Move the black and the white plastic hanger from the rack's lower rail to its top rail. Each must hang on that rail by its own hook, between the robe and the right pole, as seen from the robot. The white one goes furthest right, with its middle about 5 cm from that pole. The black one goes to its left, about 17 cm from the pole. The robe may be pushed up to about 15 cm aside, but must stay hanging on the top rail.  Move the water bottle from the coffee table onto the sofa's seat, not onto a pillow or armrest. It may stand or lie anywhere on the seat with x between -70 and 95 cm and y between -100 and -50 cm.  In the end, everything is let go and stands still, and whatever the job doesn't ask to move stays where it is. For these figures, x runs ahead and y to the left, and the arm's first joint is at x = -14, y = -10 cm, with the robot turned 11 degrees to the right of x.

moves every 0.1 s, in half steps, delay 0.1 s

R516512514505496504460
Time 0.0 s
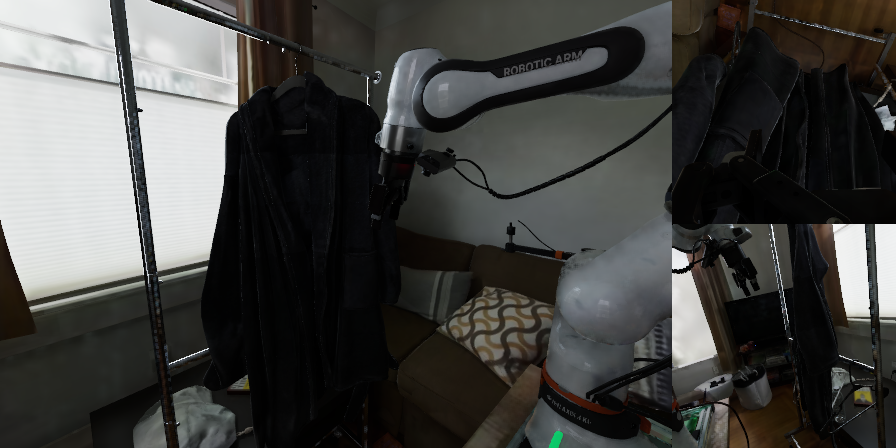C510 R529529407489597523442513420088e639474329

R534524529508494507460
R568544554515488516460
R596558575522482523464
R624572587525478530474
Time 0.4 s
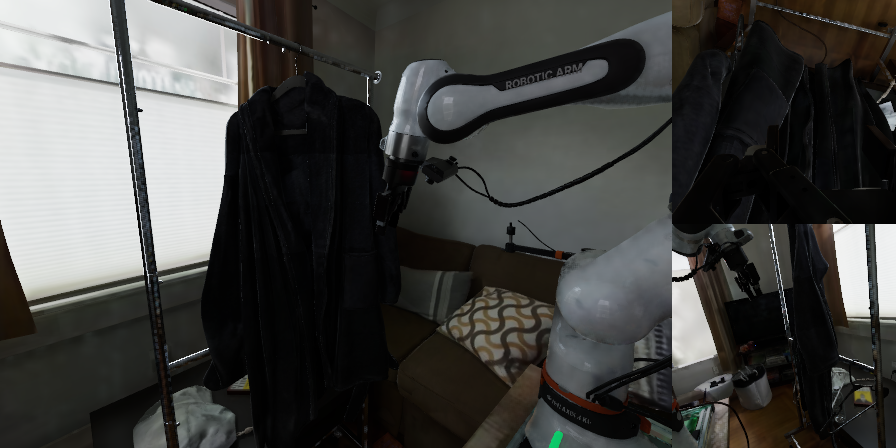C510 R532533412485596525443513419061e642477328

R637580590528474536484
R642584590525472541493
R639586587522470544500
R628592587519470547500
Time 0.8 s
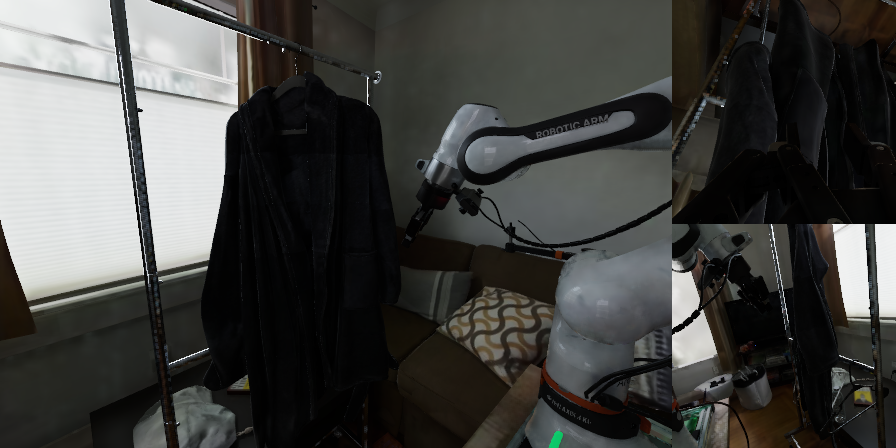C510 R550544429466589532450512414039e655487322

R615594587516468549500
R599602591514466550500
R586608597511466551500
R566620605509466550500e604530659
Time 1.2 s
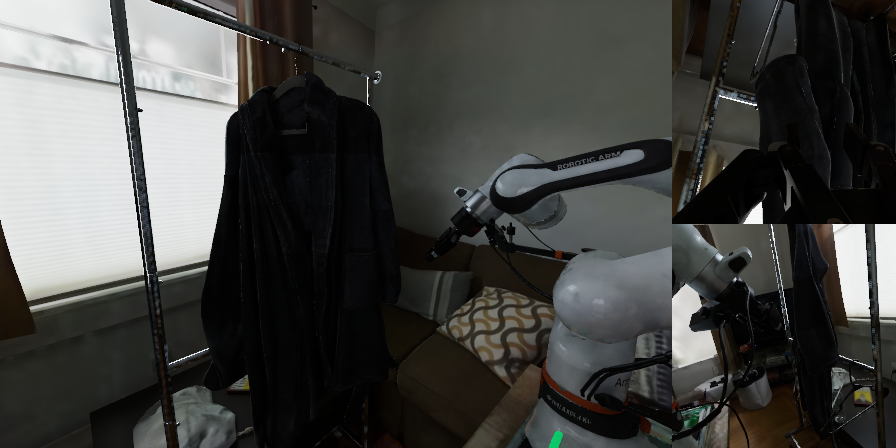C510 R568559442440575530461505408039e666497323

R552638615508464548500e618552702
R529658625509464546500e621582740
R514676633510464544500e615624757
R484690632510466544500e598664763
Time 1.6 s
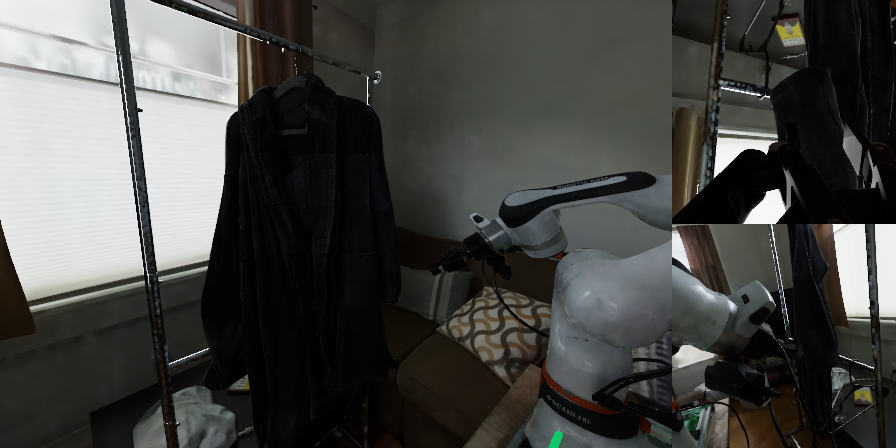C510 R575573454421557522473501404039e680504342

R457694629510468544500e574704753
R410674614508472543500e543726733
R373644598507478545500
R349596575507488539500
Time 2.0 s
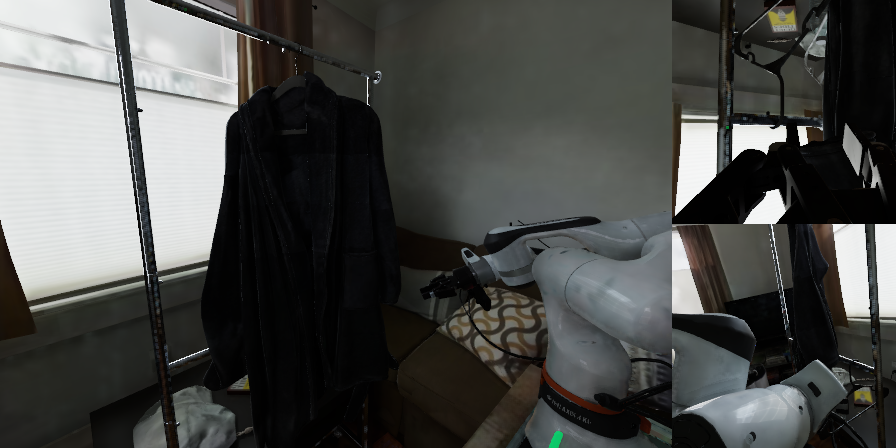C510 R571601470410543511487499401039e689523375

R346564561507494532500
R372538547506500524500
R401526538506500517500
R445516529506502513500e477558541
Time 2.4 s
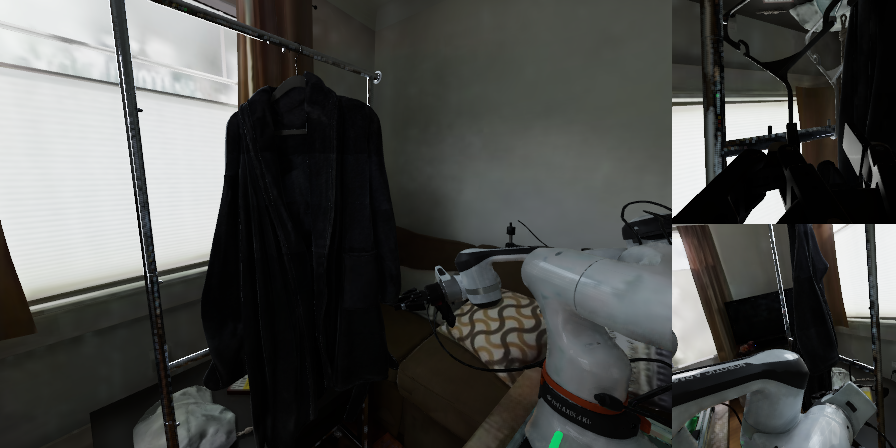C510 R551611477405531507492498400039e686545396

R477510522505502508500e487534519
R496506516506502506500
R502504511505502504500
R499502508505502504500
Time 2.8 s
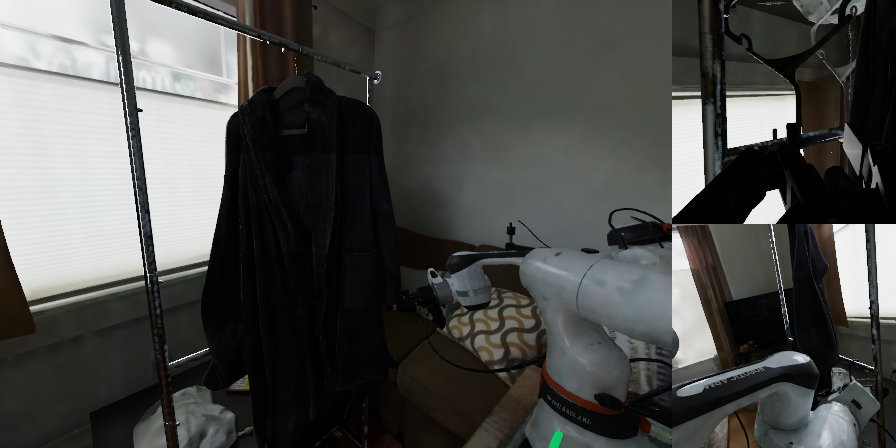C510 R545613479404528508492499400039e683550401

R498502506
R498502506
R498500506
R497500503
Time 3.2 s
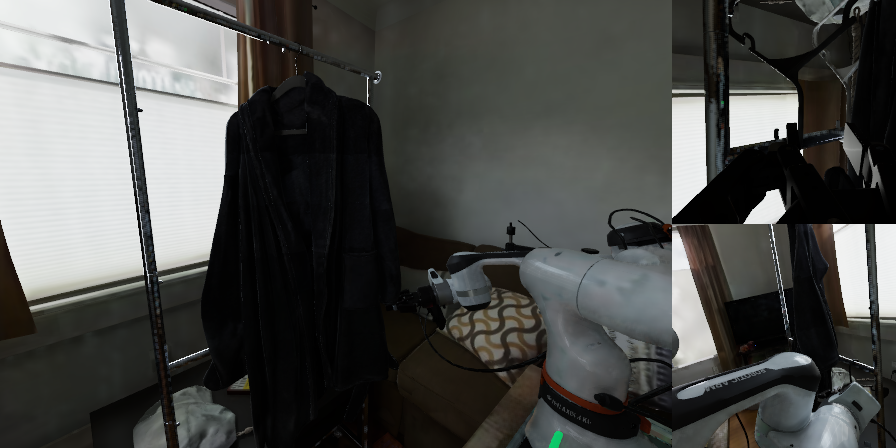C510 R545613480404527508492501400039e683550401

hold
hold
hold
hold
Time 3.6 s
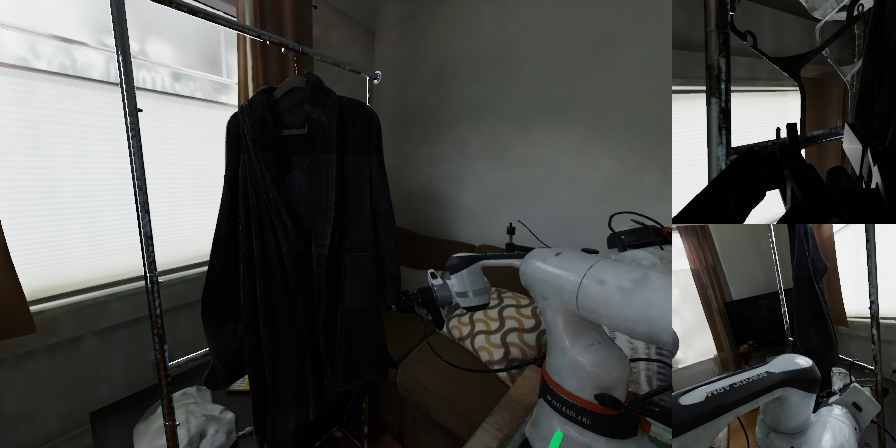C510 R544613480404526509491501400039e683552401

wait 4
R480502501
R458506504
R427512508
R402516511498498499500
R392520516e433520586
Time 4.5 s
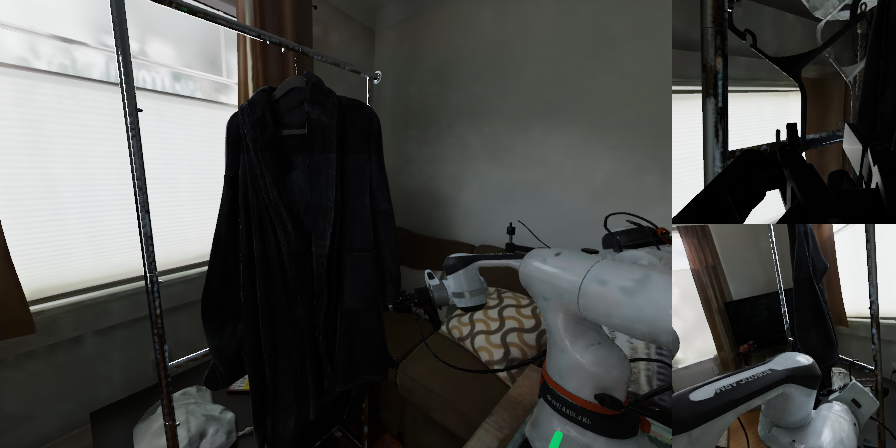C510 R540614480404526509491502400039e681553405

R395520519e429520585
R409516522500498500500
R423510523
R441506523
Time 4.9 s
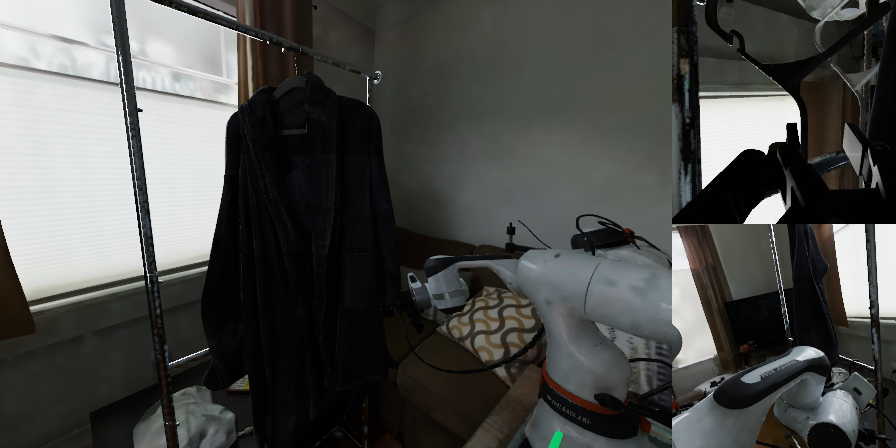C510 R525618480404527507492500400039e672556415

R454504522
R470500517
R482496515
R489492513
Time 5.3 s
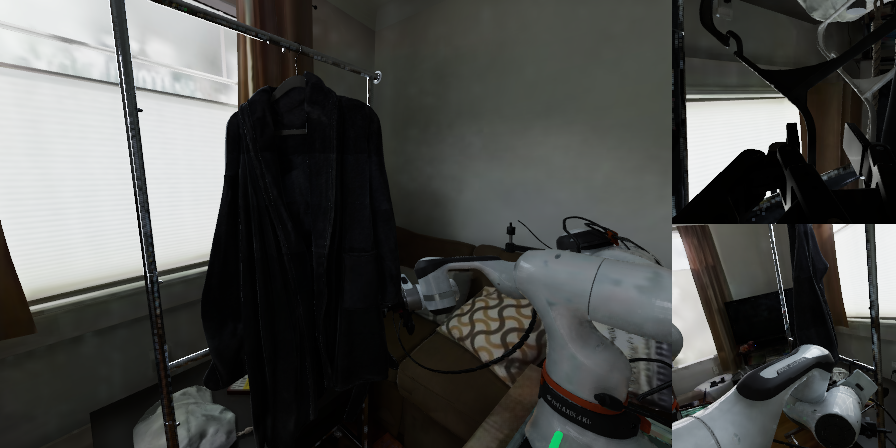C510 R519620481404527507493501400039e667558420

R491492512
R491490512501500503461
R492492510499500502461
R492494505499500502464e493492508
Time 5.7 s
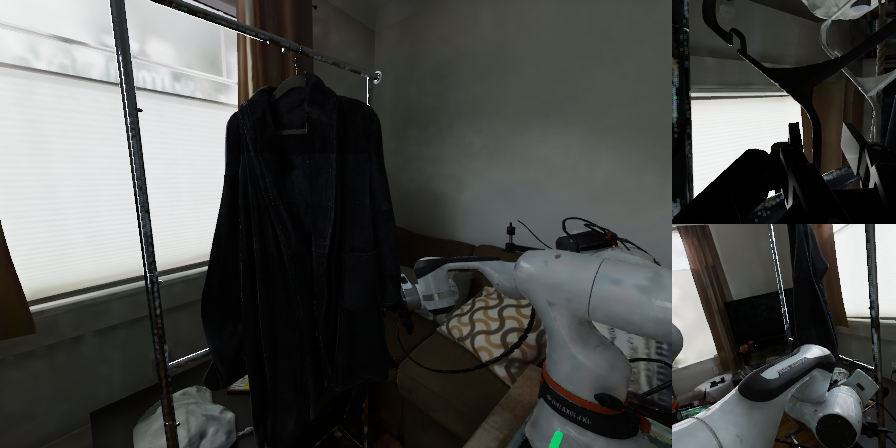C510 R519619483404526508492501400031e667559420

R495498502500500500473
R496500499500500500483
R501502498501500498492
R503502499501500498493
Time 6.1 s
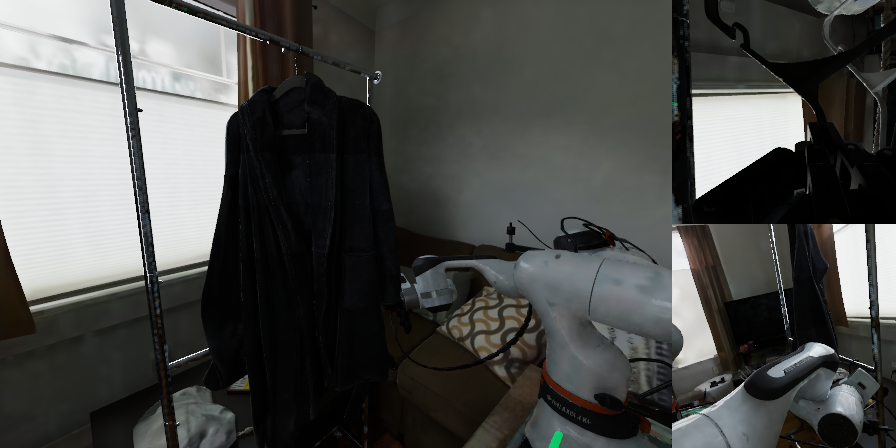C510 R517618483403525508492500400007e666558421

R504502499501500498493
R504502499
R504502499
R504502499
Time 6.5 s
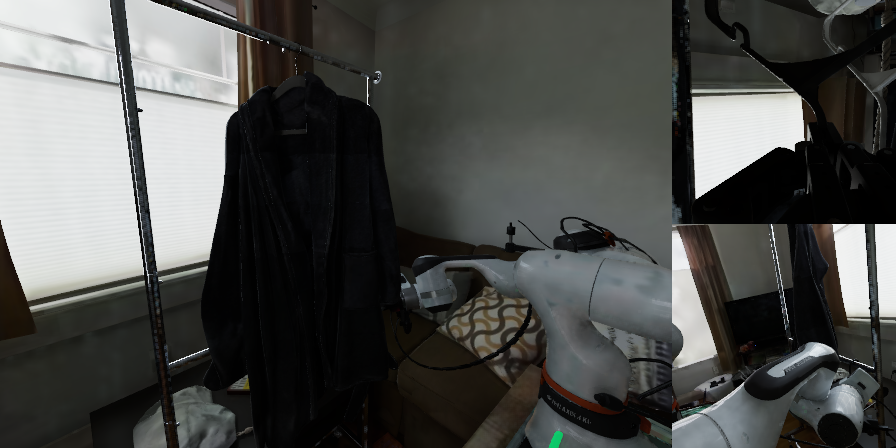C510 R517618483403525508492501400007e666558421

R504502499
R505502498
R503502497
R503502497
R503502497
R501502496
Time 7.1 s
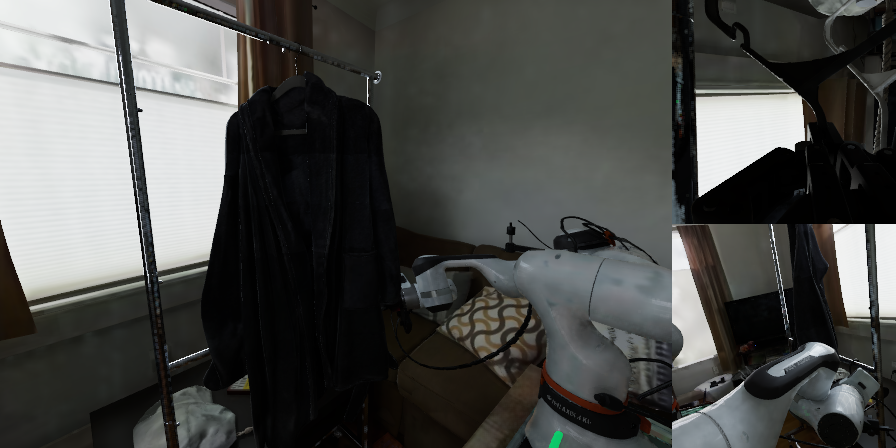C510 R518618484404525508492501400007e666558421

R501502496
R499502496
R499502496
R499502496
R499502496
R499502496
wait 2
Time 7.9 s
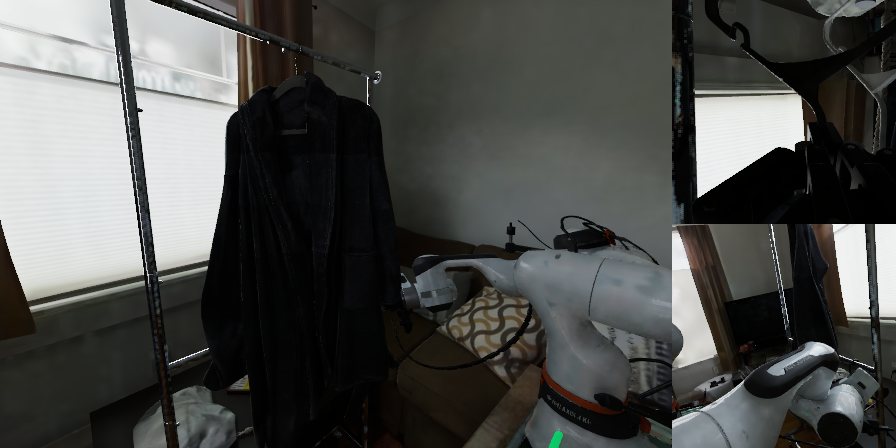C510 R518618483404526508492501400007e666557421

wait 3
R503490499
R503478499
R503464497
R505454498
R508444496
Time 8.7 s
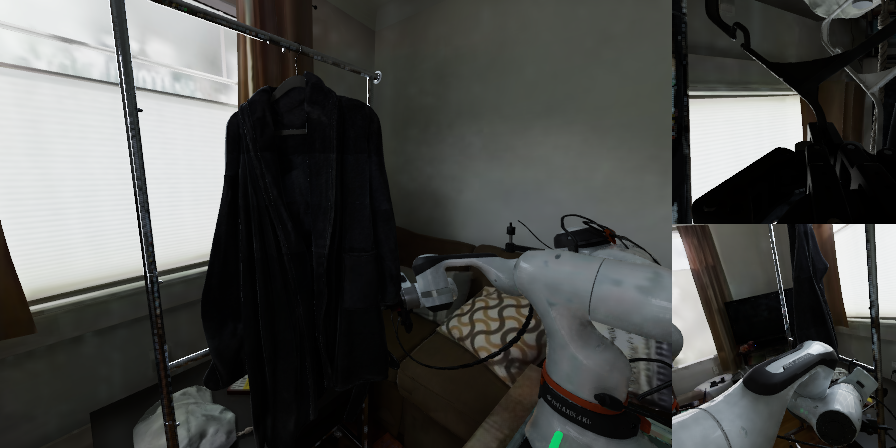C510 R518618482404527508492501400007e666556421

R510438497e513454492
R514442490e519454488
R520448486
R525456479
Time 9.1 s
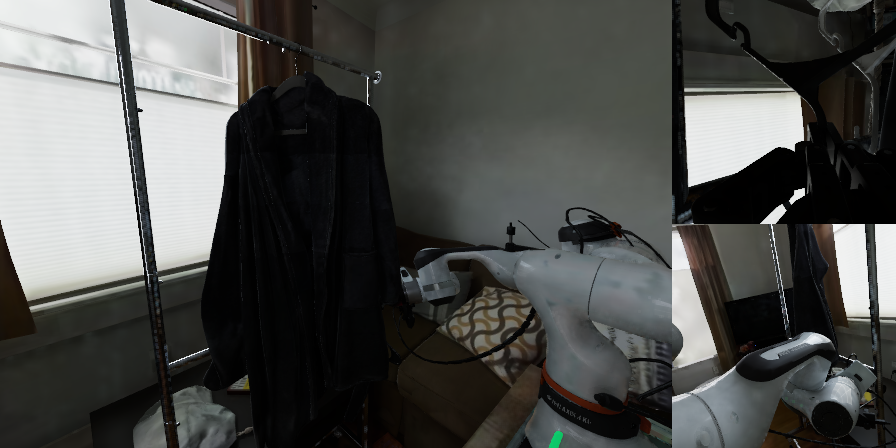C510 R519612481404527508492500400007e668551420

R528464476
R542470473
R555472471
R583474460
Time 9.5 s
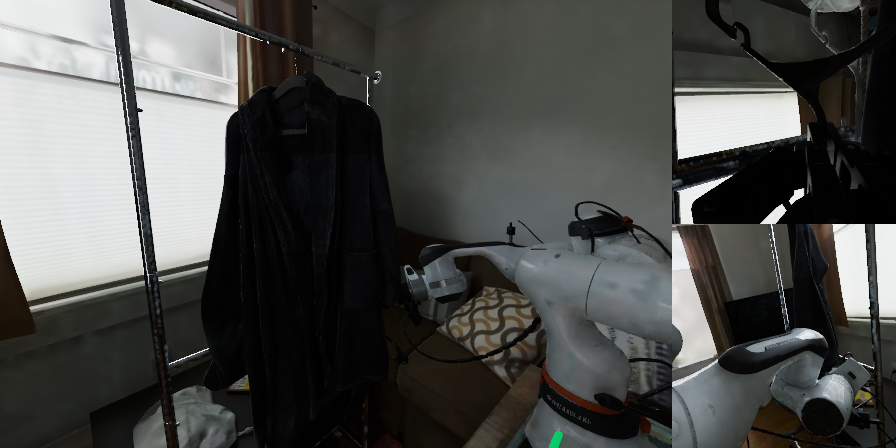C510 R524609478404528508492499400007e672547416

R604476448
R631476426
R650472414503496503493
R661464403503494503493
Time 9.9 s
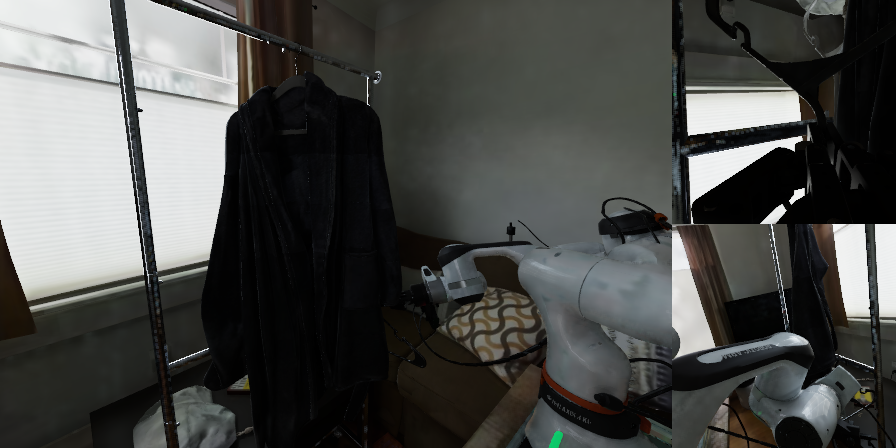C510 R539608471404527510490499401007e682542402

R665460398504494501493
R653436402504494499493
R640416406504494499493
R596372429505492498493
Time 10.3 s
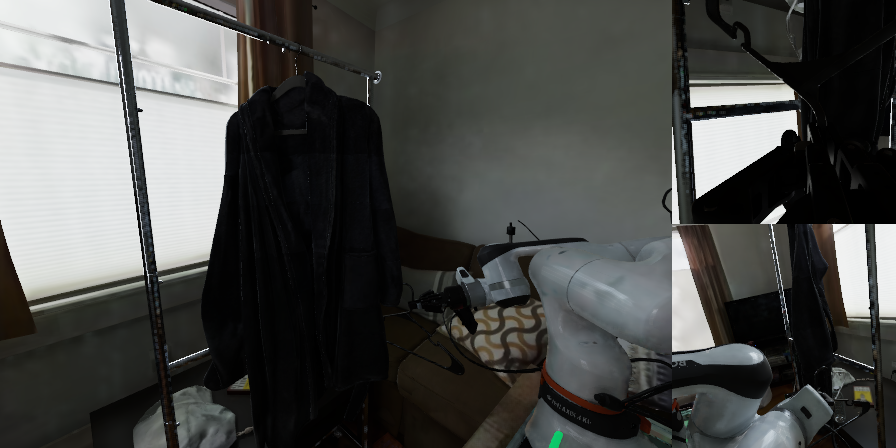C510 R564602459404525510489498401007e691531375

R560342445506492496493
R524322464502492494493
R503314475499492496493
R495312485499494497493
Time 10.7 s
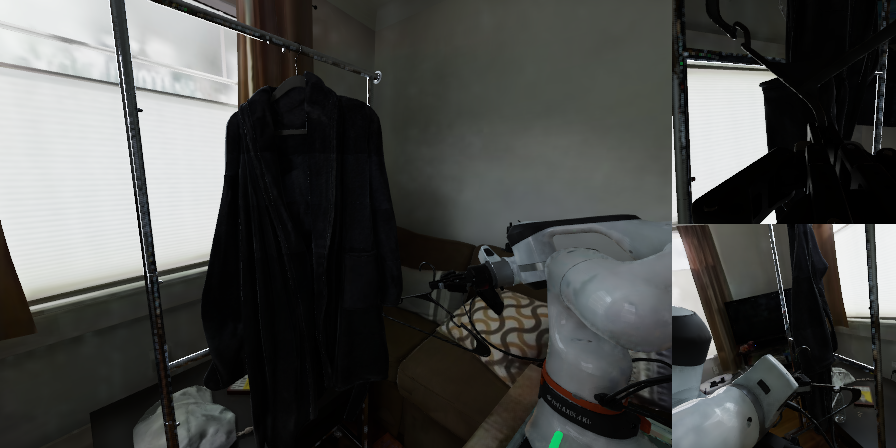C510 R574580452404525510490501401007e689519350

R495308490
R499304491
R503298492
R506288494502498505493
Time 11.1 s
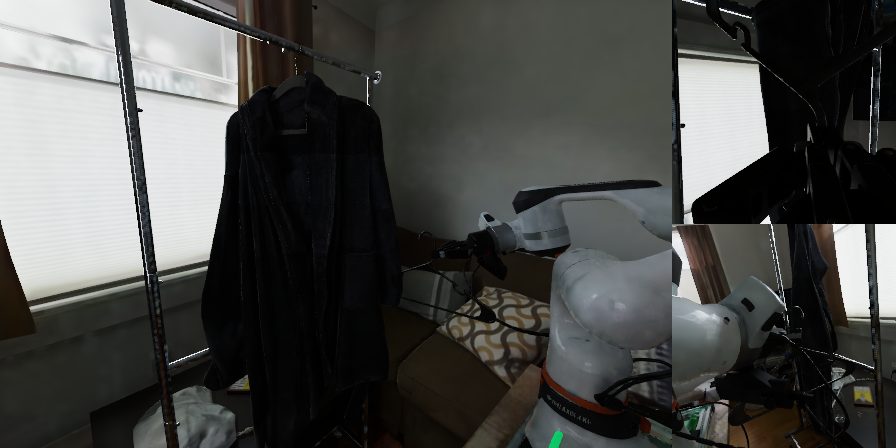C510 R573558451404528509491500400007e685512341

R508282496504498508493
R510278495504496508493
R510278491504496508493
R510278491502496507493
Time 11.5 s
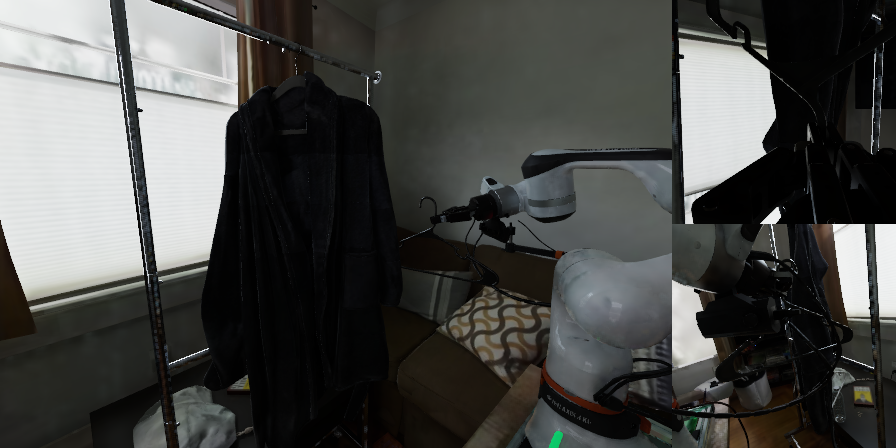C510 R572528452405528509490500400007e683510337

R508278490502494505493
R506278489502494505493
R506280489502494505493
R506282489501494503493
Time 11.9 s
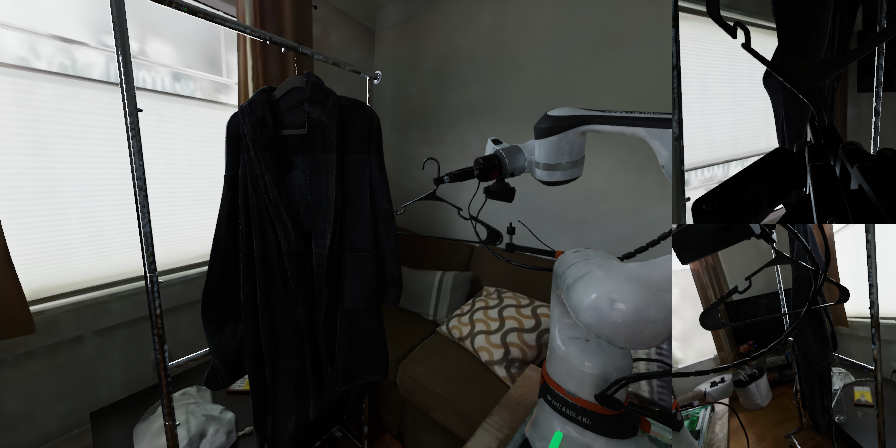C510 R572499451404527510490501401007e682508338

R507286492
R506286494
R504286495
R497288497
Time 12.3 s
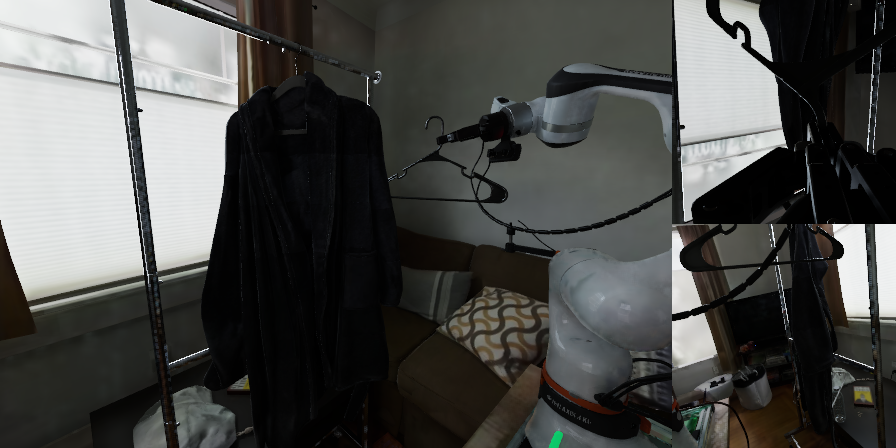C510 R573473450404525509491501400007e681504343

R492288499
R475290504
R463292508
R426316518
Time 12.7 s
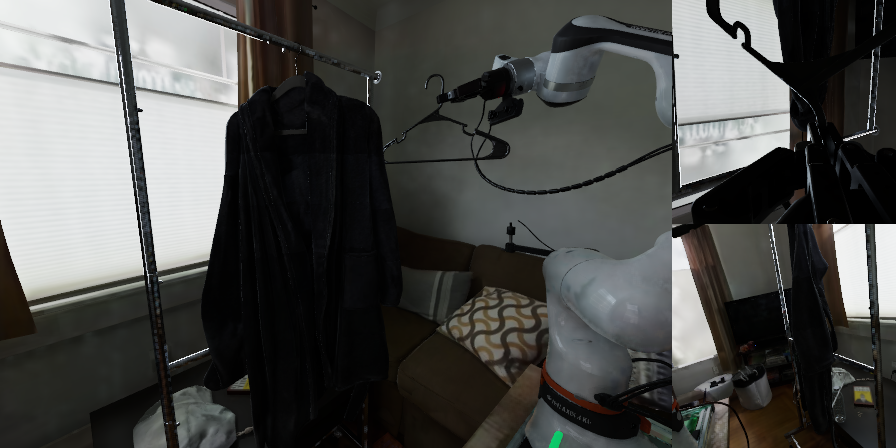C510 R570442451403524509491500400007e674493354

R393340525
R370386529
R364418536
R391440537
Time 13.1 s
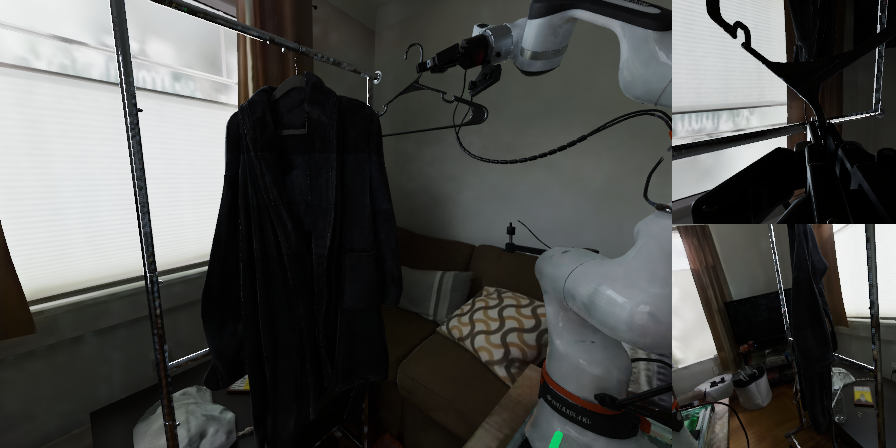C510 R553424454404526507493500400007e662481365

R420450533
R465452519
R498454510502502505493
R518456502502502507493
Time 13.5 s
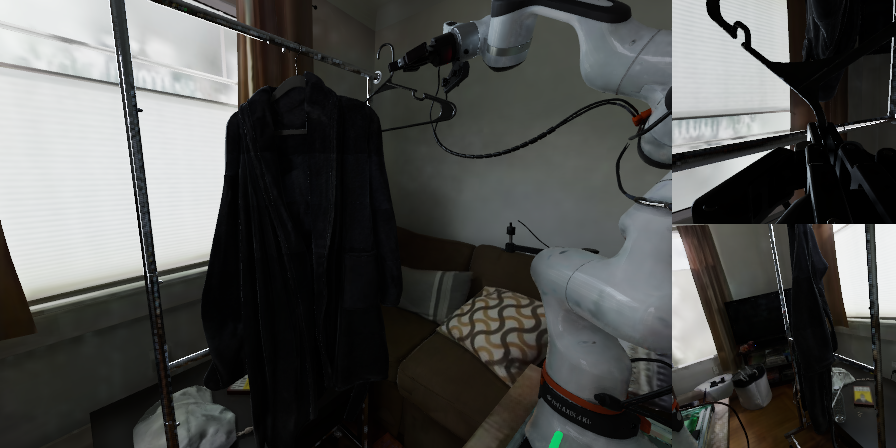C510 R537423458405529507493501400007e652475371

R524458498502500507493
R522462497500500506493
R519464494500500506493
R515472493
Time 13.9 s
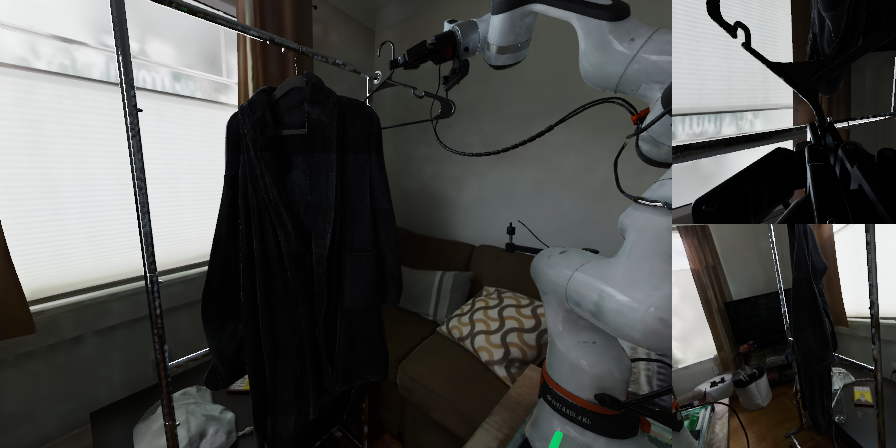C510 R539420459404527508491501400007e651474371

R509482493
R503494492
R501500492
R500504494
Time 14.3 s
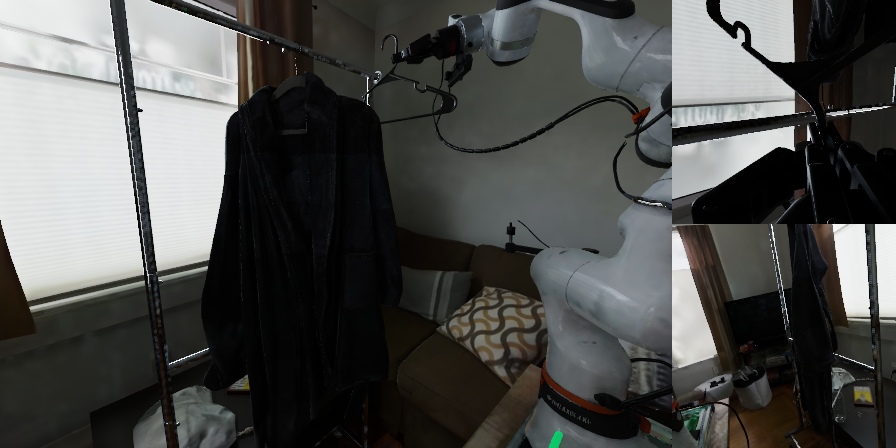C510 R540417459404525509491501400007e651474371

R501504496
hold
hold
hold
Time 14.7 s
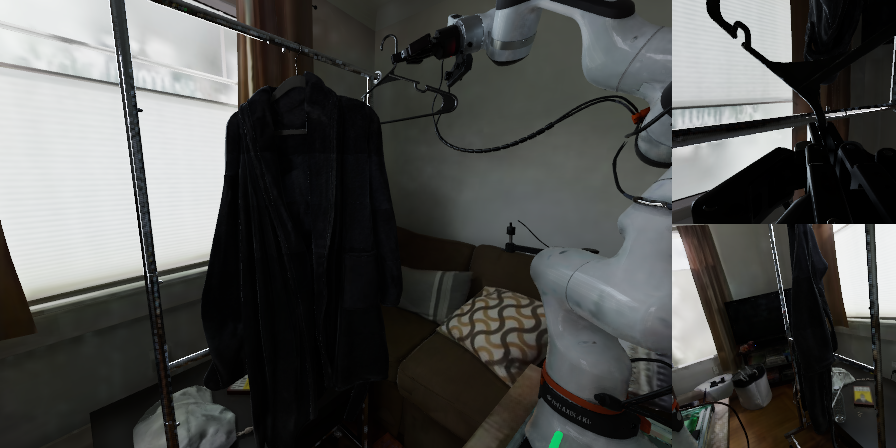C510 R540417458404526508492501400007e650474372

R483498513
R461494524
R433488544
R409484558
R399480568
R400478570505504498493
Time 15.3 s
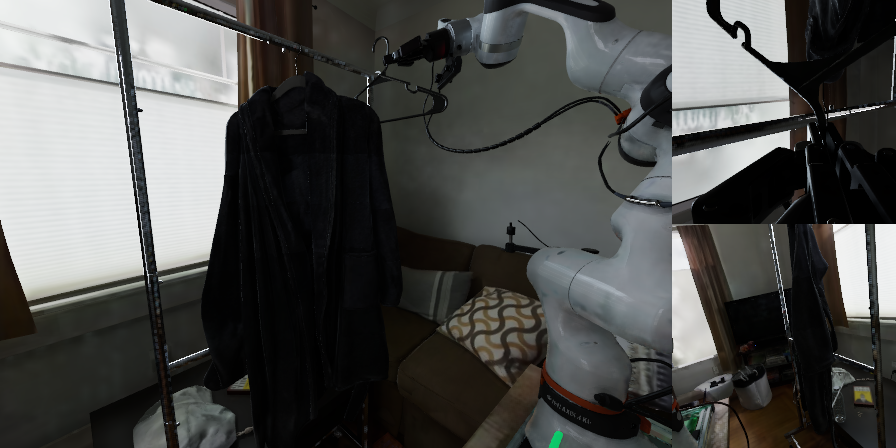C510 R532417462403525505495498400007e646473377

R412478566507506498493
R427478561509506499493
R446484550509506499493
R458488546509506499493
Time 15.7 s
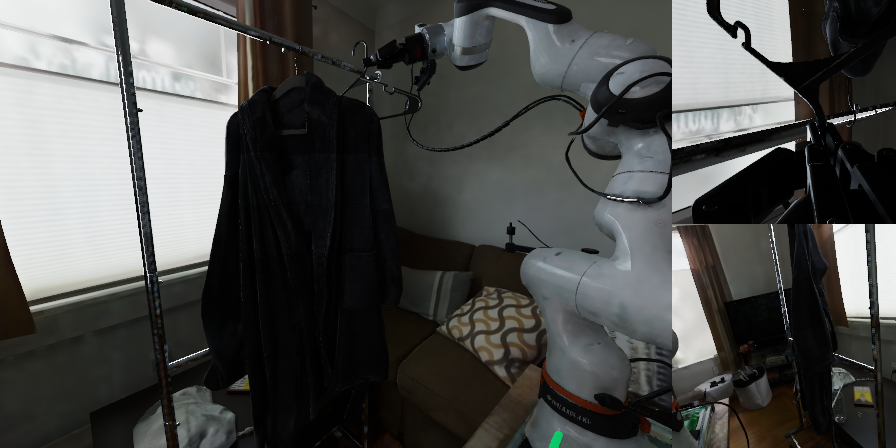C510 R520416469403525504495497400007e634470383

R468496542509504499493
R473502539507504498493
R479512535507502498493
R482520532507502498493
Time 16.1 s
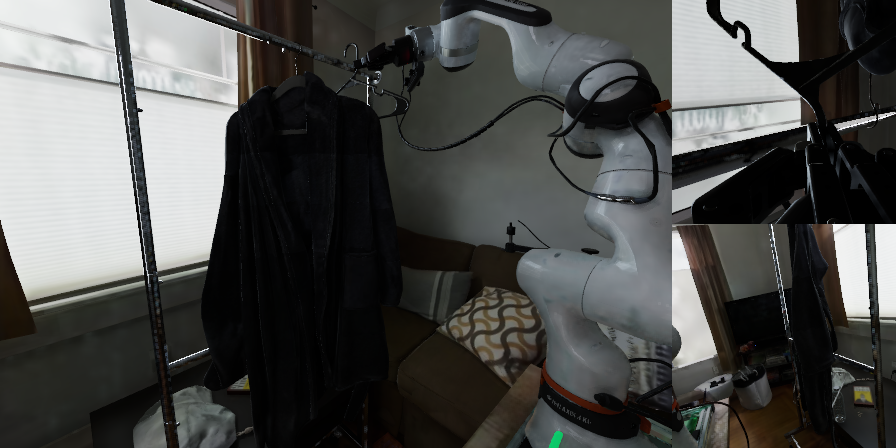C510 R513416475403525506493498400007e626470387

R487528525505502498493
R490532522
R480534508504492499493
R468534495504484501493
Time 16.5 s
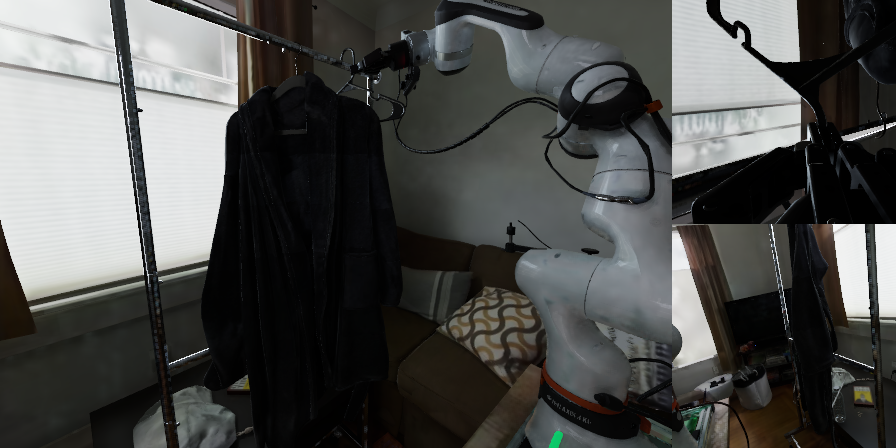C510 R511418477404526505494499400007e624470389

R457532484504474501493
R454528475504470501493
R463522478503474503493
R476518483503482503493
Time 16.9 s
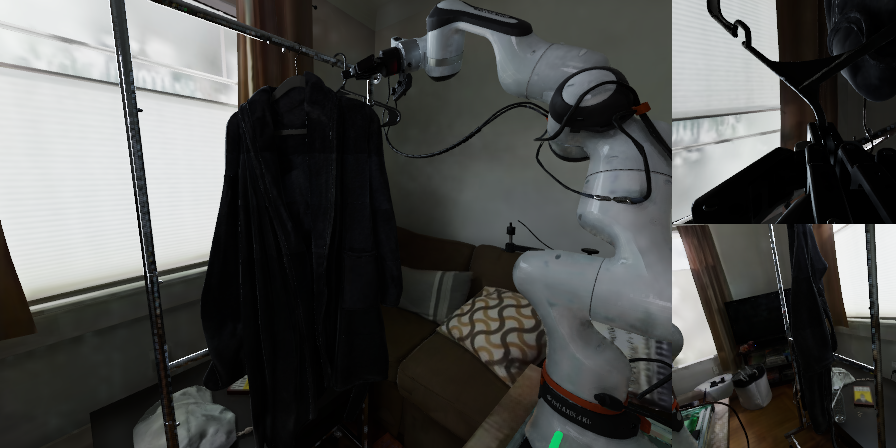C510 R504423473404527495505499400007e622471392

R492514493503490503493
R500510500503494503493
R502508505
R501508504
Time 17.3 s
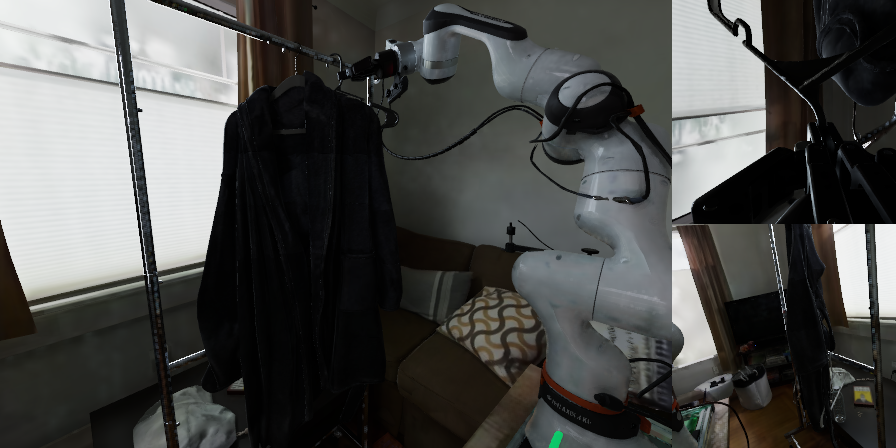C510 R502424471404527490510500400007e622472394

R501508504
R501508504
R501508504
R501506503
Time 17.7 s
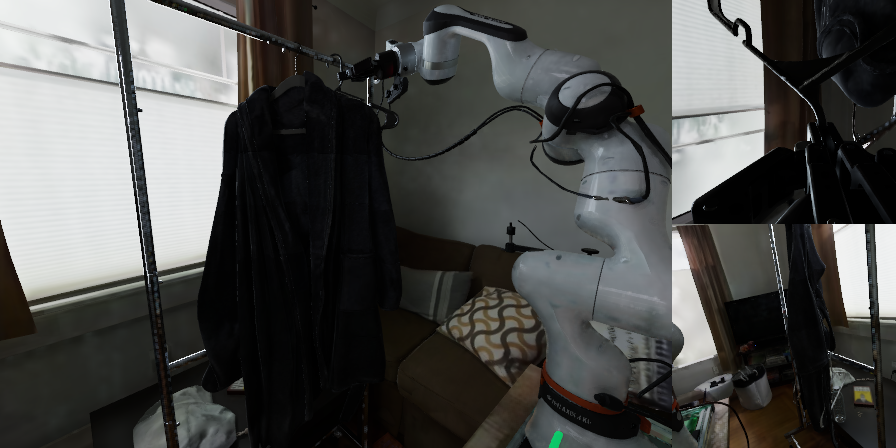C510 R502425472404527490511501401007e622472394

hold
hold
R496498499
R496498499
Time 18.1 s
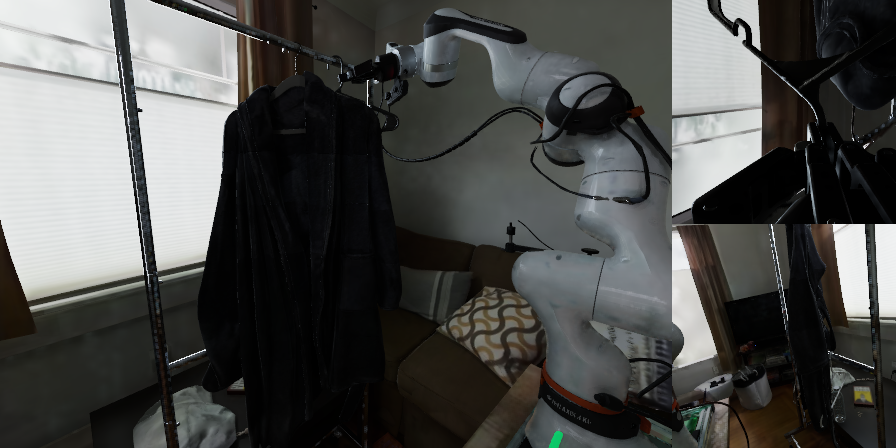C510 R503426472404526489512501401007e623472395

hold
hold
hold
hold
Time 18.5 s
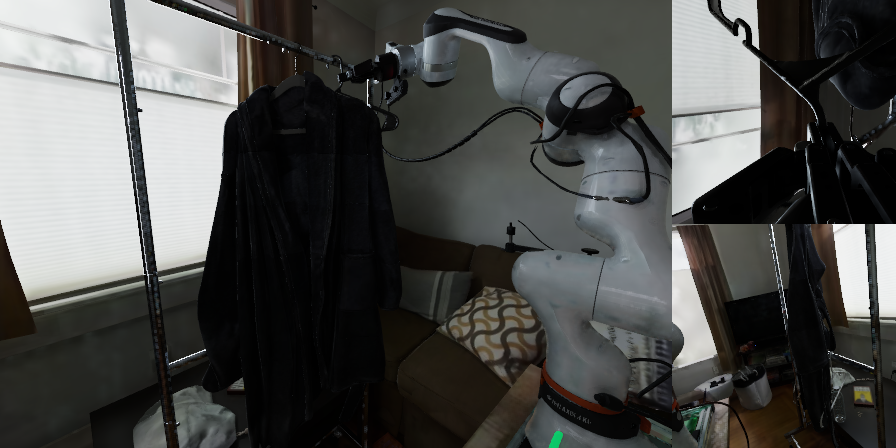C510 R502425471404526488512501401007e622472395

hold
hold
hold
hold
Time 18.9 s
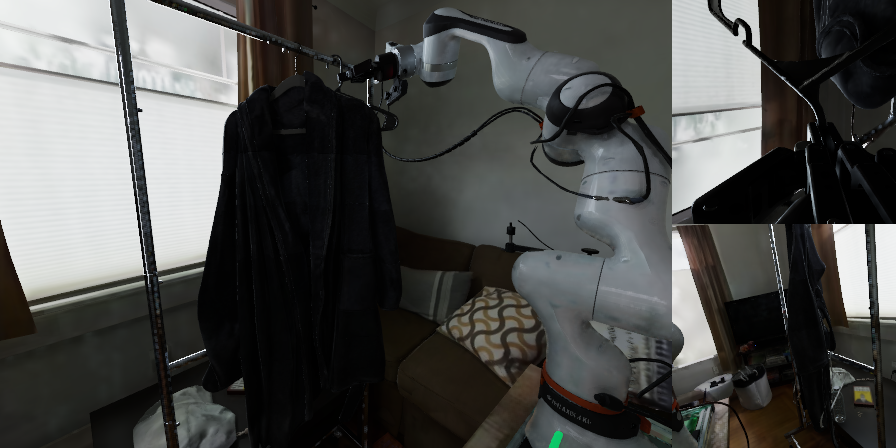C510 R502425472404525489512501401007e622472395

hold
hold
hold
hold
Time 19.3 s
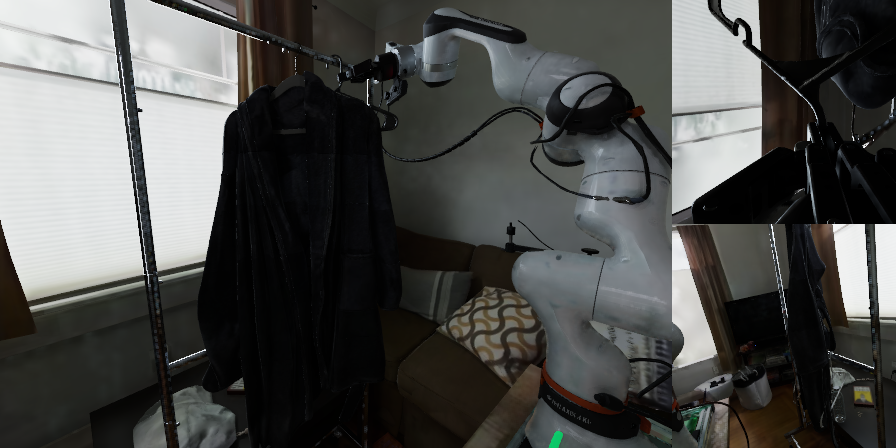C510 R502425472404525489512501401007e622472395

hold
hold
hold
hold
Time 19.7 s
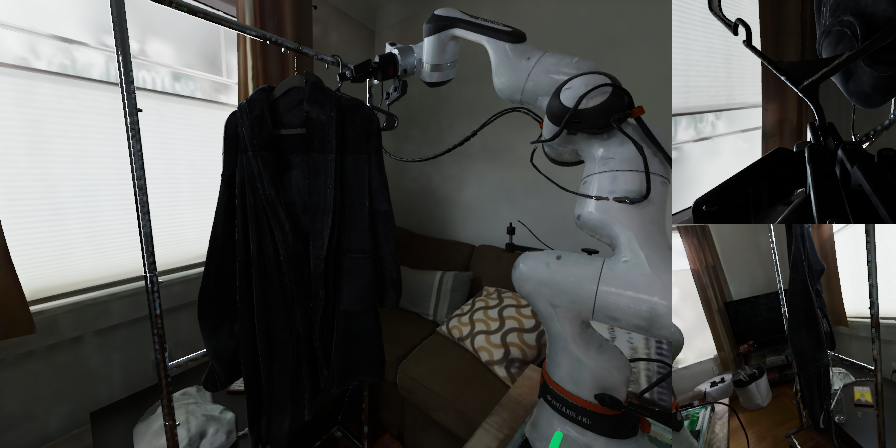C510 R502425472404525489512501401007e622472395

hold
hold
hold
hold
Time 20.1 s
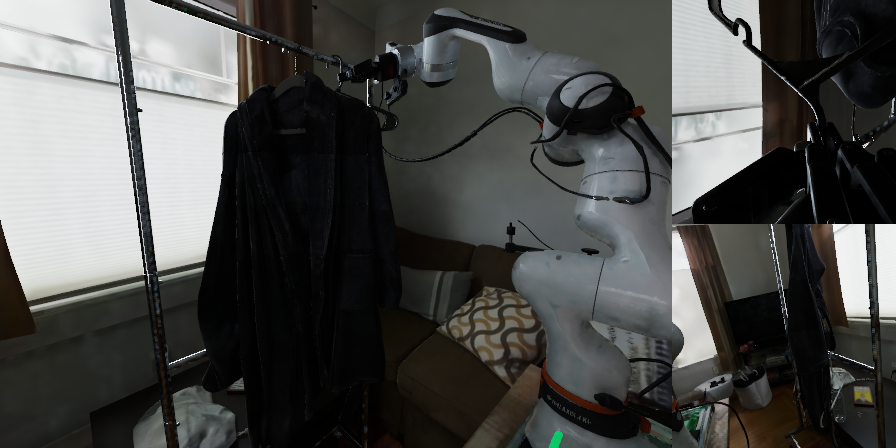C510 R502425472404525489512501401007e623472395

hold
hold
hold
R500500500500500500526
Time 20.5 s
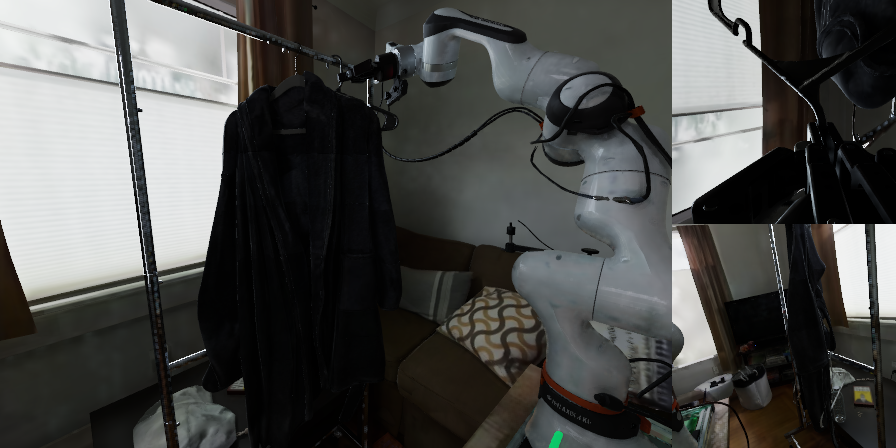C510 R502425472404525489511501401007e623472395

R500500500500500500526
R500500500500500500525
R502500501501500498516
R502500501501500498507
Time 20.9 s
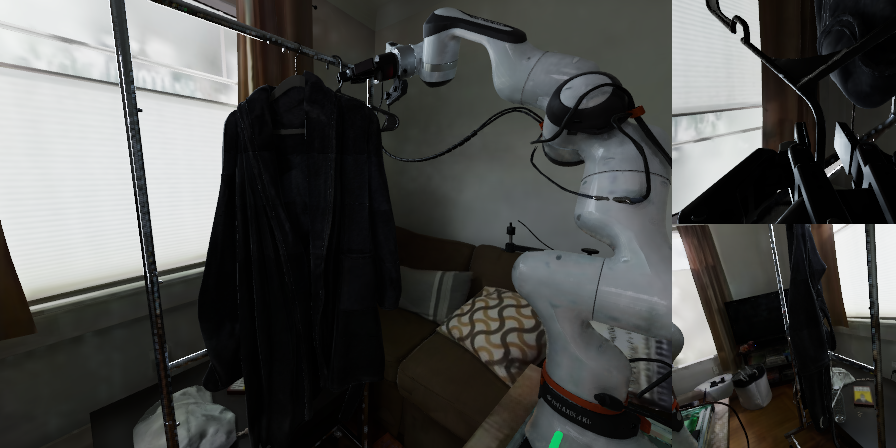C510 R502425472404525489512501401030e623472395

hold
hold
hold
hold
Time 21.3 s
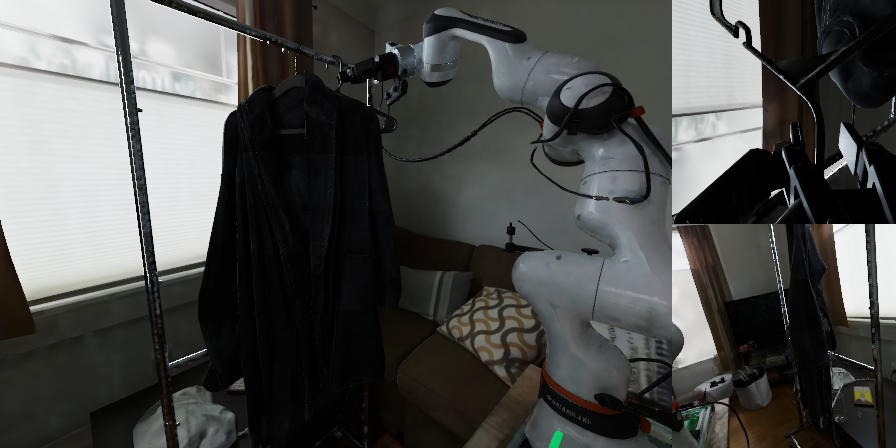C510 R502425472404526489511501401033e623472395

hold
hold
hold
R516500502
R531502503
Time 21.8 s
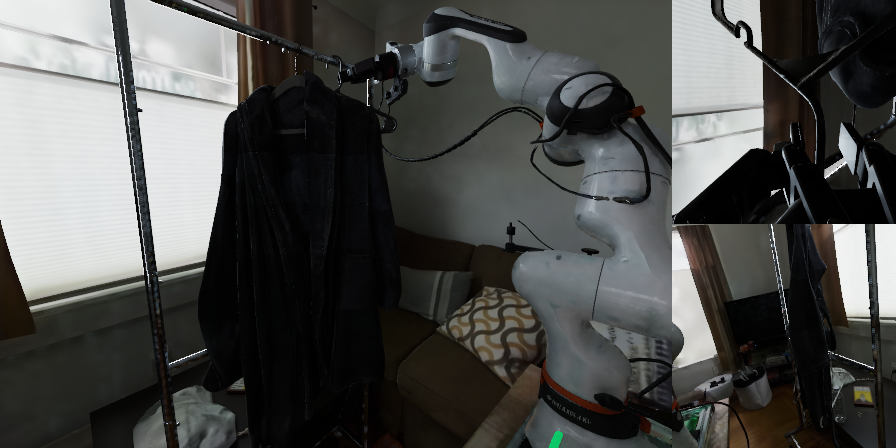C510 R502425472404526490511501401033e623472395

R563502508
R590500509
R609498505
R616500504
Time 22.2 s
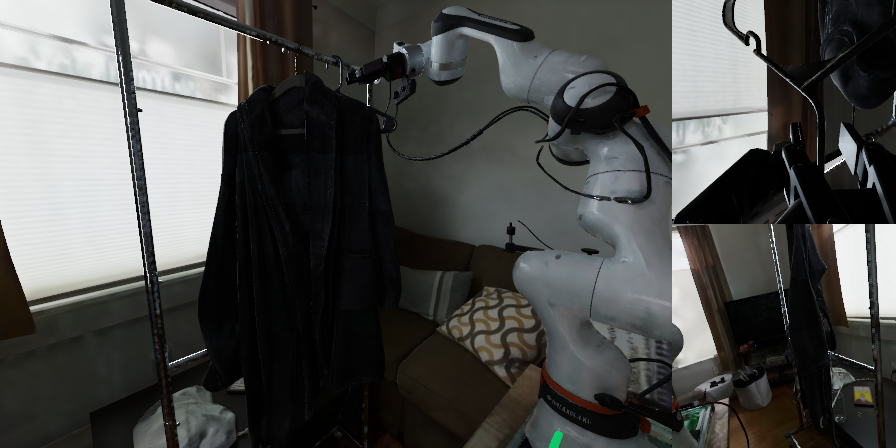C510 R511425474404528491509501400033e626472394

R596502499500494506500
R574506495500494506500
R540506489502492505500
R516506485503492503500
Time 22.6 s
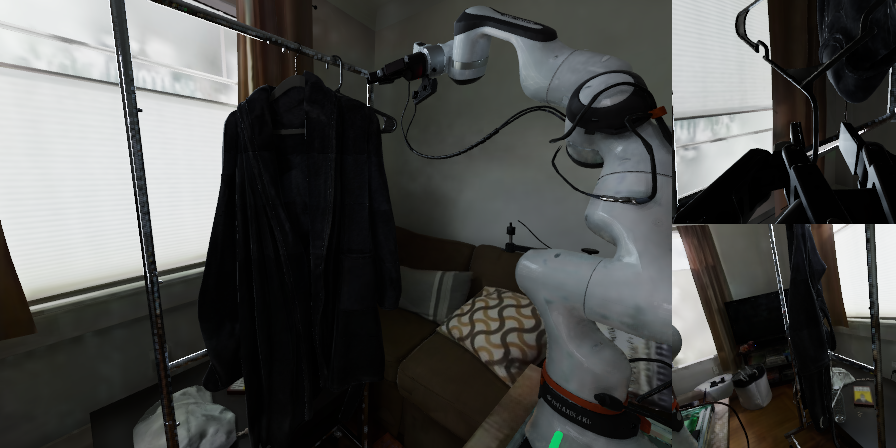C510 R526424477404527492508499400033e632473392

R502506484503492503500
R497504484505494504500
R497504486505494504500
R500504489505494504500
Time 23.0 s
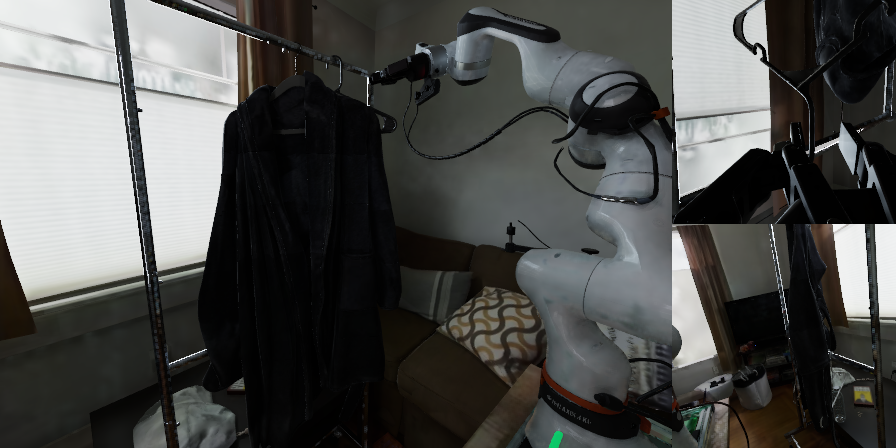C510 R527425476404527491509499400033e634473392

R500502494502496505500
hold
hold
hold
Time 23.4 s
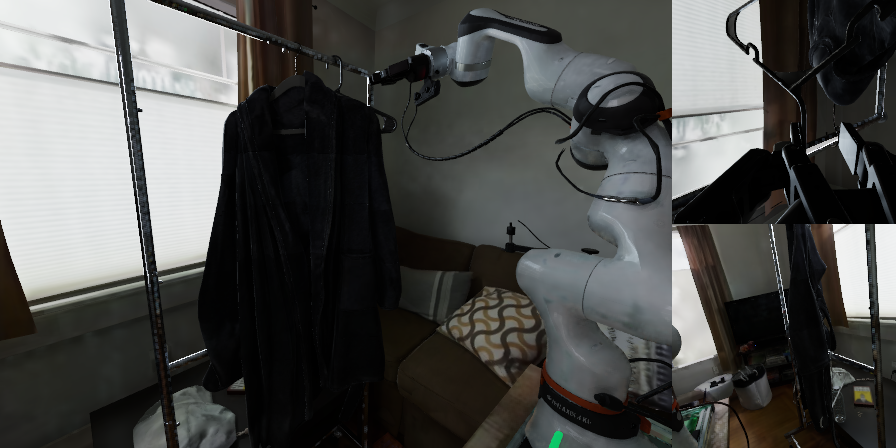C510 R527425474404527489512500401033e635474392

R497498503
R497498503
hold
hold
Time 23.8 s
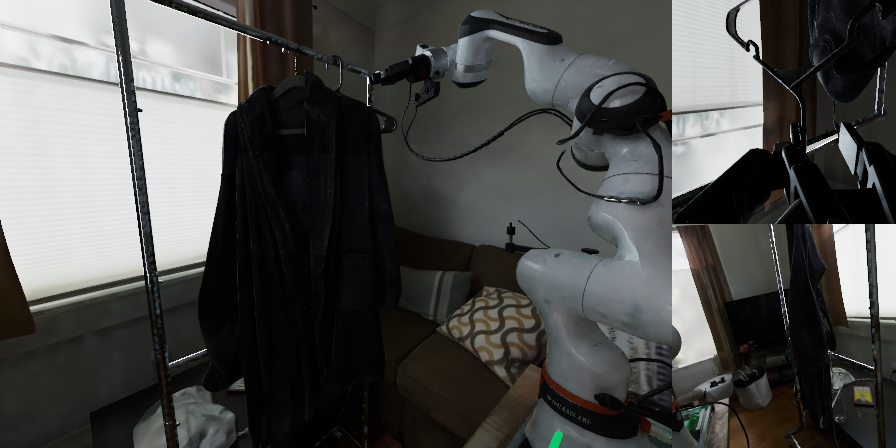C510 R527425475404525489512501401033e636474392

hold
R528504499500506500506
R556510499500510500506
R604518495499518502505
R641526492501522504500
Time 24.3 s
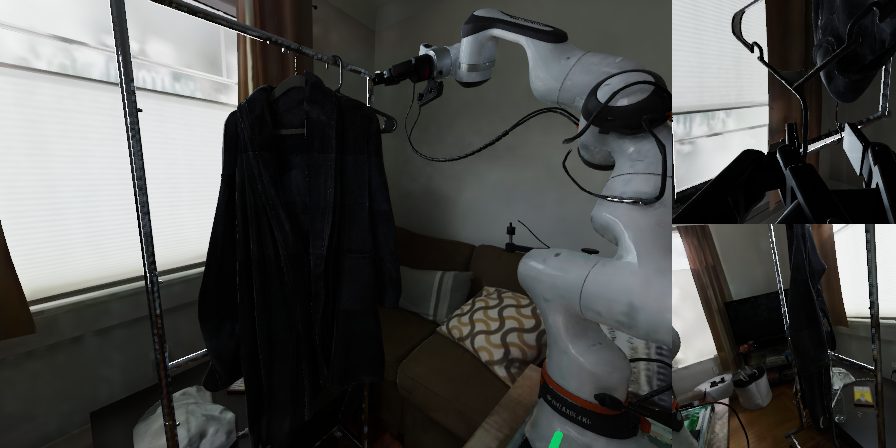C510 R531425475404525493508501400040e639474388

R666544488500526506500
R675560481499526508500
R653600477499522508500
R626634476499518508500
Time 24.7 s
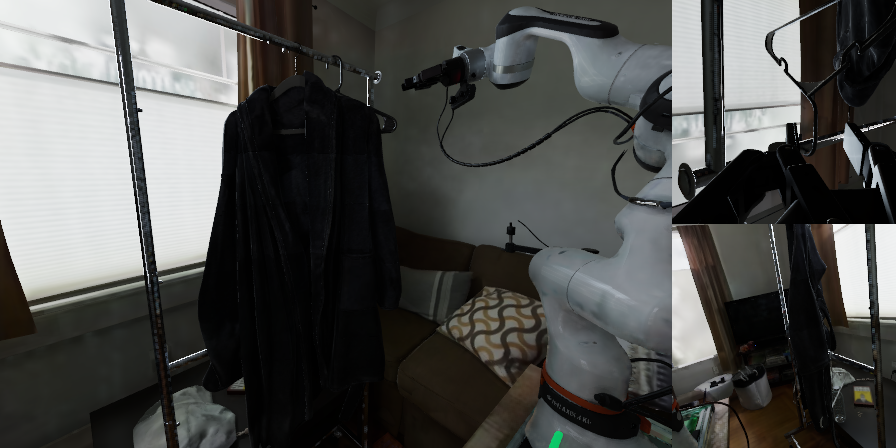C510 R552429476403524507493501400040e652475376

R577670475499510508500
R540690476500504506500
R511700476500500506500
R496702477
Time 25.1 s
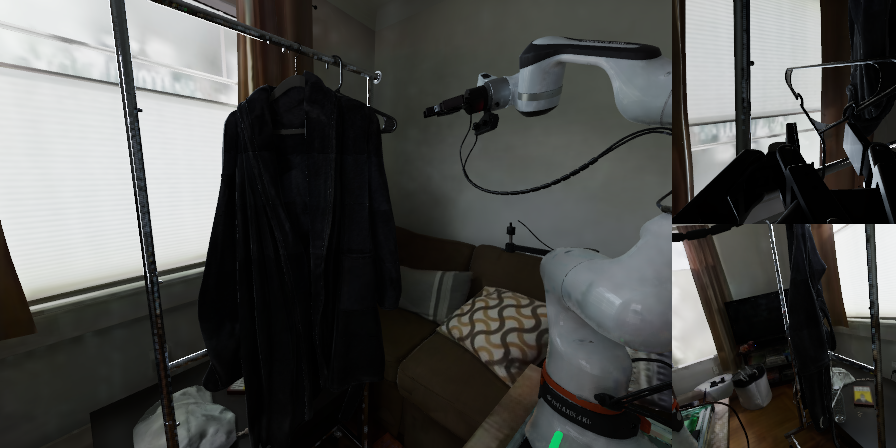C510 R570449476404522517483501401040e667484361

R494700481
R498698487500498506500
R502696488500500506500
R504692489500500506500e547564487
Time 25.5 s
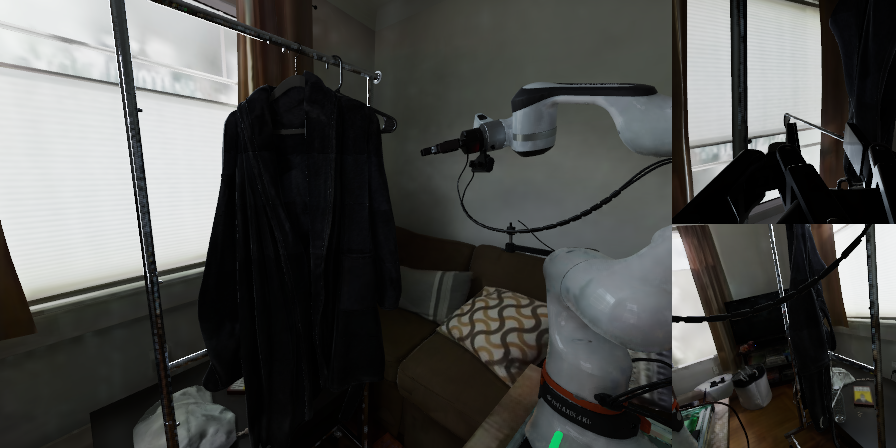C510 R569483475404522518482502402040e675493355

R503690486500500506500e543562492
R502688488500500506500
R502688490499500508500
R502686490499500508500
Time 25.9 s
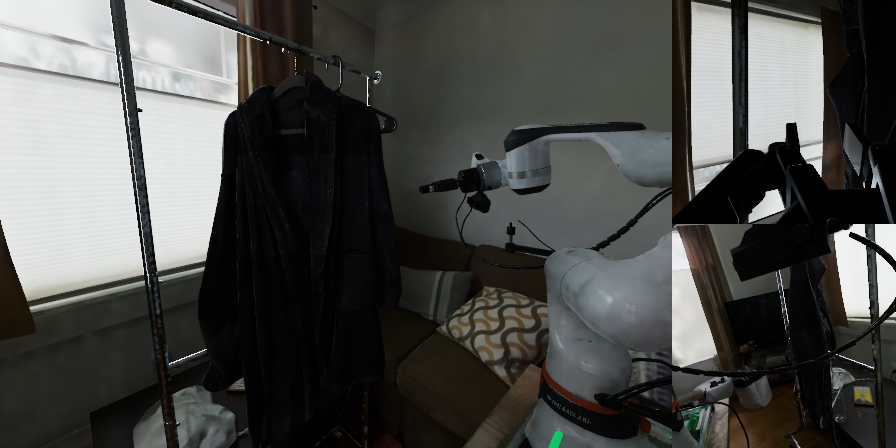C510 R569513474404522519481502402040e681500354

R501684492499498508500
R498680495499496508500
R494680498499494508500
R493680502499492508500
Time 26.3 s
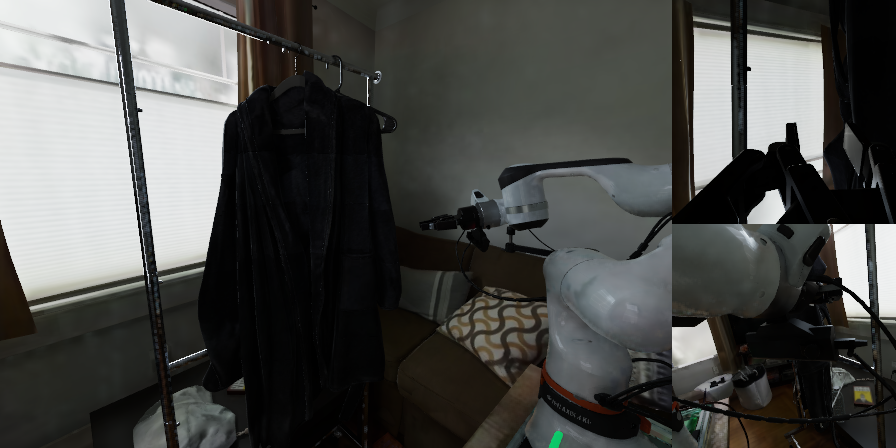C510 R570539473405522520480502402040e684506356

R494682504498490510500
R495682507498488510500e532598586
R498684512498486510500
R498682518498486510500
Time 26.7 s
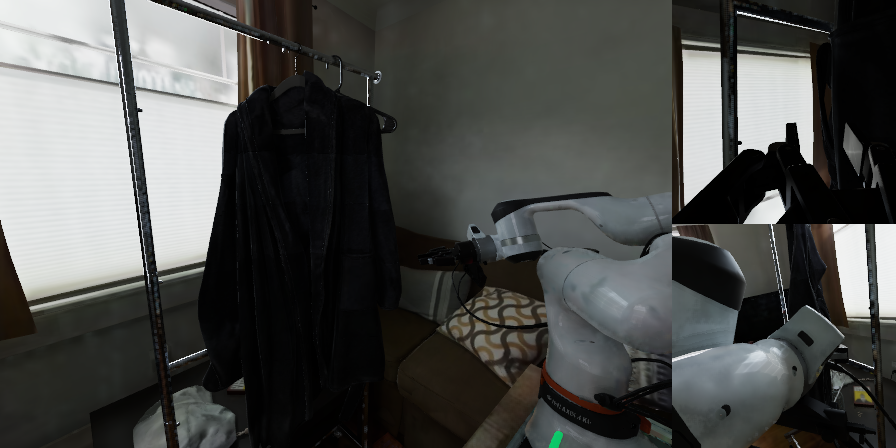C510 R570571471404522515485502401040e688516367

R484682522498482510500
R468682523498478512500
R428666523498472512500e480634644
R394652528497470514500
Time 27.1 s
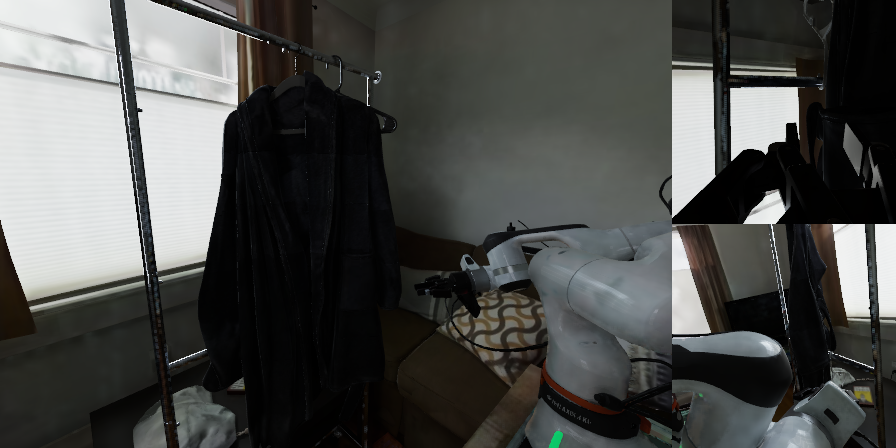C510 R568598472403521508493502400040e689529382

R353610530497468514500
R328578529495468513500
R327550526496470511500
R337538526495472509500e390558639
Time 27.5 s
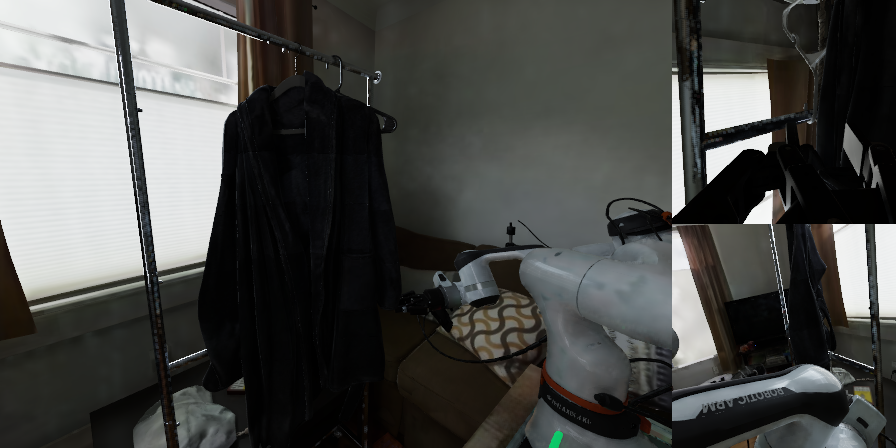C510 R551612475402518495506502400040e683543401

R376532525494480506500e403536607
R410522525494484506500
R454514522494492506500
R487506519495496507500
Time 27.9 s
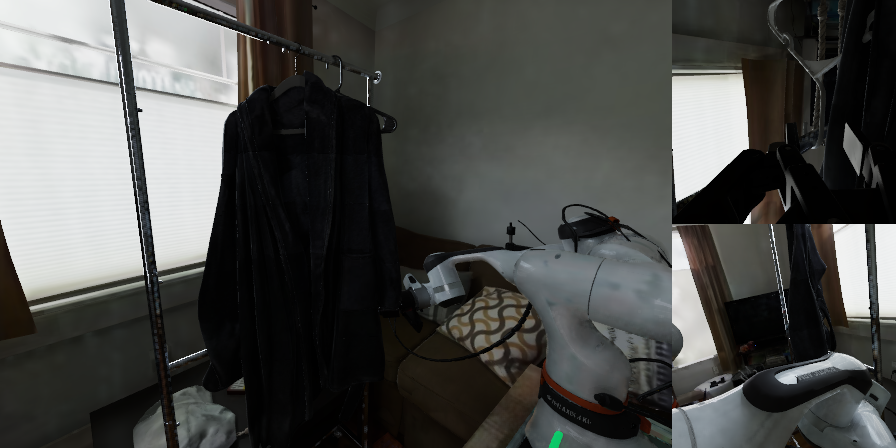C510 R527617476403517483518502402040e668549420

R506504513493498508500
R510502508493498508500
R507502505493500508500
R505504504494500506500
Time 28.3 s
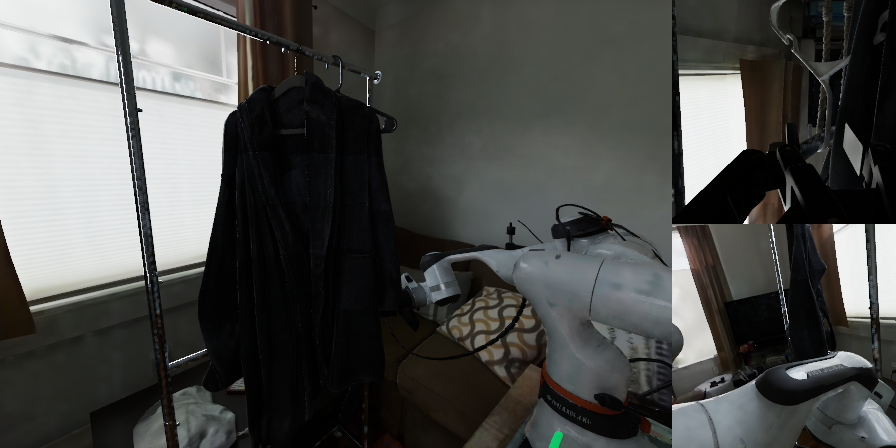C510 R525617478403517481520503402040e666549422

R504506501495500507500
R503508499
R501508498
R500504500
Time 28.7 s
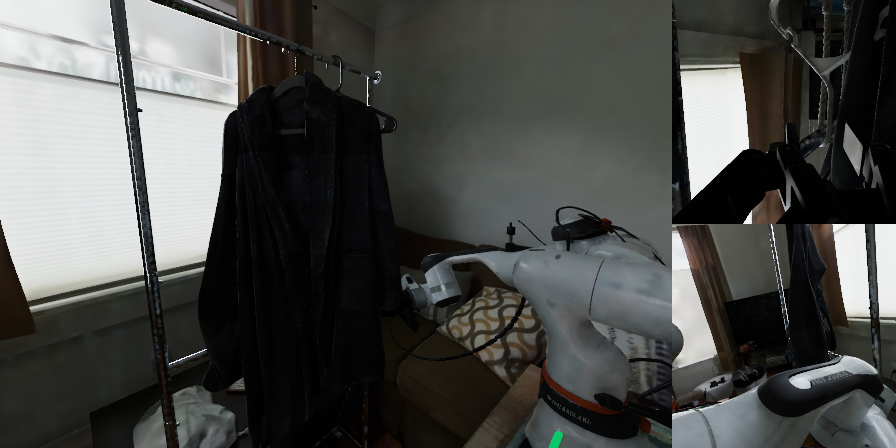C510 R525617478403514481520501402040e666550422

hold
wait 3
R483498489
R465498479
R437498462
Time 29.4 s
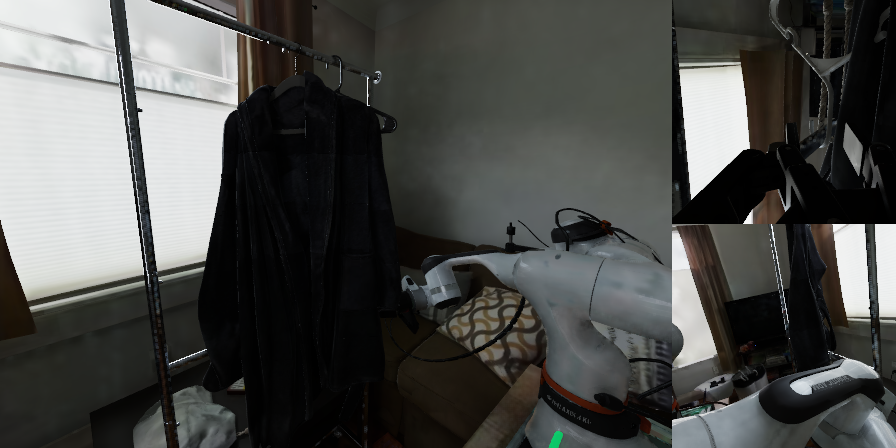C510 R525618478403513481520501402040e665552422

R415498454e461490531
R398498448e453494536
R390498445
R399500450502500494500
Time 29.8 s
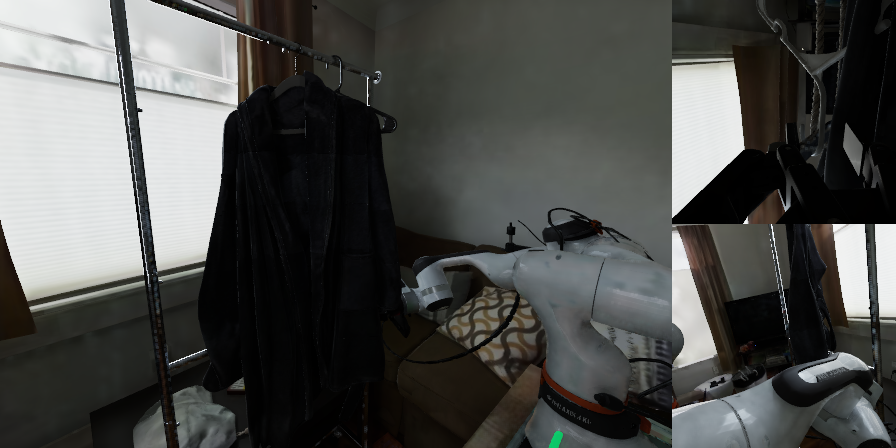C510 R514617471403511479521500402040e661552425

R409500456502502494500
R425500471
R435502479501506498500e460506522
R447504487e463502519
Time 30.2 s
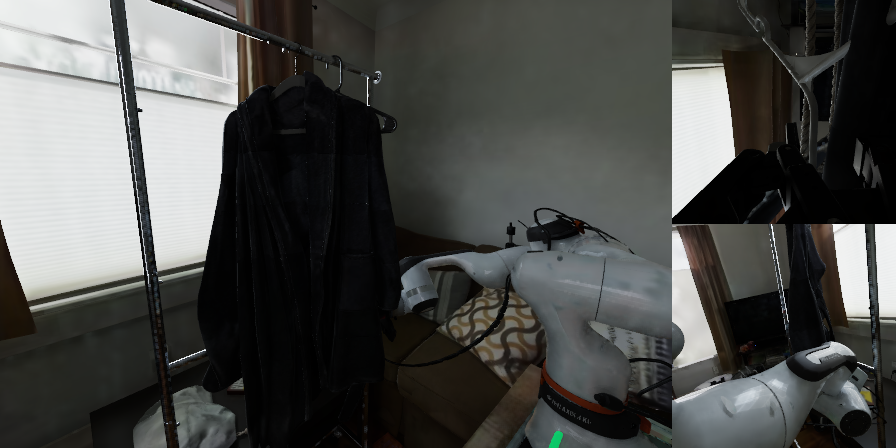C510 R501617464403513478523500403040e654553430

R454506492
R468506499501504496500
R479504505501504496500
R488504509503504497500
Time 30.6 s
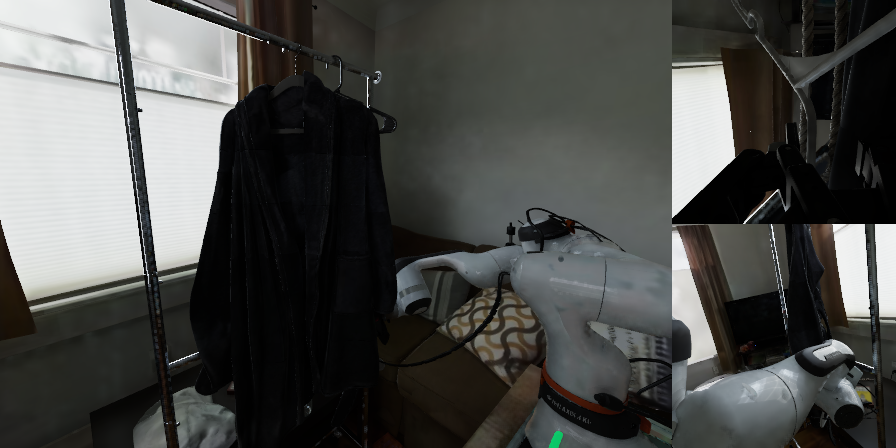C510 R495617462403512478522500402040e650553432

R493504508503504497500
R493504508501504496460
R494502506501504496460
R492502504501504496463
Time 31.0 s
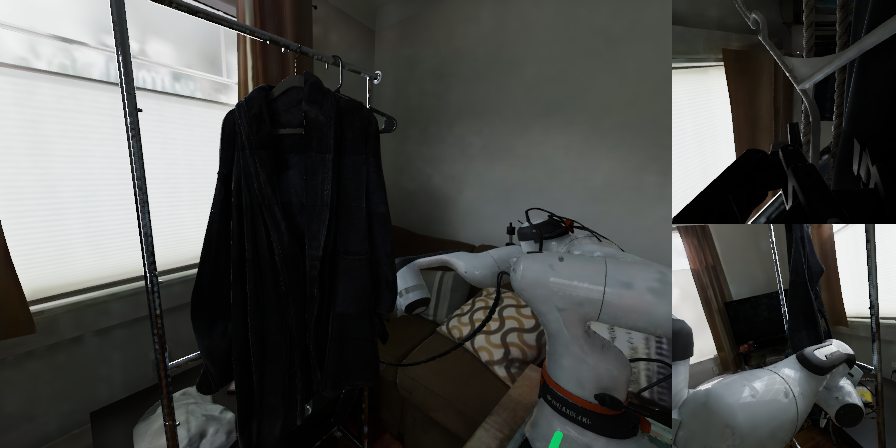C510 R495618462403513479522500402032e649553433

R493500502501502498473
R494500498500500500483
R497500497500500500492
R501500498500500500493
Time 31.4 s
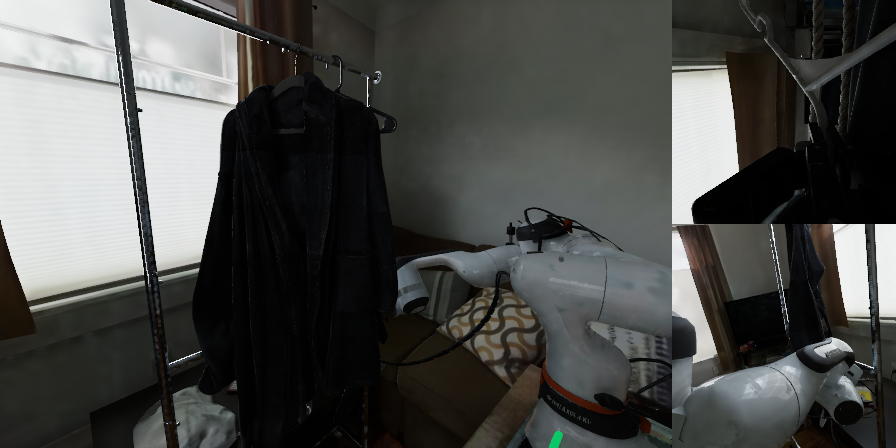C510 R494618463403514480521501402007e648553433

R501500498500500500493
hold
hold
hold
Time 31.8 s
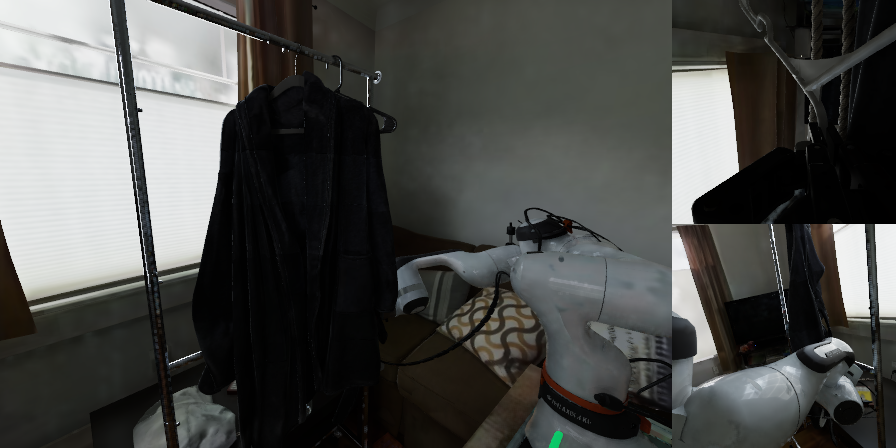C510 R494618463403514480521501402007e648553433

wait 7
R511488504498520506493
R521474508498538510493
R539472521498540512493
R554470532497534514493
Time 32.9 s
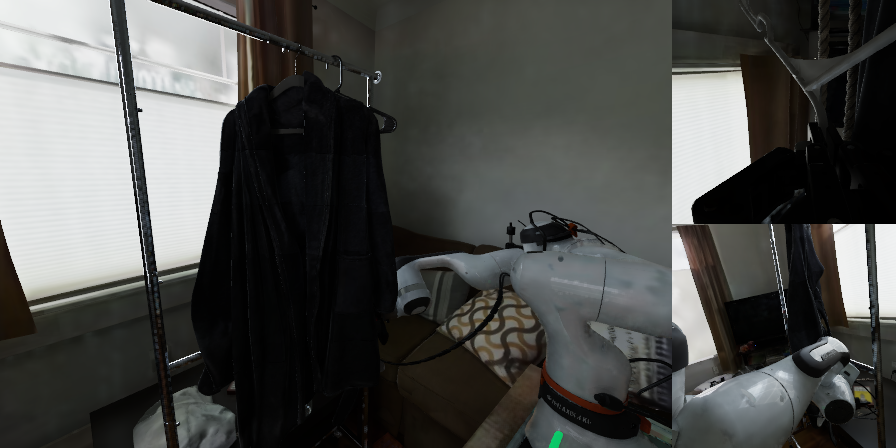C510 R494618463402515486514501401007e650555432

R561474548499522515493e554516462
R562480559501512509493e537476479
R552480551501504504493
R543476541
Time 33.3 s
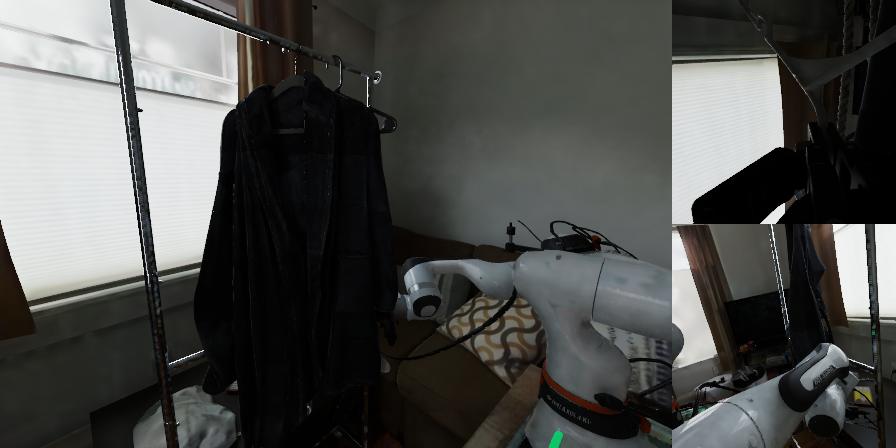C510 R503615470400509502498500400007e660562424

R531470520
R524464504e506424506
R524466487499494497493e509424503
R527468474501494498493
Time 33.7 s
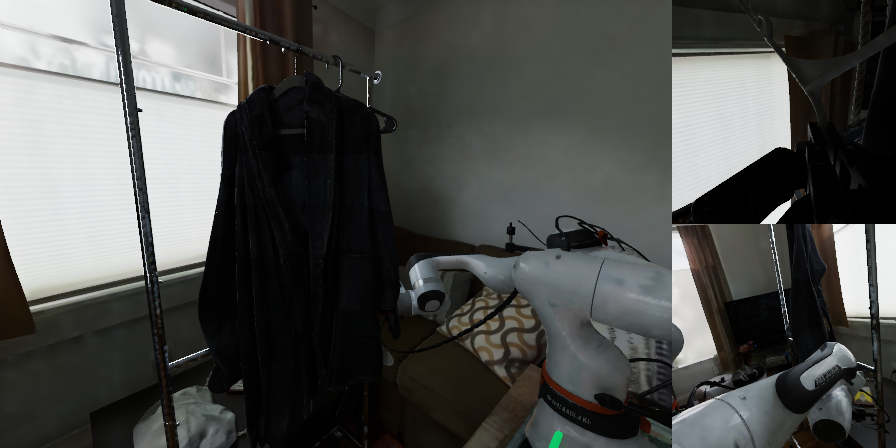C510 R507611474400508503497500400007e663558423

R536476464503494499493
R546482461503494499493
R570488459e548436462
R592492457e559428449
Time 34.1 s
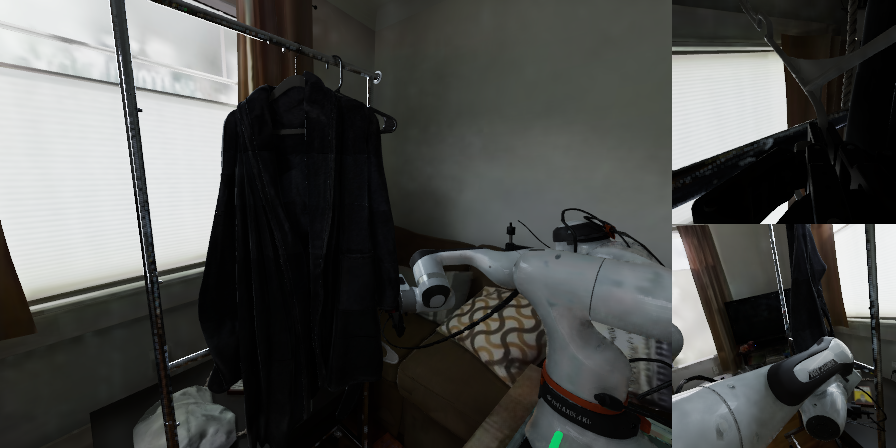C510 R511608471400508503497500400007e666552421

R628494470499498496493
R657496485500500494493
R682494496499502491493
R696496499498502489493
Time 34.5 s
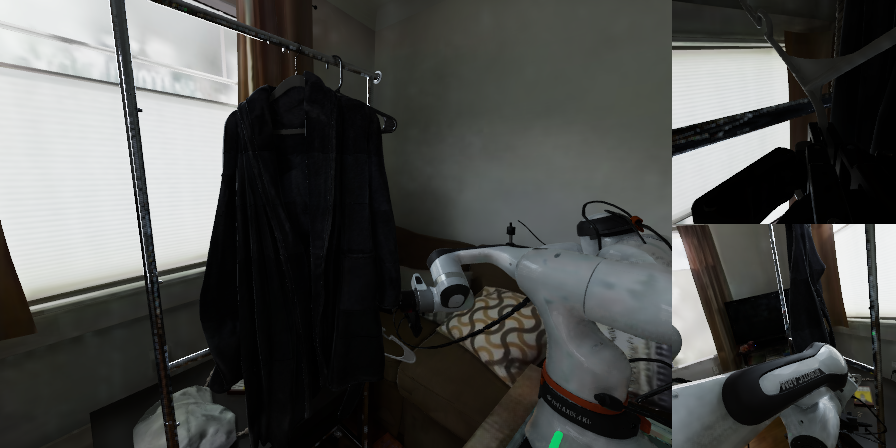C510 R527606470400508506494501400007e676545412

R702494482497500486493
R699492462497498486493e544366367
R687480430494494487493e532368354
R676470407493494491493
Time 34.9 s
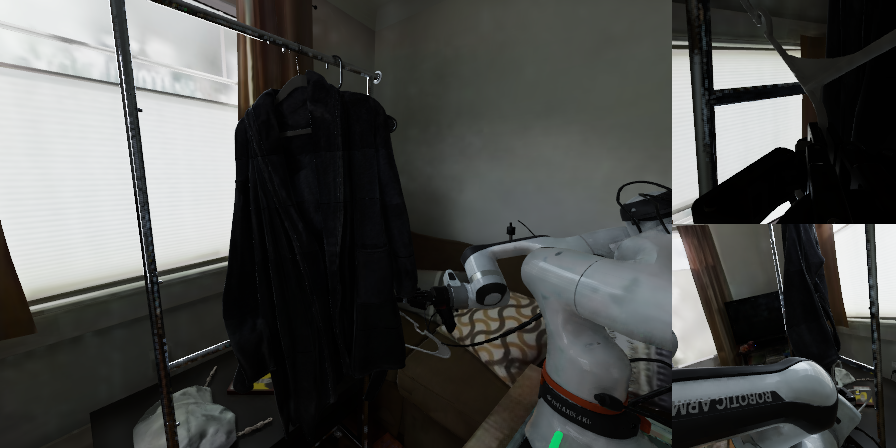C510 R556603472401510511489504401007e685530393

R641428404492494493493
R611392411492494493493
R562356429491494490493
R528342442490494488493
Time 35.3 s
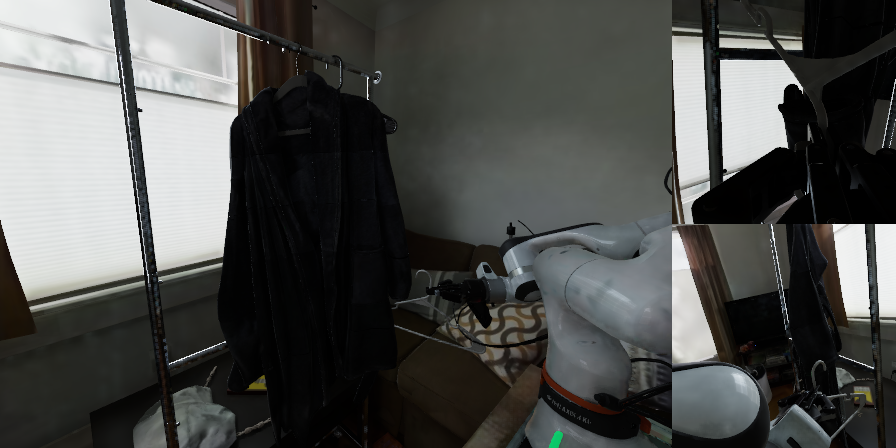C510 R576593464401508514487504401007e689518372

R503338452488496487493e434386382
R491340461487496489493e434410389
R489340466488498493493
R491336471489502496493
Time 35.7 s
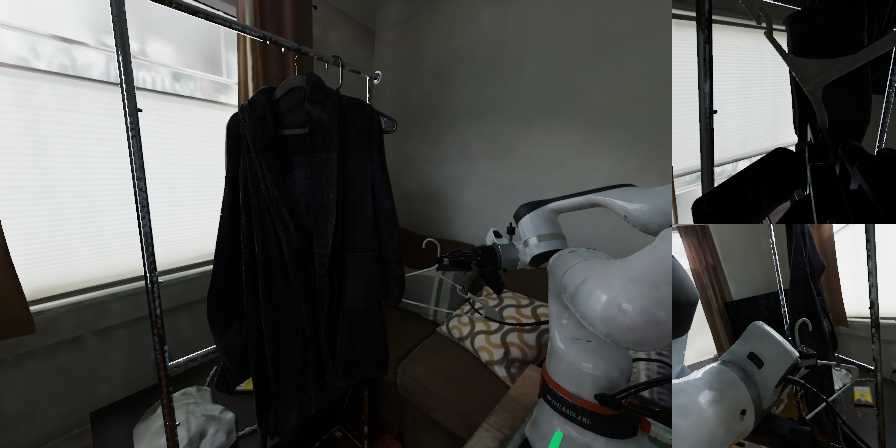C510 R579561459402512514487506401007e681502350

R494332475488502498493
R494328476489504500493
R491322478490502503493
R492316480490502505493
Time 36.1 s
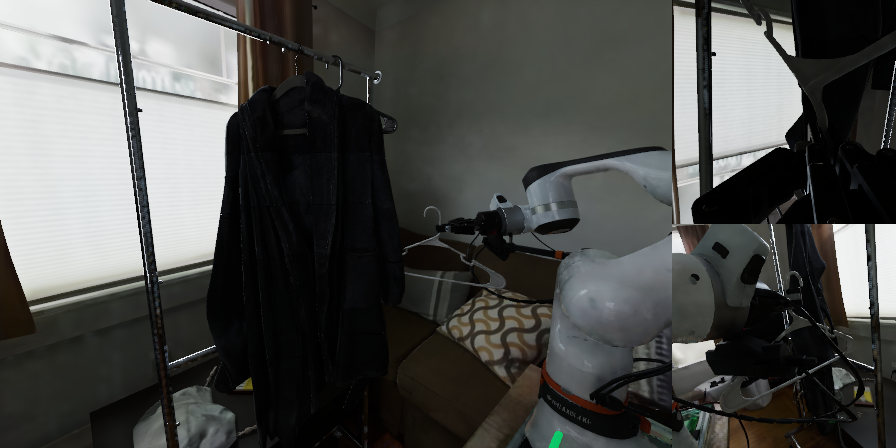C510 R579538458403515516484505401007e674497336

R492312482490502505493
R491310484490502505493
R490312486490500505493e486492486
R488316485490500505493e485484499
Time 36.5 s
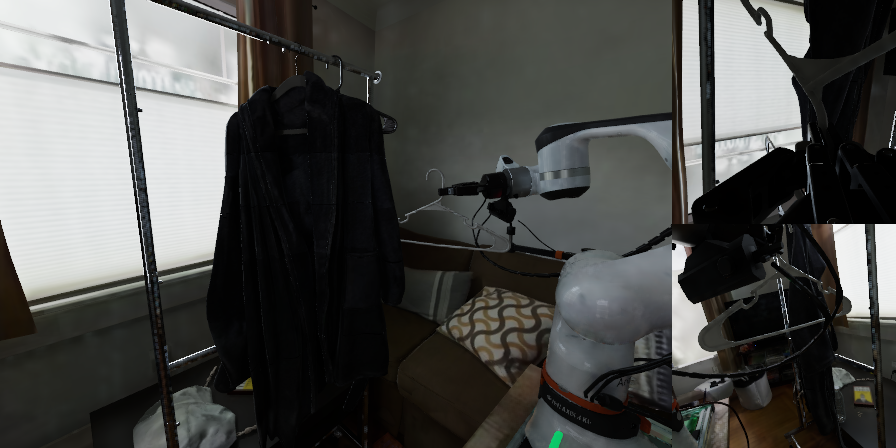C510 R578506456403514521479506402007e670498327

R488316487490498503493
R485316488489498502493
R482316491489498502493
R480318497487498500493
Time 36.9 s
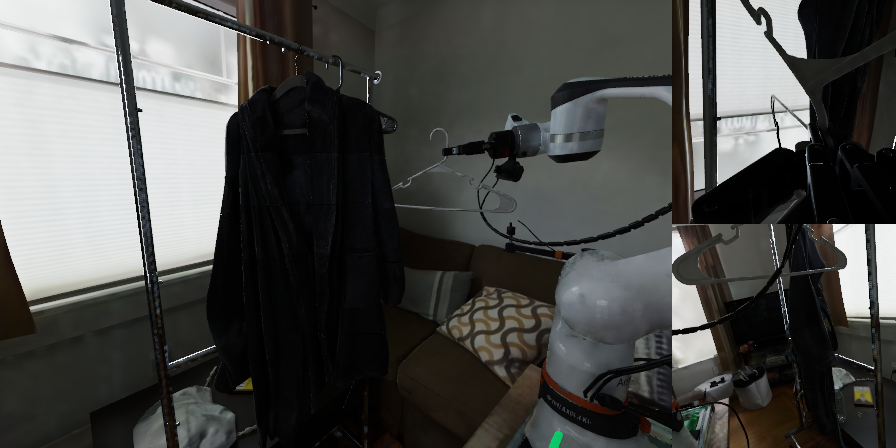C510 R578477453404512525476506403007e668497325

R473322503488498498493
R469324510487498495493
R456326522487498495493
R446326531488498493493e441406587
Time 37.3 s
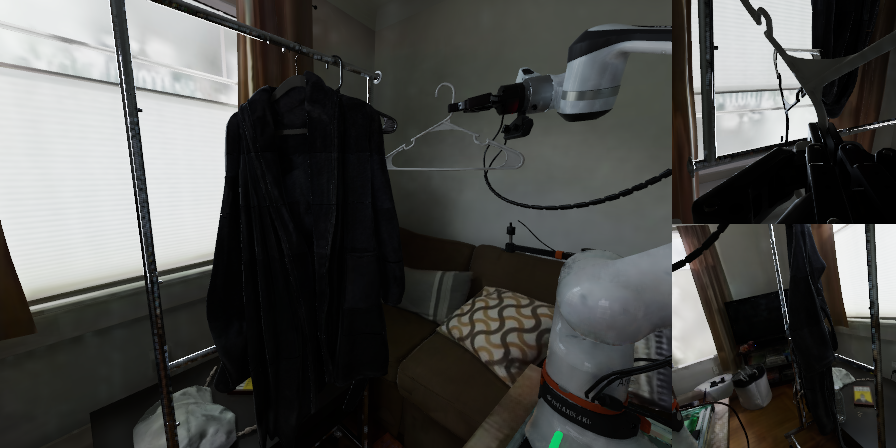C510 R578448450404509527473506404007e665492327

R421342554488498493493
R397356573488498491493
R370404595487498489493
R353442612487498489493
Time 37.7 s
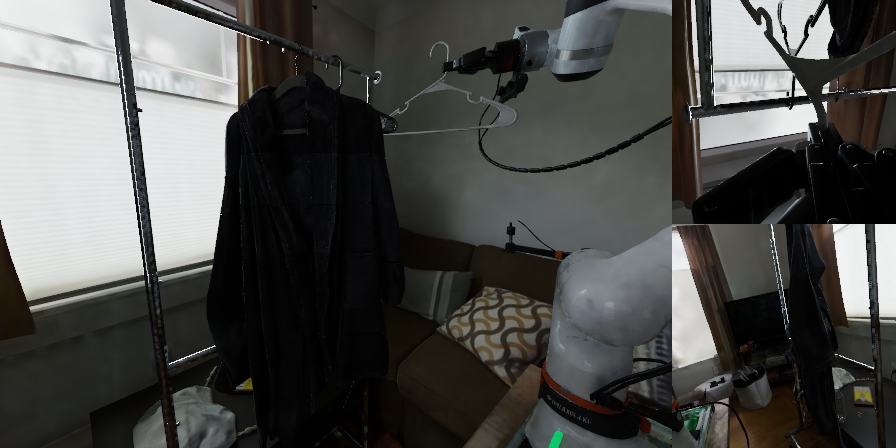C510 R572423453404508528472505404007e659482337

R363474608489498490493
R385486599489500494493
R423494570491500495493
R456494546492500497493
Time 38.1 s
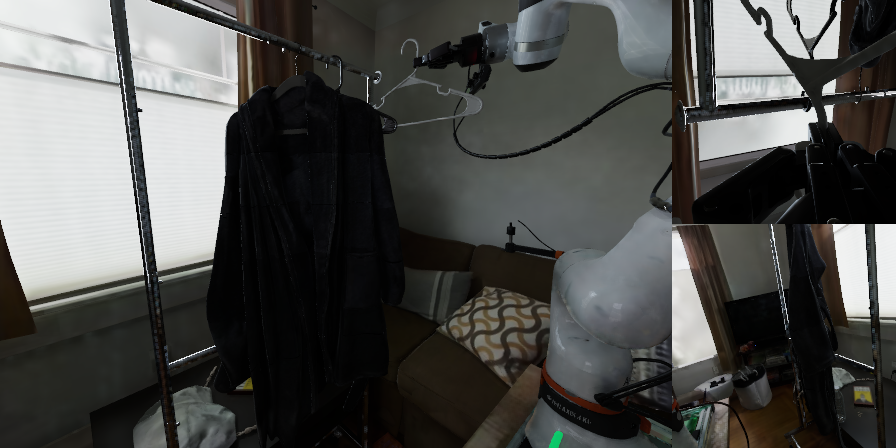C510 R555418465405512528473503404007e649473350

R475496527494498498493
R482498519494498500493
R480504514492496499493
R476508515492496499493
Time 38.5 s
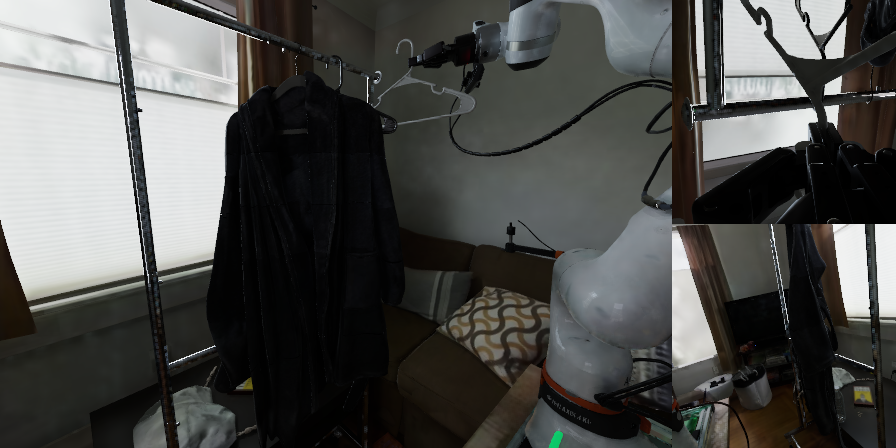C510 R554416468405512529471504404007e646471353

R476510513492496497493
R481508510494496498493
R490504505
hold
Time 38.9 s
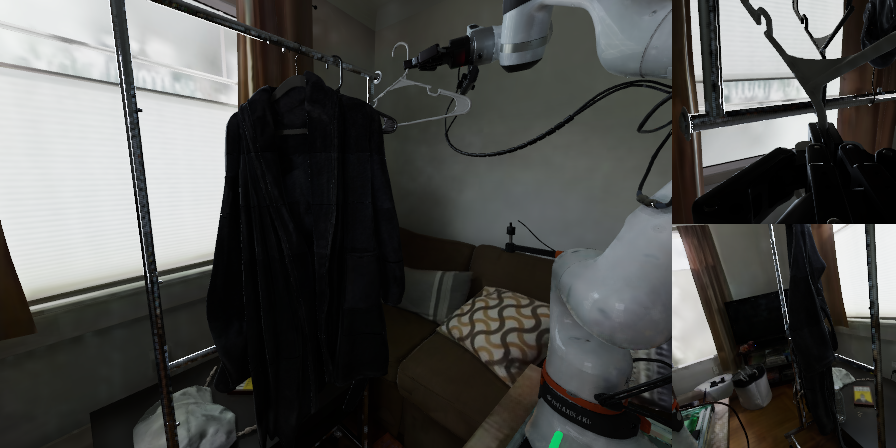C510 R551417470405513527473501404007e645470354

R503498497
R506498496
R506500496
R503502497
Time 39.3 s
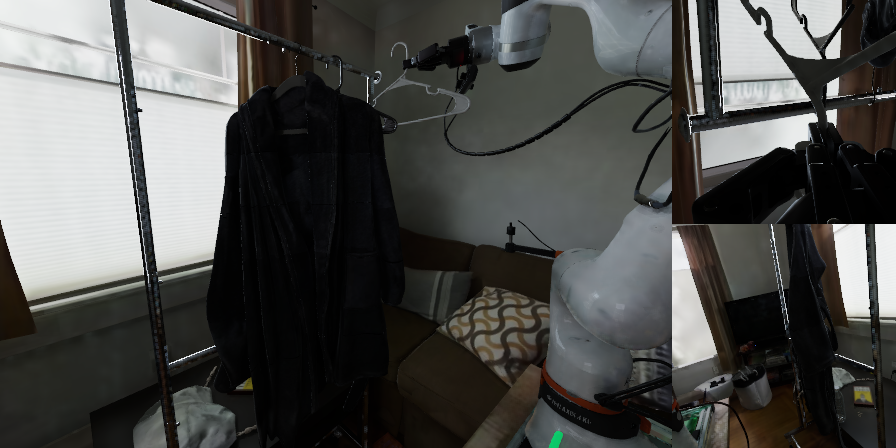C510 R550417470405514526473501404007e644470355

R501502496
R501502496
R501502496
R501502496
R501502496
R501504496
R499504497
R499504497
R499504497
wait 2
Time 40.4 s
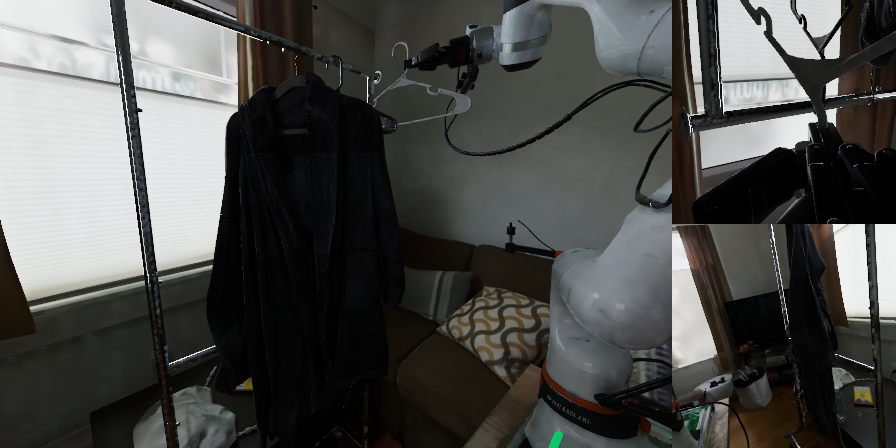C510 R551417470404514526474500404007e644470355

hold
hold
hold
hold
hold
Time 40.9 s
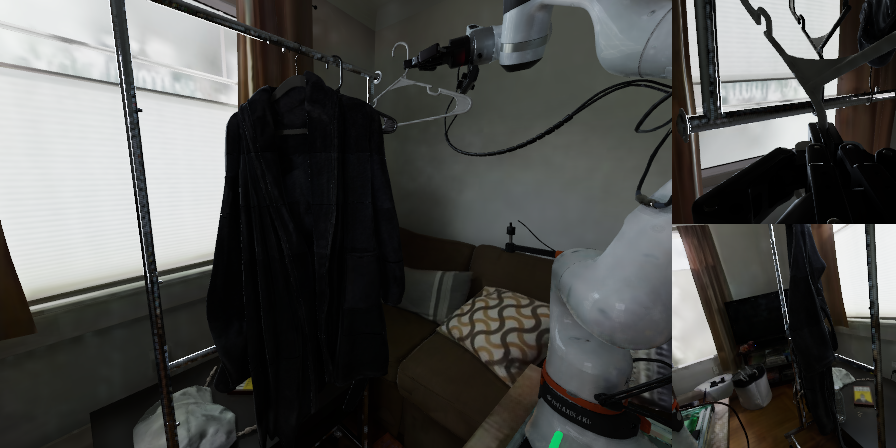C510 R551417469404514526474500403007e644470355

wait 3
R481496518
R462494533
R433486555
R411476576
R405472585
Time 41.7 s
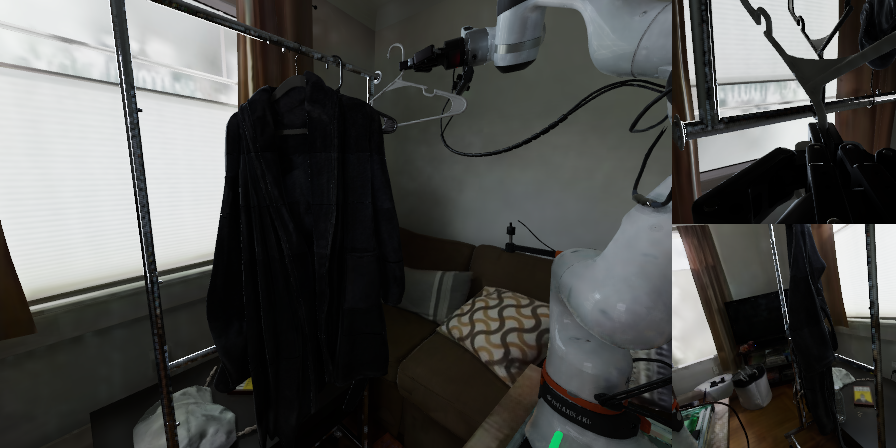C510 R548418470404514525474500403007e643470356

R408470588
R420472579505504498493
R429472572507504498493
R442478560507504498493
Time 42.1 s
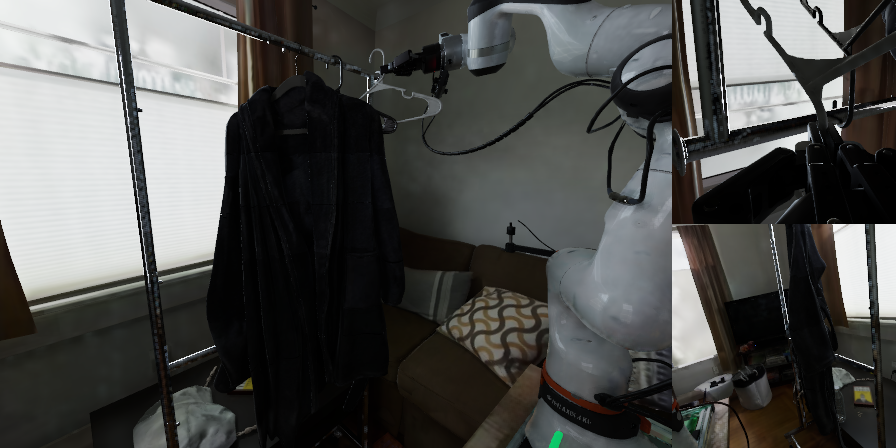C510 R534417481404514525474498403007e631466366

R452482551507502498493
R461490543505502498493
R465496538
R472506530
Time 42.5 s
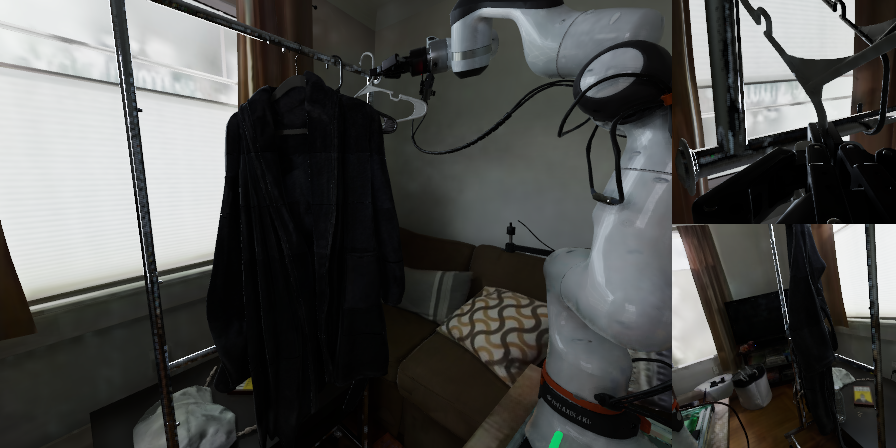C510 R528416487405514527473498404007e623465371

R474514525505498498493
R481522518505498498493
R484526514
R488528510
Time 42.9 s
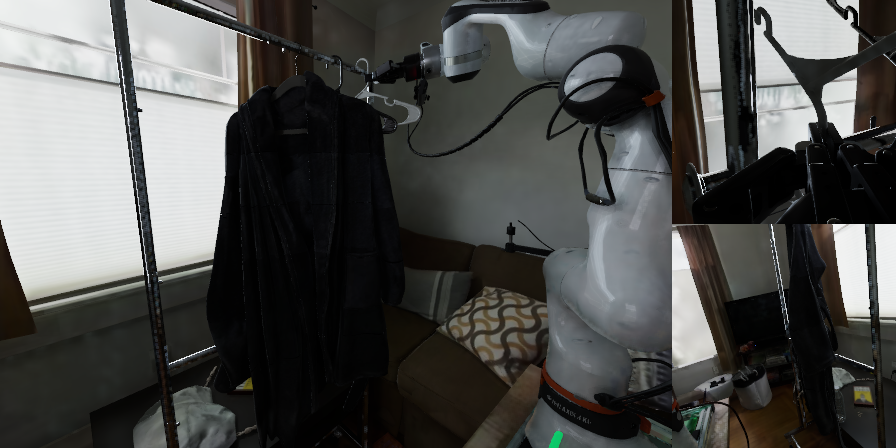C510 R524420491405515527472499404007e619465372

R490528509
R493518508
R496508505
hold
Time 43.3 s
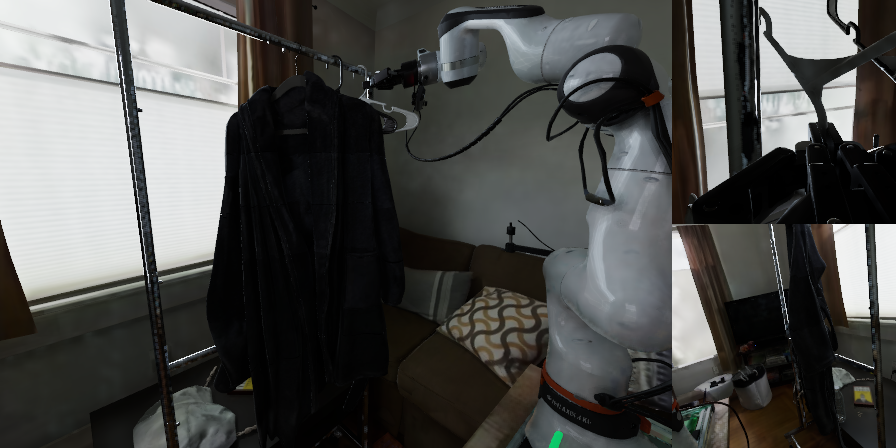C510 R523424492405516527473500404007e619465373

hold
hold
hold
hold
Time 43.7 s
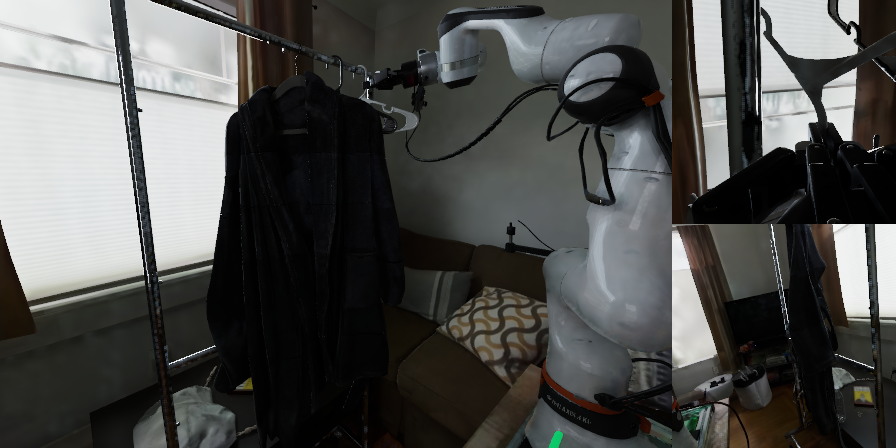C510 R523424492405515527473500404007e619465373

hold
hold
hold
hold
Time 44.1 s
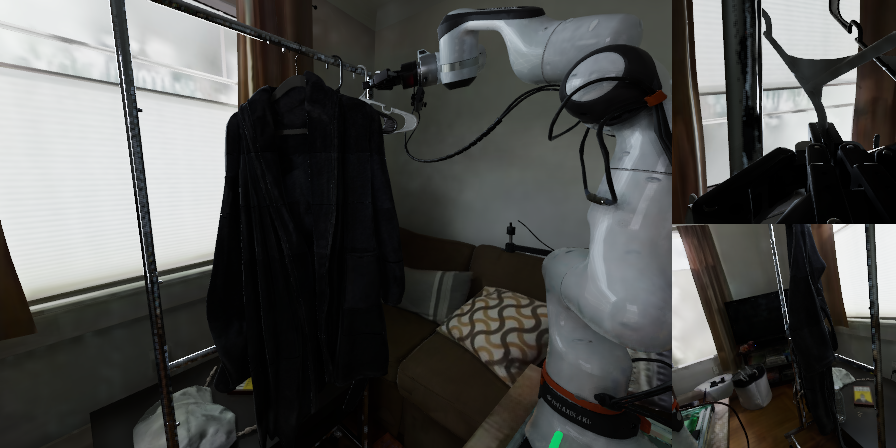C510 R523424493405514527473501404007e620465372

hold
R500500500500500500526
R500500500500500500526
R500500500500500500525
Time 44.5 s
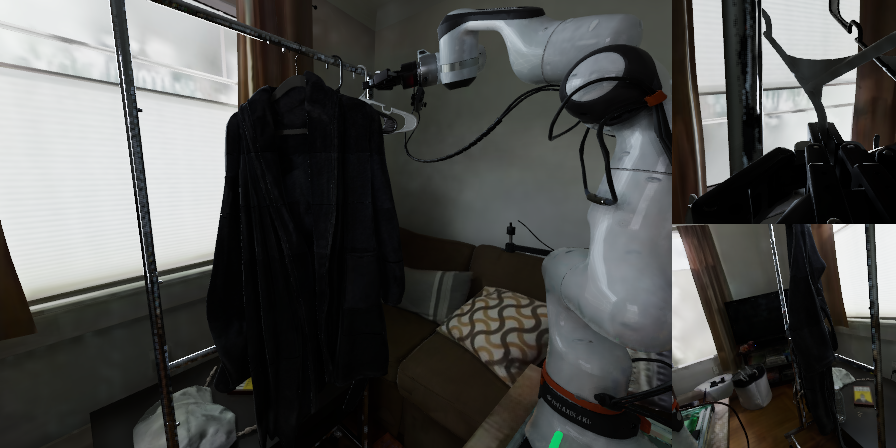C510 R523425493405514527473501404012e620465373

R500496500500500500516
R500494500500500500507
R500494500
R500494500
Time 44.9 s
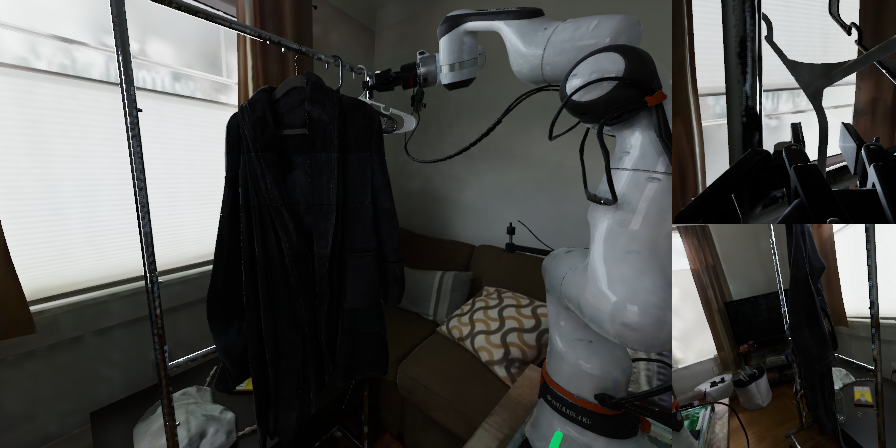C510 R522425493405514527473501404033e620465373

R500494500
R500494500
R500496500
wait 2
R517500495
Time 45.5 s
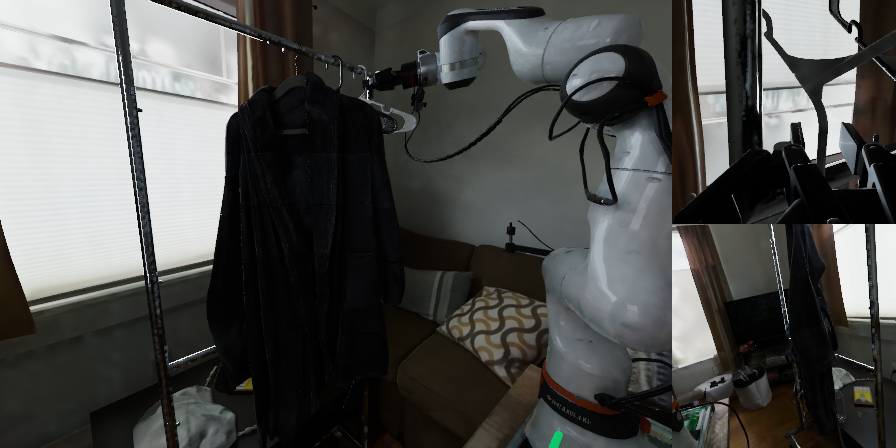C510 R523424493405514527473501404033e620465373

R536500490
R578500477
R617506466
R644512455
R653516441
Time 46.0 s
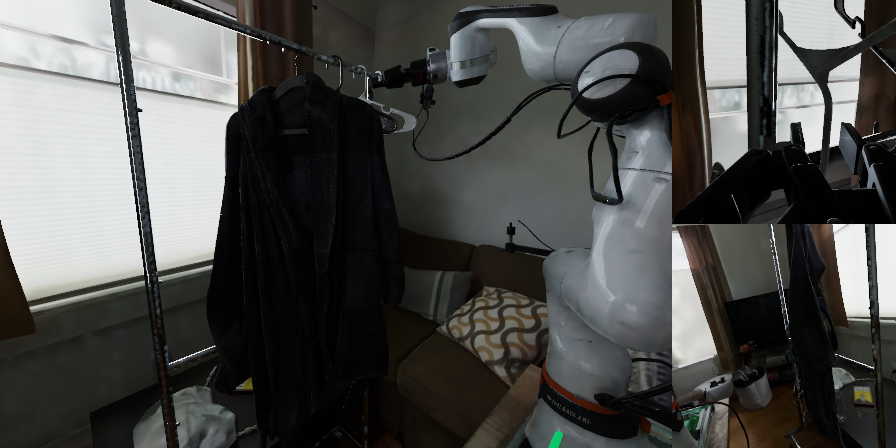C510 R533422493405513529471502404033e625466370

R624518439496494499500
R593520442496494499500
R545522457497496497500
R513524471498498495500
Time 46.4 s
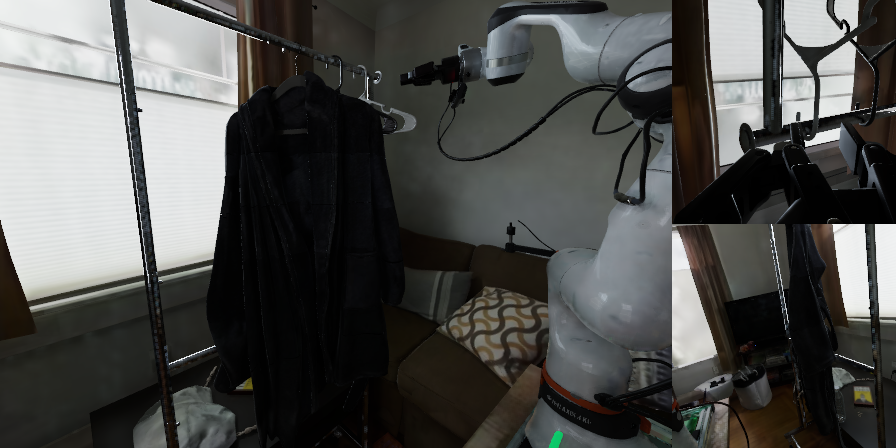C510 R554421487405511528472501404033e637468365

R492524480498498493500
R488522485498500493500
R491520488498500493500
R495518492498502493500
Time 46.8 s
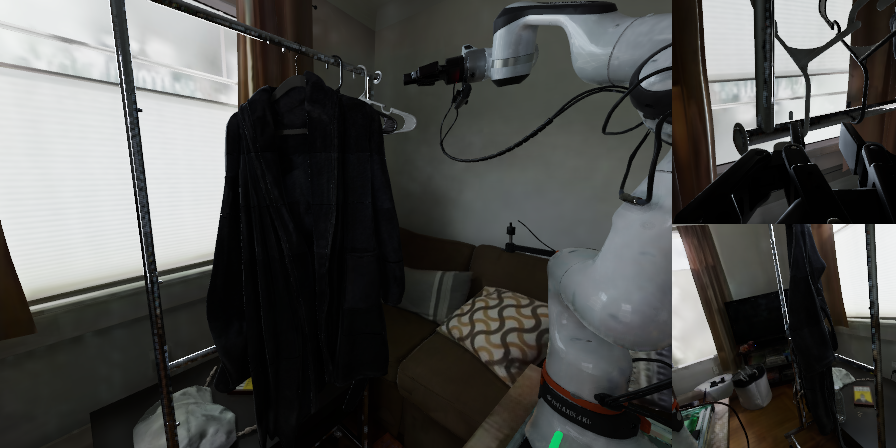C510 R555422485404511526474500404033e640468363

R498514493498502493500
R502508494
R503502497
R503500497
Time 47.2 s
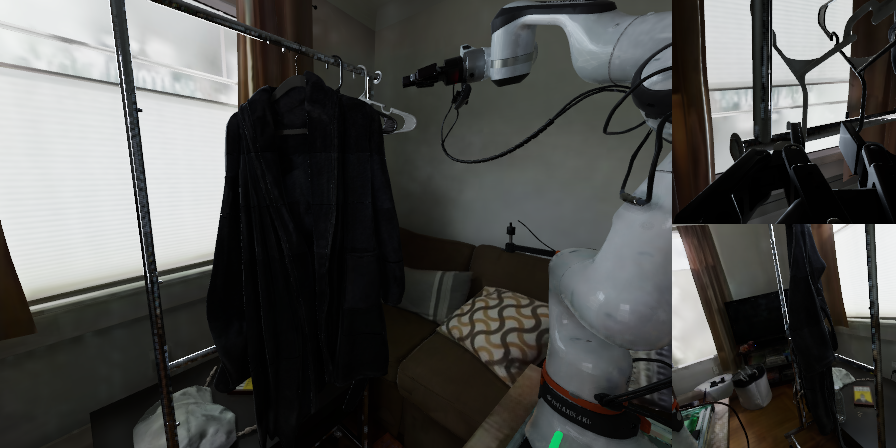C510 R554424484405514527473501404033e639468362

hold
hold
hold
hold
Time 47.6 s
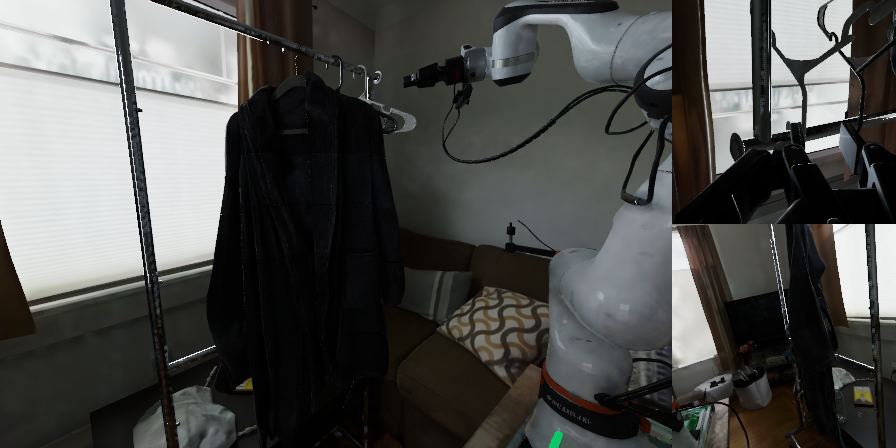C510 R554424484405514527473501404033e640468362

hold
R515522499487502508510
R531546496472506518510
R559584490449508530507
R579610482431510543500
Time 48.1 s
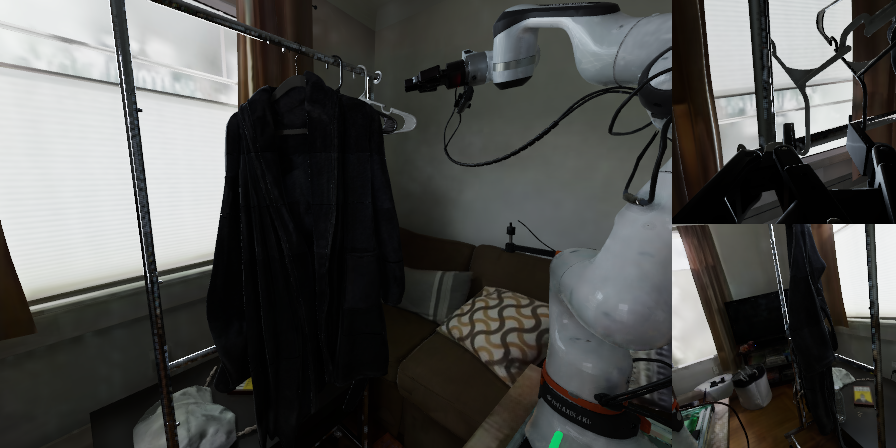C510 R555427484405515527472495404044e641469361

R580638478413510551500
R575656474403510556500
R551670478395508553500
R533678486392508552500
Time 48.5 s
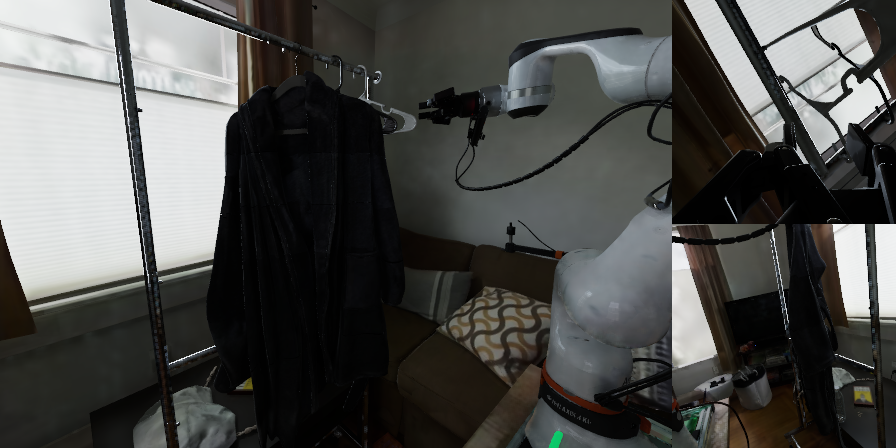C510 R568449483404506529472446421044e650473351

R515682495390506550500
R505682504389506547500
R501682509387506546500
R503680514386506544500
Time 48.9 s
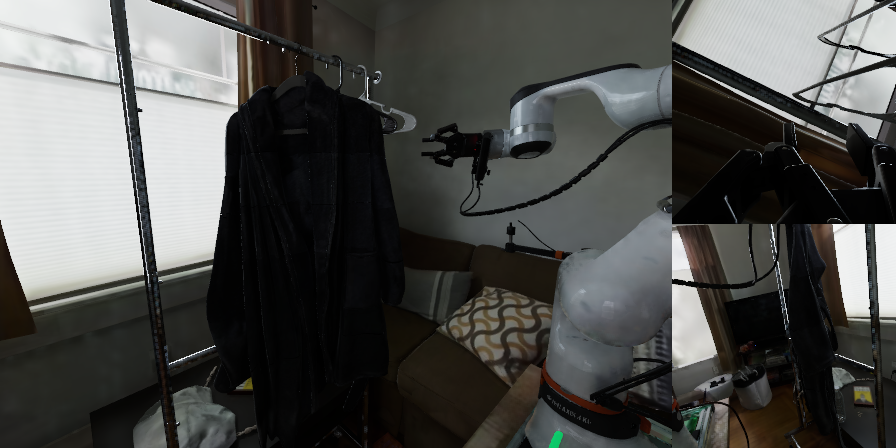C510 R570477482404501528488407464044e654476346

R505680517386506544500
R505680521386504544500
R501680522384502545500
R498680523384502545500
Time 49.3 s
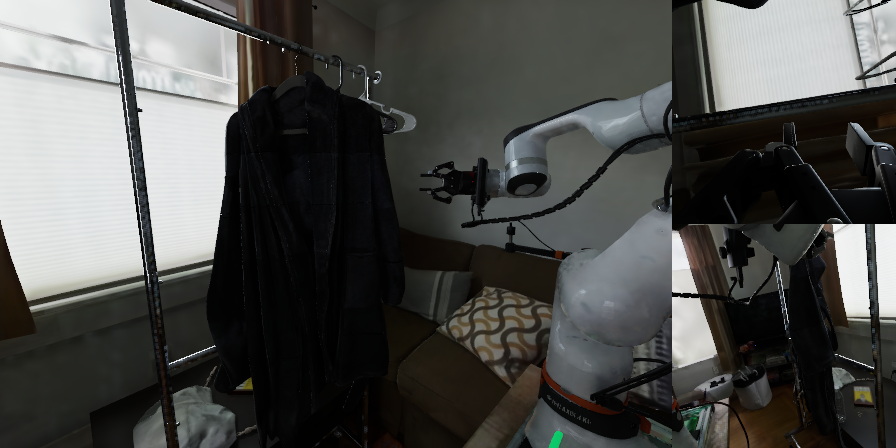C510 R571506482405499530508403522044e654476349

R494678528379504545500
R494676530377504545500
R491672531374504542500
R492668533375506540500
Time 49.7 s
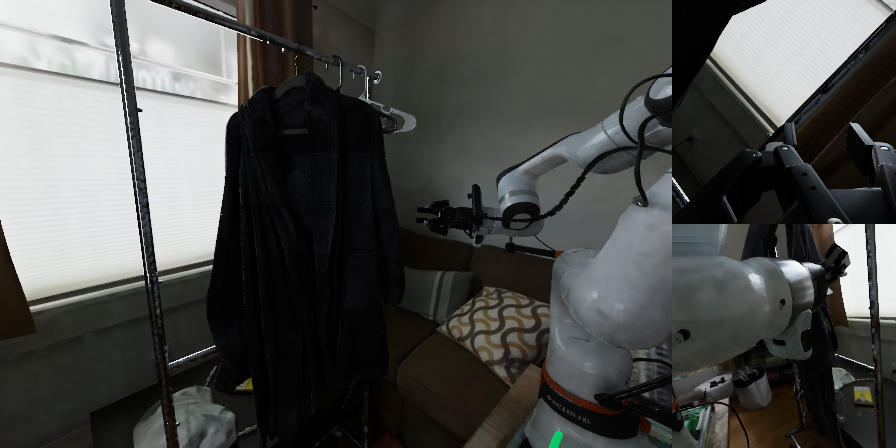C510 R569533482405496531527439574044e650473362

R491660535376508538500e451498629
R490654535376508538500e504528617
R488642534377510540500
R493636538376514542500
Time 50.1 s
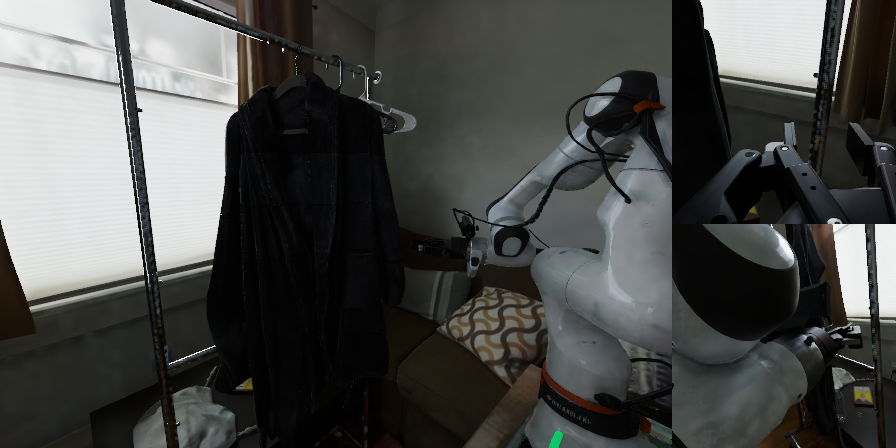C510 R566559483406500534534502594044e645473379

R494634540375518546500
R493636542375522550500e613614594
R491640543375524552500e612630596
R489644543376526555500
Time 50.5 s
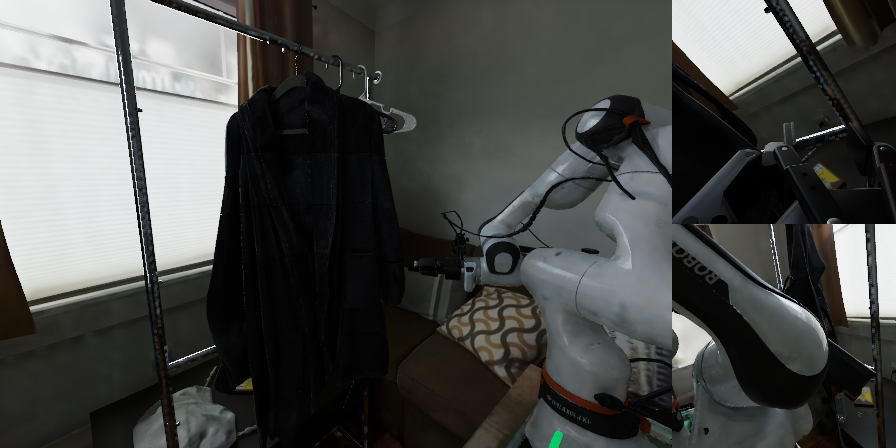C510 R564579484407505537532564570044e653482391

R484646543377528557500
R481652542377528557500
R474656537377528557500
R469658533377528557500
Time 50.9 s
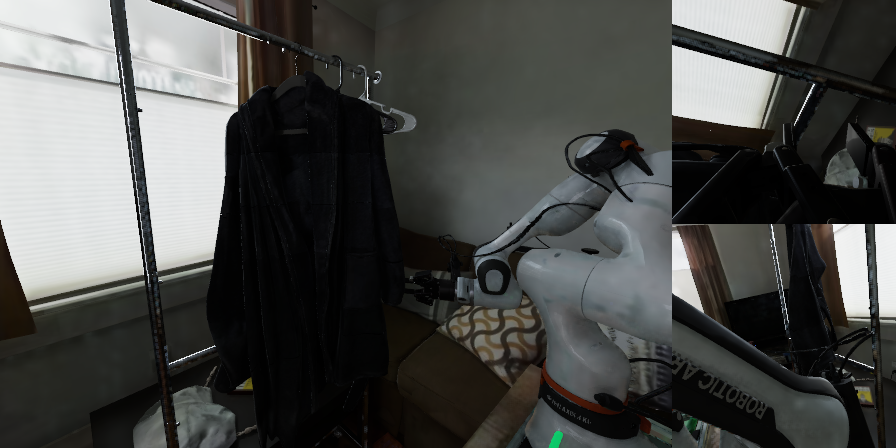C510 R561596485410506542517596522044e663496401

R461660526379528558500e540670578
R454660522379528558500e532676569
R444660514381528559500
R436662507382530561500
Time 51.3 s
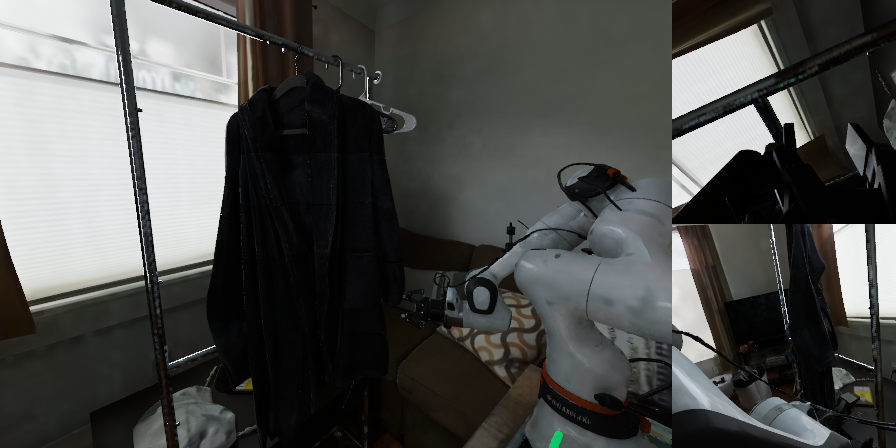C510 R554618485413509548484587454044e668517413

R420666498382530561500
R407668494382528561500
R384654503397522554500
R369640516411516544500
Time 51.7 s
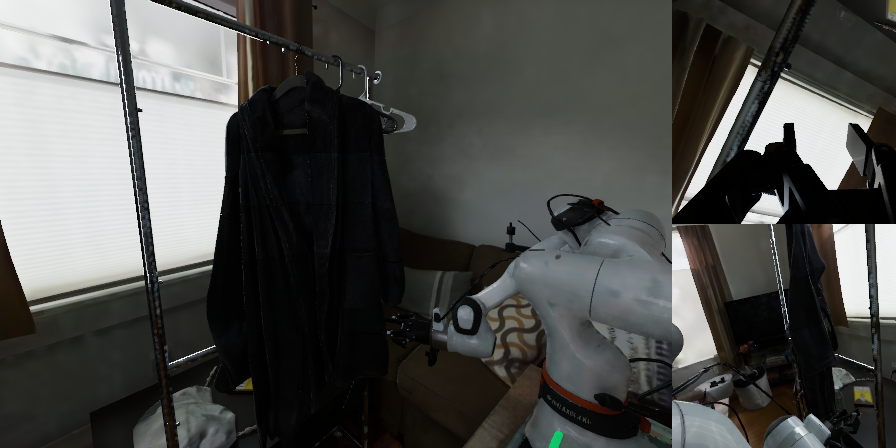C510 R542635482415510552455537419044e666539421

R356610539439506527500
R350588556459498513500e364580576
R347562559478490501500e349546575
R345548557487486495500
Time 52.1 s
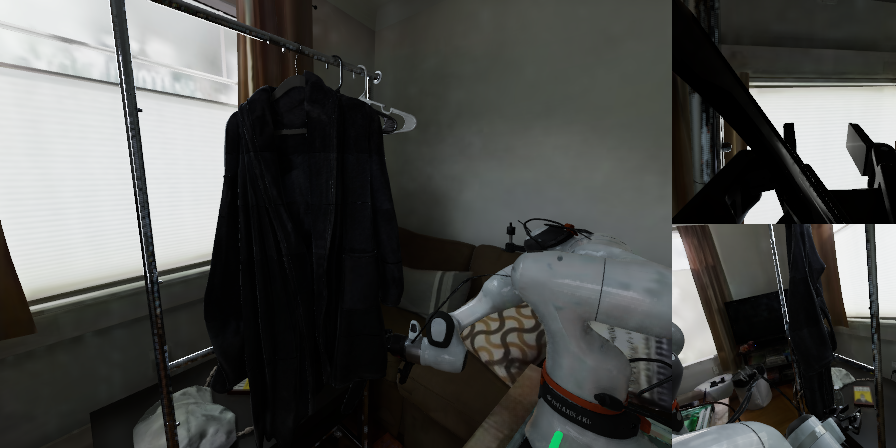C510 R521647484414509551449503414044e654556429

R359540530493484491500
R376538506495486490500
R398538476495486492500e399508527
R414542456496488492500e415510518
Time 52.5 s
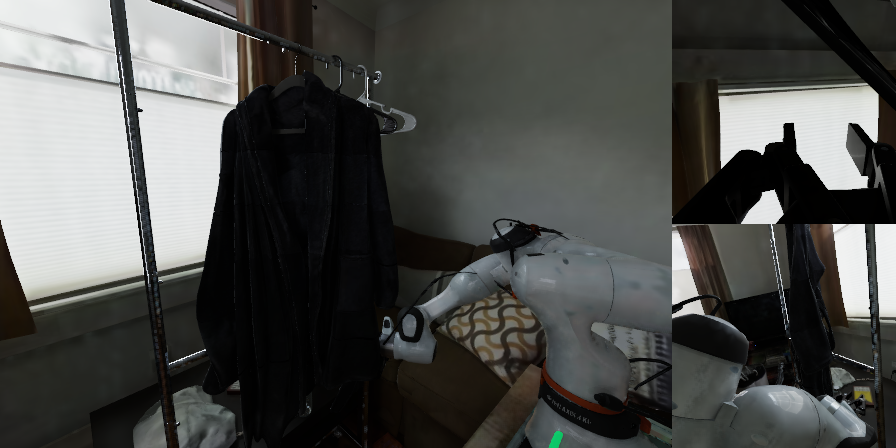C510 R498648486409510541459501409044e635558437

R430542453496490492500
R441540457498492493500
R466538477498496493500
R487536495498500493500e466502505
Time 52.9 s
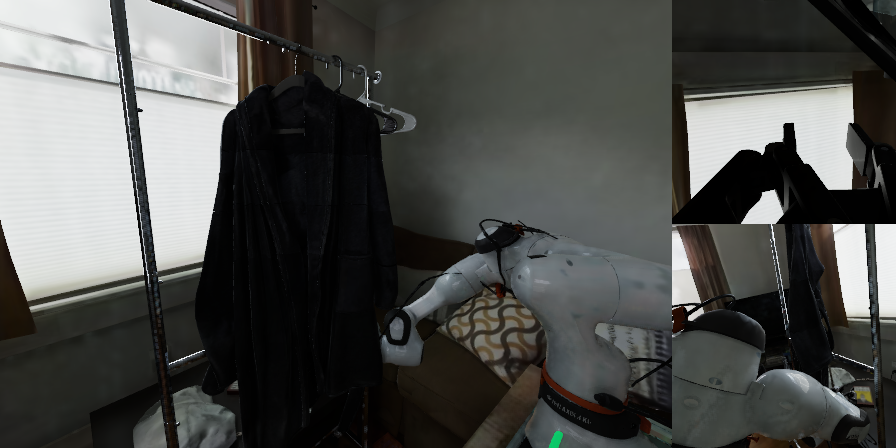C510 R487648478407511534466500406044e626558439

R499534508498504493500e478500503
R506532513498504493500
R507528511500504494500
R505528510500502494500
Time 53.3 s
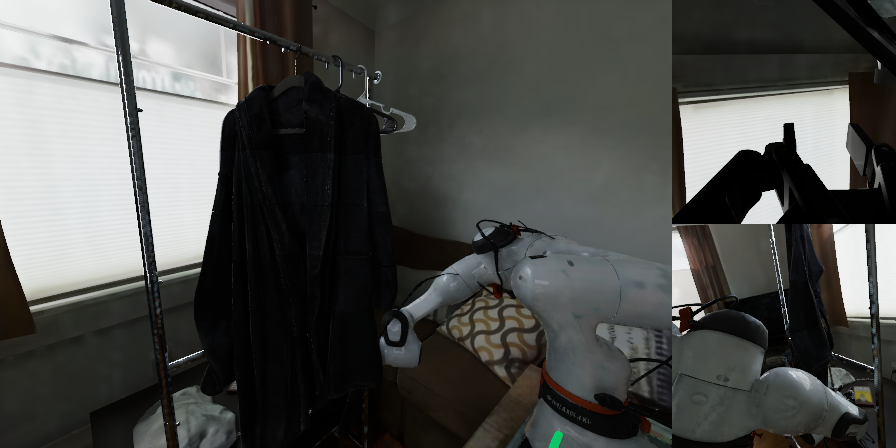C510 R485650477406512533466499406044e624559440

R502522507502502494500
R499514504
R497504501
hold
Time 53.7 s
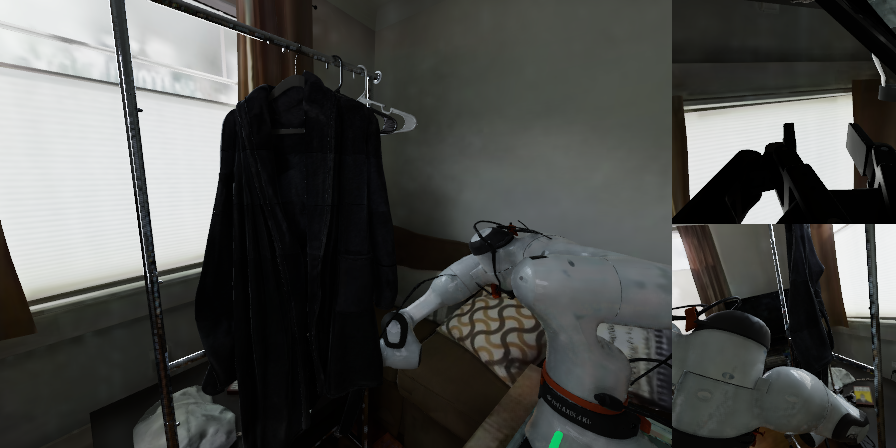C510 R485653478407514534465500406044e623559440

hold
R504496499
R504498499
R504498499
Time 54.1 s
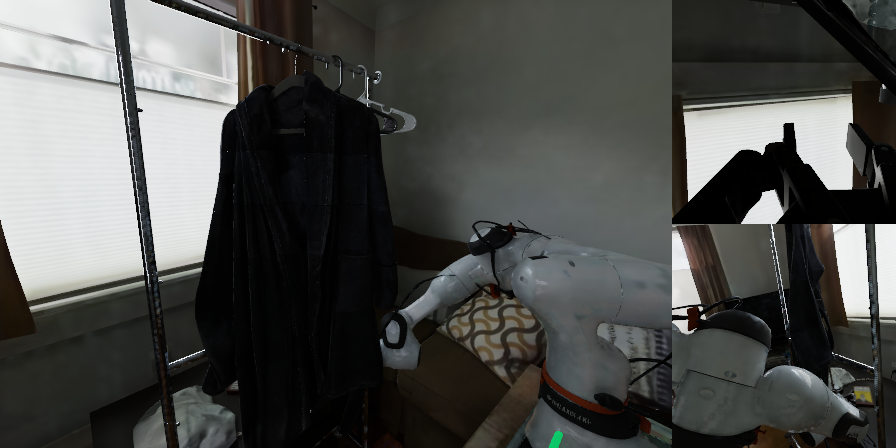C510 R485653478407514535465501406044e622559440

R503496499
R501496498
R501496496
R501498496
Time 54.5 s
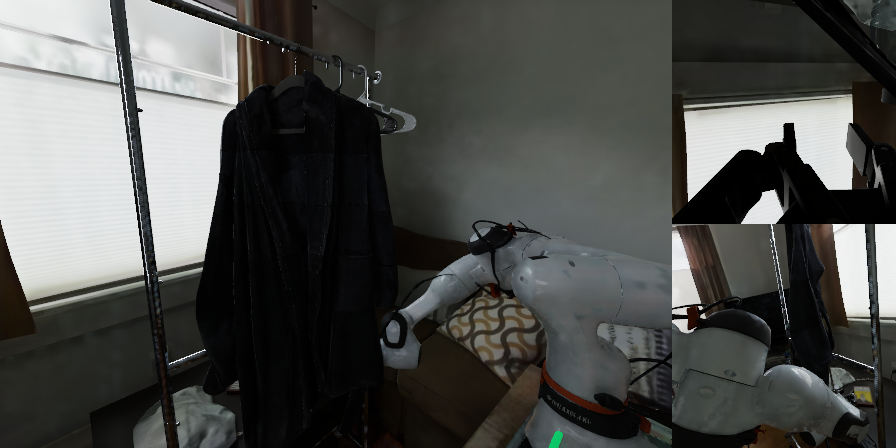C510 R485653478407514535465501406044e622559440

R499498496
R501498496
hold
hold
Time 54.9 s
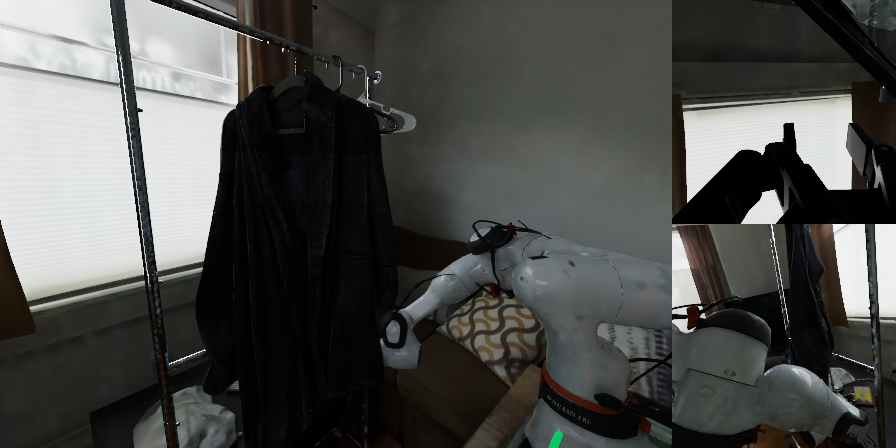C510 R485653478407514534465501406044e622559440

hold
hold
hold
hold
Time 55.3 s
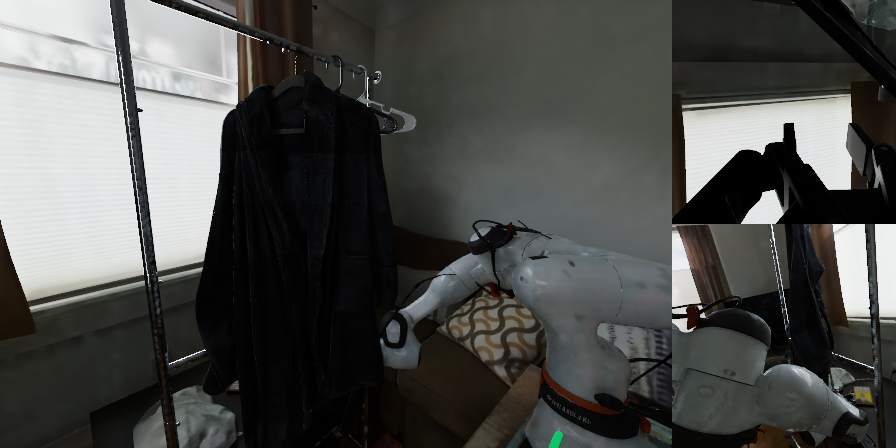C510 R485653478407514534466501406044e622559440

hold
hold
hold
hold
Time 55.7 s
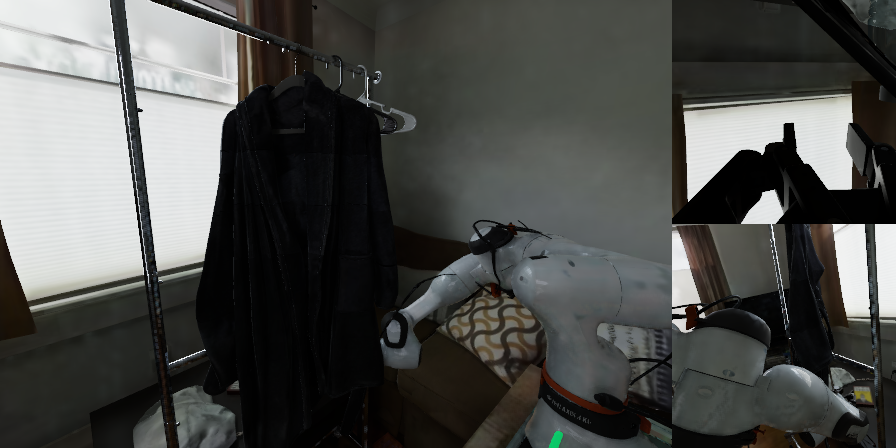C510 R485653478407514534465501406044e622559440

hold
hold
hold
hold
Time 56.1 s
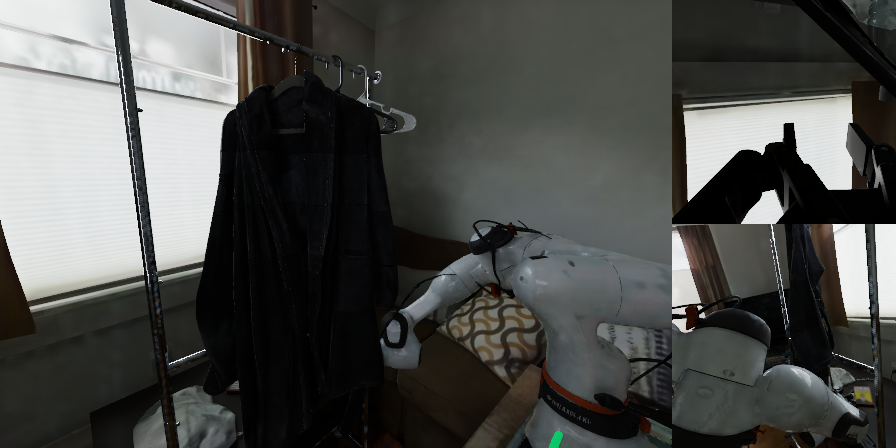C510 R485653478407514534465501406044e622559440

hold
hold
hold
hold
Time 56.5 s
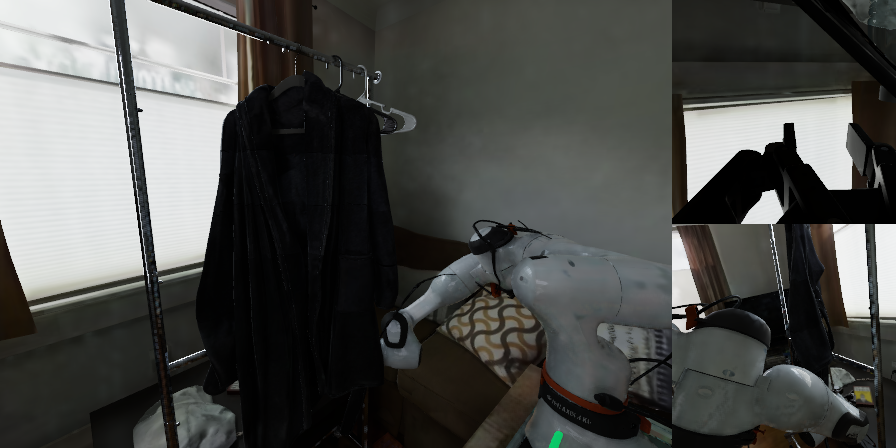C510 R485653478407514534465501406044e622559440

hold
hold
hold
hold
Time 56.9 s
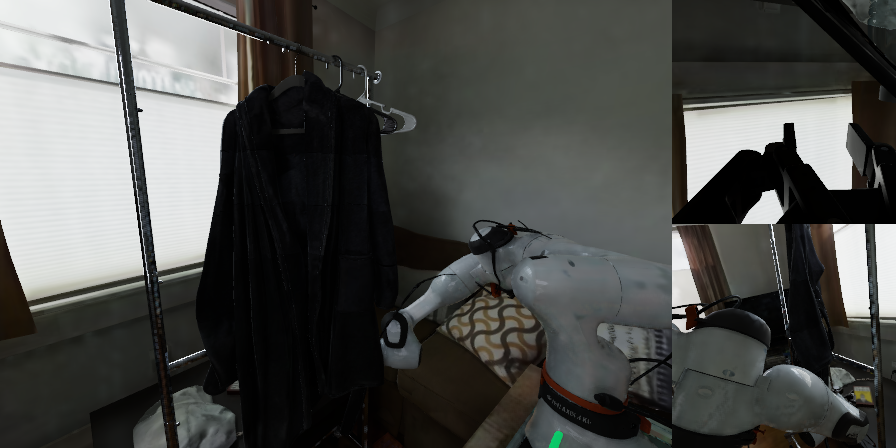C510 R485653478407514534465501406044e622559440

hold
hold
hold
hold
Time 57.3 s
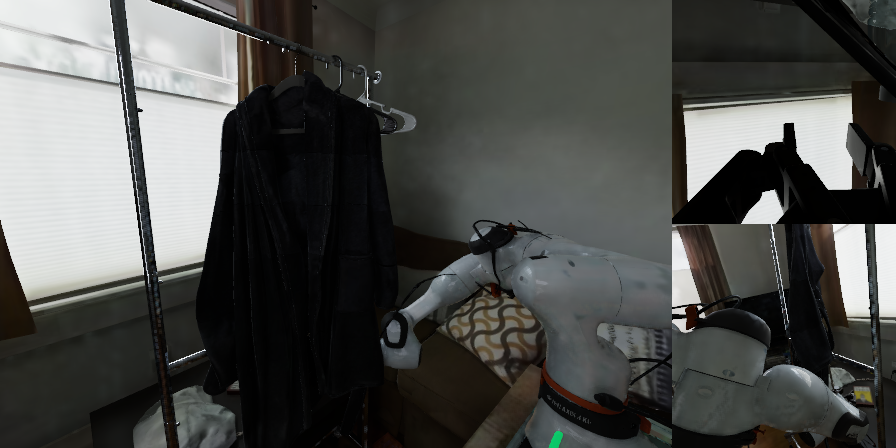C510 R485653478407514534465501406044e622559440

hold
hold
hold
hold
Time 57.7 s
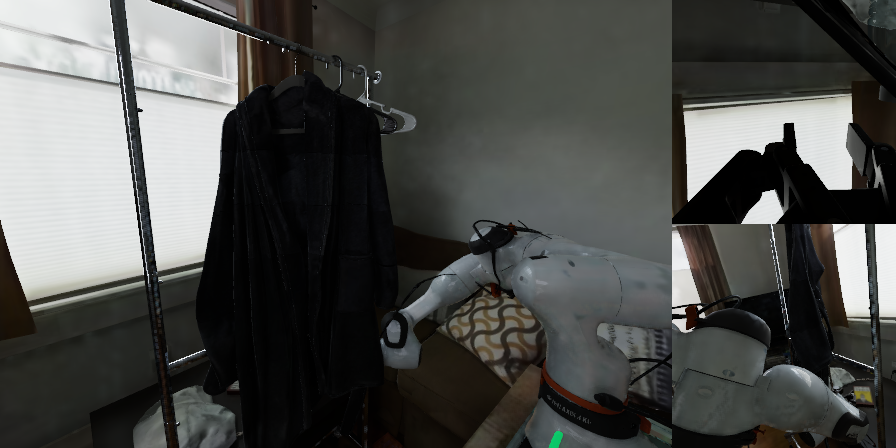C510 R485653478407514534465501406044e622559440

hold
hold
hold
hold
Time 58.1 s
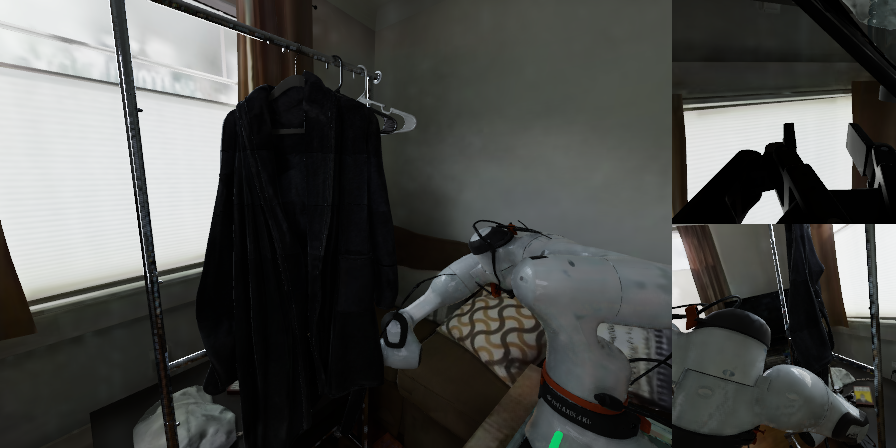C510 R485653478407514534465501406044e622559440

hold
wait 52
R485500488500498500500
R472500477500496500500
R456500463500492500500
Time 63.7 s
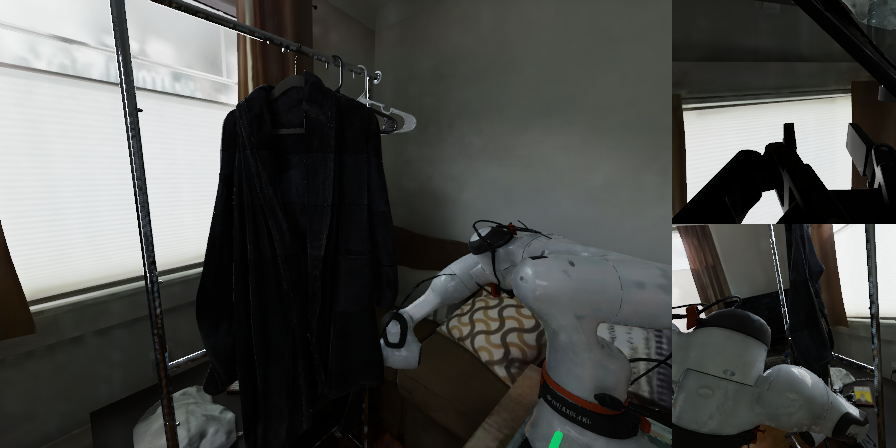C510 R485653478407514534465501406044e622559440

R444502454500490500500e452496504
R437502450500490500500e445494504
R436502449499490497500
R444506454499490497500
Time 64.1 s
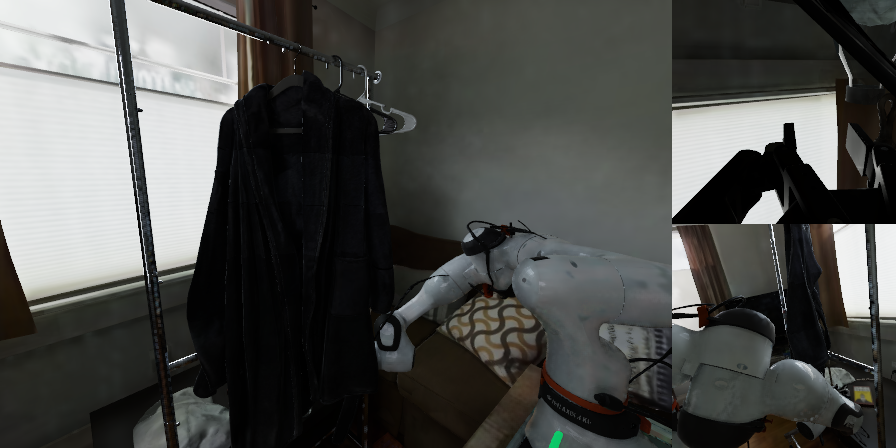C510 R477652470405513529471501404044e616559440

R452510461499492497500
R470520478
R484532492
R496540501e469506497
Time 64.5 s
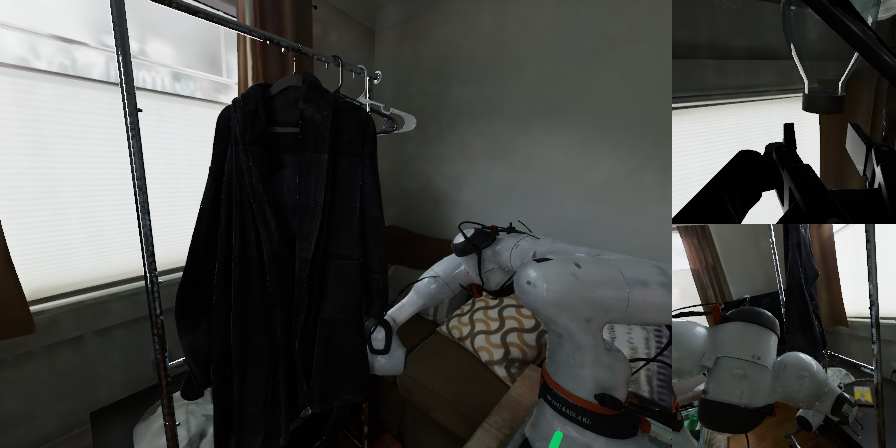C510 R469653464404513524476501403044e609560440

R503544503e469506497
R505534504
R503520503
R502510505
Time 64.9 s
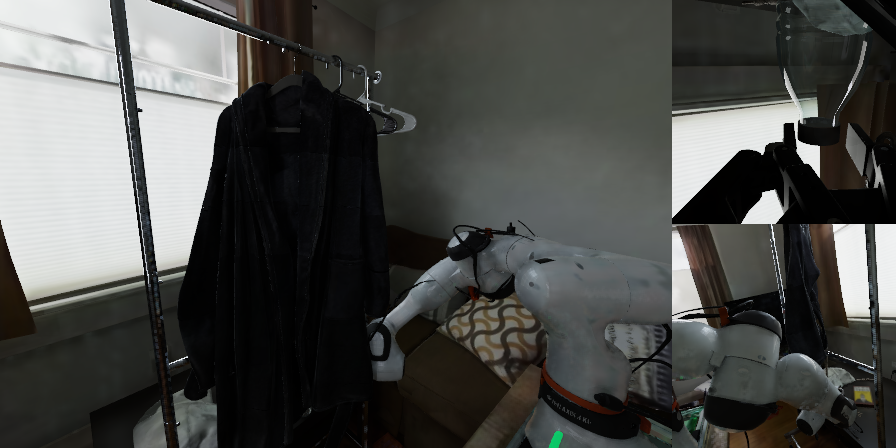C510 R468658463404514524476501403044e606561440

R504504506
R504504506
R505504504
R504504501498500499460
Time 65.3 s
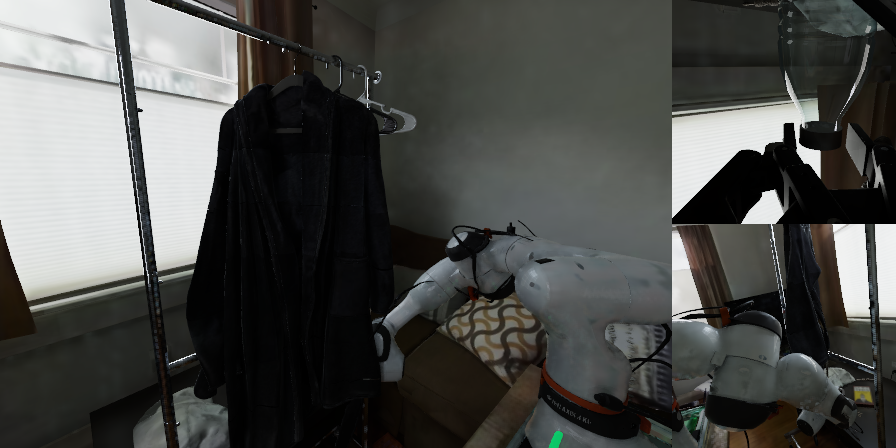C510 R468659464404514525475501403044e606562440

R504502501498500499460
R502500501500500500460
R502498501500500500470
R500498500501498498470
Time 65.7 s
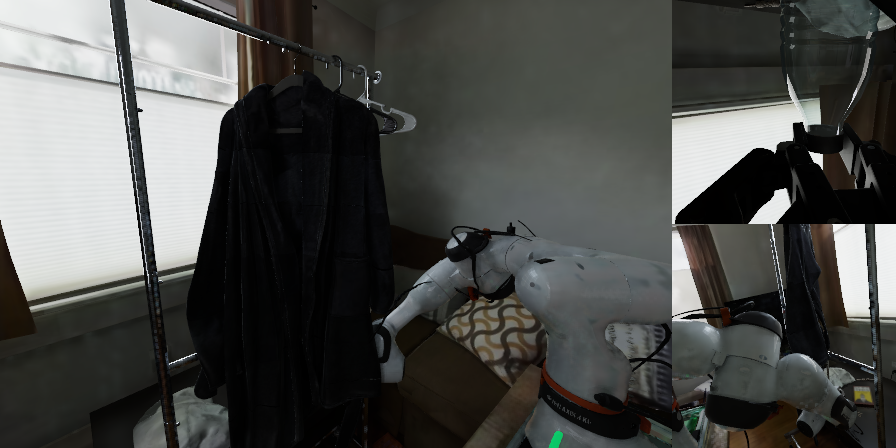C510 R469659464404514525475500403030e605562440

R501498498501498498470
hold
hold
hold
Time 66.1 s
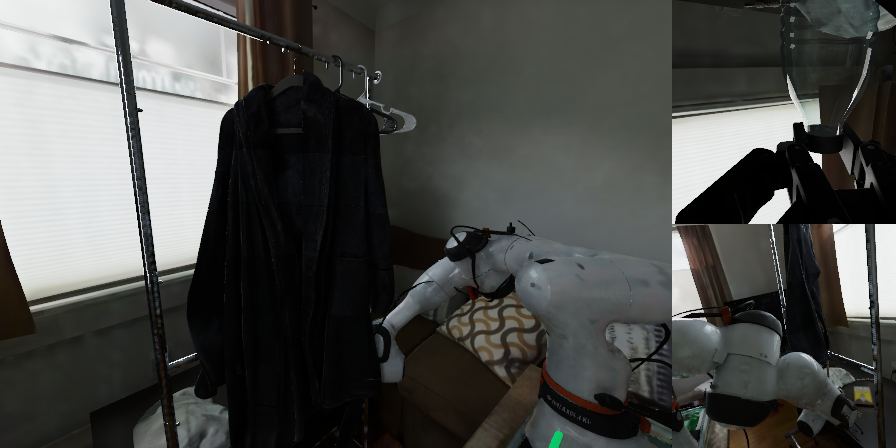C510 R468659464404514525475501403030e605561440

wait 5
R507480505
R512464509
R536456530500506500490
R559452549500510500490
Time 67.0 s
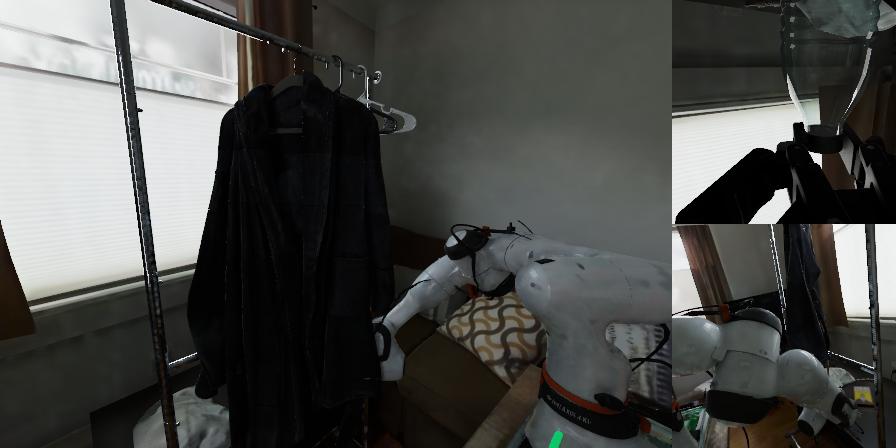C510 R469658465404514525475501403030e606559440

R582458568500514500490
R597466578500518500490
R605476581499520502490
R604480578499520502490e591494495
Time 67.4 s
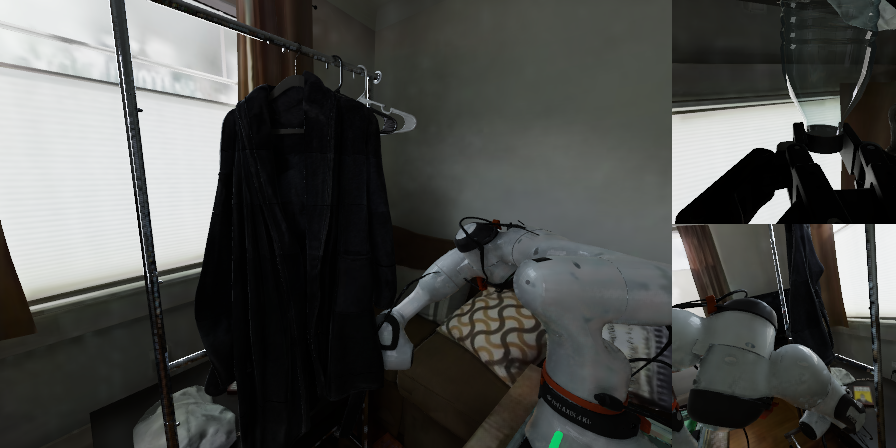C510 R478654474406515531469501405030e612555441

R604480570499522502490e594498492
R605478564501522503490
R613474539501520503490
R623468519503520503490
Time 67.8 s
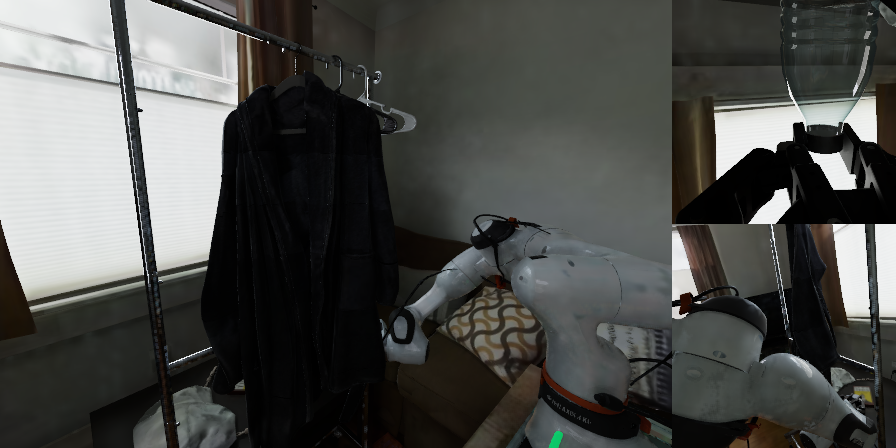C510 R497653488411516542457500410029e626553440

R630464488504518501490
R636460466506518502490e639476452
R637456456505520504490e642476443
R640452455507520505490
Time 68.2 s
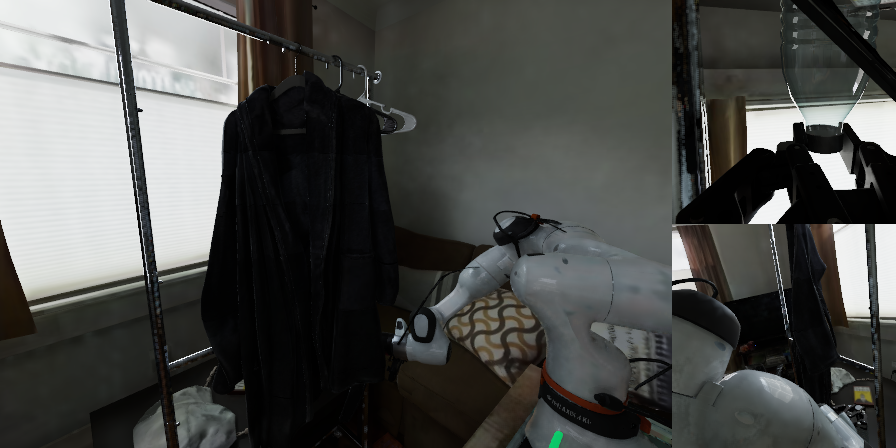C510 R517652488415518550449499414029e642549436

R641452487507526505490
R640452519509530505490
R635454568509536503490e592492435
R628458604509540503490e574504444
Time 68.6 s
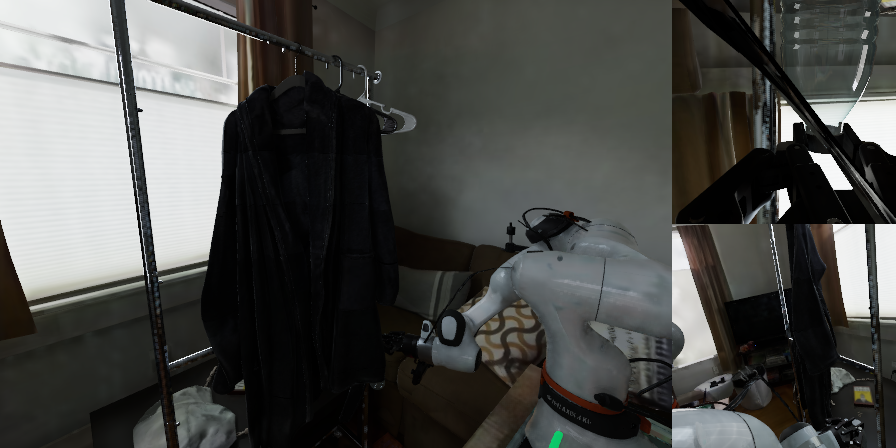C510 R540649488423517561438499422029e659546427

R613464635508544503490
R597468654508544503490
R574476672508544501490
R556482684510542502490
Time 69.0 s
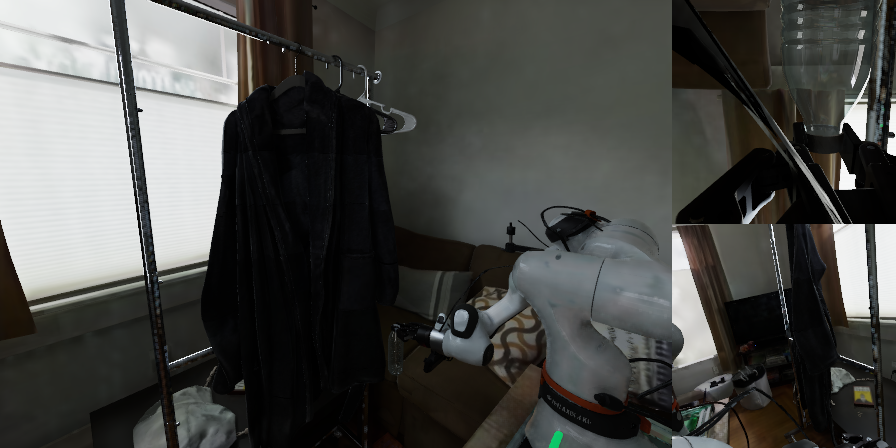C510 R561647506438518576422499437029e666545422

R538490693510540502490
R528500699508540503490
R522510702506540502490
R524518702506542502490
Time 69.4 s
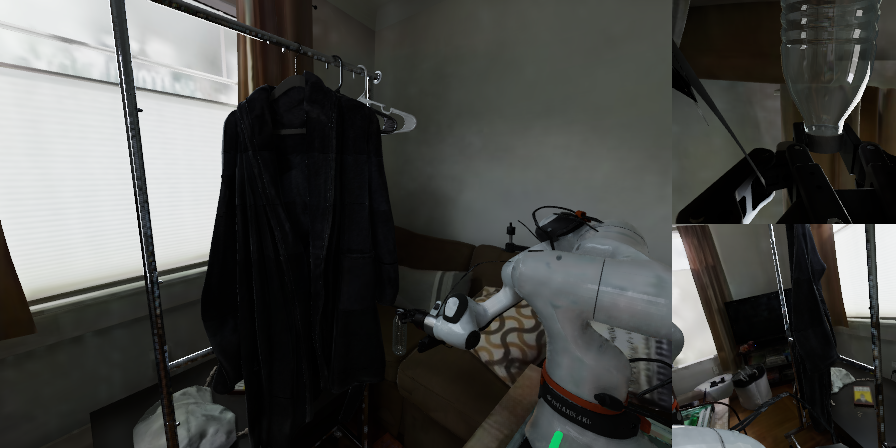C510 R569644529452516586412500452029e662546425

R525524688504540501490
R530530675502538501490e394582545
R527548642500530500490e398582535
R526562616499524497490
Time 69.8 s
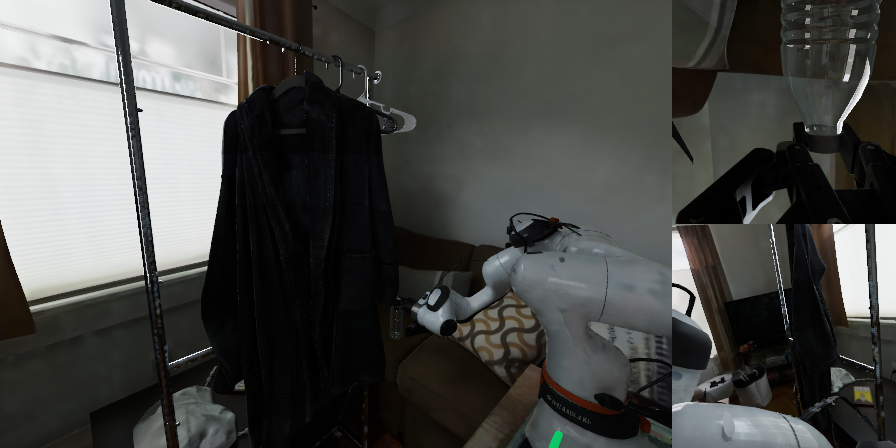C510 R573643558471513595404500471029e647553433

R519584575498516499490
R520600545498512499490
R519598524497508501490
R516586514497506501490
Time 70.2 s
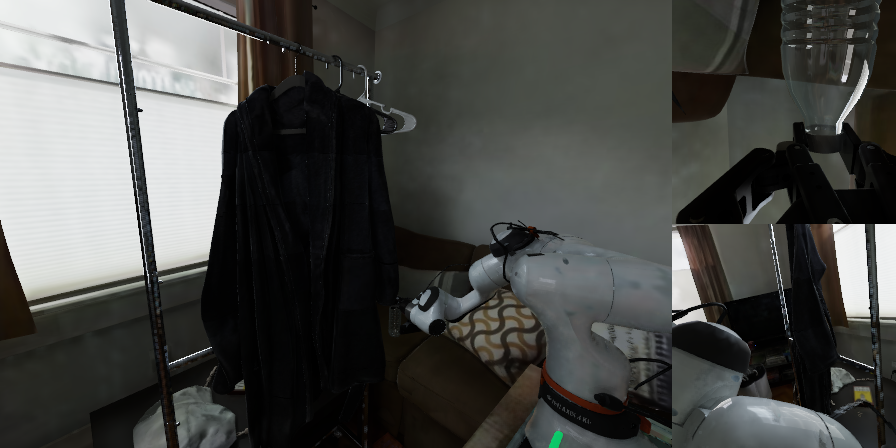C510 R574648569477513597403501477029e637560437

R513568511e458552498
R511554510e462540499
R507538511
R505524510
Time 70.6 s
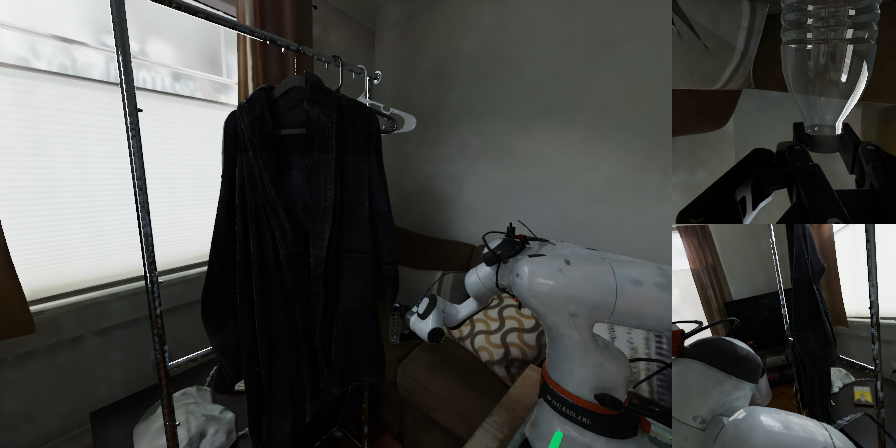C510 R576658569479514597402500479029e632566437

R505520508
R507520505
R509522503
R509524503
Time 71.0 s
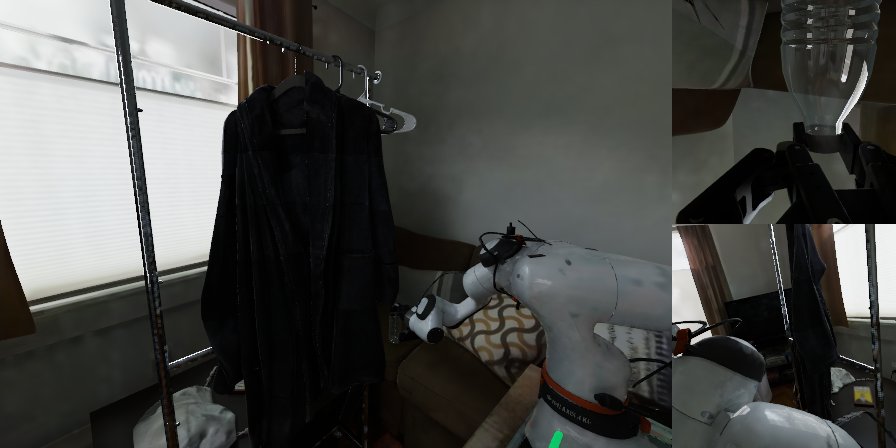C510 R575658570479514597402500479029e630567437

R506522502
R502516501
R499508502
hold
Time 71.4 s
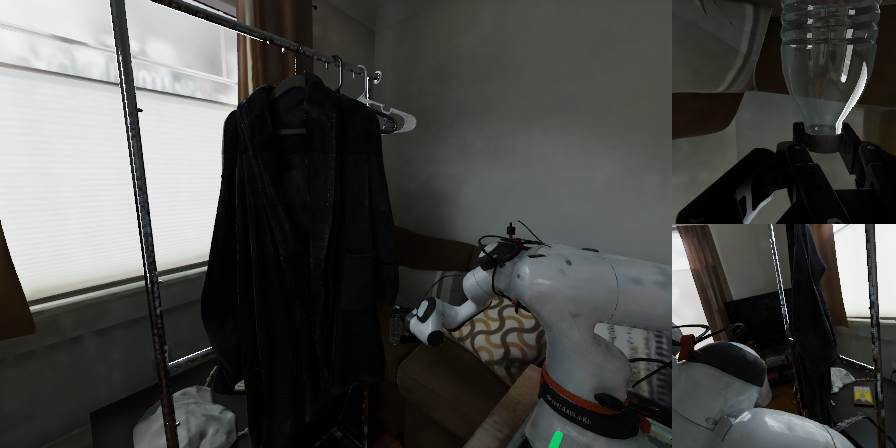C510 R577661570480514597402501480029e630569436

hold
hold
hold
hold
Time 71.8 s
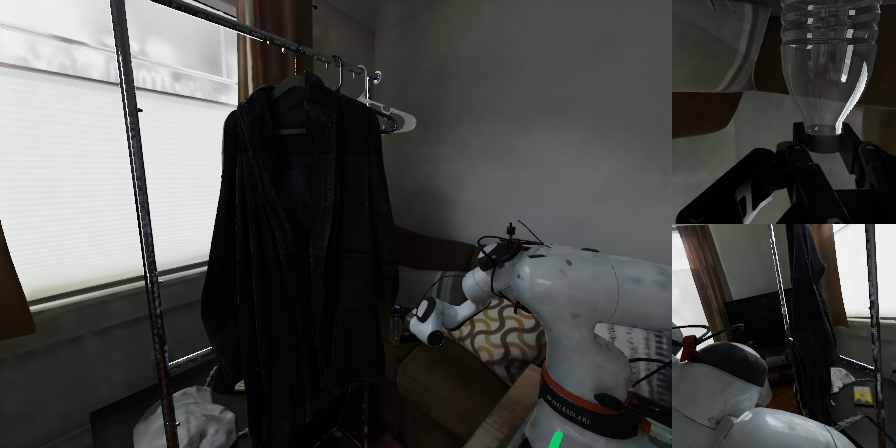C510 R576661571480514597402501479029e629569436

R499500497498500499533
R499500497498500499532
R499500497500500500532
R501500496500500500524
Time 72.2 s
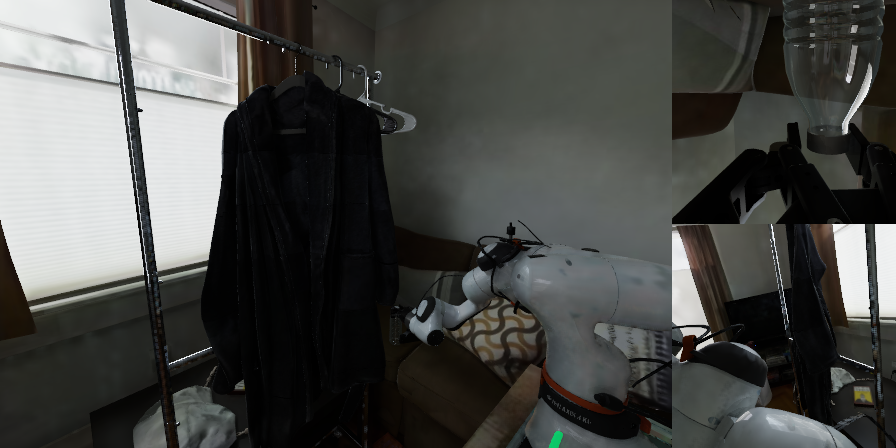C510 R576660571479514597402500479042e629569436

R503502497501500498515
R503502497501502498506
R503502497
hold
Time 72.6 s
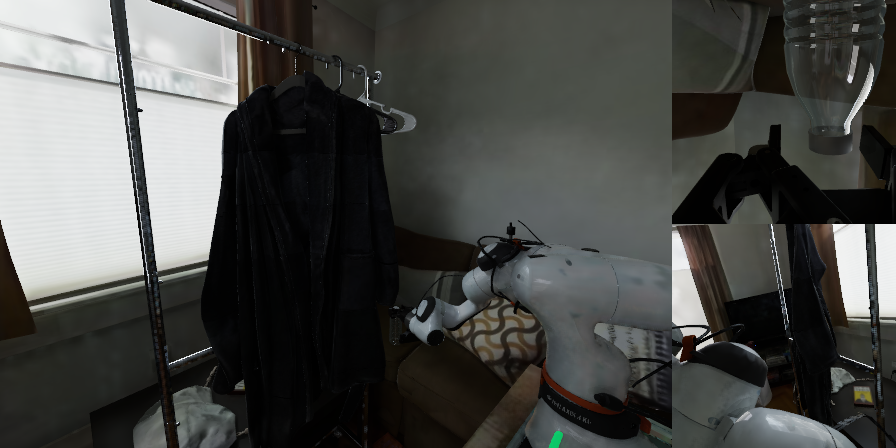C510 R576661571480514597402500479062e629569436

hold
hold
hold
hold
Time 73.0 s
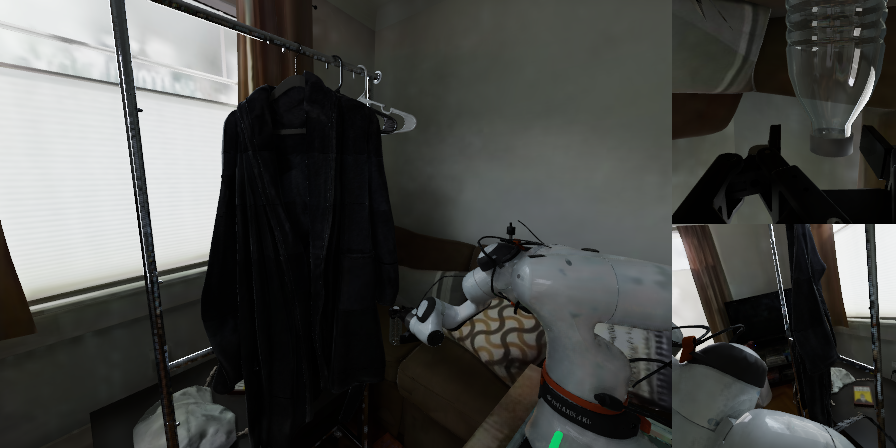C510 R576661571480514597402501479062e629569436

hold
R506492479
R511486459
R519474424
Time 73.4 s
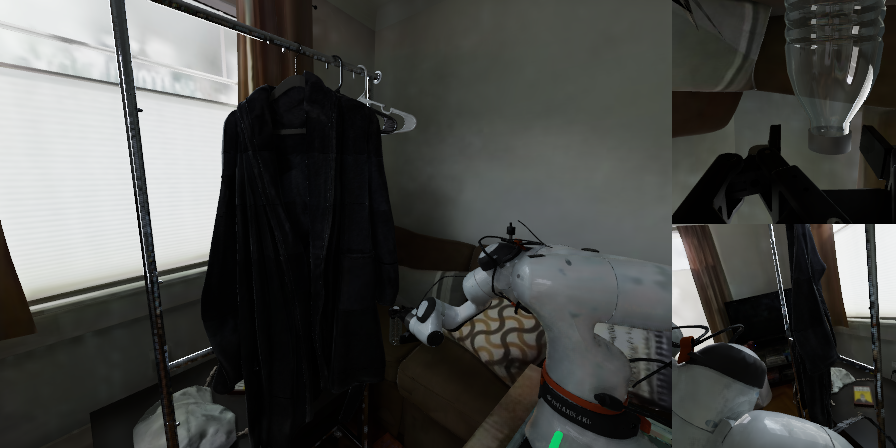C510 R576661570480513597402501480062e631569436

R526462394
R524458392
R523458396496496501500
R515468424496494499500
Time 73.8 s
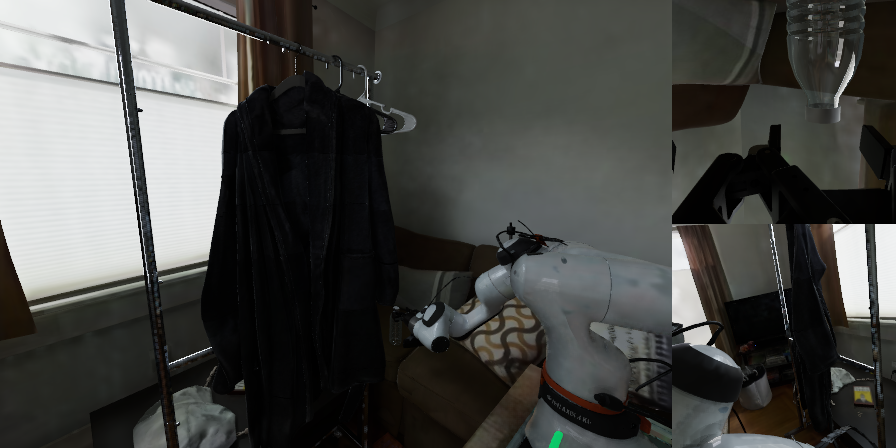C510 R579658559482512598402501482062e643565433

R505476451496494499500
R499486472496496499500
R497492484
R500496489
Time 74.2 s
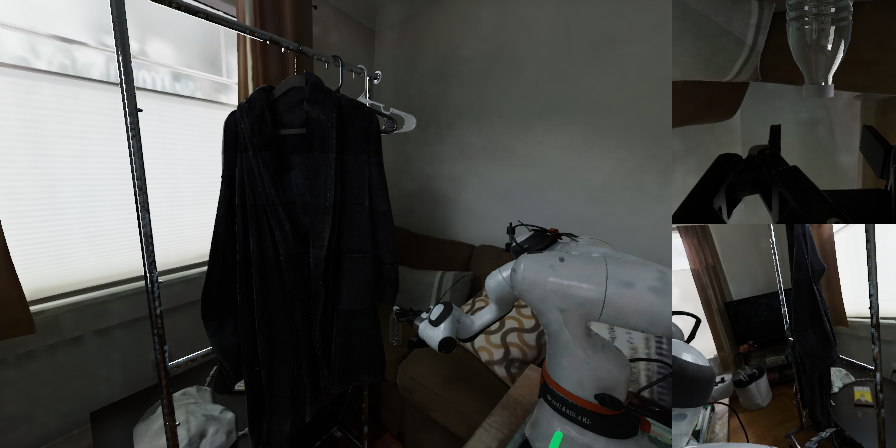C510 R580654552481513597402500481062e650560431

R501500492
R505502493
R506504496
R503504499
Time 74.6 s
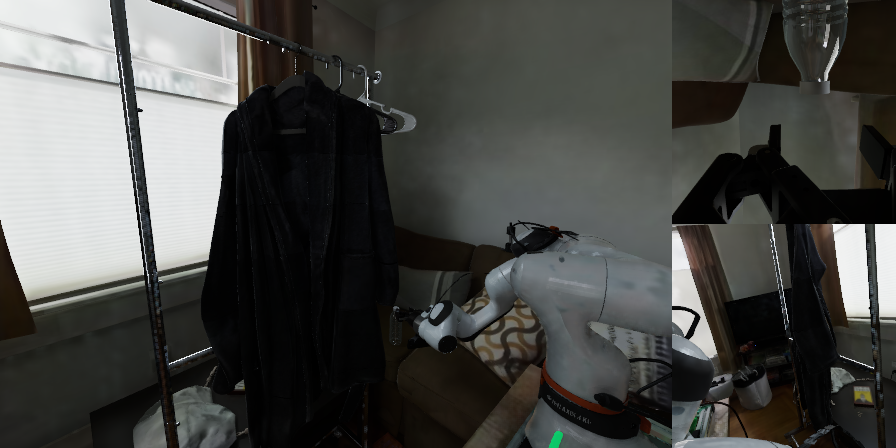C510 R580654551481514597402500481062e650558431

hold
R495500502
R495500502
hold
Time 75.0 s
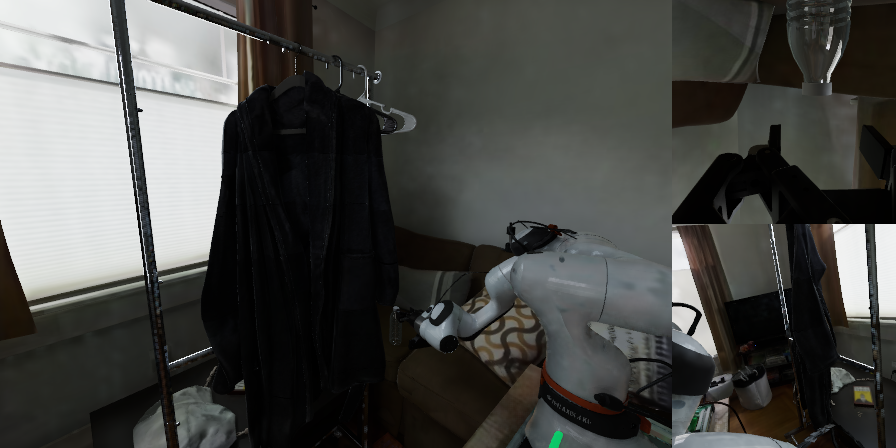C510 R581654551480515597402502480062e650557432

hold
hold
hold
hold
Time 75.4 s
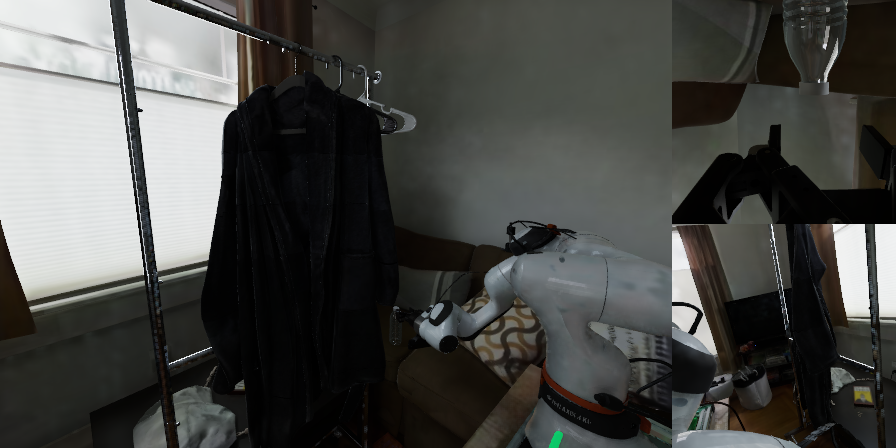C510 R580654551480515597402501480062e650557432

hold
hold
hold
hold
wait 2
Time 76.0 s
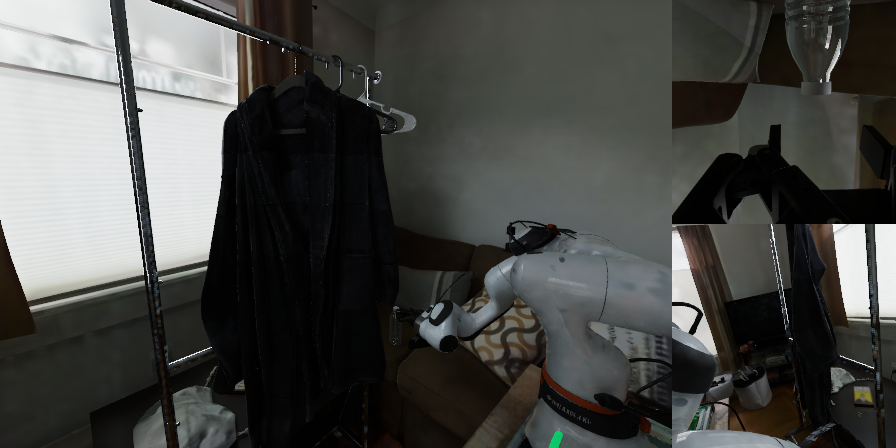C510 R581654551480514597402501480062e650557432

hold
hold
hold
hold
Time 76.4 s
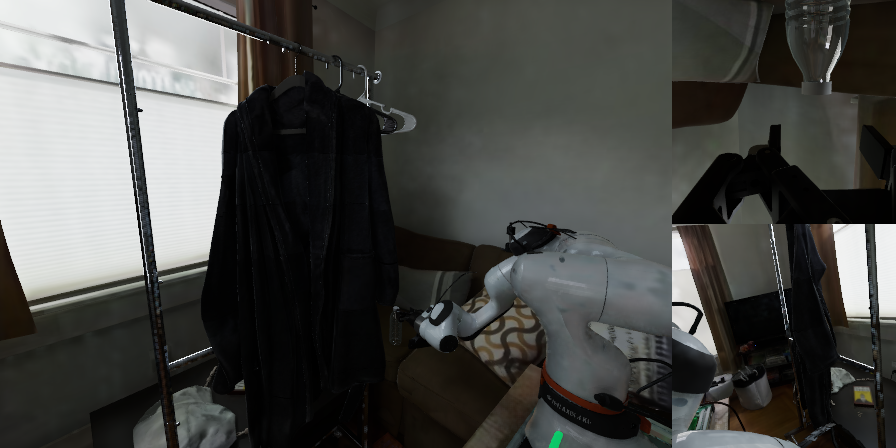C510 R581654551480514597402501480062e650557432

hold
hold
hold
hold
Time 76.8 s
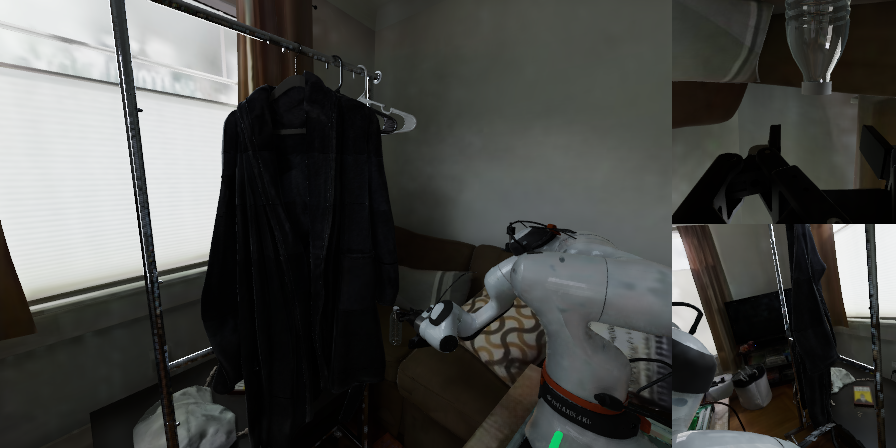C510 R581654551480514597402501480062e650557432

done
